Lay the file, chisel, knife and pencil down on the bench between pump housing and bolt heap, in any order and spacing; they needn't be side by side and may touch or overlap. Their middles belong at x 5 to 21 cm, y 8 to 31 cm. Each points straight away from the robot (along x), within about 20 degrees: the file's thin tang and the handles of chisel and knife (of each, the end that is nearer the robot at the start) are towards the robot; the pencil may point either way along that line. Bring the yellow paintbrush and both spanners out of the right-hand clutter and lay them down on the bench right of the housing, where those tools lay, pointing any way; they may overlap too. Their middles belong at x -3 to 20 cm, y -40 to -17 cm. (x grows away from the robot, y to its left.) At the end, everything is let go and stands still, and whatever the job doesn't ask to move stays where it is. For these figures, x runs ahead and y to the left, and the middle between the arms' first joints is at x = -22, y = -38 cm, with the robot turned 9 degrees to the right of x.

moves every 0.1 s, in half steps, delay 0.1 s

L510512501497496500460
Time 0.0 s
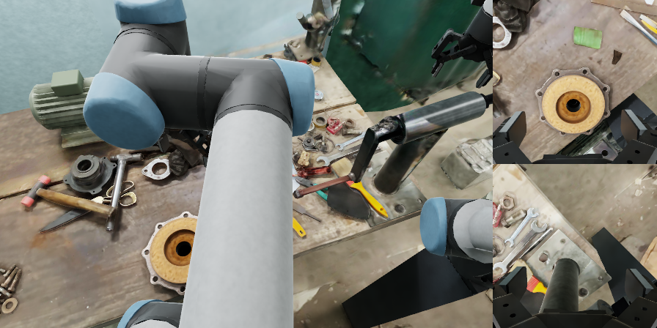C557 R617624384500600497592499460085 L472624335499600497592500461085

L521524503496494499460
L536542505493488499460
L543554506489484498460
L557570505482476500473
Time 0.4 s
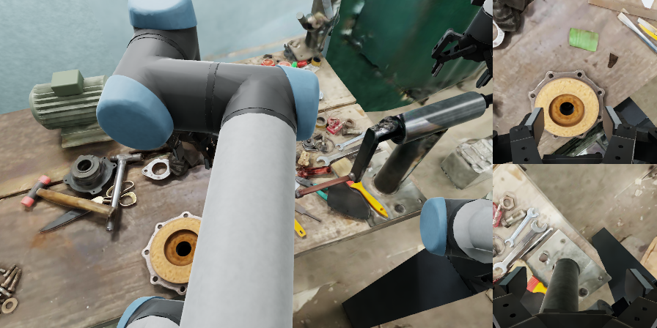C557 R617624384500600497592499460085 L476628335499600495594499466049

L566580507477470499483
L578592507470460498492
L583598509467452495500
L587602507463448497500
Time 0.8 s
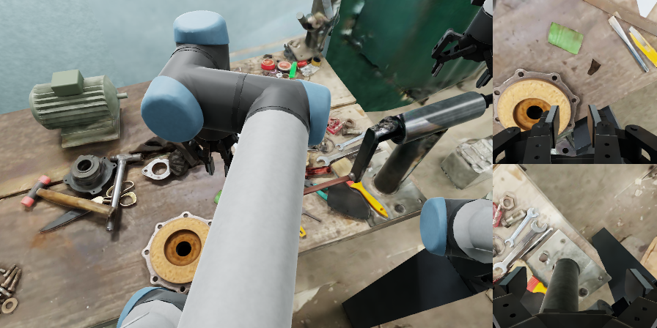C557 R617624384500600497592499460085 L488642337503598480599494486027

L585602506463448497500
L585600503463448497500
L584596499463448497500
L579588495467454498500
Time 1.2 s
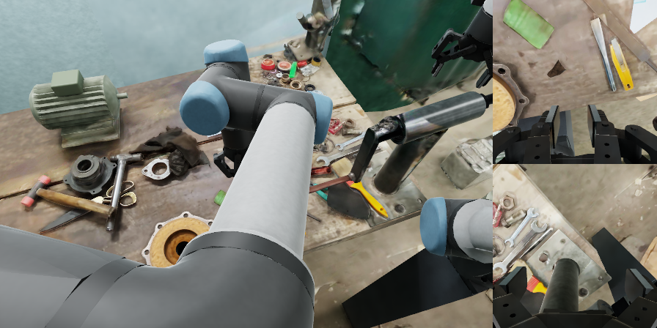C557 R617624384500600497592499460085 L504660339516591462597492521027

L574582491470460498500
L567572487477468499500
L561566485480472499500
L553554482484480500500
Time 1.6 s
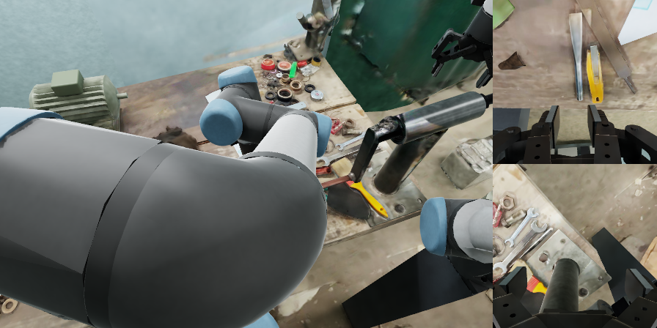C557 R617624384500600497592499460085 L517674338528584453589496545027

L546548481486484498500
L537538482490488499500
L530534484492490501500
L523524486494494500500
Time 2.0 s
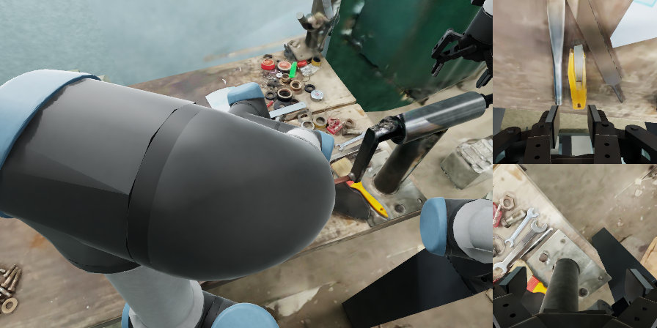C557 R617624384500600497592499460085 L525682336533580450584499554027

L518520489
L508512491
L502508494
L498504493
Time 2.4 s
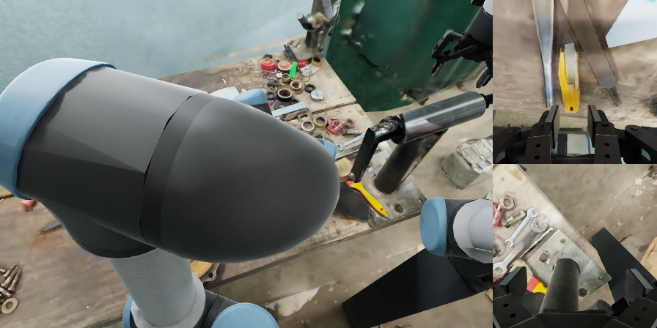C557 R617624384500600497592499460085 L528684335534579450583499556027

L500504494
L500504494
L500502494
L498502496
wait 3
L507510492
L513520485
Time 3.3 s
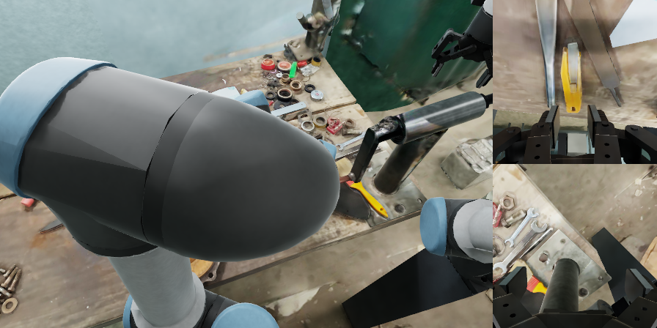C557 R617624384500600497592499460085 L528685335534579449583500556027

L516526482
L513524482
L509520487
L508518488
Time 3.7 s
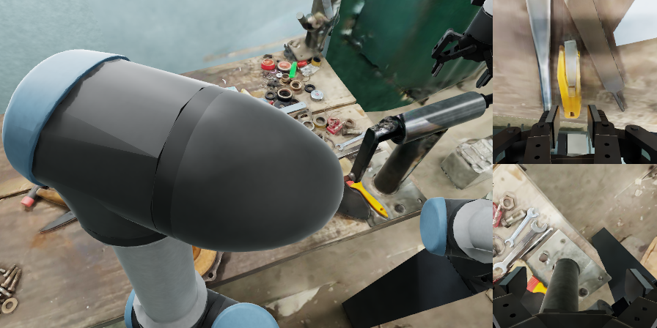C557 R617624384500600497592499460085 L530689332534579449583500556027

L507514492
L507512492
L505510494
L504510493
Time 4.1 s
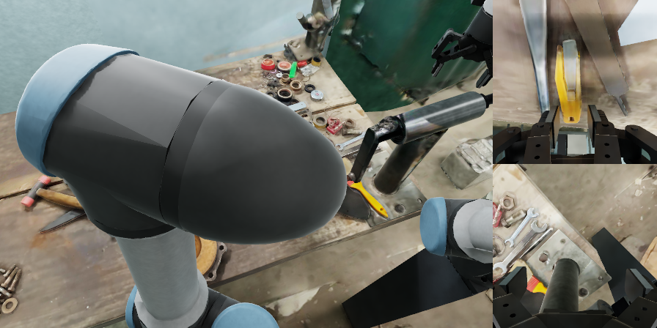C557 R617624384500600497592499460085 L532691330534579449583500556027

L502508494
L502508494
L503506497
L503506497
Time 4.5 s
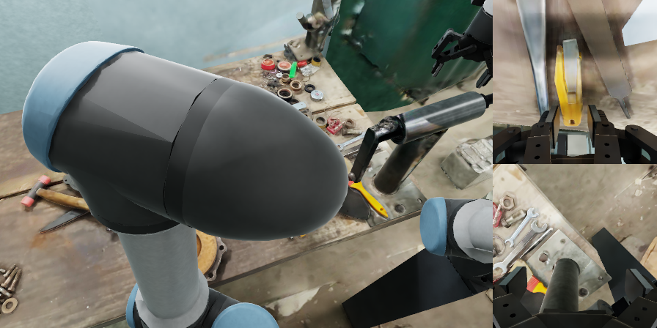C557 R617624384500600497592499460085 L532693329534579449583500556027

hold
hold
hold
hold
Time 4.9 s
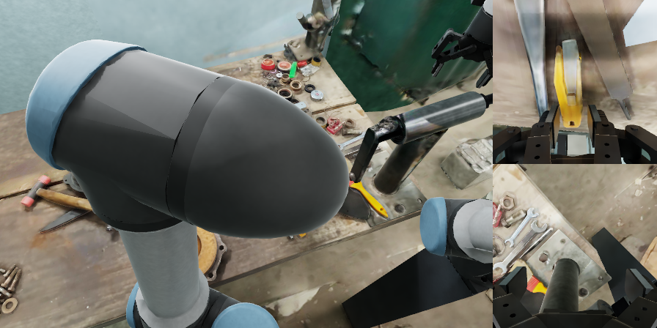C557 R617624384500600497592499460085 L532693329534579449583500556027

L500500500500500500473
L500500500500500500473
L500500500500500500473
L500500500500500500479
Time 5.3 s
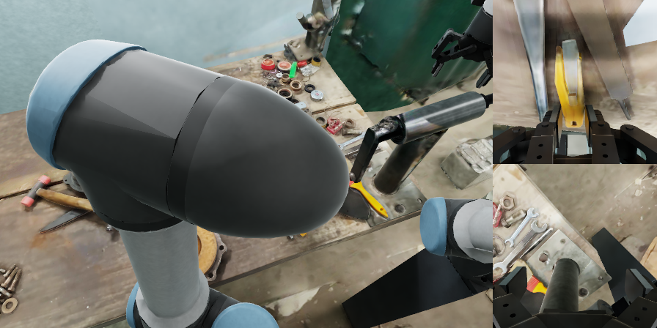C557 R617624384500600497592499460085 L532693329534579449583500556021

L500500500500500500479
L500500500500500500479
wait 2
L495492503
L486484507
L475470513
L467460519
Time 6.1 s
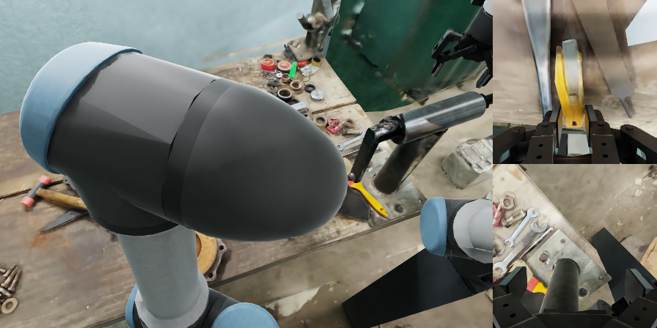C557 R617624384500600497592499460085 L531692329534579449583500556021

L455444527
L445434532
L426426531503502500490
L411422526
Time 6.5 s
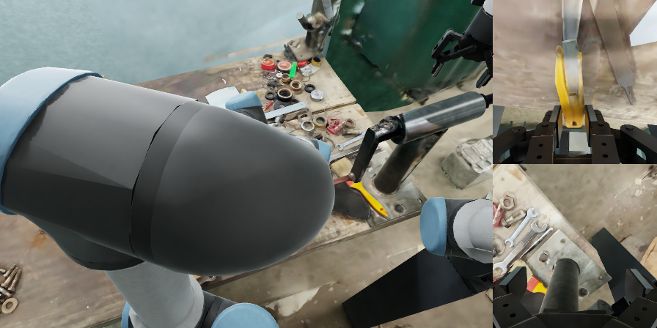C557 R617624384500600497592499460085 L522682333534579448583501556021

L386430506503504500490
L370440490
L360464466500504500490
L361480453
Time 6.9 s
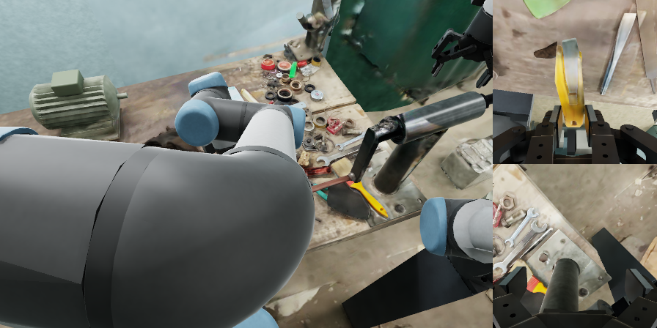C557 R617624384500600497592499460085 L502671333533579448584501554021

L363492441503504500490
L363494438503504500490
L364496437503506500490
L361498437
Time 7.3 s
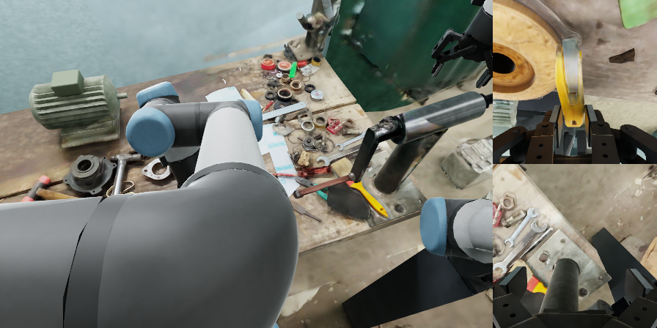C557 R617624384500600497592499460085 L477670323532579447585501552021

L364498437500504500490
L365496438500504500490
L373496442
L377498446503504500490
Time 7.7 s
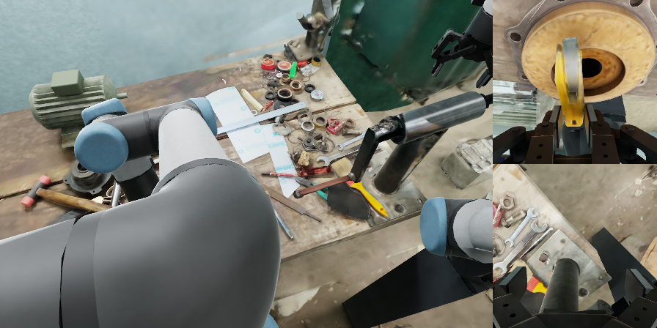C557 R617624384500600497592499460085 L453670311530579446587500550021

L386498448
L390500449500504500490
L399506454
L406516458
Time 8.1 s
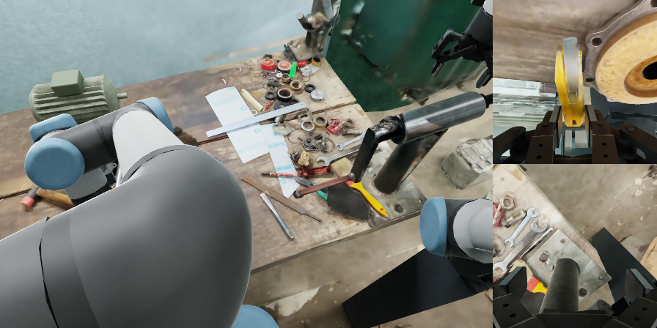C557 R617624384500600497592499460085 L433670302529579446588500548021

L421530463502502501490
L430540468
L446550477
L458554482
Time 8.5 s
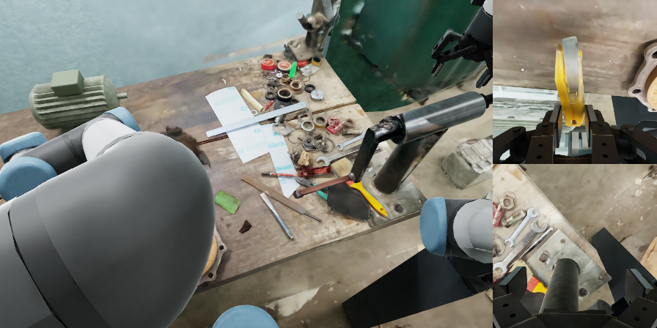C557 R617624384500600497592499460085 L419676295528579446588500547021

L474556488
L481554489500502500490
L488548492
L490542494
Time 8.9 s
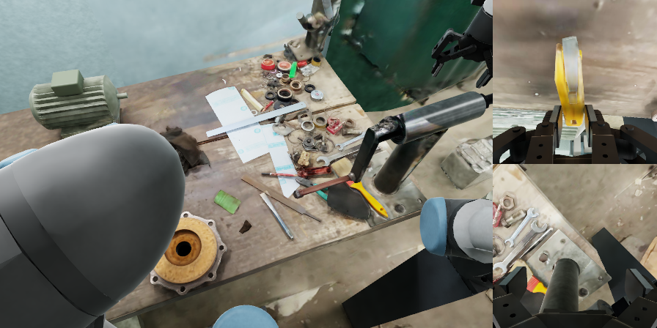C557 R617624384500600497592499460085 L414686293528579446589500546021

L493532496
L494528495
L495518496
L498514496
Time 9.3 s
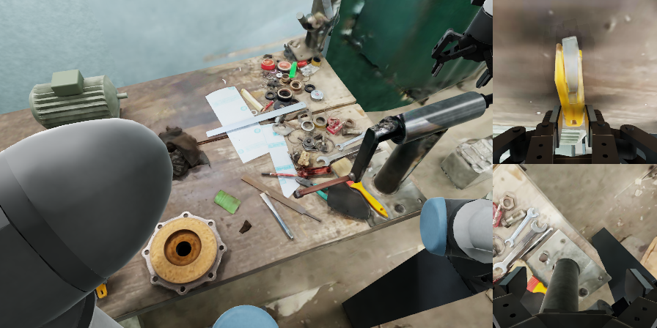C557 R617624384500600497592499460085 L413692293528579446589500546021

L498506496
L498502496
hold
hold
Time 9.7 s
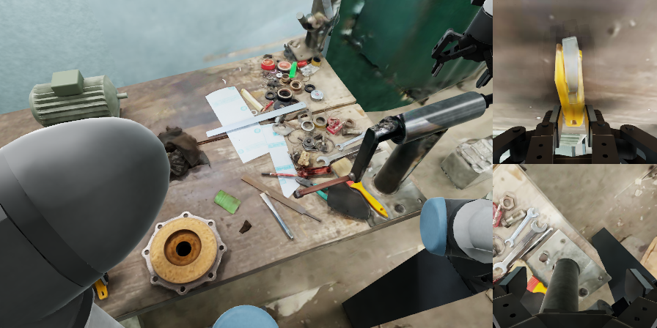C557 R617624384500600497592499460085 L413693293528579446589500546021

hold
L498500499500500500514
L500500500500500500512
L500500500500500500512
L500498500500500500507
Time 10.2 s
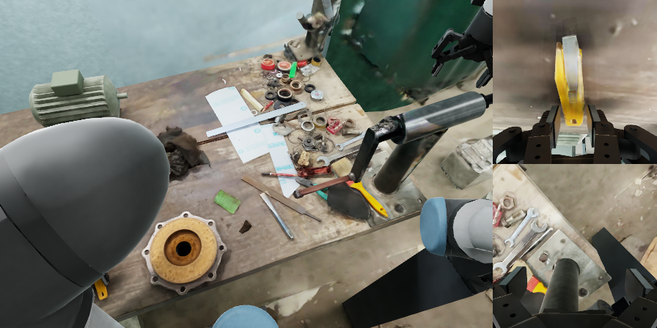C557 R617624384500600497592499460085 L413693292528579446589500546029

hold
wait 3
L499484507
L499470510
L503448518
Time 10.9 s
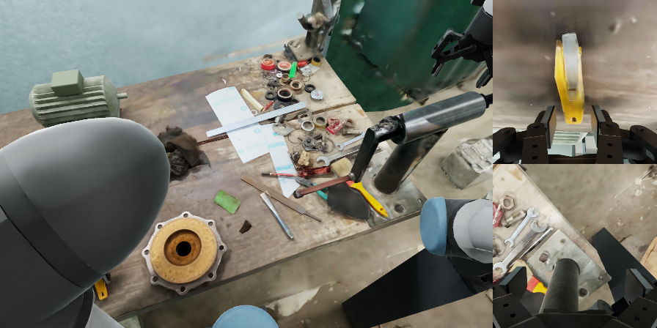C557 R617624384500600497592499460085 L413691293528579445589500546033

L504436522502500501500
L518422534507500504488
L528416541509500505488
L562424554513500506488
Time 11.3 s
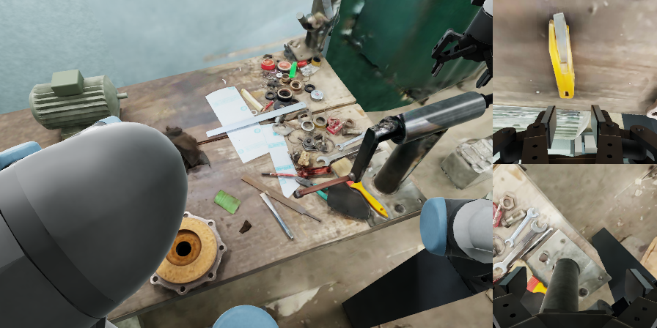C557 R617624384500600497592499460085 L415680297527580447589500546027

L586436559515500508500
L616464564518500510500
L626482562519498511500
L635498562522498511500
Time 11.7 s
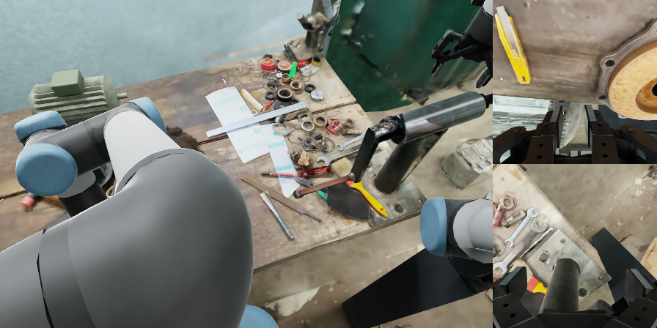C557 R617624384500600497592499460085 L431670307523586455589501546021

L636498560524498513500
L636500560524500513500
L634500559524500513500
L634500559524500513500
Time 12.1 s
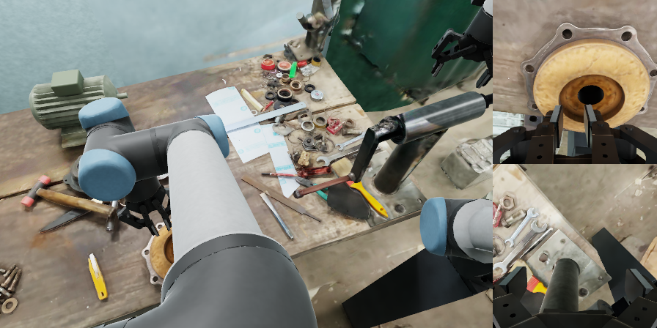C557 R617624384500600497592499460085 L455670318516593468588501547021

L636500557524500513500
L634500556522500511500
L631502556522500511500
L623502551519498509500
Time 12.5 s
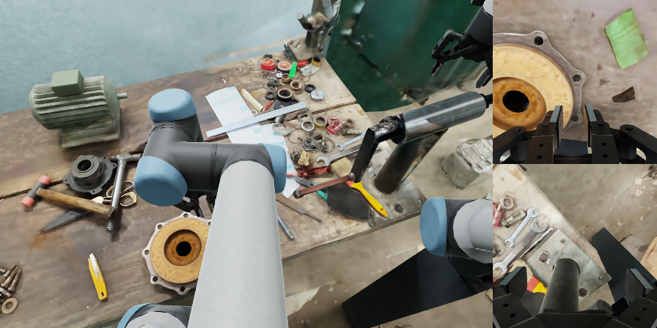C557 R617624384500600497592499460085 L479670329508598482588501547021

L615502547519498509500
L603508540515500508500
L596514536512500508500
L583526527509500505500
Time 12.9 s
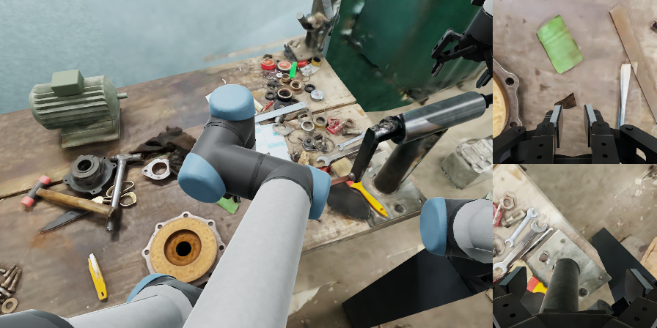C557 R617624384500600497592499460085 L500670338503600493588500548021

L575532520509500505500
L557542510507500504500
L547544504
L531542498503500503500
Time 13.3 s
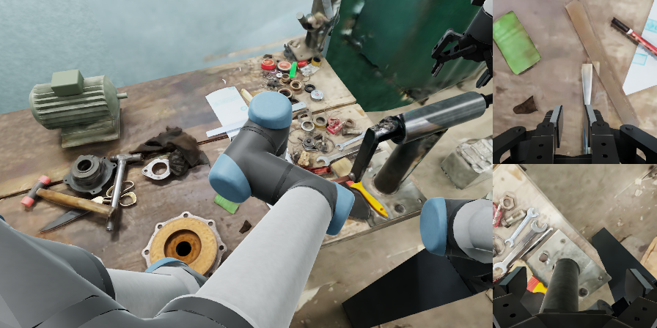C557 R617624384500600497592499460085 L512676342501600499588500548021

L524538497
L514528496
L510522495
L507512495
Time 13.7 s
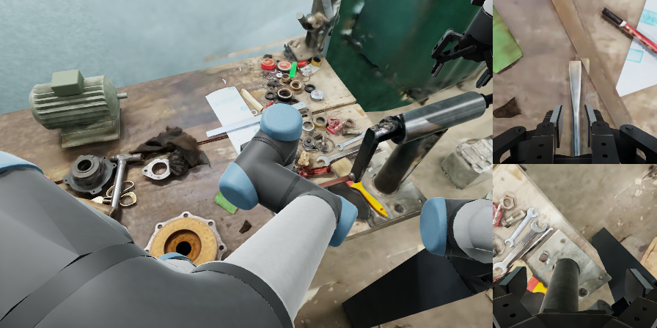C557 R617624384500600497592499460085 L516682342500600500588500548021

L503508497
L501504498
L500504497
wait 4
L501514498
L503528497
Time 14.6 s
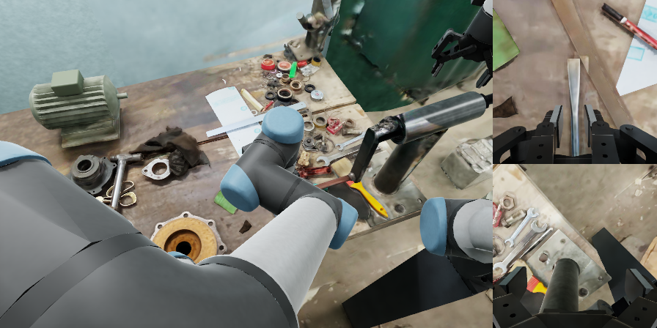C557 R617624384500600497592499460085 L517683341499600500588500548021

L503536497
L503534497
L501526498
L501522498
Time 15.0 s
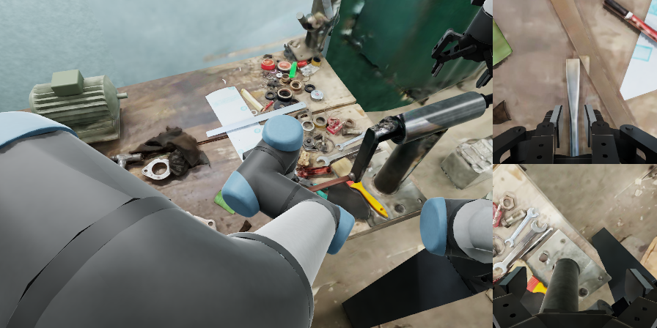C557 R617624384500600497592499460085 L517689341499600500588500548021

L501516498
L500516497
L498512499
L498512499
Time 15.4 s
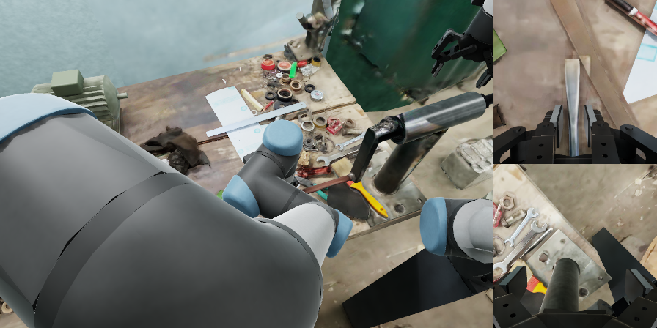C557 R617624384500600497592499460085 L517692341499600500588500548021

L500510500
L500510500
L500508500
L498506499
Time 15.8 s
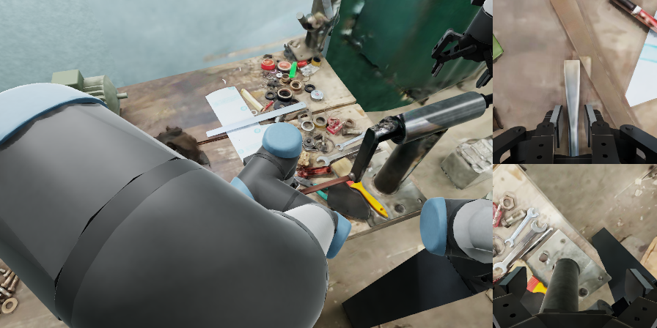C557 R617624384500600497592499460085 L518694341499600500588500548021

hold
hold
hold
hold
L500500500500500500479
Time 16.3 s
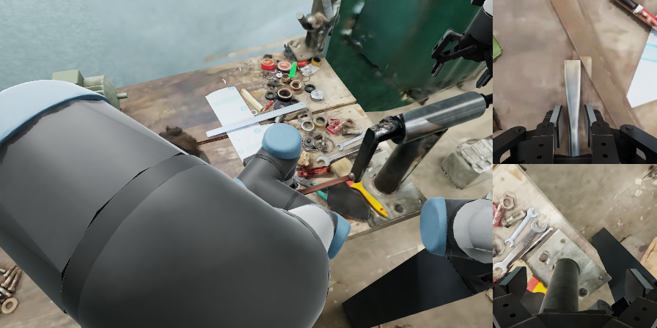C557 R617624384500600497592499460085 L517694341499600500588501548021

L499500502500500500479
L500500500500500500480
L500500500500500500487
L500500500500500500487
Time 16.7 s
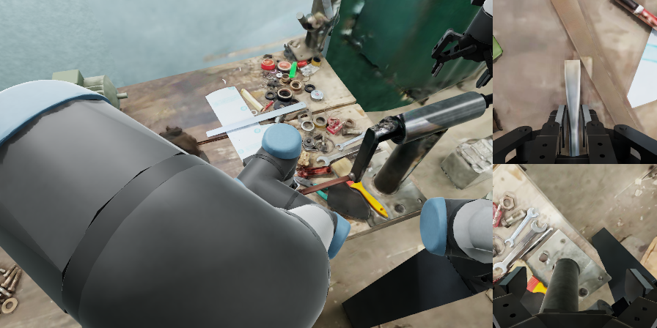C557 R617624384500600497592499460085 L517694341499600500588501548013

L500500500500500500487
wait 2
L497490500
L494480500
L487460502
L486448504
L475430505
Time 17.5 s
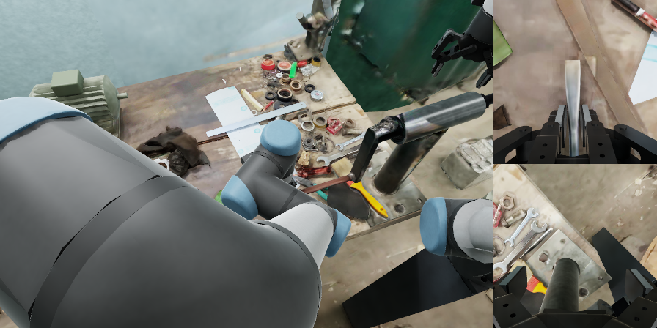C557 R617624384500600497592499460085 L516690341499600499588501548013

L469422502
L443416495
L427418487
L395436472
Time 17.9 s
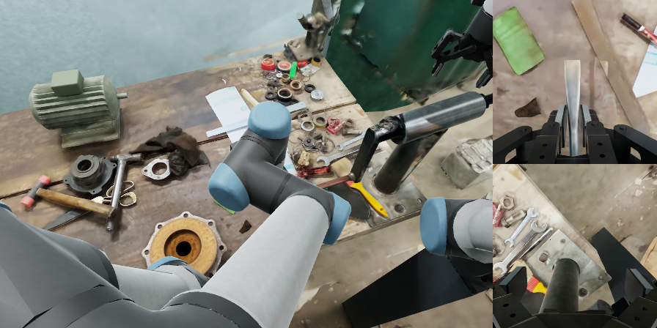C557 R617624384500600497592499460085 L508677340499600499588501548013

L380454461
L366478452
L365490448
L363498447
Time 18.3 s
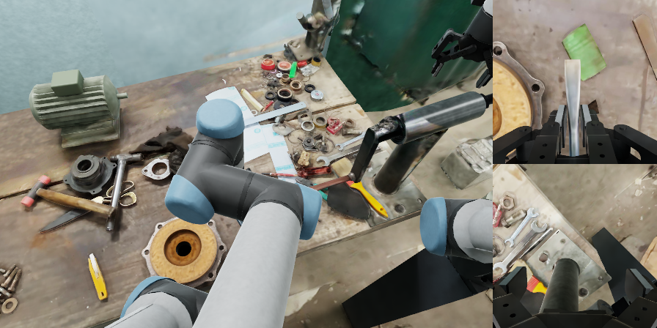C557 R617624384500600497592499460085 L486670333499600500588501548013

L364498445
L366498447
L369498447500502500490
L375498452
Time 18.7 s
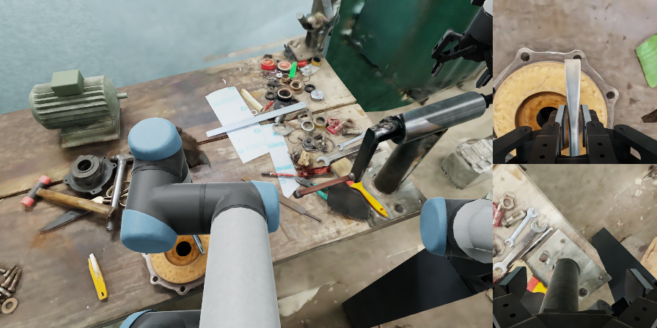C557 R617624384500600497592499460085 L462670323499600500588501548013

L381498454
L388498458
L392500459
L404508464
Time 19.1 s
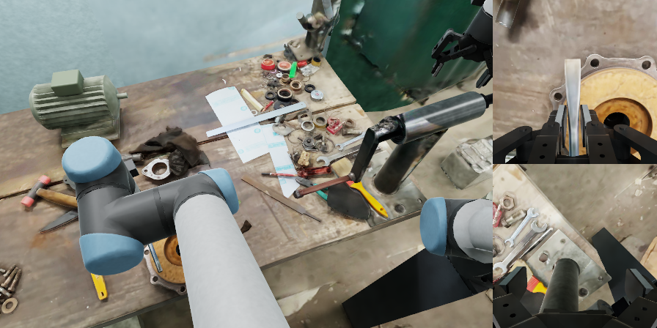C557 R617624384500600497592499460085 L441670314500600499588501547013

L410518466
L423534473
L433544476
L451552483
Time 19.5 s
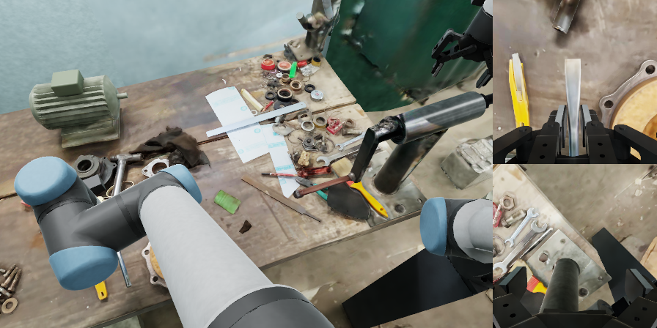C557 R617624384500600497592499460085 L425675308500600499588501547013

L464554487
L477556493
L484554494
L490546496
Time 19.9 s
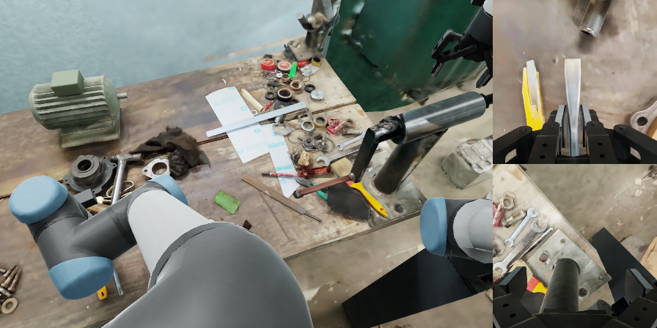C557 R617624384500600497592499460085 L419685306500600500588501547013

L491540495
L495532496
L495528496
L497518497
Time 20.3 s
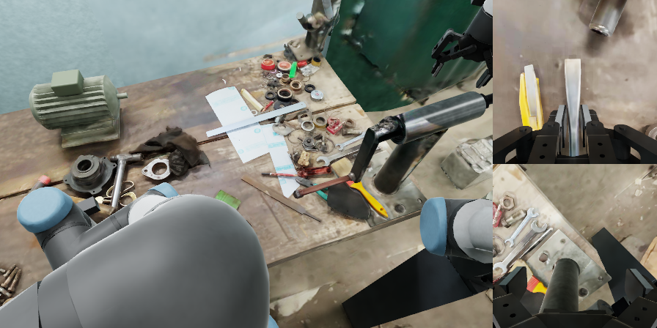C557 R617624384500600497592499460085 L418692305500600500588501547013

L496512499
L498506499
hold
hold
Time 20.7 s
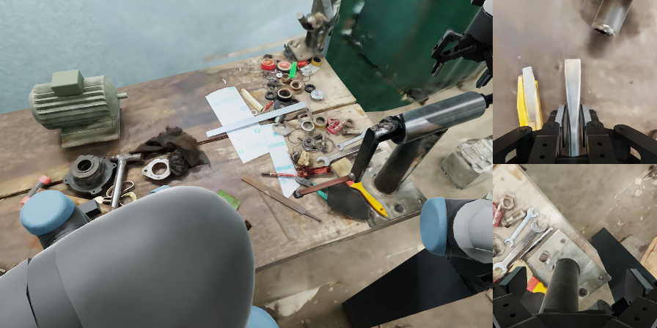C557 R617624384500600497592499460085 L417694305500600500588501547013

hold
hold
L498500499500502500514
L498500499500502500512
L500498500500500500512
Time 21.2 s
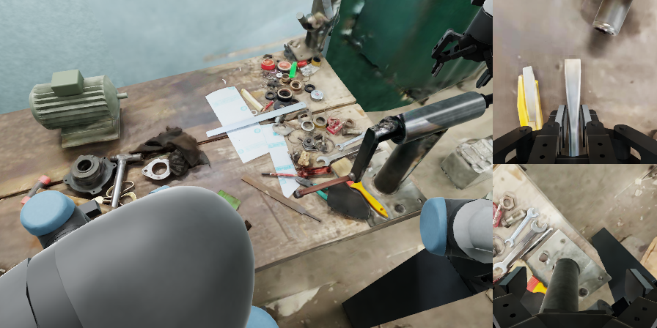C557 R617624384500600497592499460085 L417694305500600500589501546017

L500498500500500500505
hold
hold
hold
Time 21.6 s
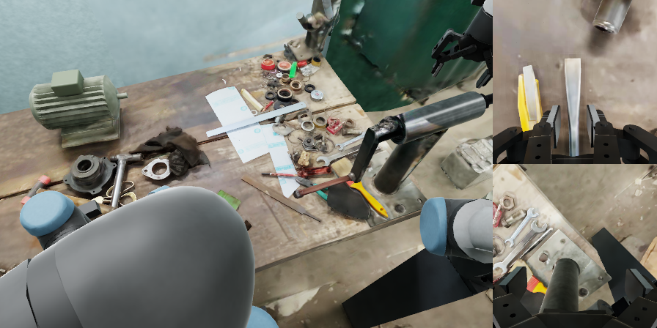C557 R617624384500600497592499460085 L417694305500600499589501546025

hold
L503484503
L505470504
L508448507
L509436508502498501500
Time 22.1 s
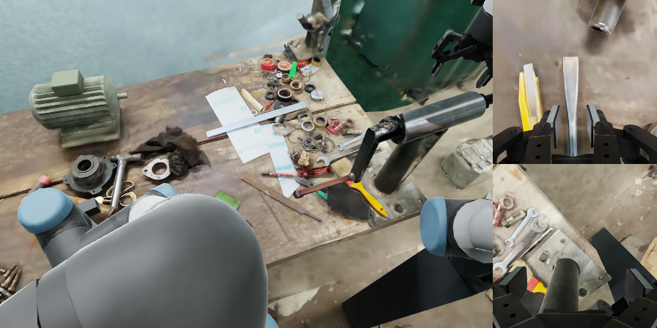C557 R617624384500600497592499460085 L418691305500600499589501546025

L522422514502494501507
L535416520502492501507
L565422535500490500506
L585430545500490500500
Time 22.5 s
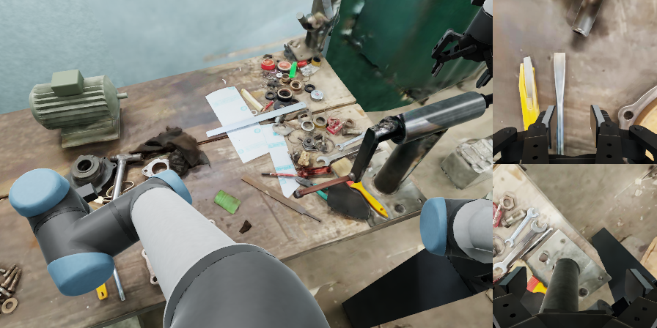C557 R617624384500600497592499460085 L423677307499600500587501550032

L610458556500486500500
L622478561502484501500
L629496565500482500500
L629498565500482500500
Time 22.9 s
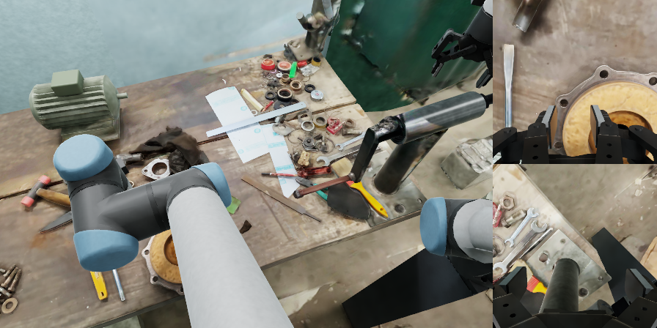C557 R617624384500600497592499460085 L442670318499600500582501557031

L629500562500482500500
L630500561500480500500
L629500562500480500500
L629502562500480500500
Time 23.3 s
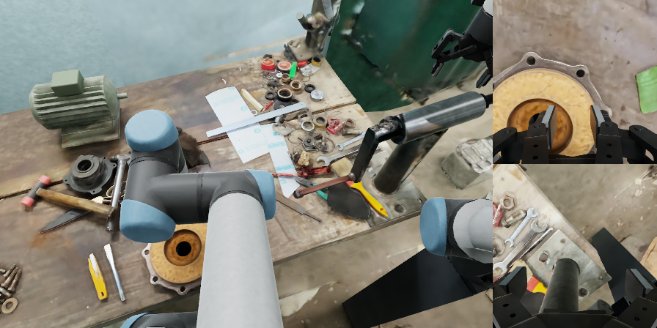C557 R617624384500600497592499460085 L466669329499600500574501567031

L626502562500482500500
L623502560500482500500
L614502557500484500500
L608504552500486500500
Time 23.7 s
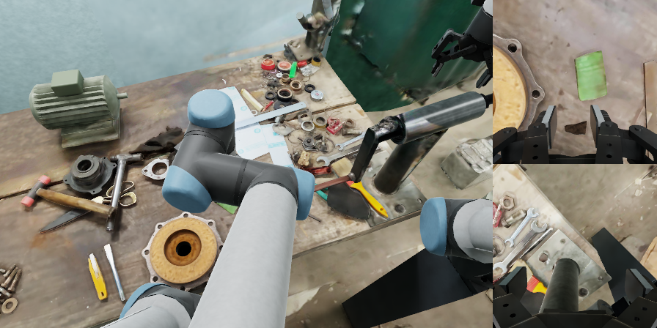C557 R617624384500600497592499460085 L488670340499600500566501575031

L598512546500488500500
L592520541500490500500
L577528533500492500500
L569532528500494500500
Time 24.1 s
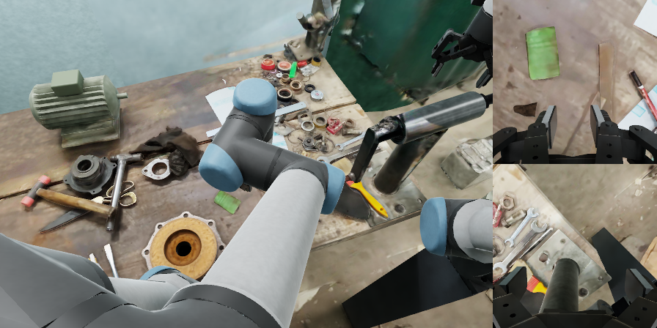C557 R617624384500600497592499460085 L505672348499600500560501580031

L555536519500494500500
L548538512
L535536509500496500500
L527534505
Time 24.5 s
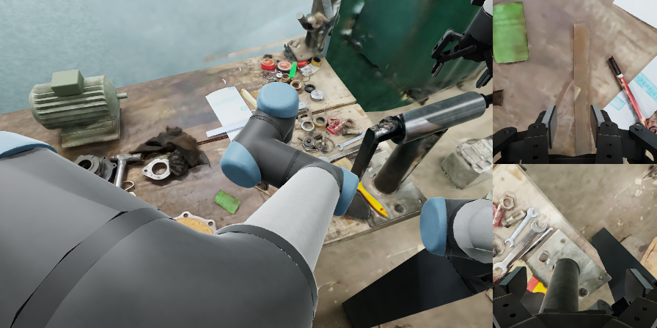C557 R617624384500600497592499460085 L515678352499600500557500582031

L519526503
L514520499
L506512500
L503508497
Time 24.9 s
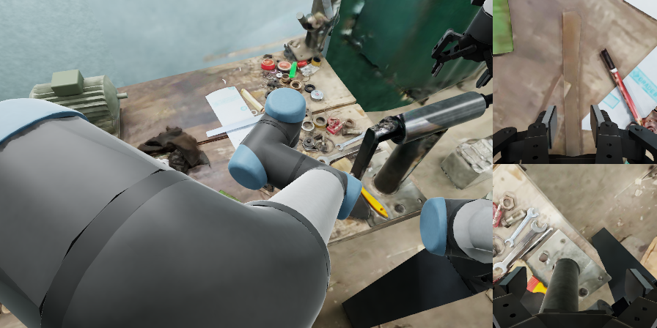C557 R617624384500600497592499460085 L519682353499600500556500583031

L500504497
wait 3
L498516499
L498530499
L498538499
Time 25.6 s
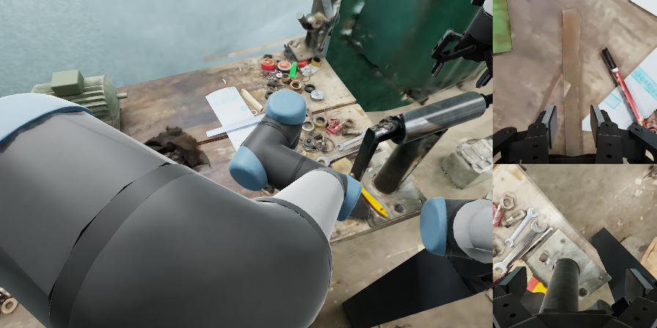C557 R617624384500600497592499460085 L519684353499600500557500582031

L498534499
L498526499
L498522499
L498518499
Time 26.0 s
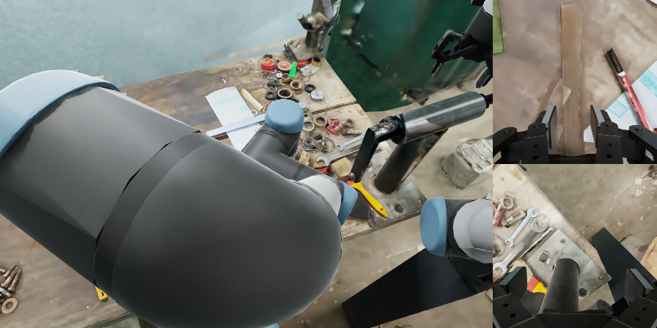C557 R617624384500600497592499460085 L519690353499600500557500582031

L498516499
L500514500
L500512500
L498512499
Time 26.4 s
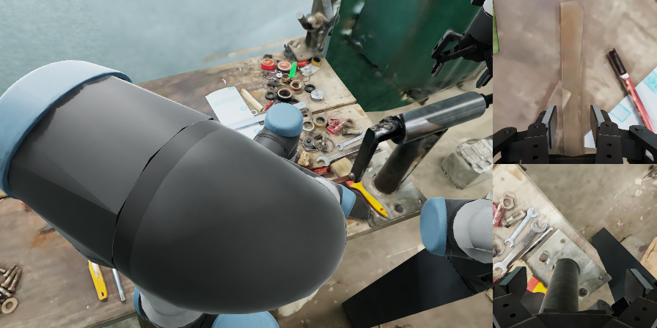C557 R617624384500600497592499460085 L519692353499600500557500582031

L498510499
L498508499
L500506500
L498504499
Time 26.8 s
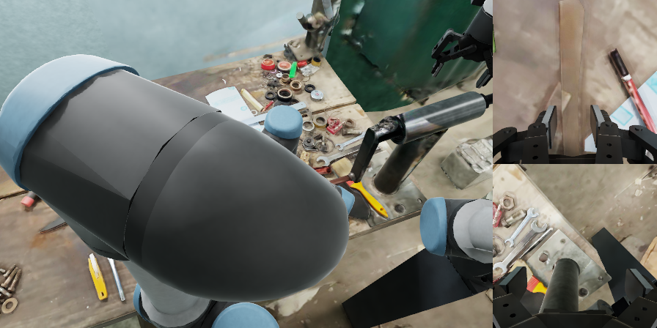C557 R617624384500600497592499460085 L519694353499600500557500582031

hold
hold
hold
hold
L500500500500500500468
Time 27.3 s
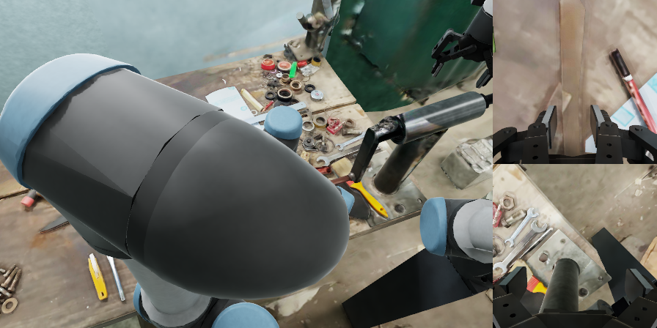C557 R617624384500600497592499460085 L519694352499600500557500582031

L500500500500500500468
L500500500500500500469
L498496499500500500479
L500498500500500500479
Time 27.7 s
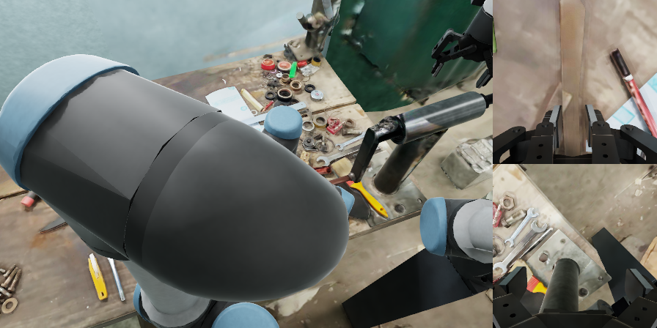C557 R617624384500600497592499460085 L518694352499600500557501582021

L500496500500500500479
hold
hold
L497490500
L493480499
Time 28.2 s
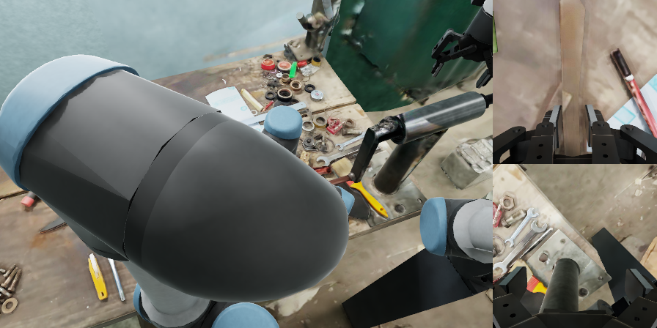C557 R617624384500600497592499460085 L518694352499600500557501582021

L486462498
L483450498
L471432496
L463424494501504498490
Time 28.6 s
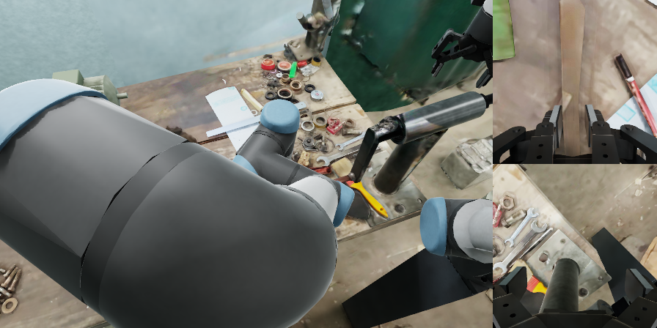C557 R617624384500600497592499460085 L515687351499600499557501582021

L441418486501506498490
L426420478501508498490
L398434464501510498490
L384450457501512498490
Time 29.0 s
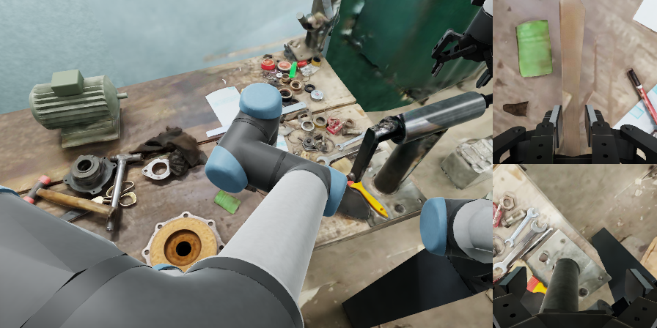C557 R617624384500600497592499460085 L504674348499600499560501580021

L370474448500514500490
L367488445500514500490
L364498443500516500490
L364500443500516500490
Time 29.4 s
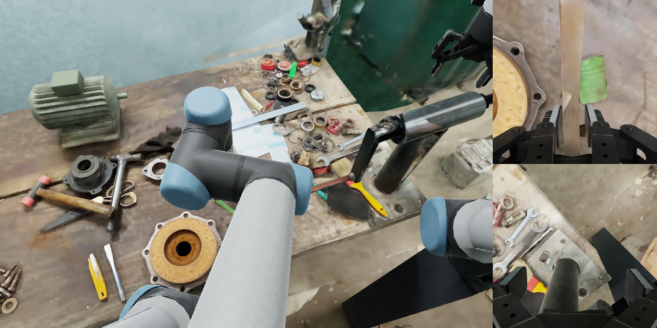C557 R617624384500600497592499460085 L481669339499600500567501575021

L367500442500516500490
L366500441500516500490
L366498441501518498490
L366498441500518500490
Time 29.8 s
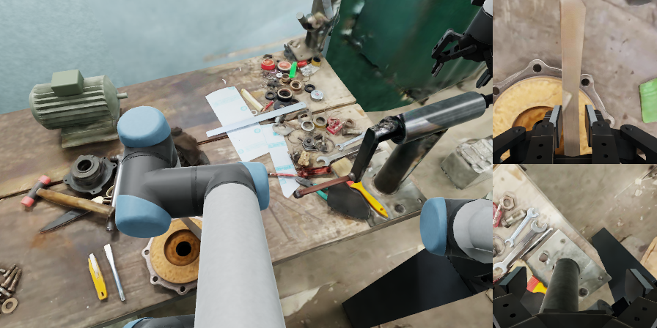C557 R617624384500600497592499460085 L456669328499600500574501567021

L370498445500516500490
L372498446500516500490
L378498452501514498490
L382498453502514501490
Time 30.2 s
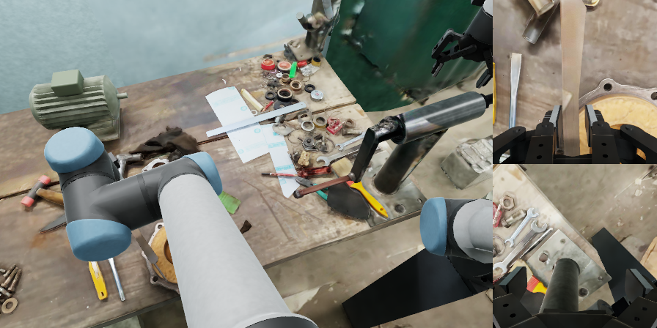C557 R617624384500600497592499460085 L433669318500600499581501559021

L392502456502512501490
L396502457500512500490
L405512462500510500490
L411520465500508500490
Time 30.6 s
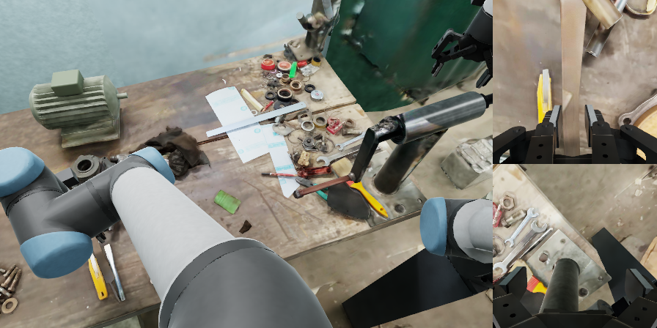C557 R617624384500600497592499460085 L413670309499600500585501552021

L427536471500506500490
L436544476500506500490
L454554483
L464556487502504501490
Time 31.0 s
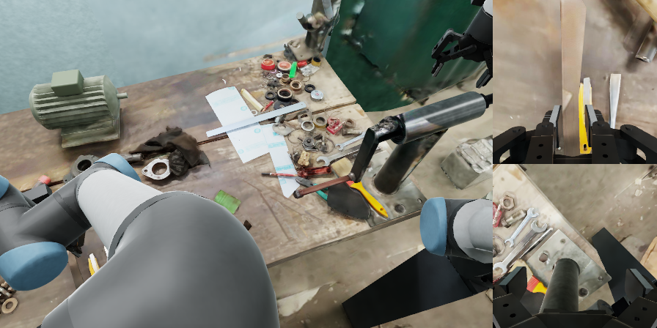C557 R617624384500600497592499460085 L401676304500600500587501549021

L478556492500504500490
L485554492
L493546496
L494542498
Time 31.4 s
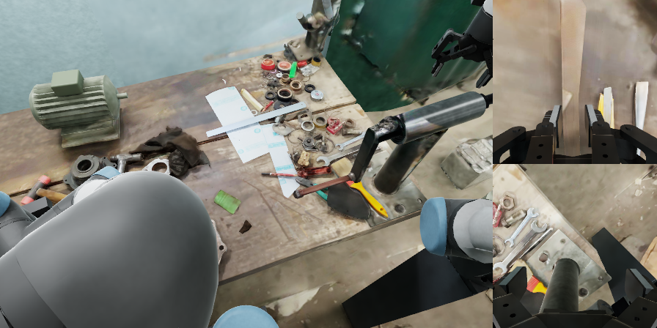C557 R617624384500600497592499460085 L396686302499600500588501547021

L497532497
L495530496
L497520497
L498516499
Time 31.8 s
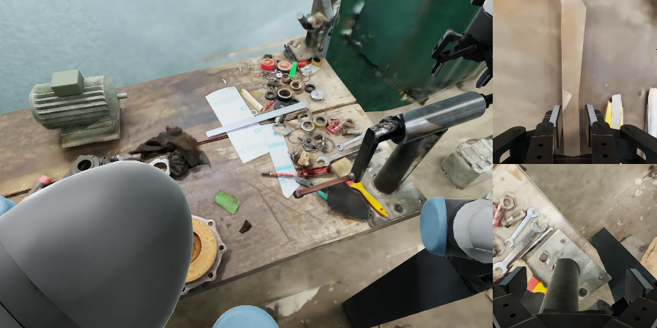C557 R617624384500600497592499460085 L395692302499600500588501547021

L501506498
L501504498
hold
hold
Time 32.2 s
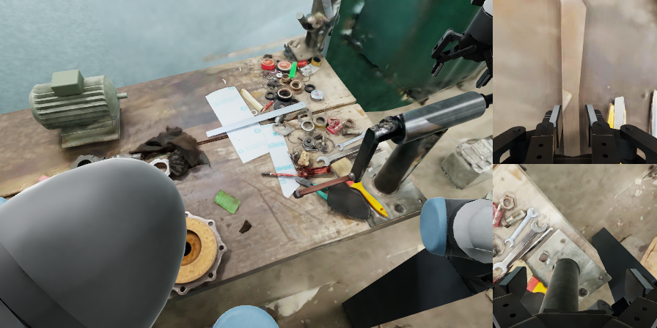C557 R617624384500600497592499460085 L395693302499600500588501547021

L501500498500500500514
L500500500500500500512
L498500499500500500512
L498500499500500500507
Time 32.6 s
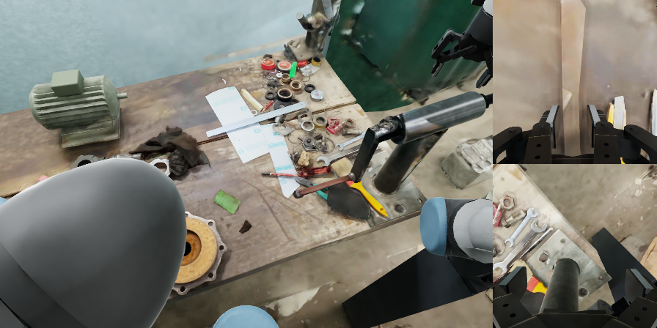C557 R617624384500600497592499460085 L396693302499600500588501547029

hold
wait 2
L503484503
L505468504
L508446507
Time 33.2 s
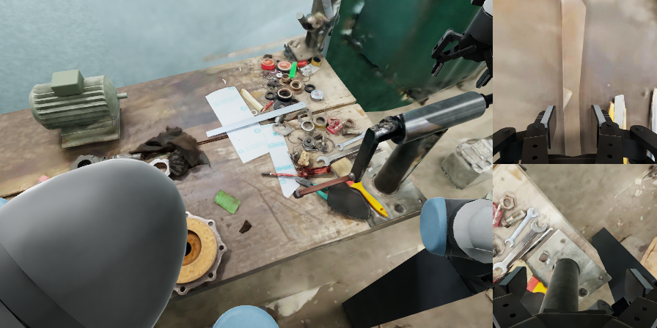C557 R617624384500600497592499460085 L396692302500600499588501547033

L509434508502498501500
L525420517502492501491
L538414523502488501491
L568422541500484500491
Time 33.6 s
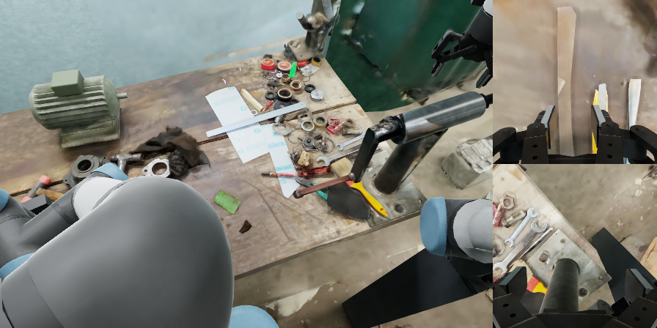C557 R617624384500600497592499460085 L399680303500600500587501549028

L588434551500482500500
L614460565502478501500
L622478567502476501500
L630494571502472501500
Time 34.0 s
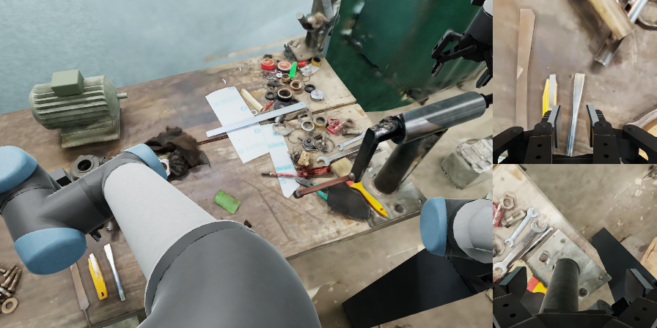C557 R617624384500600497592499460085 L415670313499600500580501560024

L628496569500470500500
L629498568500470500500
L629498568500470500500
L629498568500468500500
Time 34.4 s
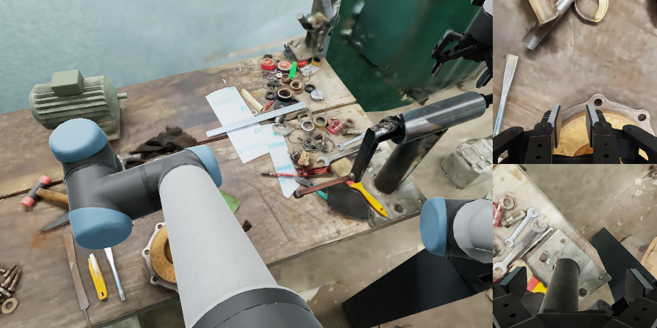C557 R617624384500600497592499460085 L438670325499600500568501573024

L629500568500466500500
L628500566500466500500
L629500568500468500500
L629498568500468500500
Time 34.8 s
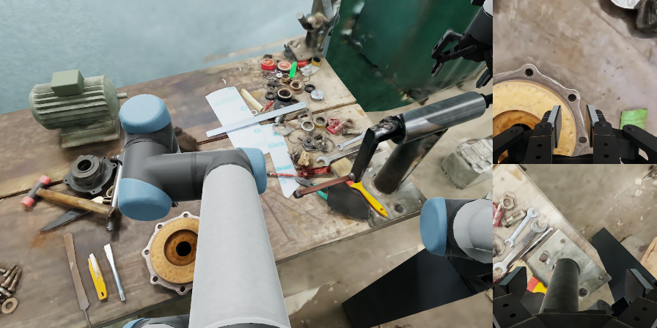C557 R617624384500600497592499460085 L462670338499600499551501586024

L629500568500468500500
L627500568501470498500
L625500567501472498500
L618498563500474500500
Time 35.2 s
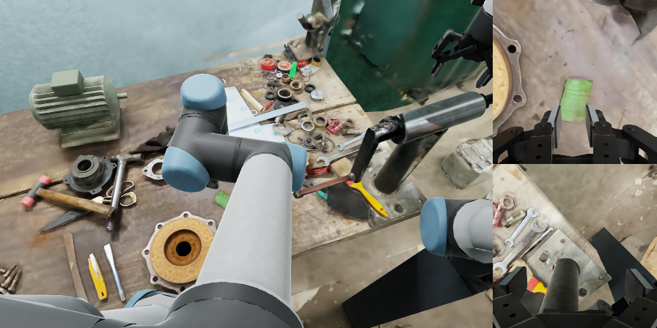C557 R617624384500600497592499460085 L484670350499600500533501594024

L610500559500476500500
L597506553500480500500
L591512548500484500500
L579520540500488500500
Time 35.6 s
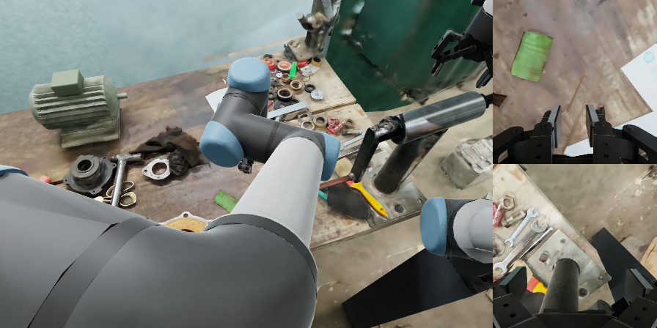C557 R617624384500600497592499460085 L503670360500600499519501598024

L572526536500490500500
L554536526500492500500
L544540520500492500500
L528540511500494500500
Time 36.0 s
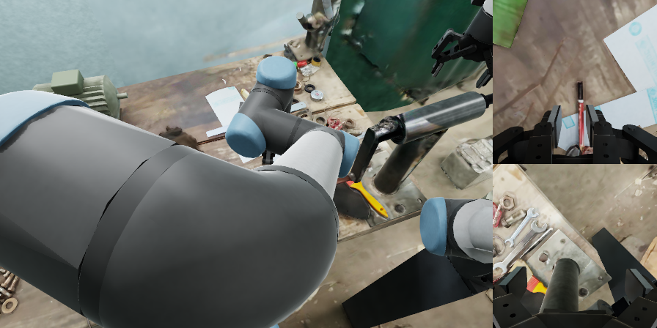C557 R617624384500600497592499460085 L515676366499600499513501599024

L520536507
L513528503
L509522502
L506512500
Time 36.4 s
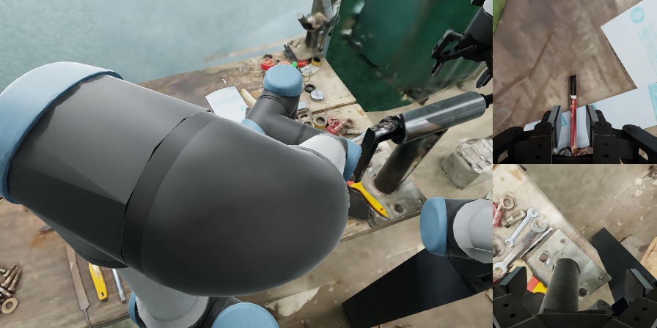C557 R617624384500600497592499460085 L518681368500600500511500599024

L501506498
hold
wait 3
L500516497
L500530497
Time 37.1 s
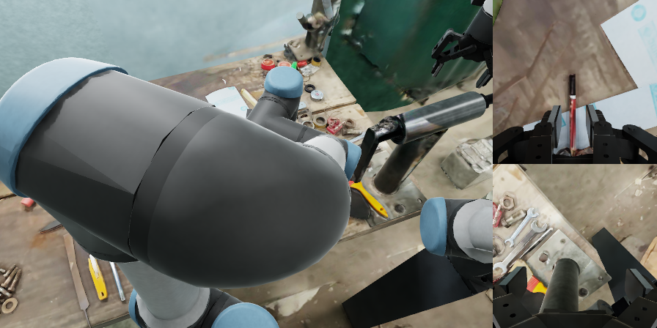C557 R617624384500600497592499460085 L519682368499600500511501599024

L500538497
L501532498
L501526498
L500522500
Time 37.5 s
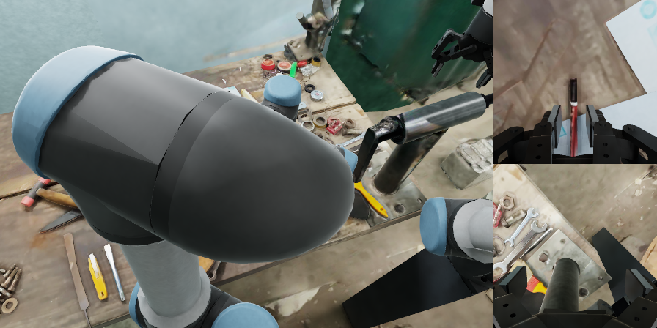C557 R617624384500600497592499460085 L519688368499600499511501599024

L500518500
L500516500
L500514500
L500512500
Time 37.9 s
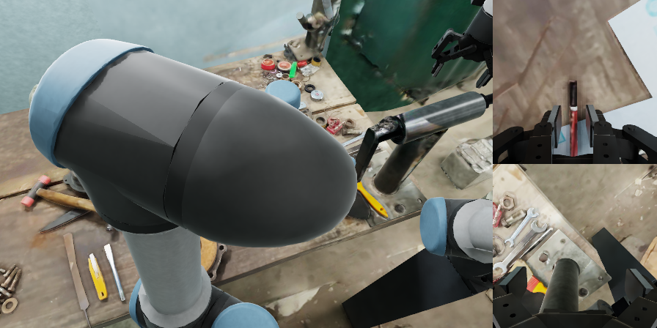C557 R617624384500600497592499460085 L519691368499600499511501599024

L500510500
L500508500
L500508500
L500506500
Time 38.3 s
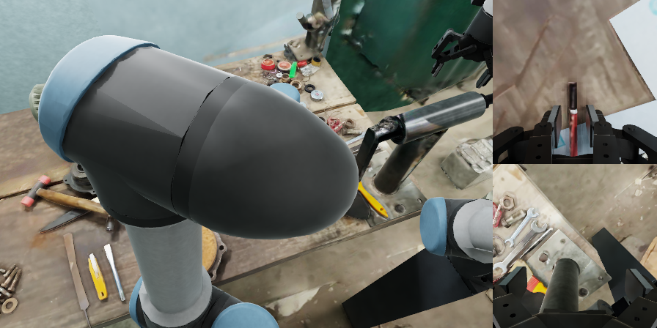C557 R617624384500600497592499460085 L519693368499600499511501599024

L500504500
hold
hold
hold
L498500499500500500476
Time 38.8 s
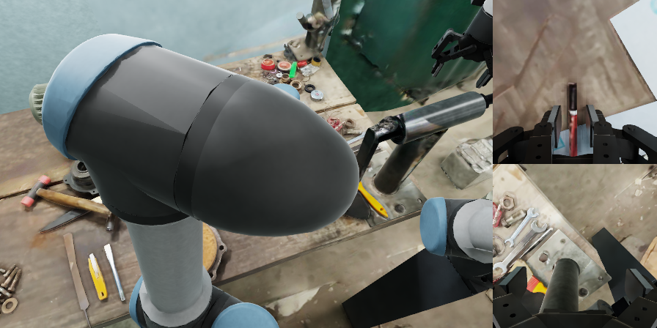C557 R617624384500600497592499460085 L519694368499600499511501599024

L498500499500500500476
L500500500500500500476
L502500501500500500491
L500500500500500500493
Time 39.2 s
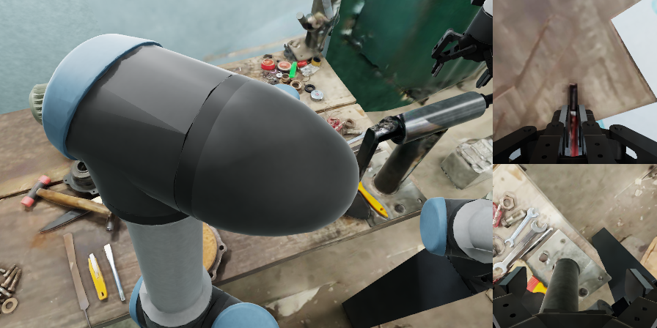C557 R617624384500600497592499460085 L519694367499600499511501599007

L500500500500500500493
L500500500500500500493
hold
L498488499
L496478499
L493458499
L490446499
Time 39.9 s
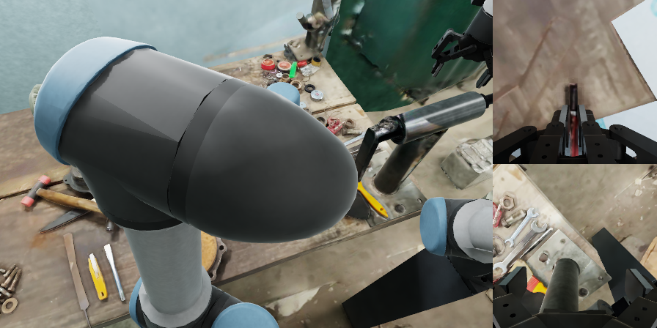C557 R617624384500600497592499460085 L518692367499600499511501599007

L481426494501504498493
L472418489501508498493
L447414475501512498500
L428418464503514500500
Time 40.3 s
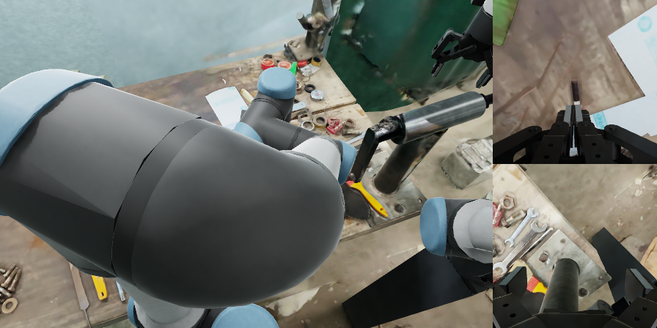C557 R617624384500600497592499460085 L514680365499600499514501599001

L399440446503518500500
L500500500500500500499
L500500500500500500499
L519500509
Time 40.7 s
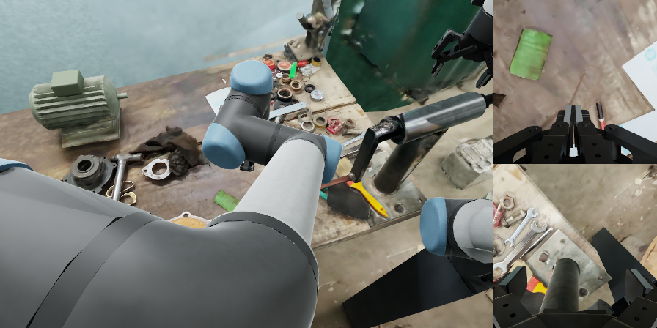C557 R617624384500600497592499460085 L505673360499600499520501598001

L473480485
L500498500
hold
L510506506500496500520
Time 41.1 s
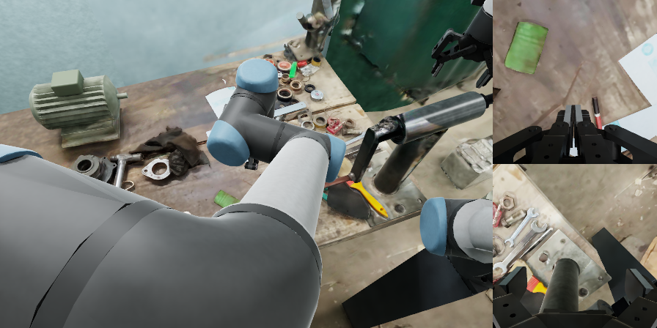C557 R617624384500600497592499460085 L505671360499600499520501598001

L519516511500494500520
L534528519500488500520
L540534521500484500508
L544536523500480500500
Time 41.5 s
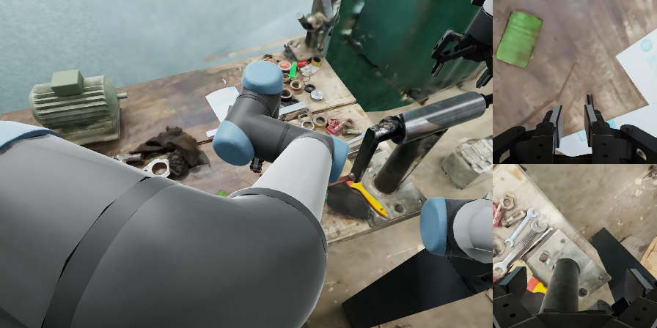C557 R617624384500600497592499460085 L509675362499600499515501599021

L540534521501482498500
L535528517501486498500
L531524516500490500500
L524516513
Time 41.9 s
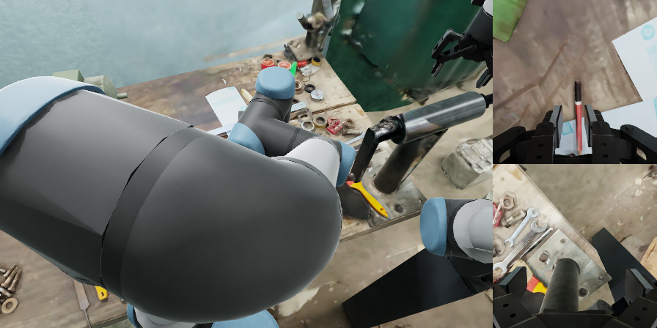C557 R617624384500600497592499460085 L515681366500600500505500600021

L518512510
L509506505
L506504502
hold
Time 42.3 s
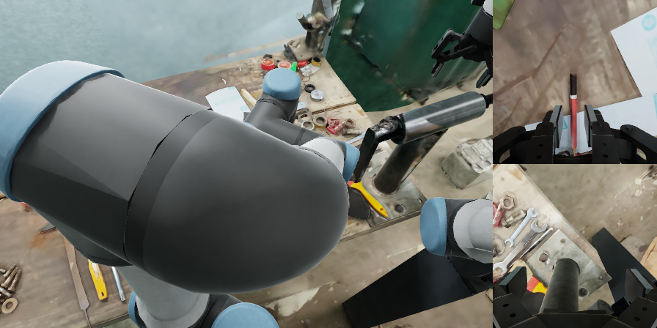C557 R617624384500600497592499460085 L518683367499600499503501600021

hold
L502514501
L502528501
L500536500
L501534498
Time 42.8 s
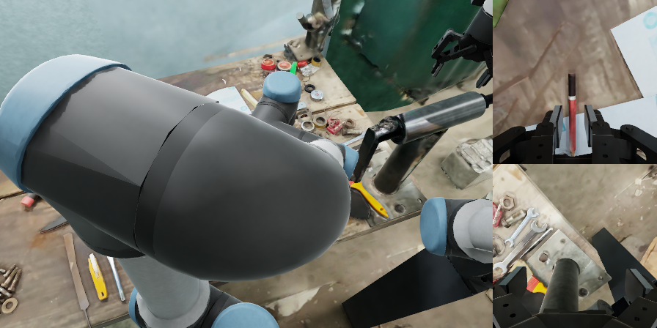C557 R617624384500600497592499460085 L518685367499600500503500600021

L500528497
L500524497
L498520499
L498518499
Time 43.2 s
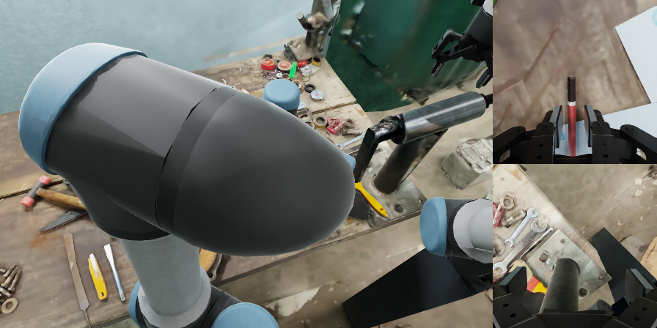C557 R617624384500600497592499460085 L518690367500600500503500600021

L498514499
L498512496
L498512496
L497512497
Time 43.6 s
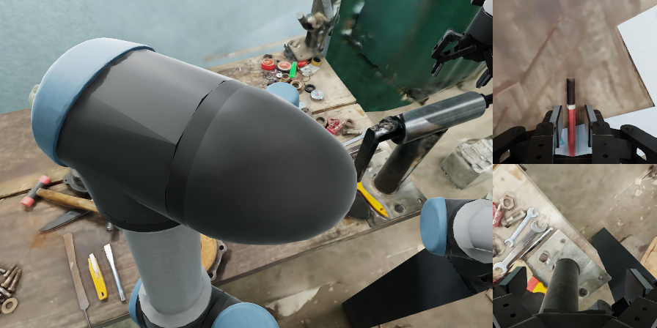C557 R617624384500600497592499460085 L518692367500600500503500600021

L498508499
L498506499
L498504499
L498504499
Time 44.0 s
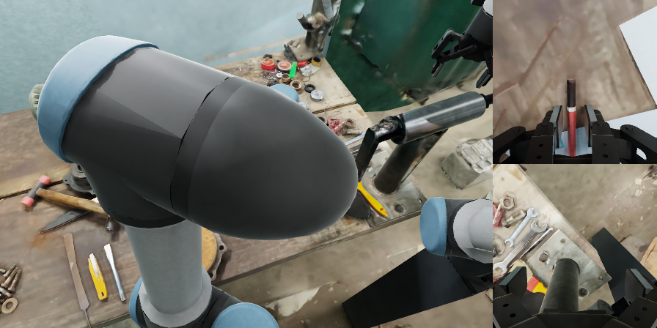C557 R617624384500600497592499460085 L518693367499600500503500600021

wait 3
L498502499
L498502499500500500479
L498502499500500500479
L500500500500500500479
L500500500500500500493
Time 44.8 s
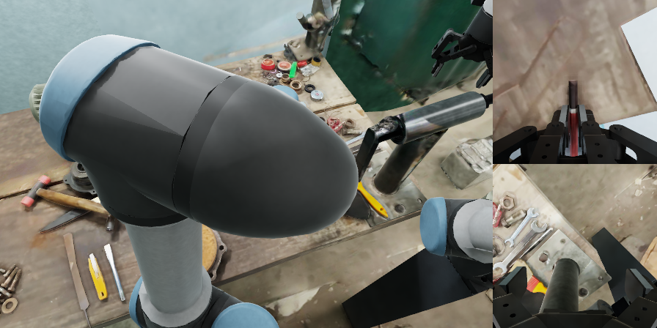C557 R617624384500600497592499460085 L518694367499600500503500600007

L500500500500500500493
L500500500500500500493
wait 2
L498490499
L496480499
L491460498
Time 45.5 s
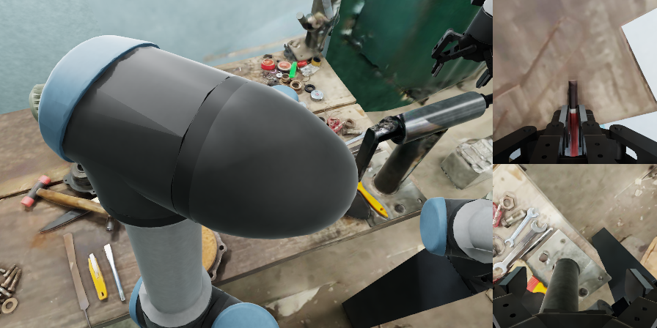C557 R617624384500600497592499460085 L518693367499600499503501600008

L490446499
L483426496501504498493
L475416492501508498493
L450412478501514498493
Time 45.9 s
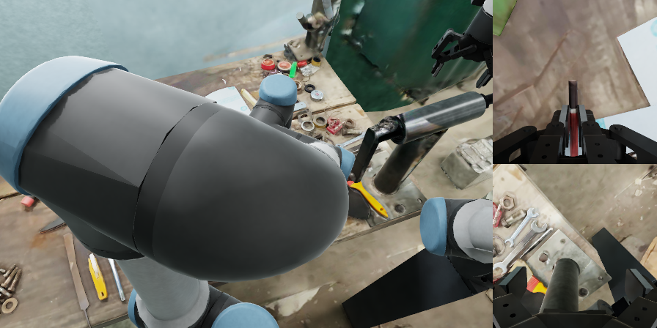C557 R617624384500600497592499460085 L515684365499600499504501600008

L431414466503516500493
L402438449503520500493
L385458437501522498493
L373484426501526498493
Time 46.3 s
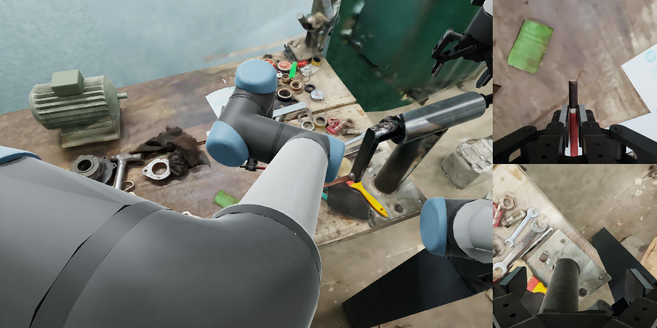C557 R617624384500600497592499460085 L501671358499600499515501599008

L373490426501528498493
L372496425503530500493
L370496427500530500493
L372498425500532500493
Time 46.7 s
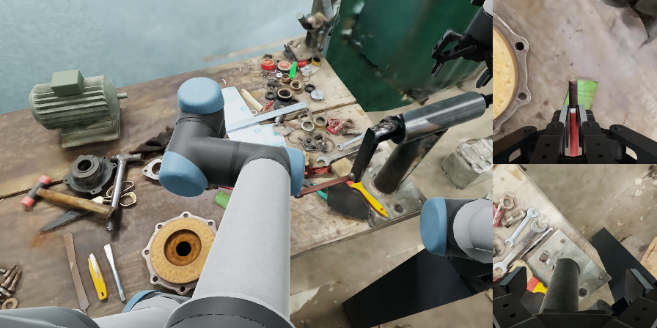C557 R617624384500600497592499460085 L478670345500600500533501595008

L372498425500534500493
L372496425503534500493
L372496425501534498493
L373498424500534500493
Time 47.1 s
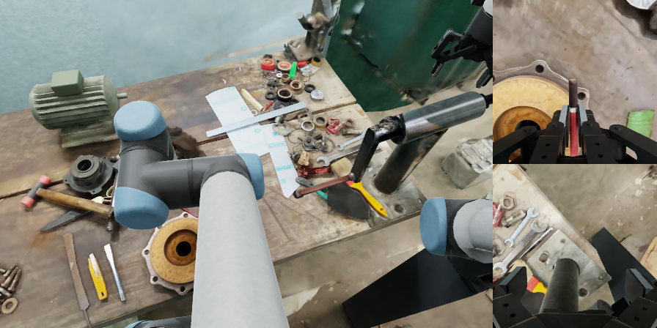C557 R617624384500600497592499460085 L454670331500600500552500586008

L372498425500534500493
L375498428502532501493
L375496431502530501493
L382496434502528501493
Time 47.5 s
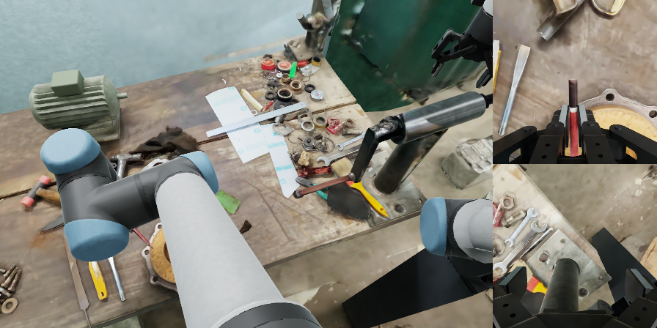C557 R617624384500600497592499460085 L431670317500600500568501573008

L385496437500528500493
L394498442500524500493
L399500446500522500493
L409508449502518501493
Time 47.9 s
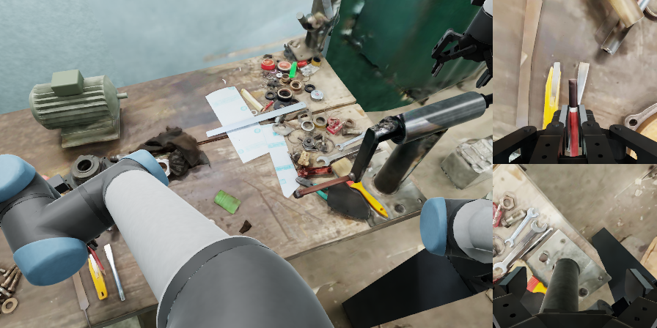C557 R617624384500600497592499460085 L411670306500600499580501560008

L413518453502516501493
L428532461502514501493
L435542468500512500493
L454552476500510500493
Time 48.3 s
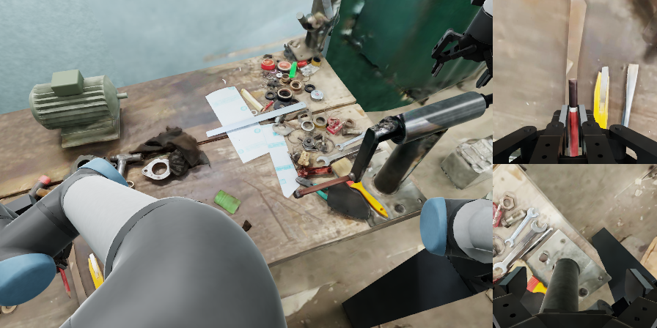C557 R617624384500600497592499460085 L397674297500600500585501552008

L462556483500508500493
L477554490502508501493
L482552493502506501493
L493544496
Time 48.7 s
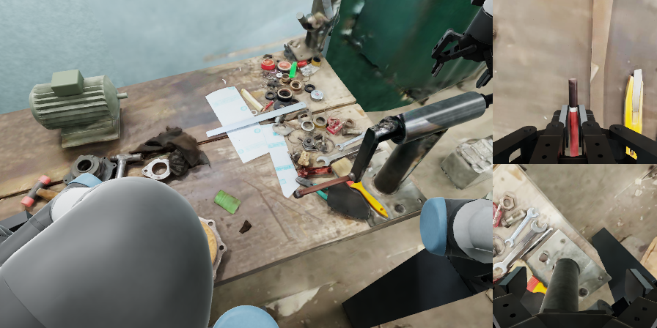C557 R617624384500600497592499460085 L391684294500600500588500547008

L494540498
L496532499
L494526498
L497518497
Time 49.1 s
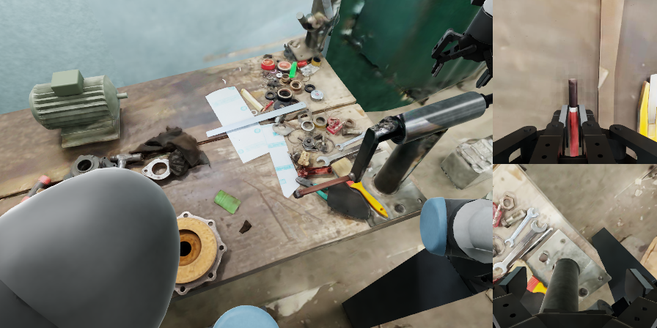C557 R617624384500600497592499460085 L390691293499600500588501547008

L498512499
L500506500
hold
hold
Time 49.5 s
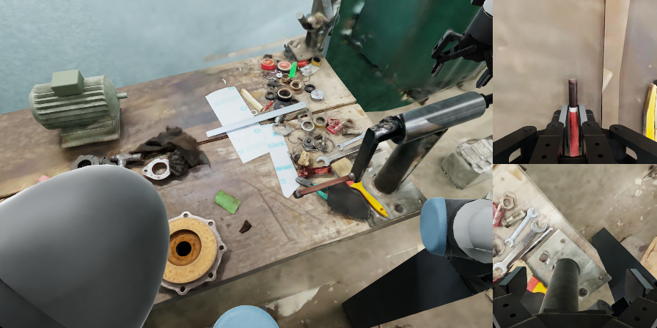C557 R617624384500600497592499460085 L389693293499600500588501547008

hold
L500500500500500500514
L500500500500500500512
L500498500500500500512
hold
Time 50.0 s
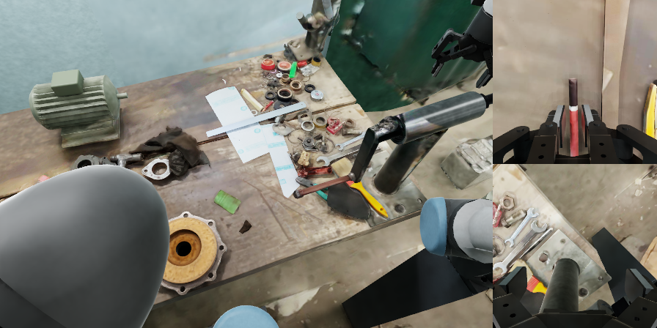C557 R617624384500600497592499460085 L389693293499600500588501547018

L500484500
L500470500
L499448502
L499436502
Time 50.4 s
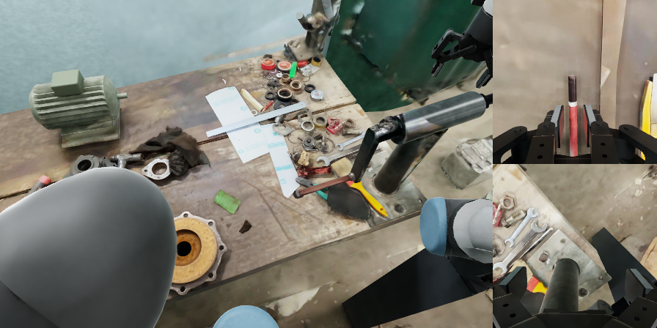C557 R617624384500600497592499460085 L390691293500600500588500547019

L500416506500500500540
L503406505500500500540
L505402507502500501540
L506406508502500501540
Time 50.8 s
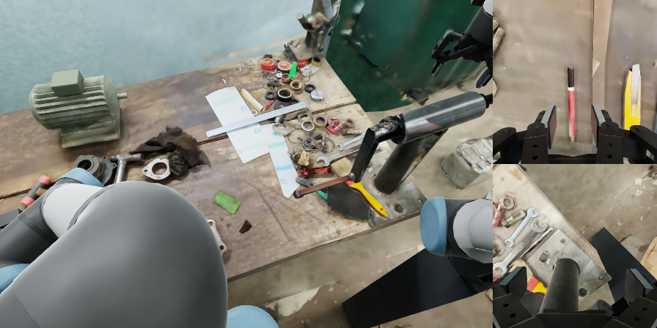C557 R617624384500600497592499460085 L390677293500600499588500547038

L508418509502500501540
L508426509502500501528
L506440508502500501515
L505446510
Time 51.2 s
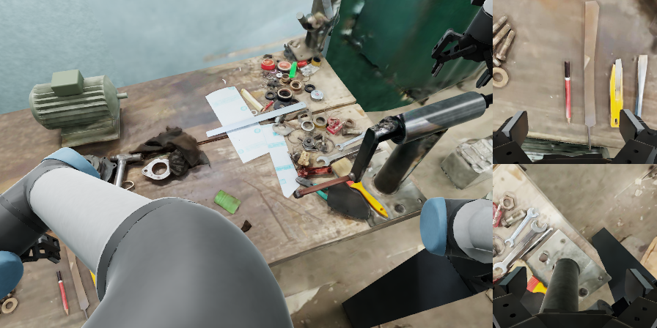C557 R617624384500600497592499460085 L392663294500600500588500547083

L503460508
L503466505
L502480504
L500488506
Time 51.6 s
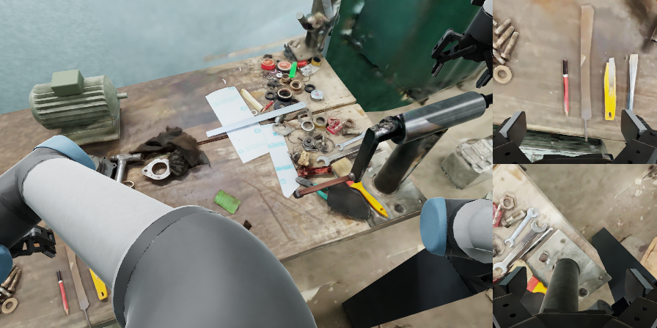C557 R617624384500600497592499460085 L393657294500600500588500547085

L499494504
L499494504
L499494504
L499494504
L500496503
hold
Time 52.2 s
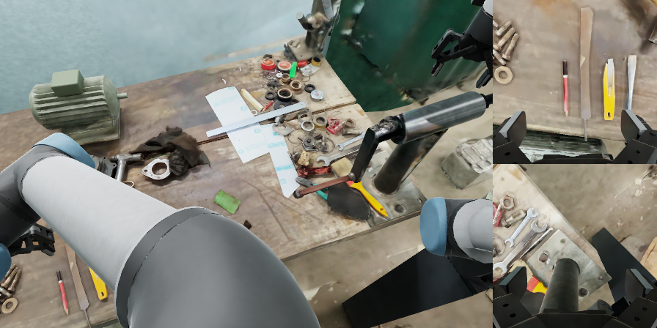C557 R617624384500600497592499460085 L393656295500600500588500547085

hold
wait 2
R490494505492494509469
R481488510486490519469
R466478521476484537471
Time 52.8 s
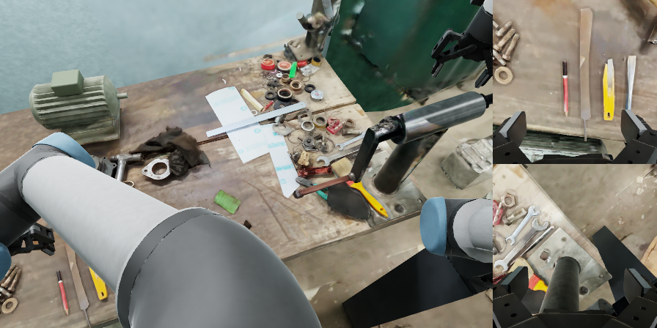C557 R616624385497600494592501462075 L393656295500600500588500547085

R458472524472482547487
R447464533471480560500
R443460535475482568500
R439456540481488576500
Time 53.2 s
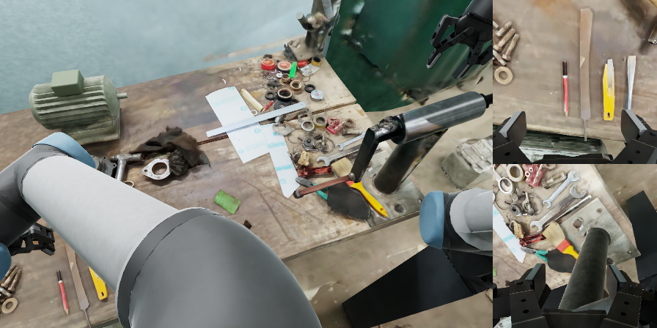C557 R608618389468592475592524470054 L393656295500600500588500547085

R440456541484494579500
R440456541491504580500
R442456542497510580500
R439454542504520578500
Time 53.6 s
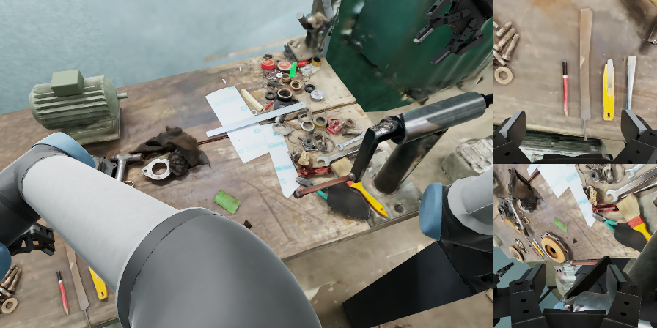C557 R597611396429563467571563469054 L393656295500600500588500547085

R439456545508526576500
R434458546512536571500
R431460549513544567500
R416462551512556553500
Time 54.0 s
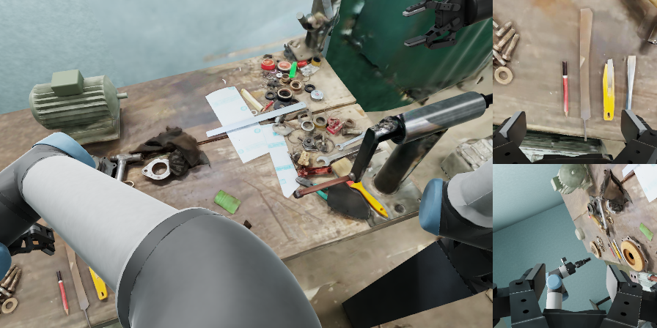C557 R585602403404524485528589465054 L393656295500600500588500547085

R409466553510562543500
R433480534506544524500
R441504522503538505500
R458518509499524492500
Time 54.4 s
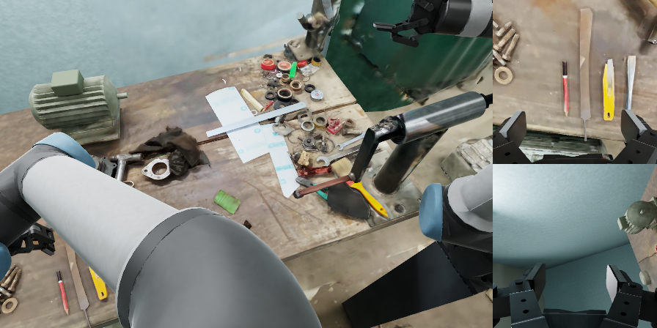C557 R571597411402500517494594467054 L393656295500600500588500547085

R466518502498516487500
R452528506496524478500
R446558492493530454500
R447582478491534434500
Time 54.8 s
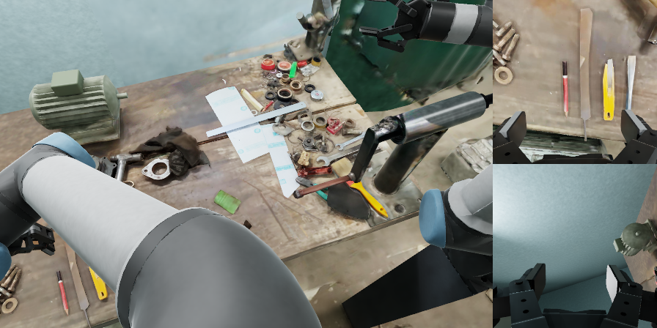C557 R563602412406510532498594466054 L393656295500600500588500547085

R479590463491508423500
R488582463489496424500
R498574463488478426500
R500570463488472429500
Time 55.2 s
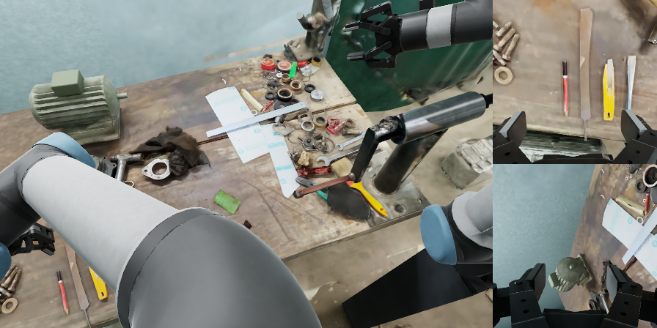C557 R558617407423552536537583459054 L393656295500600500588500547085

R503566466488460434500
R503562466489456437500
R505560467488448441500
R503560466486446443500
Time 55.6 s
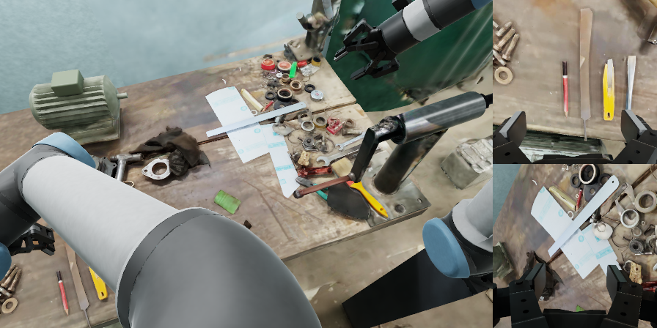C557 R559629400446583515576556468054 L393656295500600500588500547085

R506562466485442447500
R507562464485440450500
R510564461484436454500
R510566458483436456500
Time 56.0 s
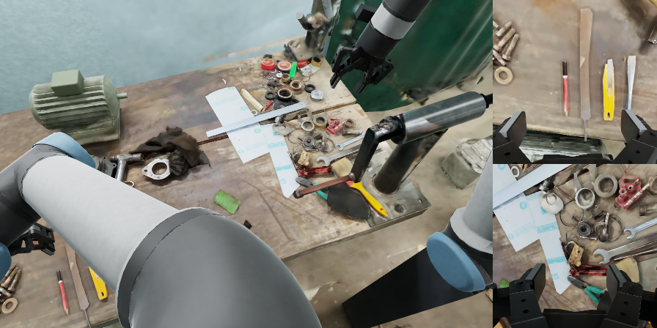C557 R561640394475596492597525497054 L393656295500600500588500547085

R512578450483436459500
R515588444483438461500
R518594436487456475500
R521592433492474488500
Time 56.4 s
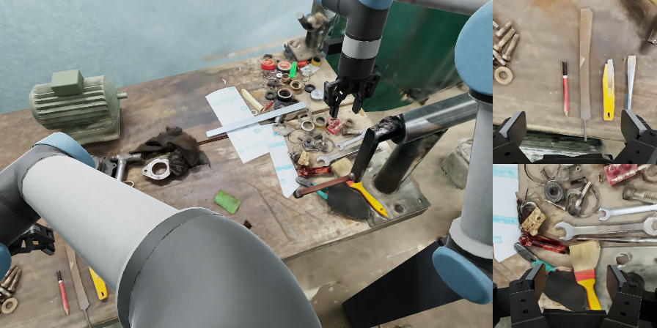C557 R564654385506597478594502534054 L393656295500600500588500547085

R524584433497492497500
R523576438
R525562444501498498500
R523552449
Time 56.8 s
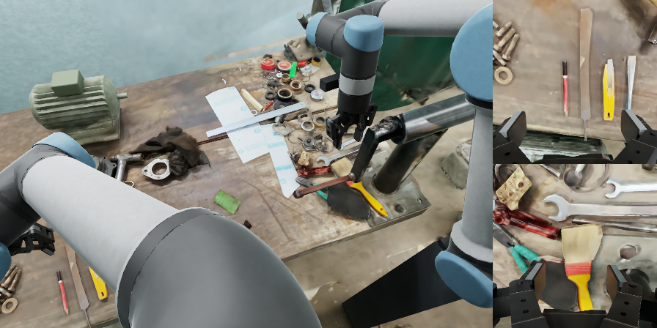C557 R568669373511596476591500541054 L393656295500600500588500547085

R523540456
R519536460
R515528468
R512524474
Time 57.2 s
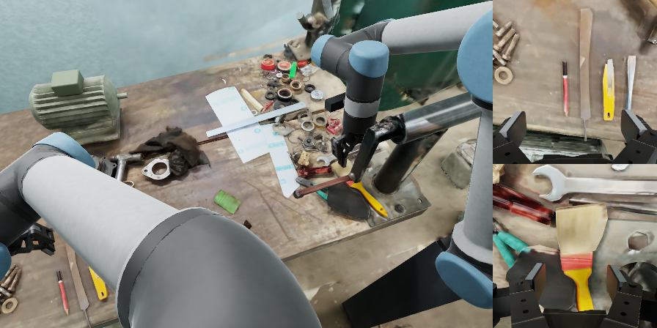C557 R572677365512596476591499541054 L393656295500600500588500547085

R509514481
R506510487
R504504493
hold
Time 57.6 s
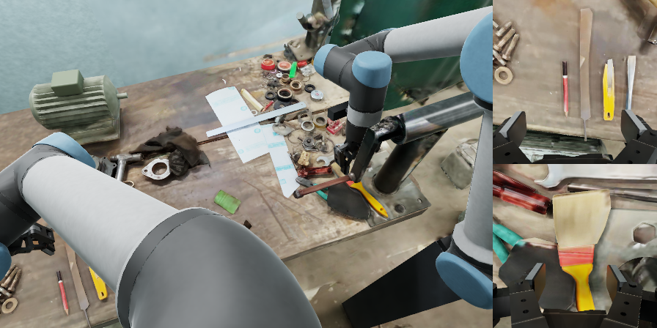C557 R574680362512596476591499541054 L393656295500600500588500547085

hold
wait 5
R501514496500498500500
R502528491500496500500
R504536490
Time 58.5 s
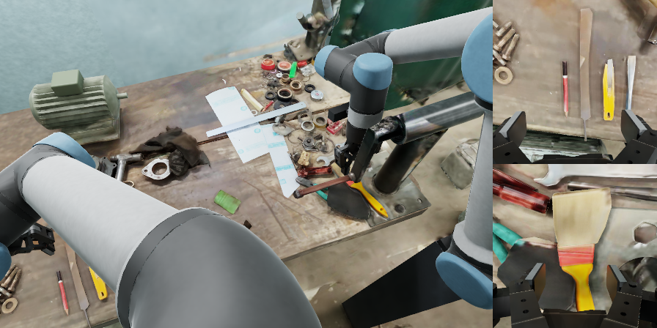C557 R574682361511597477591499542054 L393656295500600500588500547085

R504534490498496499500
R505528491
R504526493
R502520494
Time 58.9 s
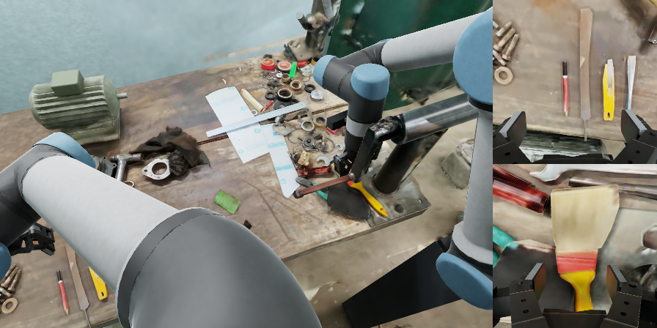C557 R574687360512597477590499544054 L393656295500600500588500547085

R502520494
R502516494
R502516494
R501514496
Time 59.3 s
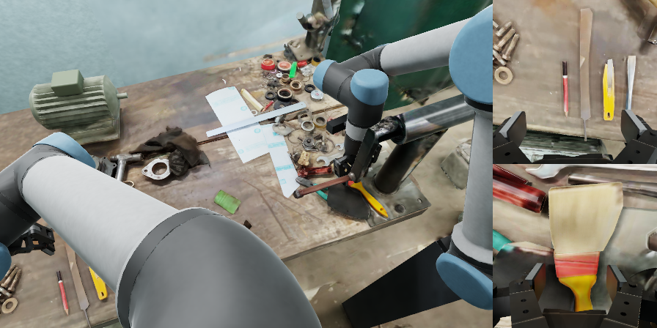C557 R575689359512597477590499544054 L393656295500600500588500547085

R503514497
R503510497
R503510497
R503506497
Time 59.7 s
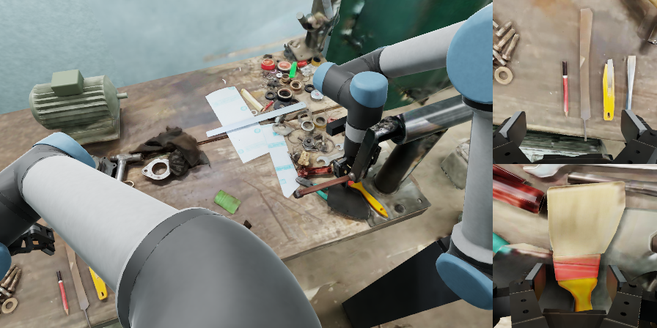C557 R575691359512597477590499544054 L393656295500600500588500547085

R501506498
R501504498
hold
hold
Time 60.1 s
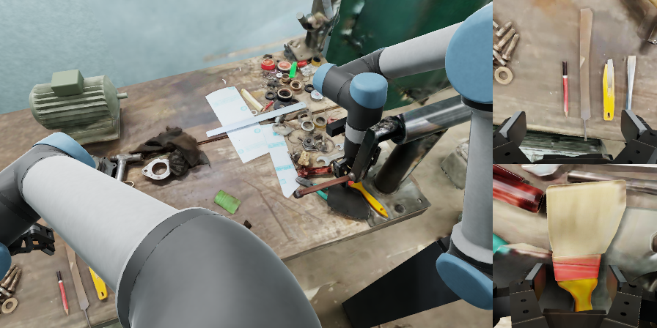C557 R575691359512596477590499544054 L393656295500600500588500547085

hold
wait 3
R500500500500500500460
R499500502500500500460
R499500502500500500460
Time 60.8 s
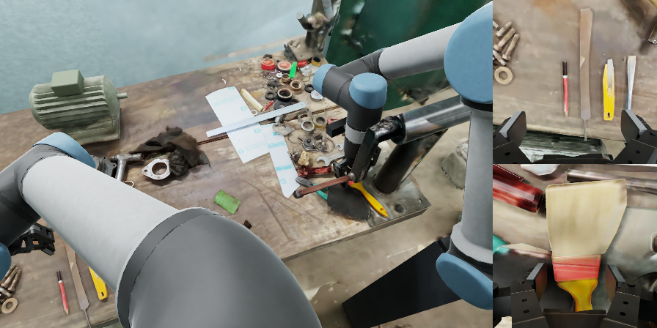C557 R575691359512596477590499544045 L393656295500600500588500547085

R500500500500500500463
R500500500502500501462
R500500500502500501462
hold
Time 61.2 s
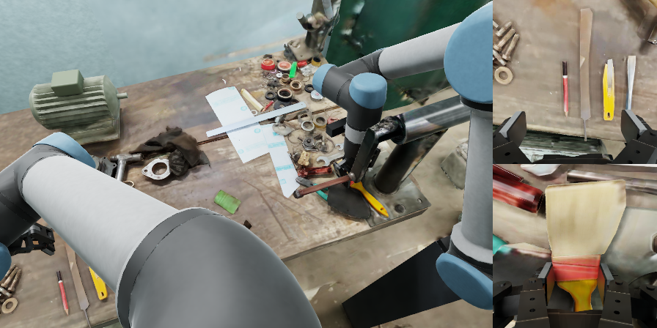C557 R575692359512596477590499544038 L393656295500600500588500547085

hold
hold
R495492506
R491486511
R480472523
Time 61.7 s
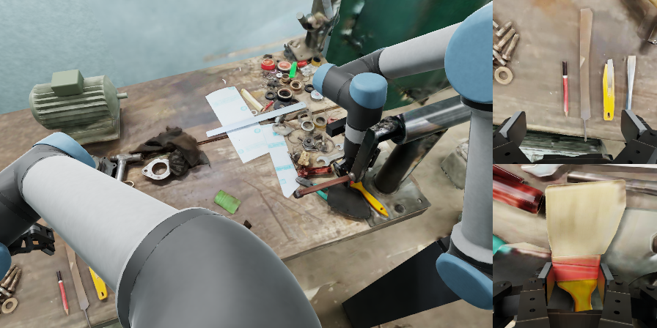C557 R575691359512597477590499544038 L393656295500600500588500547085

R474464527
R457452534
R444446534
R418450521499498502490
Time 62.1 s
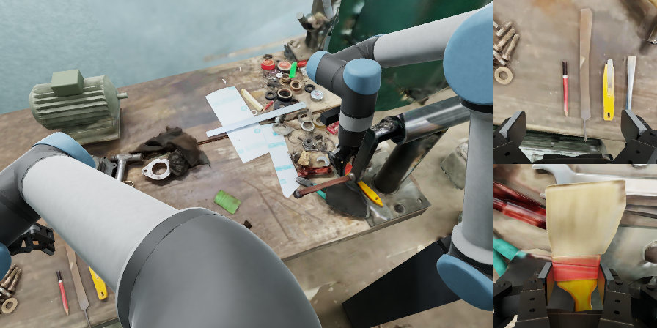C557 R569684364512597477590499544038 L393656295500600500588500547085

R400456505
R388476479
R390488465500498500490
R399502454
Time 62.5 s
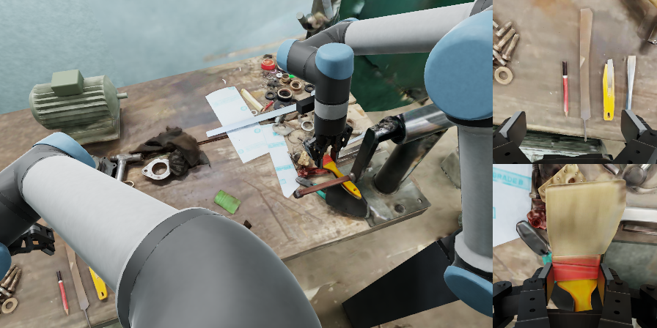C557 R552678365512597477590500545038 L393656295500600500588500547085

R406504455
R416510456
R421514460500498500490
R432522465
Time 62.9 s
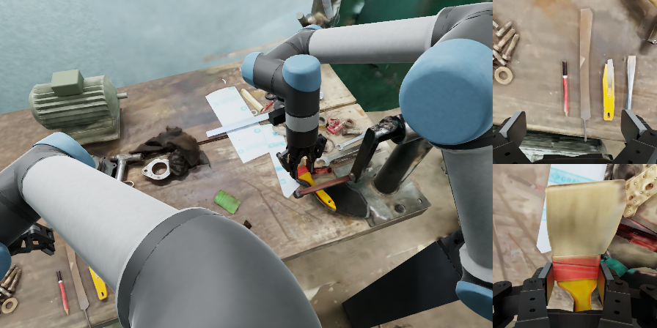C557 R535679357512597477589499545038 L393656295500600500588500547085

R440528469
R451534474
R459538477
R472538486
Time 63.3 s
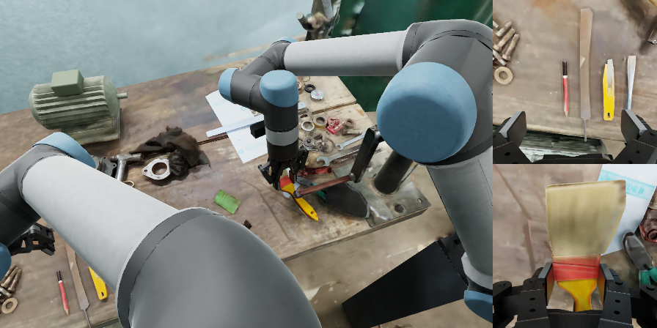C557 R525684352513597477589499546038 L393656295500600500588500547085

R479538490
R487532494
R490528494
R493518496
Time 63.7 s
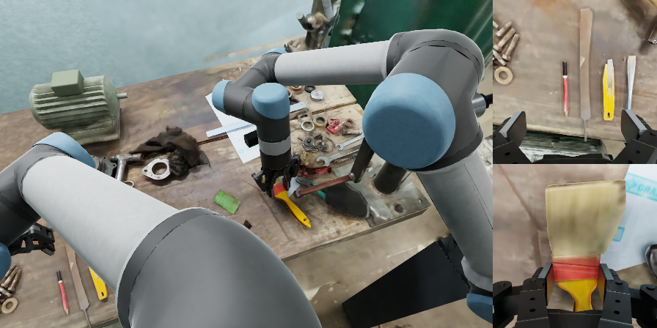C557 R522691350513597477589499546038 L393656295500600500588500547085

R493514496
R494506498
R497504497
hold
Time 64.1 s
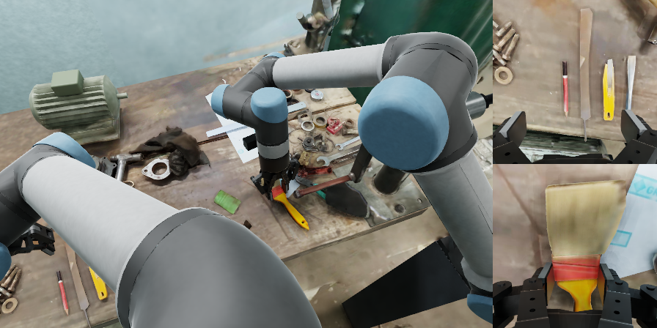C557 R522693350513597477589499546038 L393656295500600500588500547085

hold
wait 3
R498498499500498500514
R498498499500498500512
R498498499500500500512
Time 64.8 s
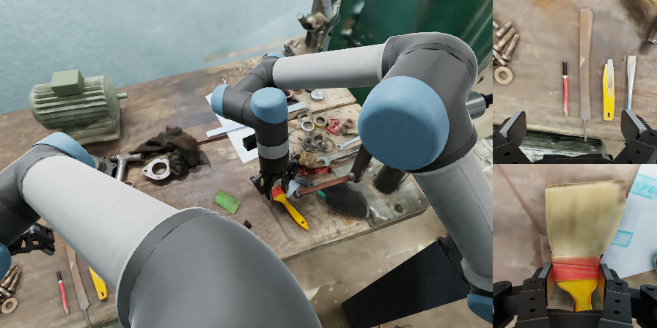C557 R521693350513597477589499546041 L393656295500600500588500547085

R500500500500500500507
hold
hold
hold
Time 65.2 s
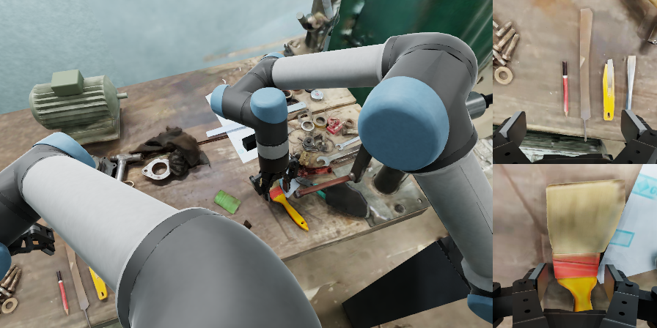C557 R521693350513597477589499547050 L393656295500600500588500547085

hold
R503484505
R505468510
R511446518499494502500
R516434524500488503500
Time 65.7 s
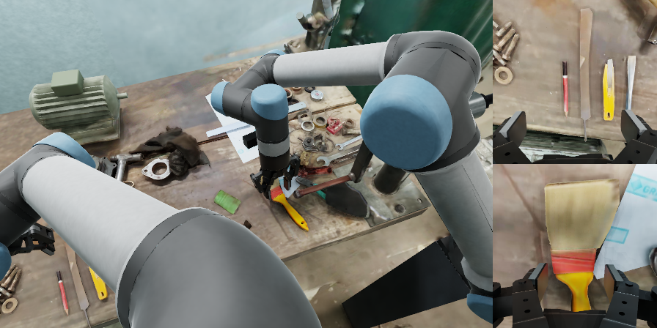C557 R522690350513596477588499547050 L393656295500600500588500547085

R540430540502470507472
R559434551505458510472
R578452560504444511475
R583466560505440512490
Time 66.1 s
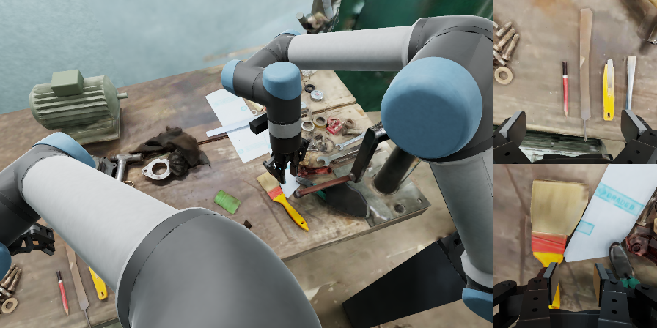C557 R530679357514597480577502564027 L393656295500600500588500547085

R585484558505436512500
R585490555505436512500
R580496551505436512500
R580494548505438512500
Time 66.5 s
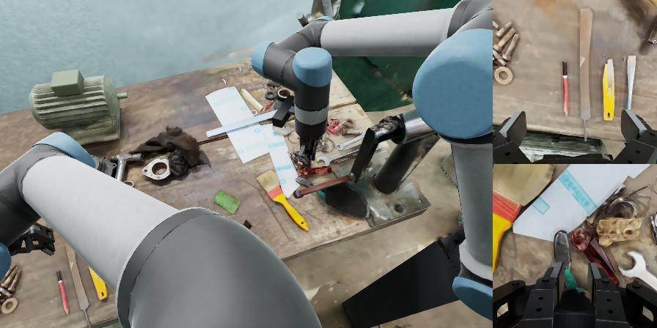C557 R544677367513598488546505589022 L393656295500600500588500547085

R579494550505438512500
R580494551505438512500
R584496552505436512500
R584498552505436512500
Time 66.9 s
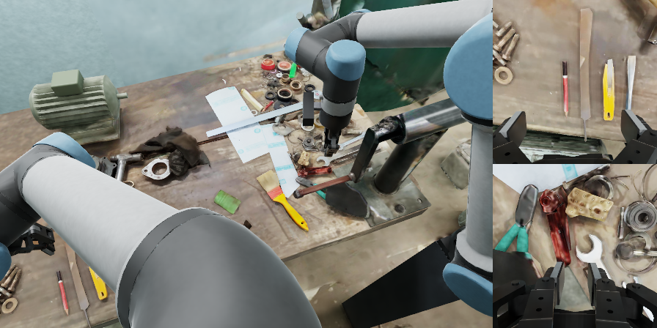C557 R559677376508600495507505600022 L393656295500600500588500547085

R581500550505444510500
R575502545503452508500
R565506538503464508500
R559510533502470507500
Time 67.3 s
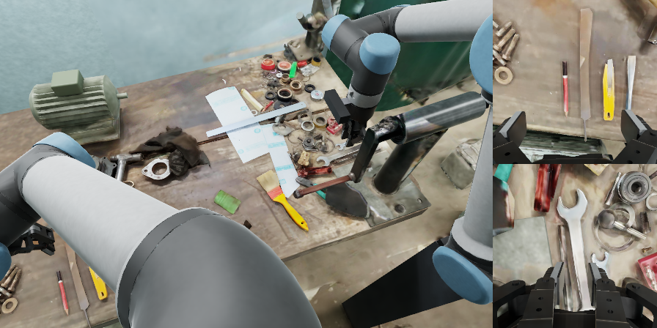C557 R573677385503600499473502596022 L393656295500600500588500547085

R544518523503480505500
R535522515502484504500
R519520506502492501500
R513516503
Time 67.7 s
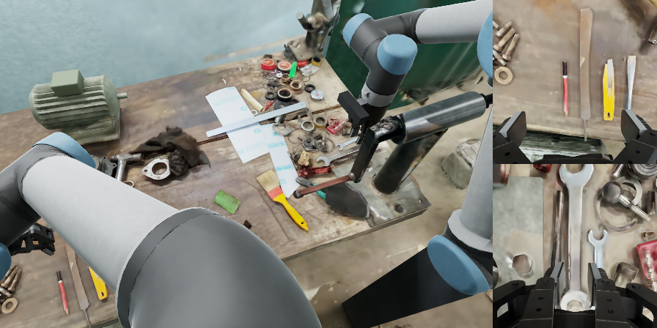C557 R580681389500600500460500592022 L393656295500600500588500547085

R504510501
R503506500
hold
hold
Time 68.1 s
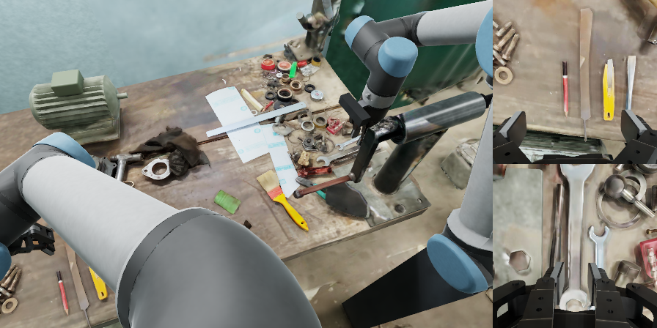C557 R581683389501600500459500591022 L393656295500600500588500547085

R501514498
R500530500
R500536500
R502534501
R501526498
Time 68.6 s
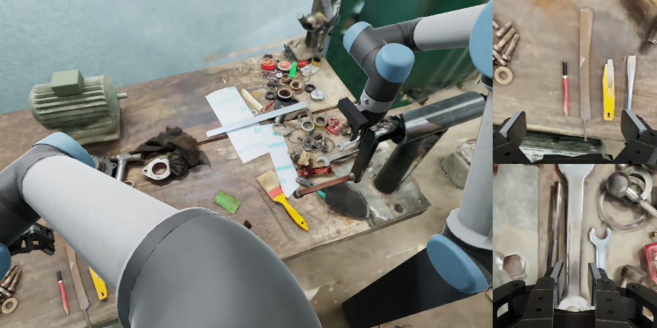C557 R581687390501600501459500591022 L393656295500600500588500547085

R501524498
R501518498
R501518498
R501514498
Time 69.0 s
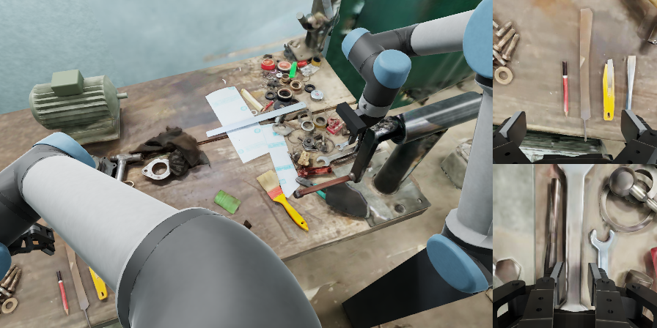C557 R581691390501600501459500591022 L393656295500600500588500547085

R501514498
R501510498
R501510498
R501508498
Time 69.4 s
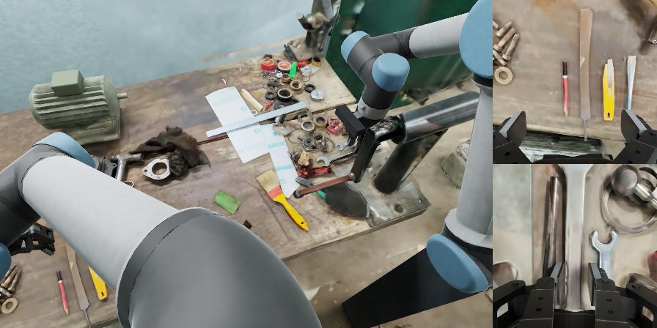C557 R581693390501600501459500591022 L393656295500600500588500547085

R500508500
R500504500
hold
hold
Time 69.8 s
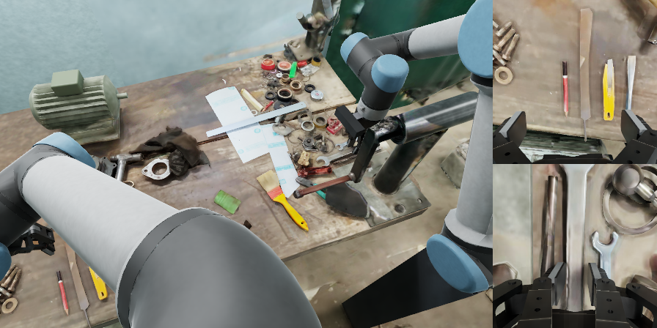C557 R581694390501600500459500591022 L393656295500600500588500547085

hold
R500502500500498500478
R498502499500498500478
R500500500500500500480
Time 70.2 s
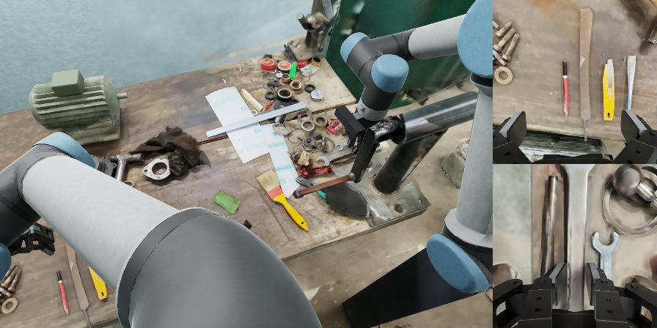C557 R581694389501600500459500591019 L393656295500600500588500547085

R500498500500500500482
R500496500500500500482
R500494500500500500484
R500494500502500501484
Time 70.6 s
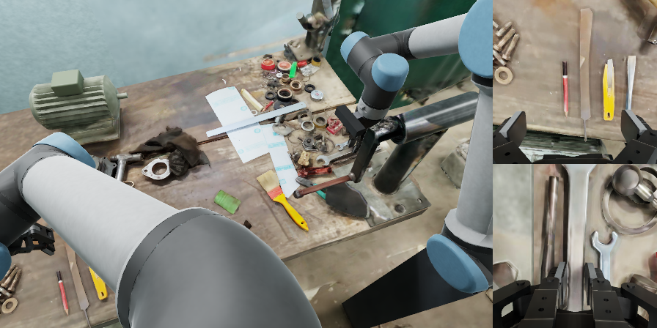C557 R581693390501600500459500591016 L393656295500600500588500547085

R500494500502500501484
R502494501
R502496501
R500496500
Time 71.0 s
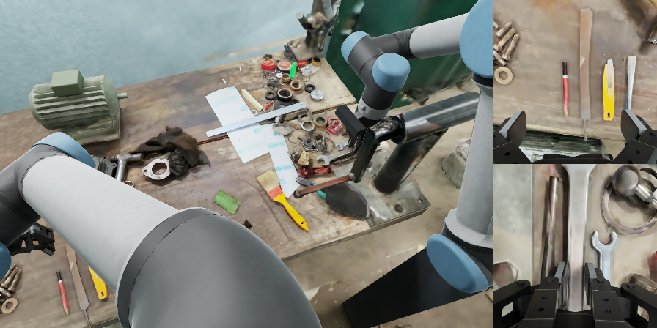C557 R581693390500600501459500591016 L393656295500600500588500547085

R500496500
R500494500
R500496500
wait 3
R497490500
R496480499
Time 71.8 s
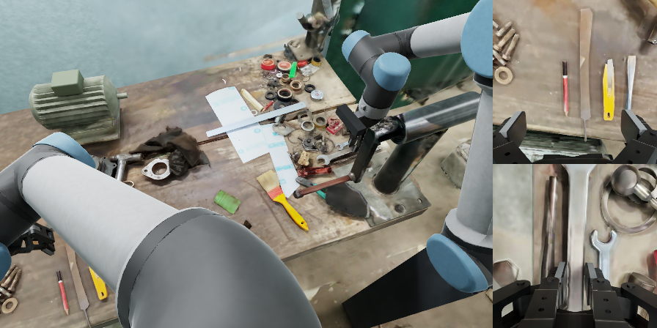C557 R581692390500600501459499591016 L393656295500600500588500547085

R493462499
R490452499
R473442492
R455438485
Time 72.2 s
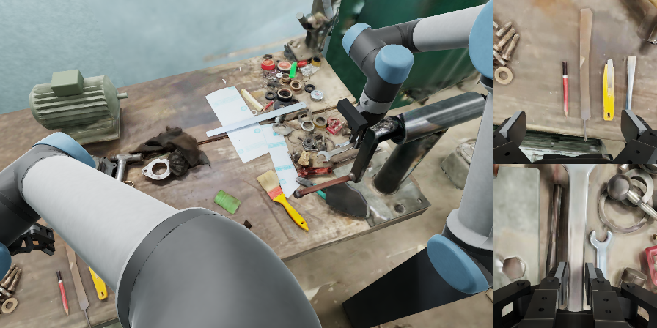C557 R580686389500600500459500591016 L393656295500600500588500547085

R427448468500504500490
R411460459500510500490
R396482449500530500490
R390494446500548500490
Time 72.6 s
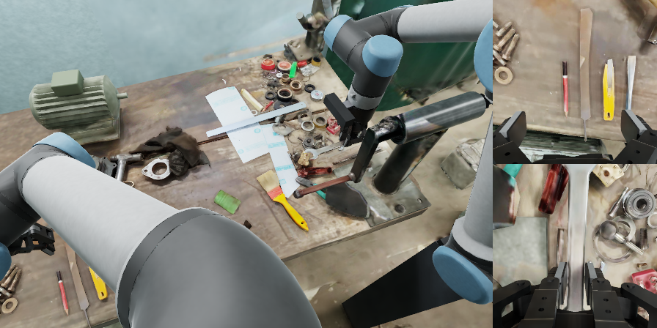C557 R567677383500600500463500593016 L393656295500600500588500547085

R397504447500560500490
R406506452500562500490
R416508456500562500490
R419508459500562500490
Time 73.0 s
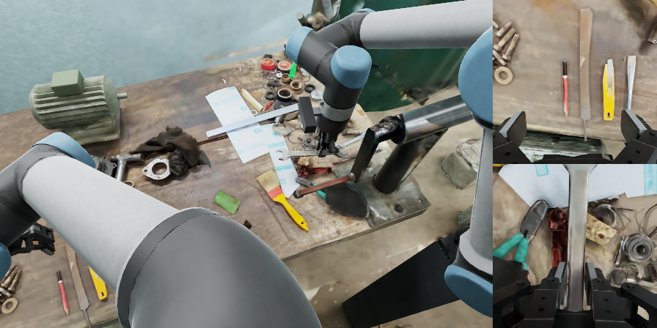C557 R550677374500600501499499600016 L393656295500600500588500547085

R424506460498562499490
R425506461498562499490
R424508460498562499490
R422508459500562500490
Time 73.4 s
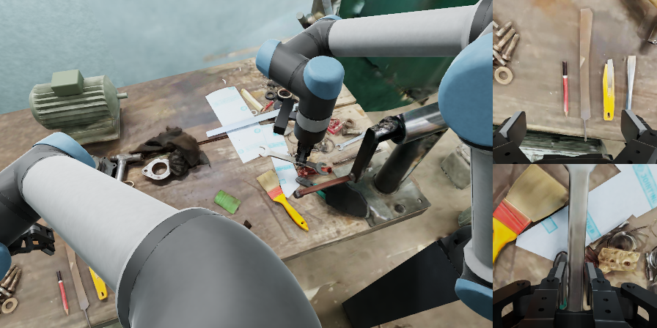C557 R536677366500600500537500593016 L393656295500600500588500547085

R421510460500562500490
R421510460500560500490
R425516461498554499490
R429520462498548499490
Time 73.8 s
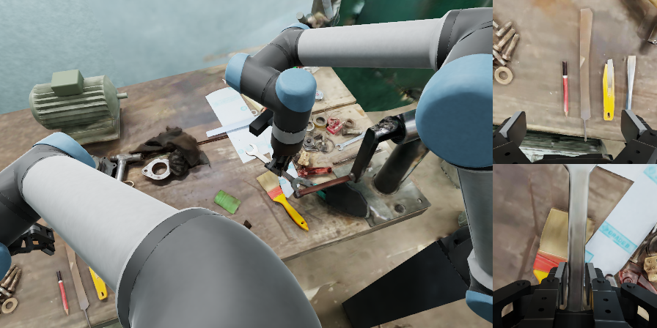C557 R522678359500600500570500572016 L393656295500600500588500547085

R438530467500538500490
R444534470500534500490
R457540476500524500490
R466542481498520499490
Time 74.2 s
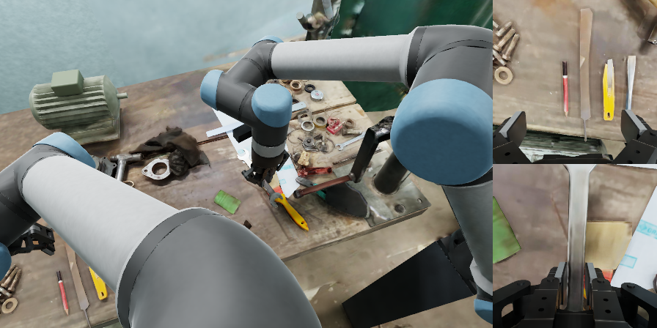C557 R511683353500600500585500552016 L393656295500600500588500547085

R478544489501510498490
R484542491
R488536495
R490532496
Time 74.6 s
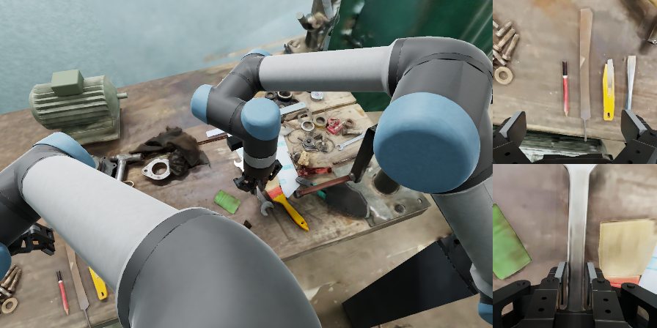C557 R508689351501600500589499546016 L393656295500600500588500547085

R493524499
R494518498
R496512499
R497510497
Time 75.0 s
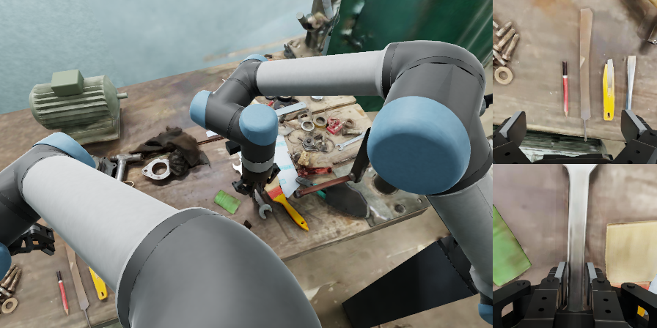C557 R507692351501600500589499546016 L393656295500600500588500547085

R497508500
R497506500
R497506500
R498506499
R500504500
hold
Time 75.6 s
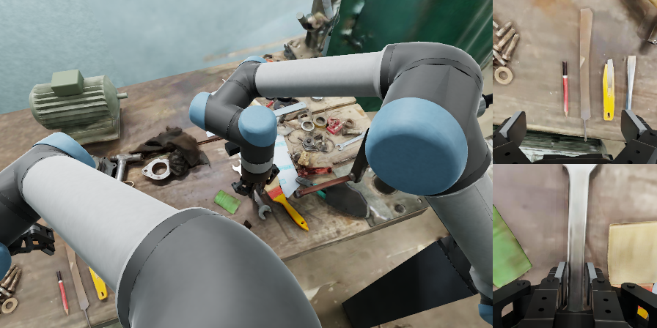C557 R506693350501600500589499546016 L393656295500600500588500547085

hold
R500500500500500500514
R500500500500500500512
R500500500500500500512
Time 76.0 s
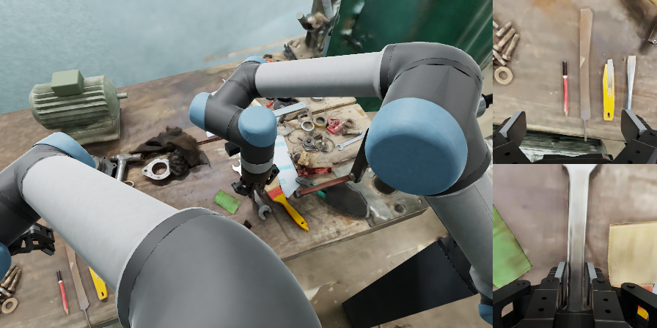C557 R506693350501600500589499546020 L393656295500600500588500547085

hold
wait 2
R503484503
R507470504
R513448509500496500500
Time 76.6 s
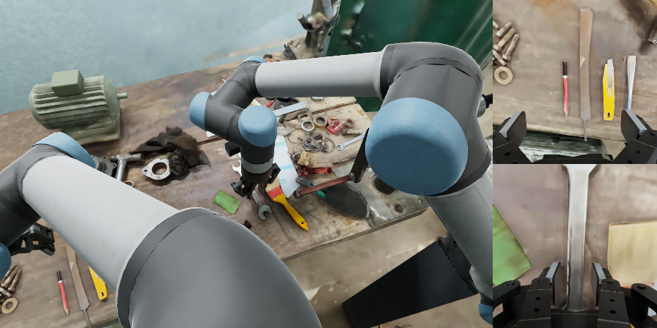C557 R507692350501600500589499546028 L393656295500600500588500547085

R519436514499490502500
R543430527499476502494
R562432538500466500494
R584448552500452500494
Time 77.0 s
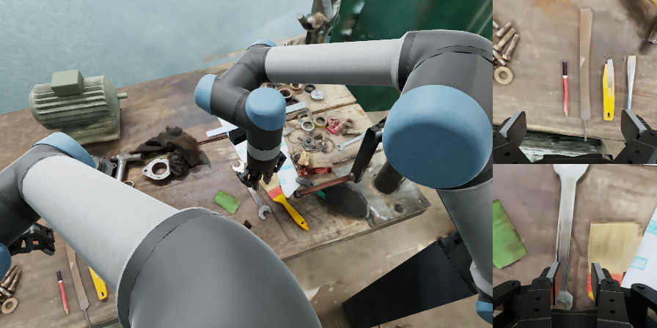C557 R512682354501600500584500555025 L393656295500600500588500547085

R595462559500444500500
R599480560500438500500
R596486557502436501500
R590492555502436501500
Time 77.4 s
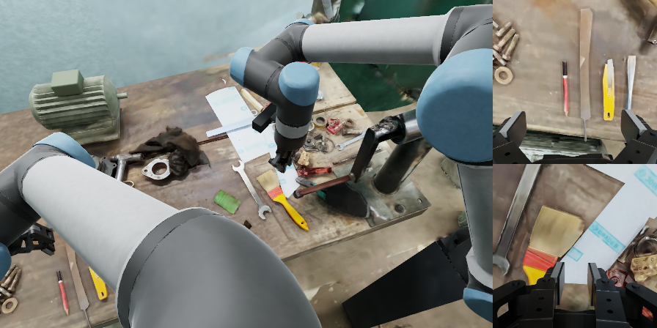C557 R528677364501600500559499581022 L393656295500600500588500547085

R590494555499436502500
R587494552500438500500
R587494552500438500500
R589494554502436501500
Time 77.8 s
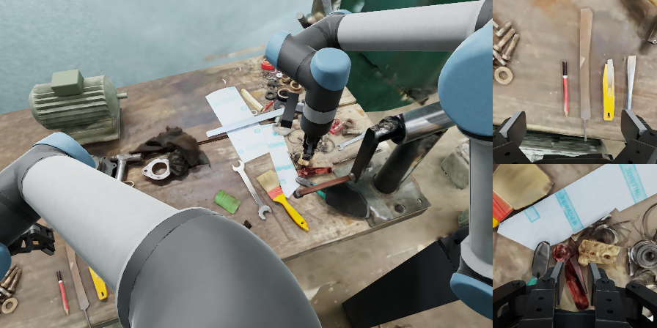C557 R544677374501600500523500597022 L393656295500600500588500547085

R592494556500436500500
R590496555502440501500
R589496554502446501500
R580500548500454503500
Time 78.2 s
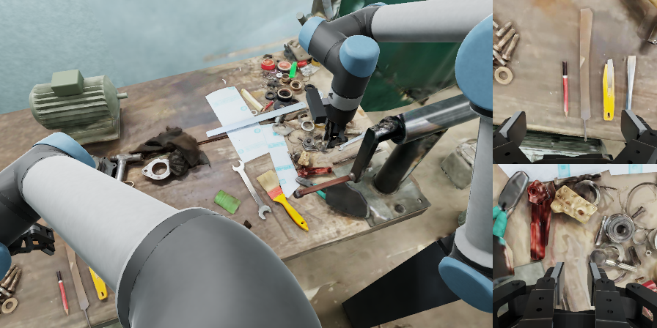C557 R560677384501600500483500599022 L393656295500600500588500547085

R572502545500460500500
R561510537500470500500
R553514533500476500500
R538518523502484501500
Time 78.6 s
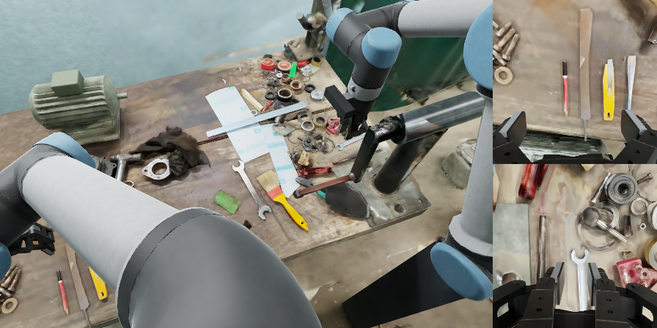C557 R572678392501600500460500592022 L393656295500600500588500547085

R527522518500486500500
R516522509500494500500
R512520508
R506510502
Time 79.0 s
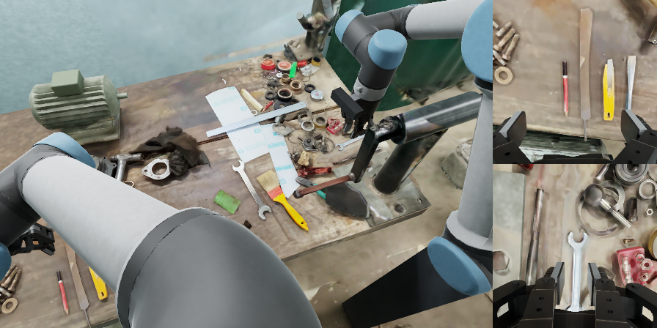C557 R577682395500600501453500588022 L393656295500600500588500547085

R504504501
hold
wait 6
R498514499
R500528497
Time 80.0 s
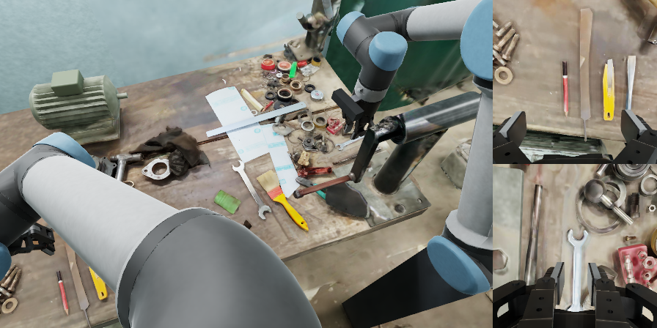C557 R577683395500600500454500589022 L393656295500600500588500547085

R500536497
R500534497
R498528499
R498524499
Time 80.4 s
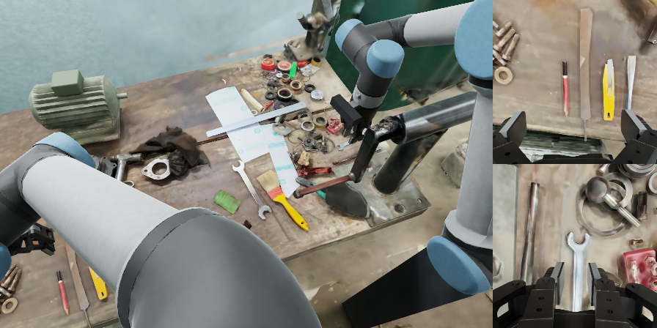C557 R577688395500600501454500589022 L393656295500600500588500547085

R498520499
R498520499
R498518499
R498516499
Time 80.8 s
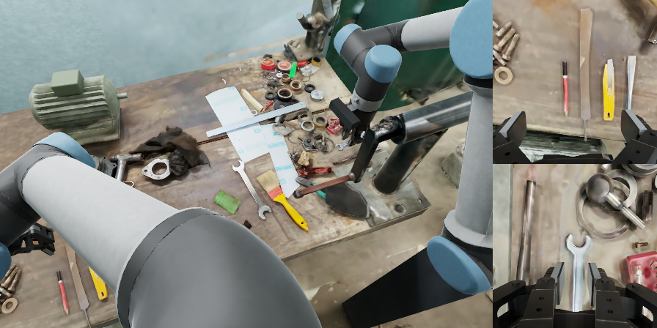C557 R577692395500600501454499589022 L393656295500600500588500547085

R500514497
R500512497
R498510499
R498508499
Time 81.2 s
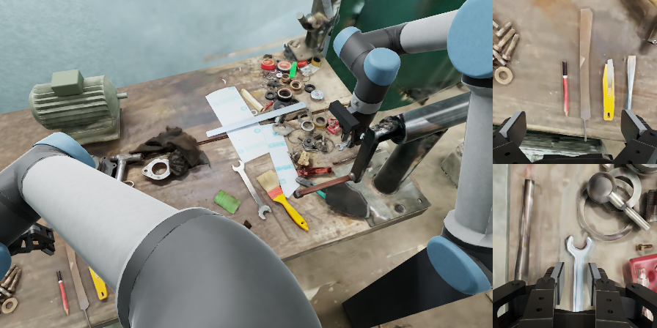C557 R577693395500600501454500589022 L393656295500600500588500547085

R498508499
R498506499
R497504500
hold
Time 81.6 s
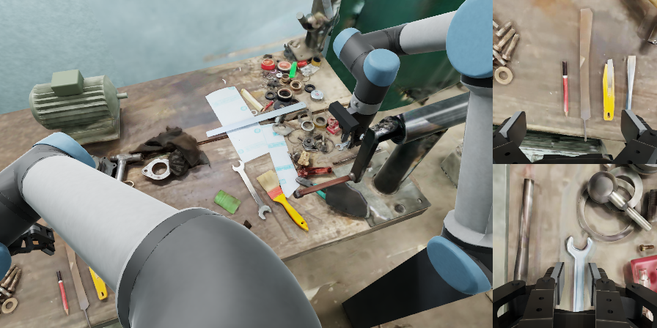C557 R577694395500600501454500589022 L393656295500600500588500547085

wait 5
R500500500500500500478
R500500500500500500478
R500500500500500500480
R500498500500500500488
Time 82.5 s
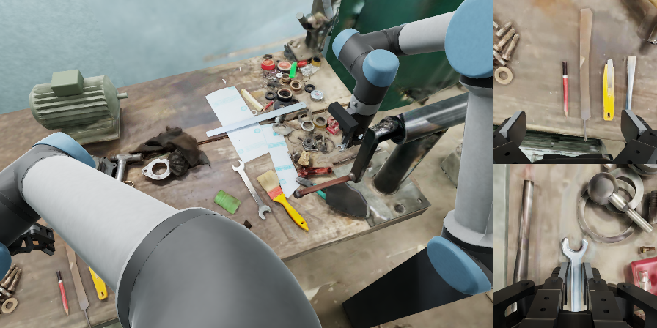C557 R577694394500600500454500589012 L393656295500600500588500547085

R500498500500500500488
R500498500500500500488
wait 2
R500492500
R500486500
R498476499
R497470500
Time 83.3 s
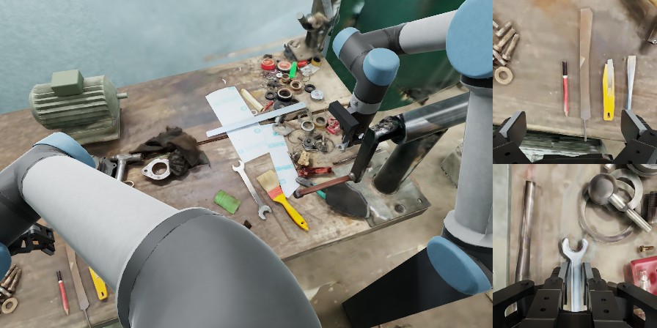C557 R577693394501600500454500589012 L393656295500600500588500547085

R496470499
R497474500
R498484499
R500492500
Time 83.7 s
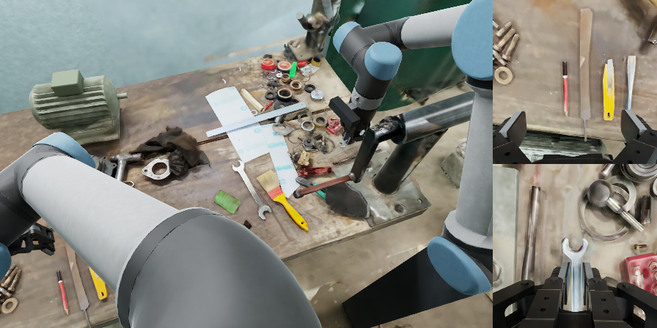C557 R577689394501600500454500589012 L393656295500600500588500547085

hold
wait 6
R498488499
R497478497
R490462494
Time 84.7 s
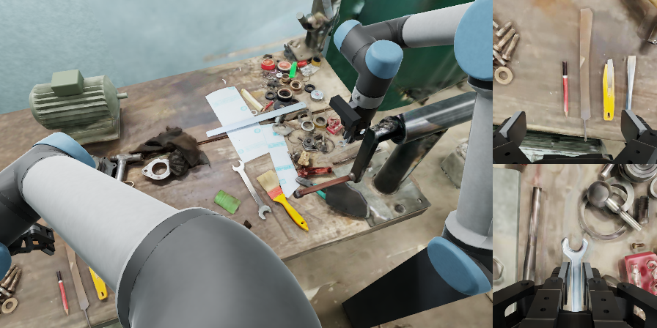C557 R577687394500600500454500589012 L393656295500600500588500547085

R484452488
R460450476
R440456466
R412472452
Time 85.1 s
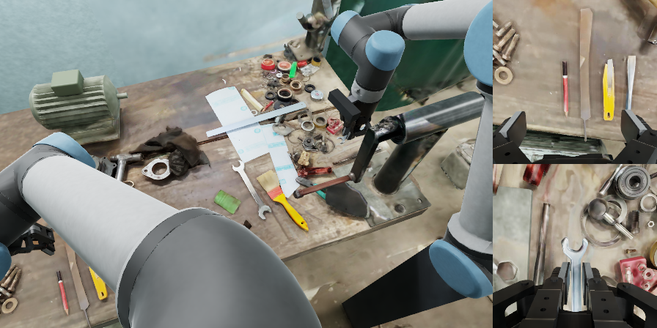C557 R572679391500600500454500589012 L393656295500600500588500547085

R400482444
R384494436
R378500430
R370504427
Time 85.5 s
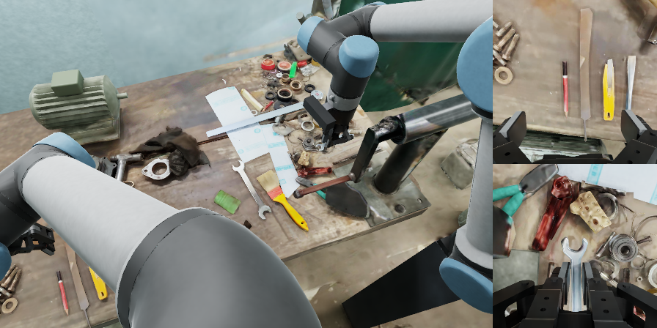C557 R554676380500600501454499589012 L393656295500600500588500547085

R369506425
R372506425
R376508426
R390508420
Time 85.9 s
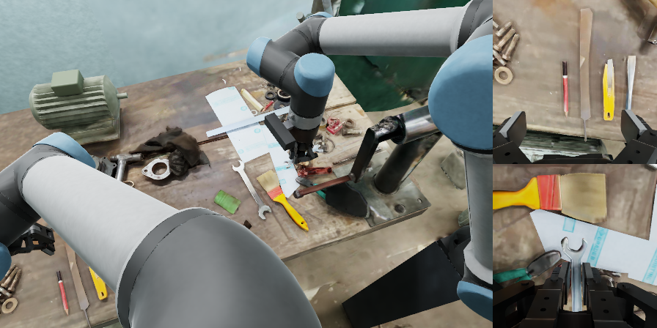C557 R530676367500600501454499589011 L393656295500600500588500547085

R401510416
R423512406
R438514404
R462514401
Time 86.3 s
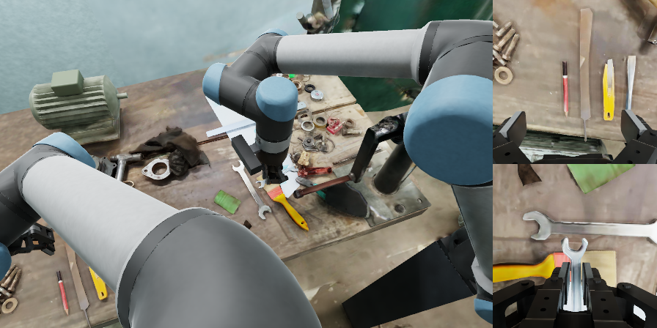C557 R513677351500600501454499589011 L393656295500600500588500547085

R474514403
R484518409
R487520414
R492528427
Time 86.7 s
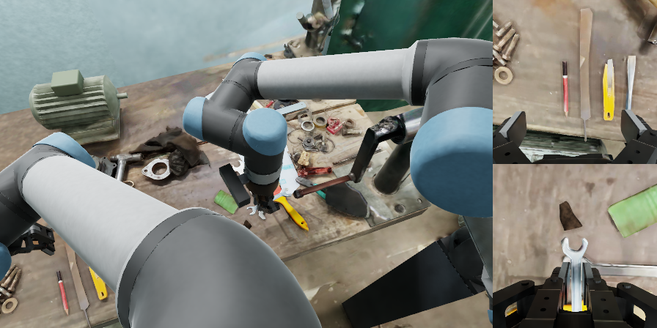C557 R508679334500600501454499589011 L393656295500600500588500547085

R494536434
R495544448
R496548456
R498548472
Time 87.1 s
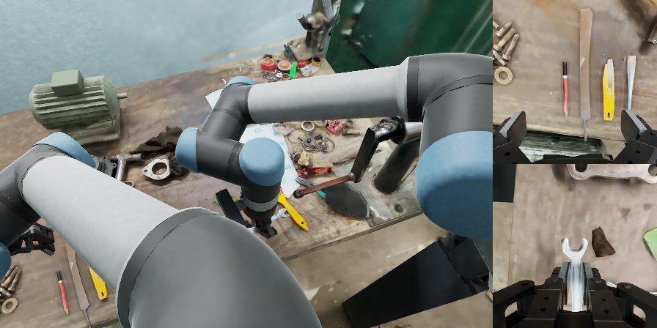C557 R506684322500600501454499589011 L393656295500600500588500547085

R500546479
R501540487
R501536490
R502528494
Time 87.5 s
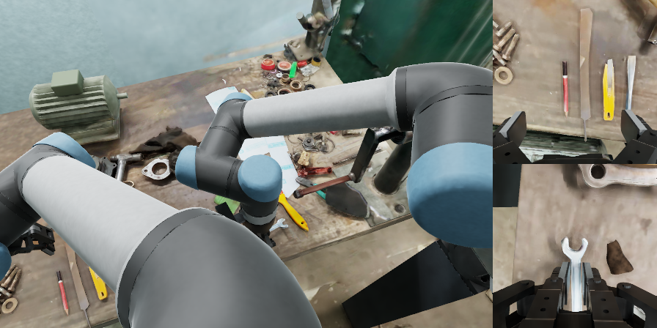C557 R506690319500600501454499589011 L393656295500600500588500547085

R504522495
R503514497
R501512498
R501510498
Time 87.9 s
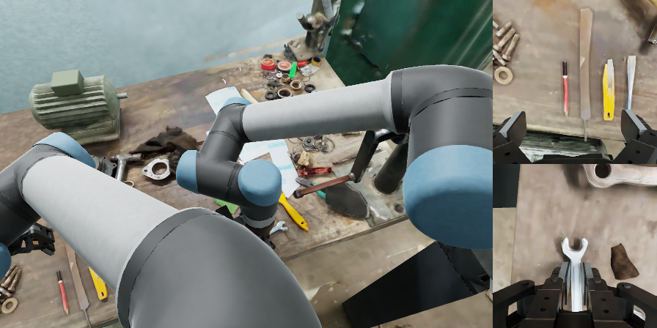C557 R506692318500600501454499589011 L393656295500600500588500547085

R501508498
R501508498
R500506500
hold
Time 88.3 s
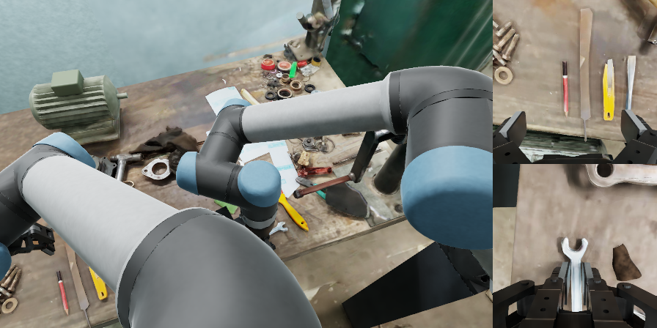C557 R506693318500600500454500589011 L393656295500600500588500547085

hold
hold
hold
R500498500500500500514
R500498500500500500512
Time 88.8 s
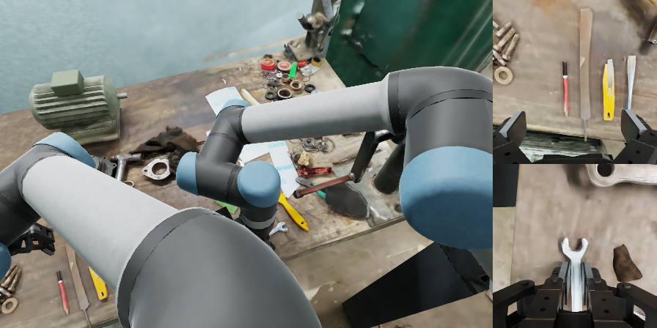C557 R506694318501600500454500589011 L393656295500600500588500547085

R500498500500500500512
hold
R500486500
R500474500
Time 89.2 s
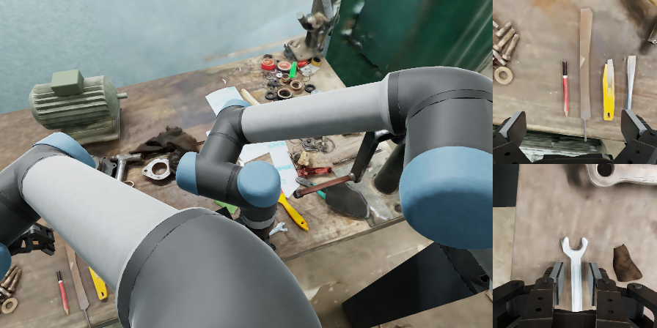C557 R506693318501600500454500589023 L393656295500600500588500547085

R499454502
R497442503
R495424512502500501540
R493416520500500503540
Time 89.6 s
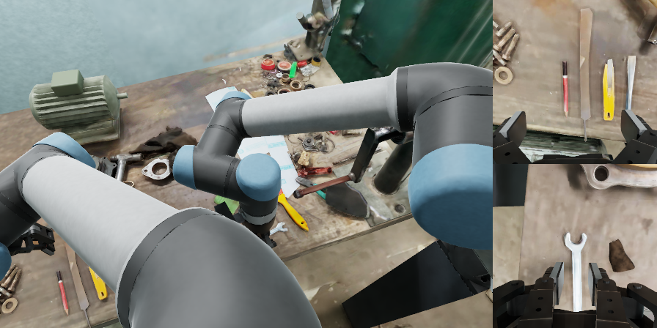C557 R506686318501600500454500589024 L393656295500600500588500547085

R491410532500500503540
R488412538500500503540
R487418539502500501534
R487426539502500501521
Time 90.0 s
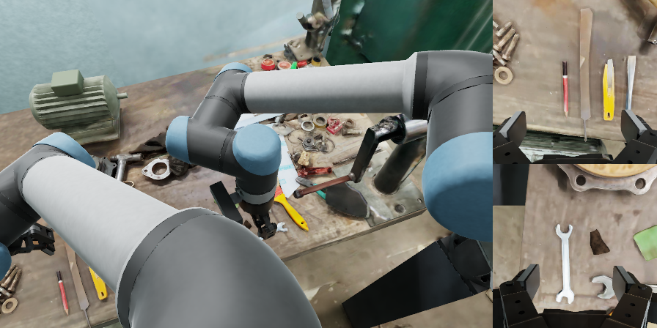C557 R504672323500600500453500588071 L393656295500600500588500547085

R488436538500500500508
R490444536
R492452530
R495462527
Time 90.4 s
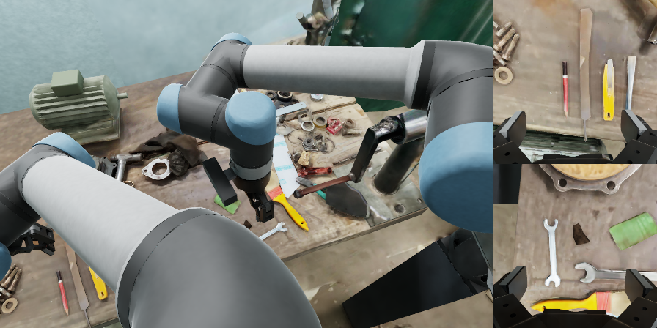C557 R502661329500600500453500588085 L393656295500600500588500547085

R496472520
R497480516
R499490510
R502496507
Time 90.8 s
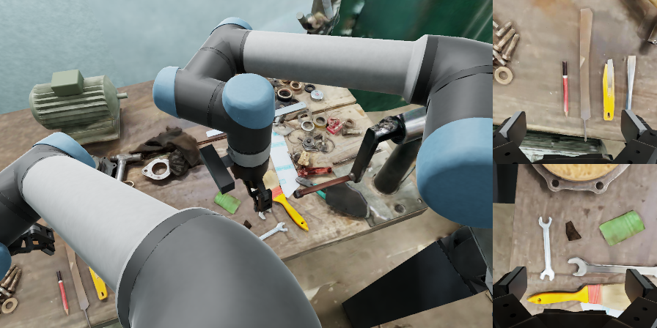C557 R501656332500600500453500588085 L393656295500600500588500547085

R502500504
hold
hold
hold
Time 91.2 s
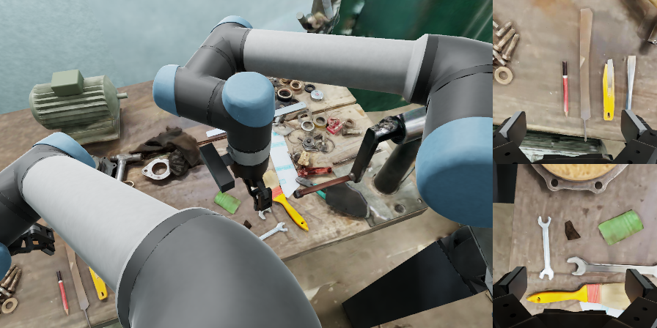C557 R501656332500600500453500588085 L393656295500600500588500547085

hold
hold
hold
hold
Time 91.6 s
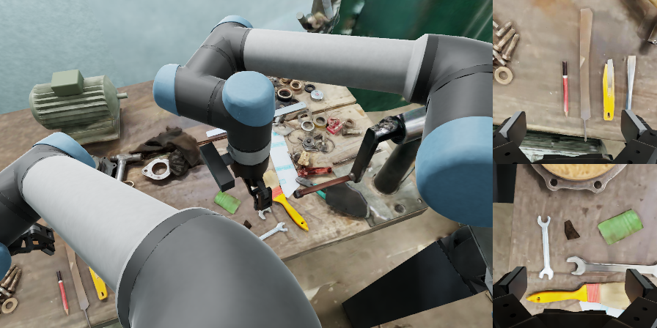C557 R501656332500600500453500588085 L393656295500600500588500547085

hold
hold
hold
hold
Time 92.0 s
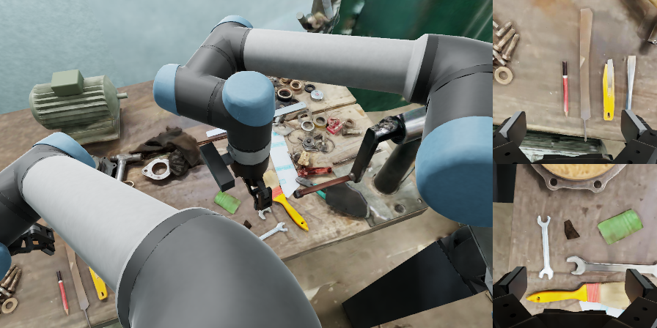C557 R501656332500600500453500588085 L393656295500600500588500547085

done
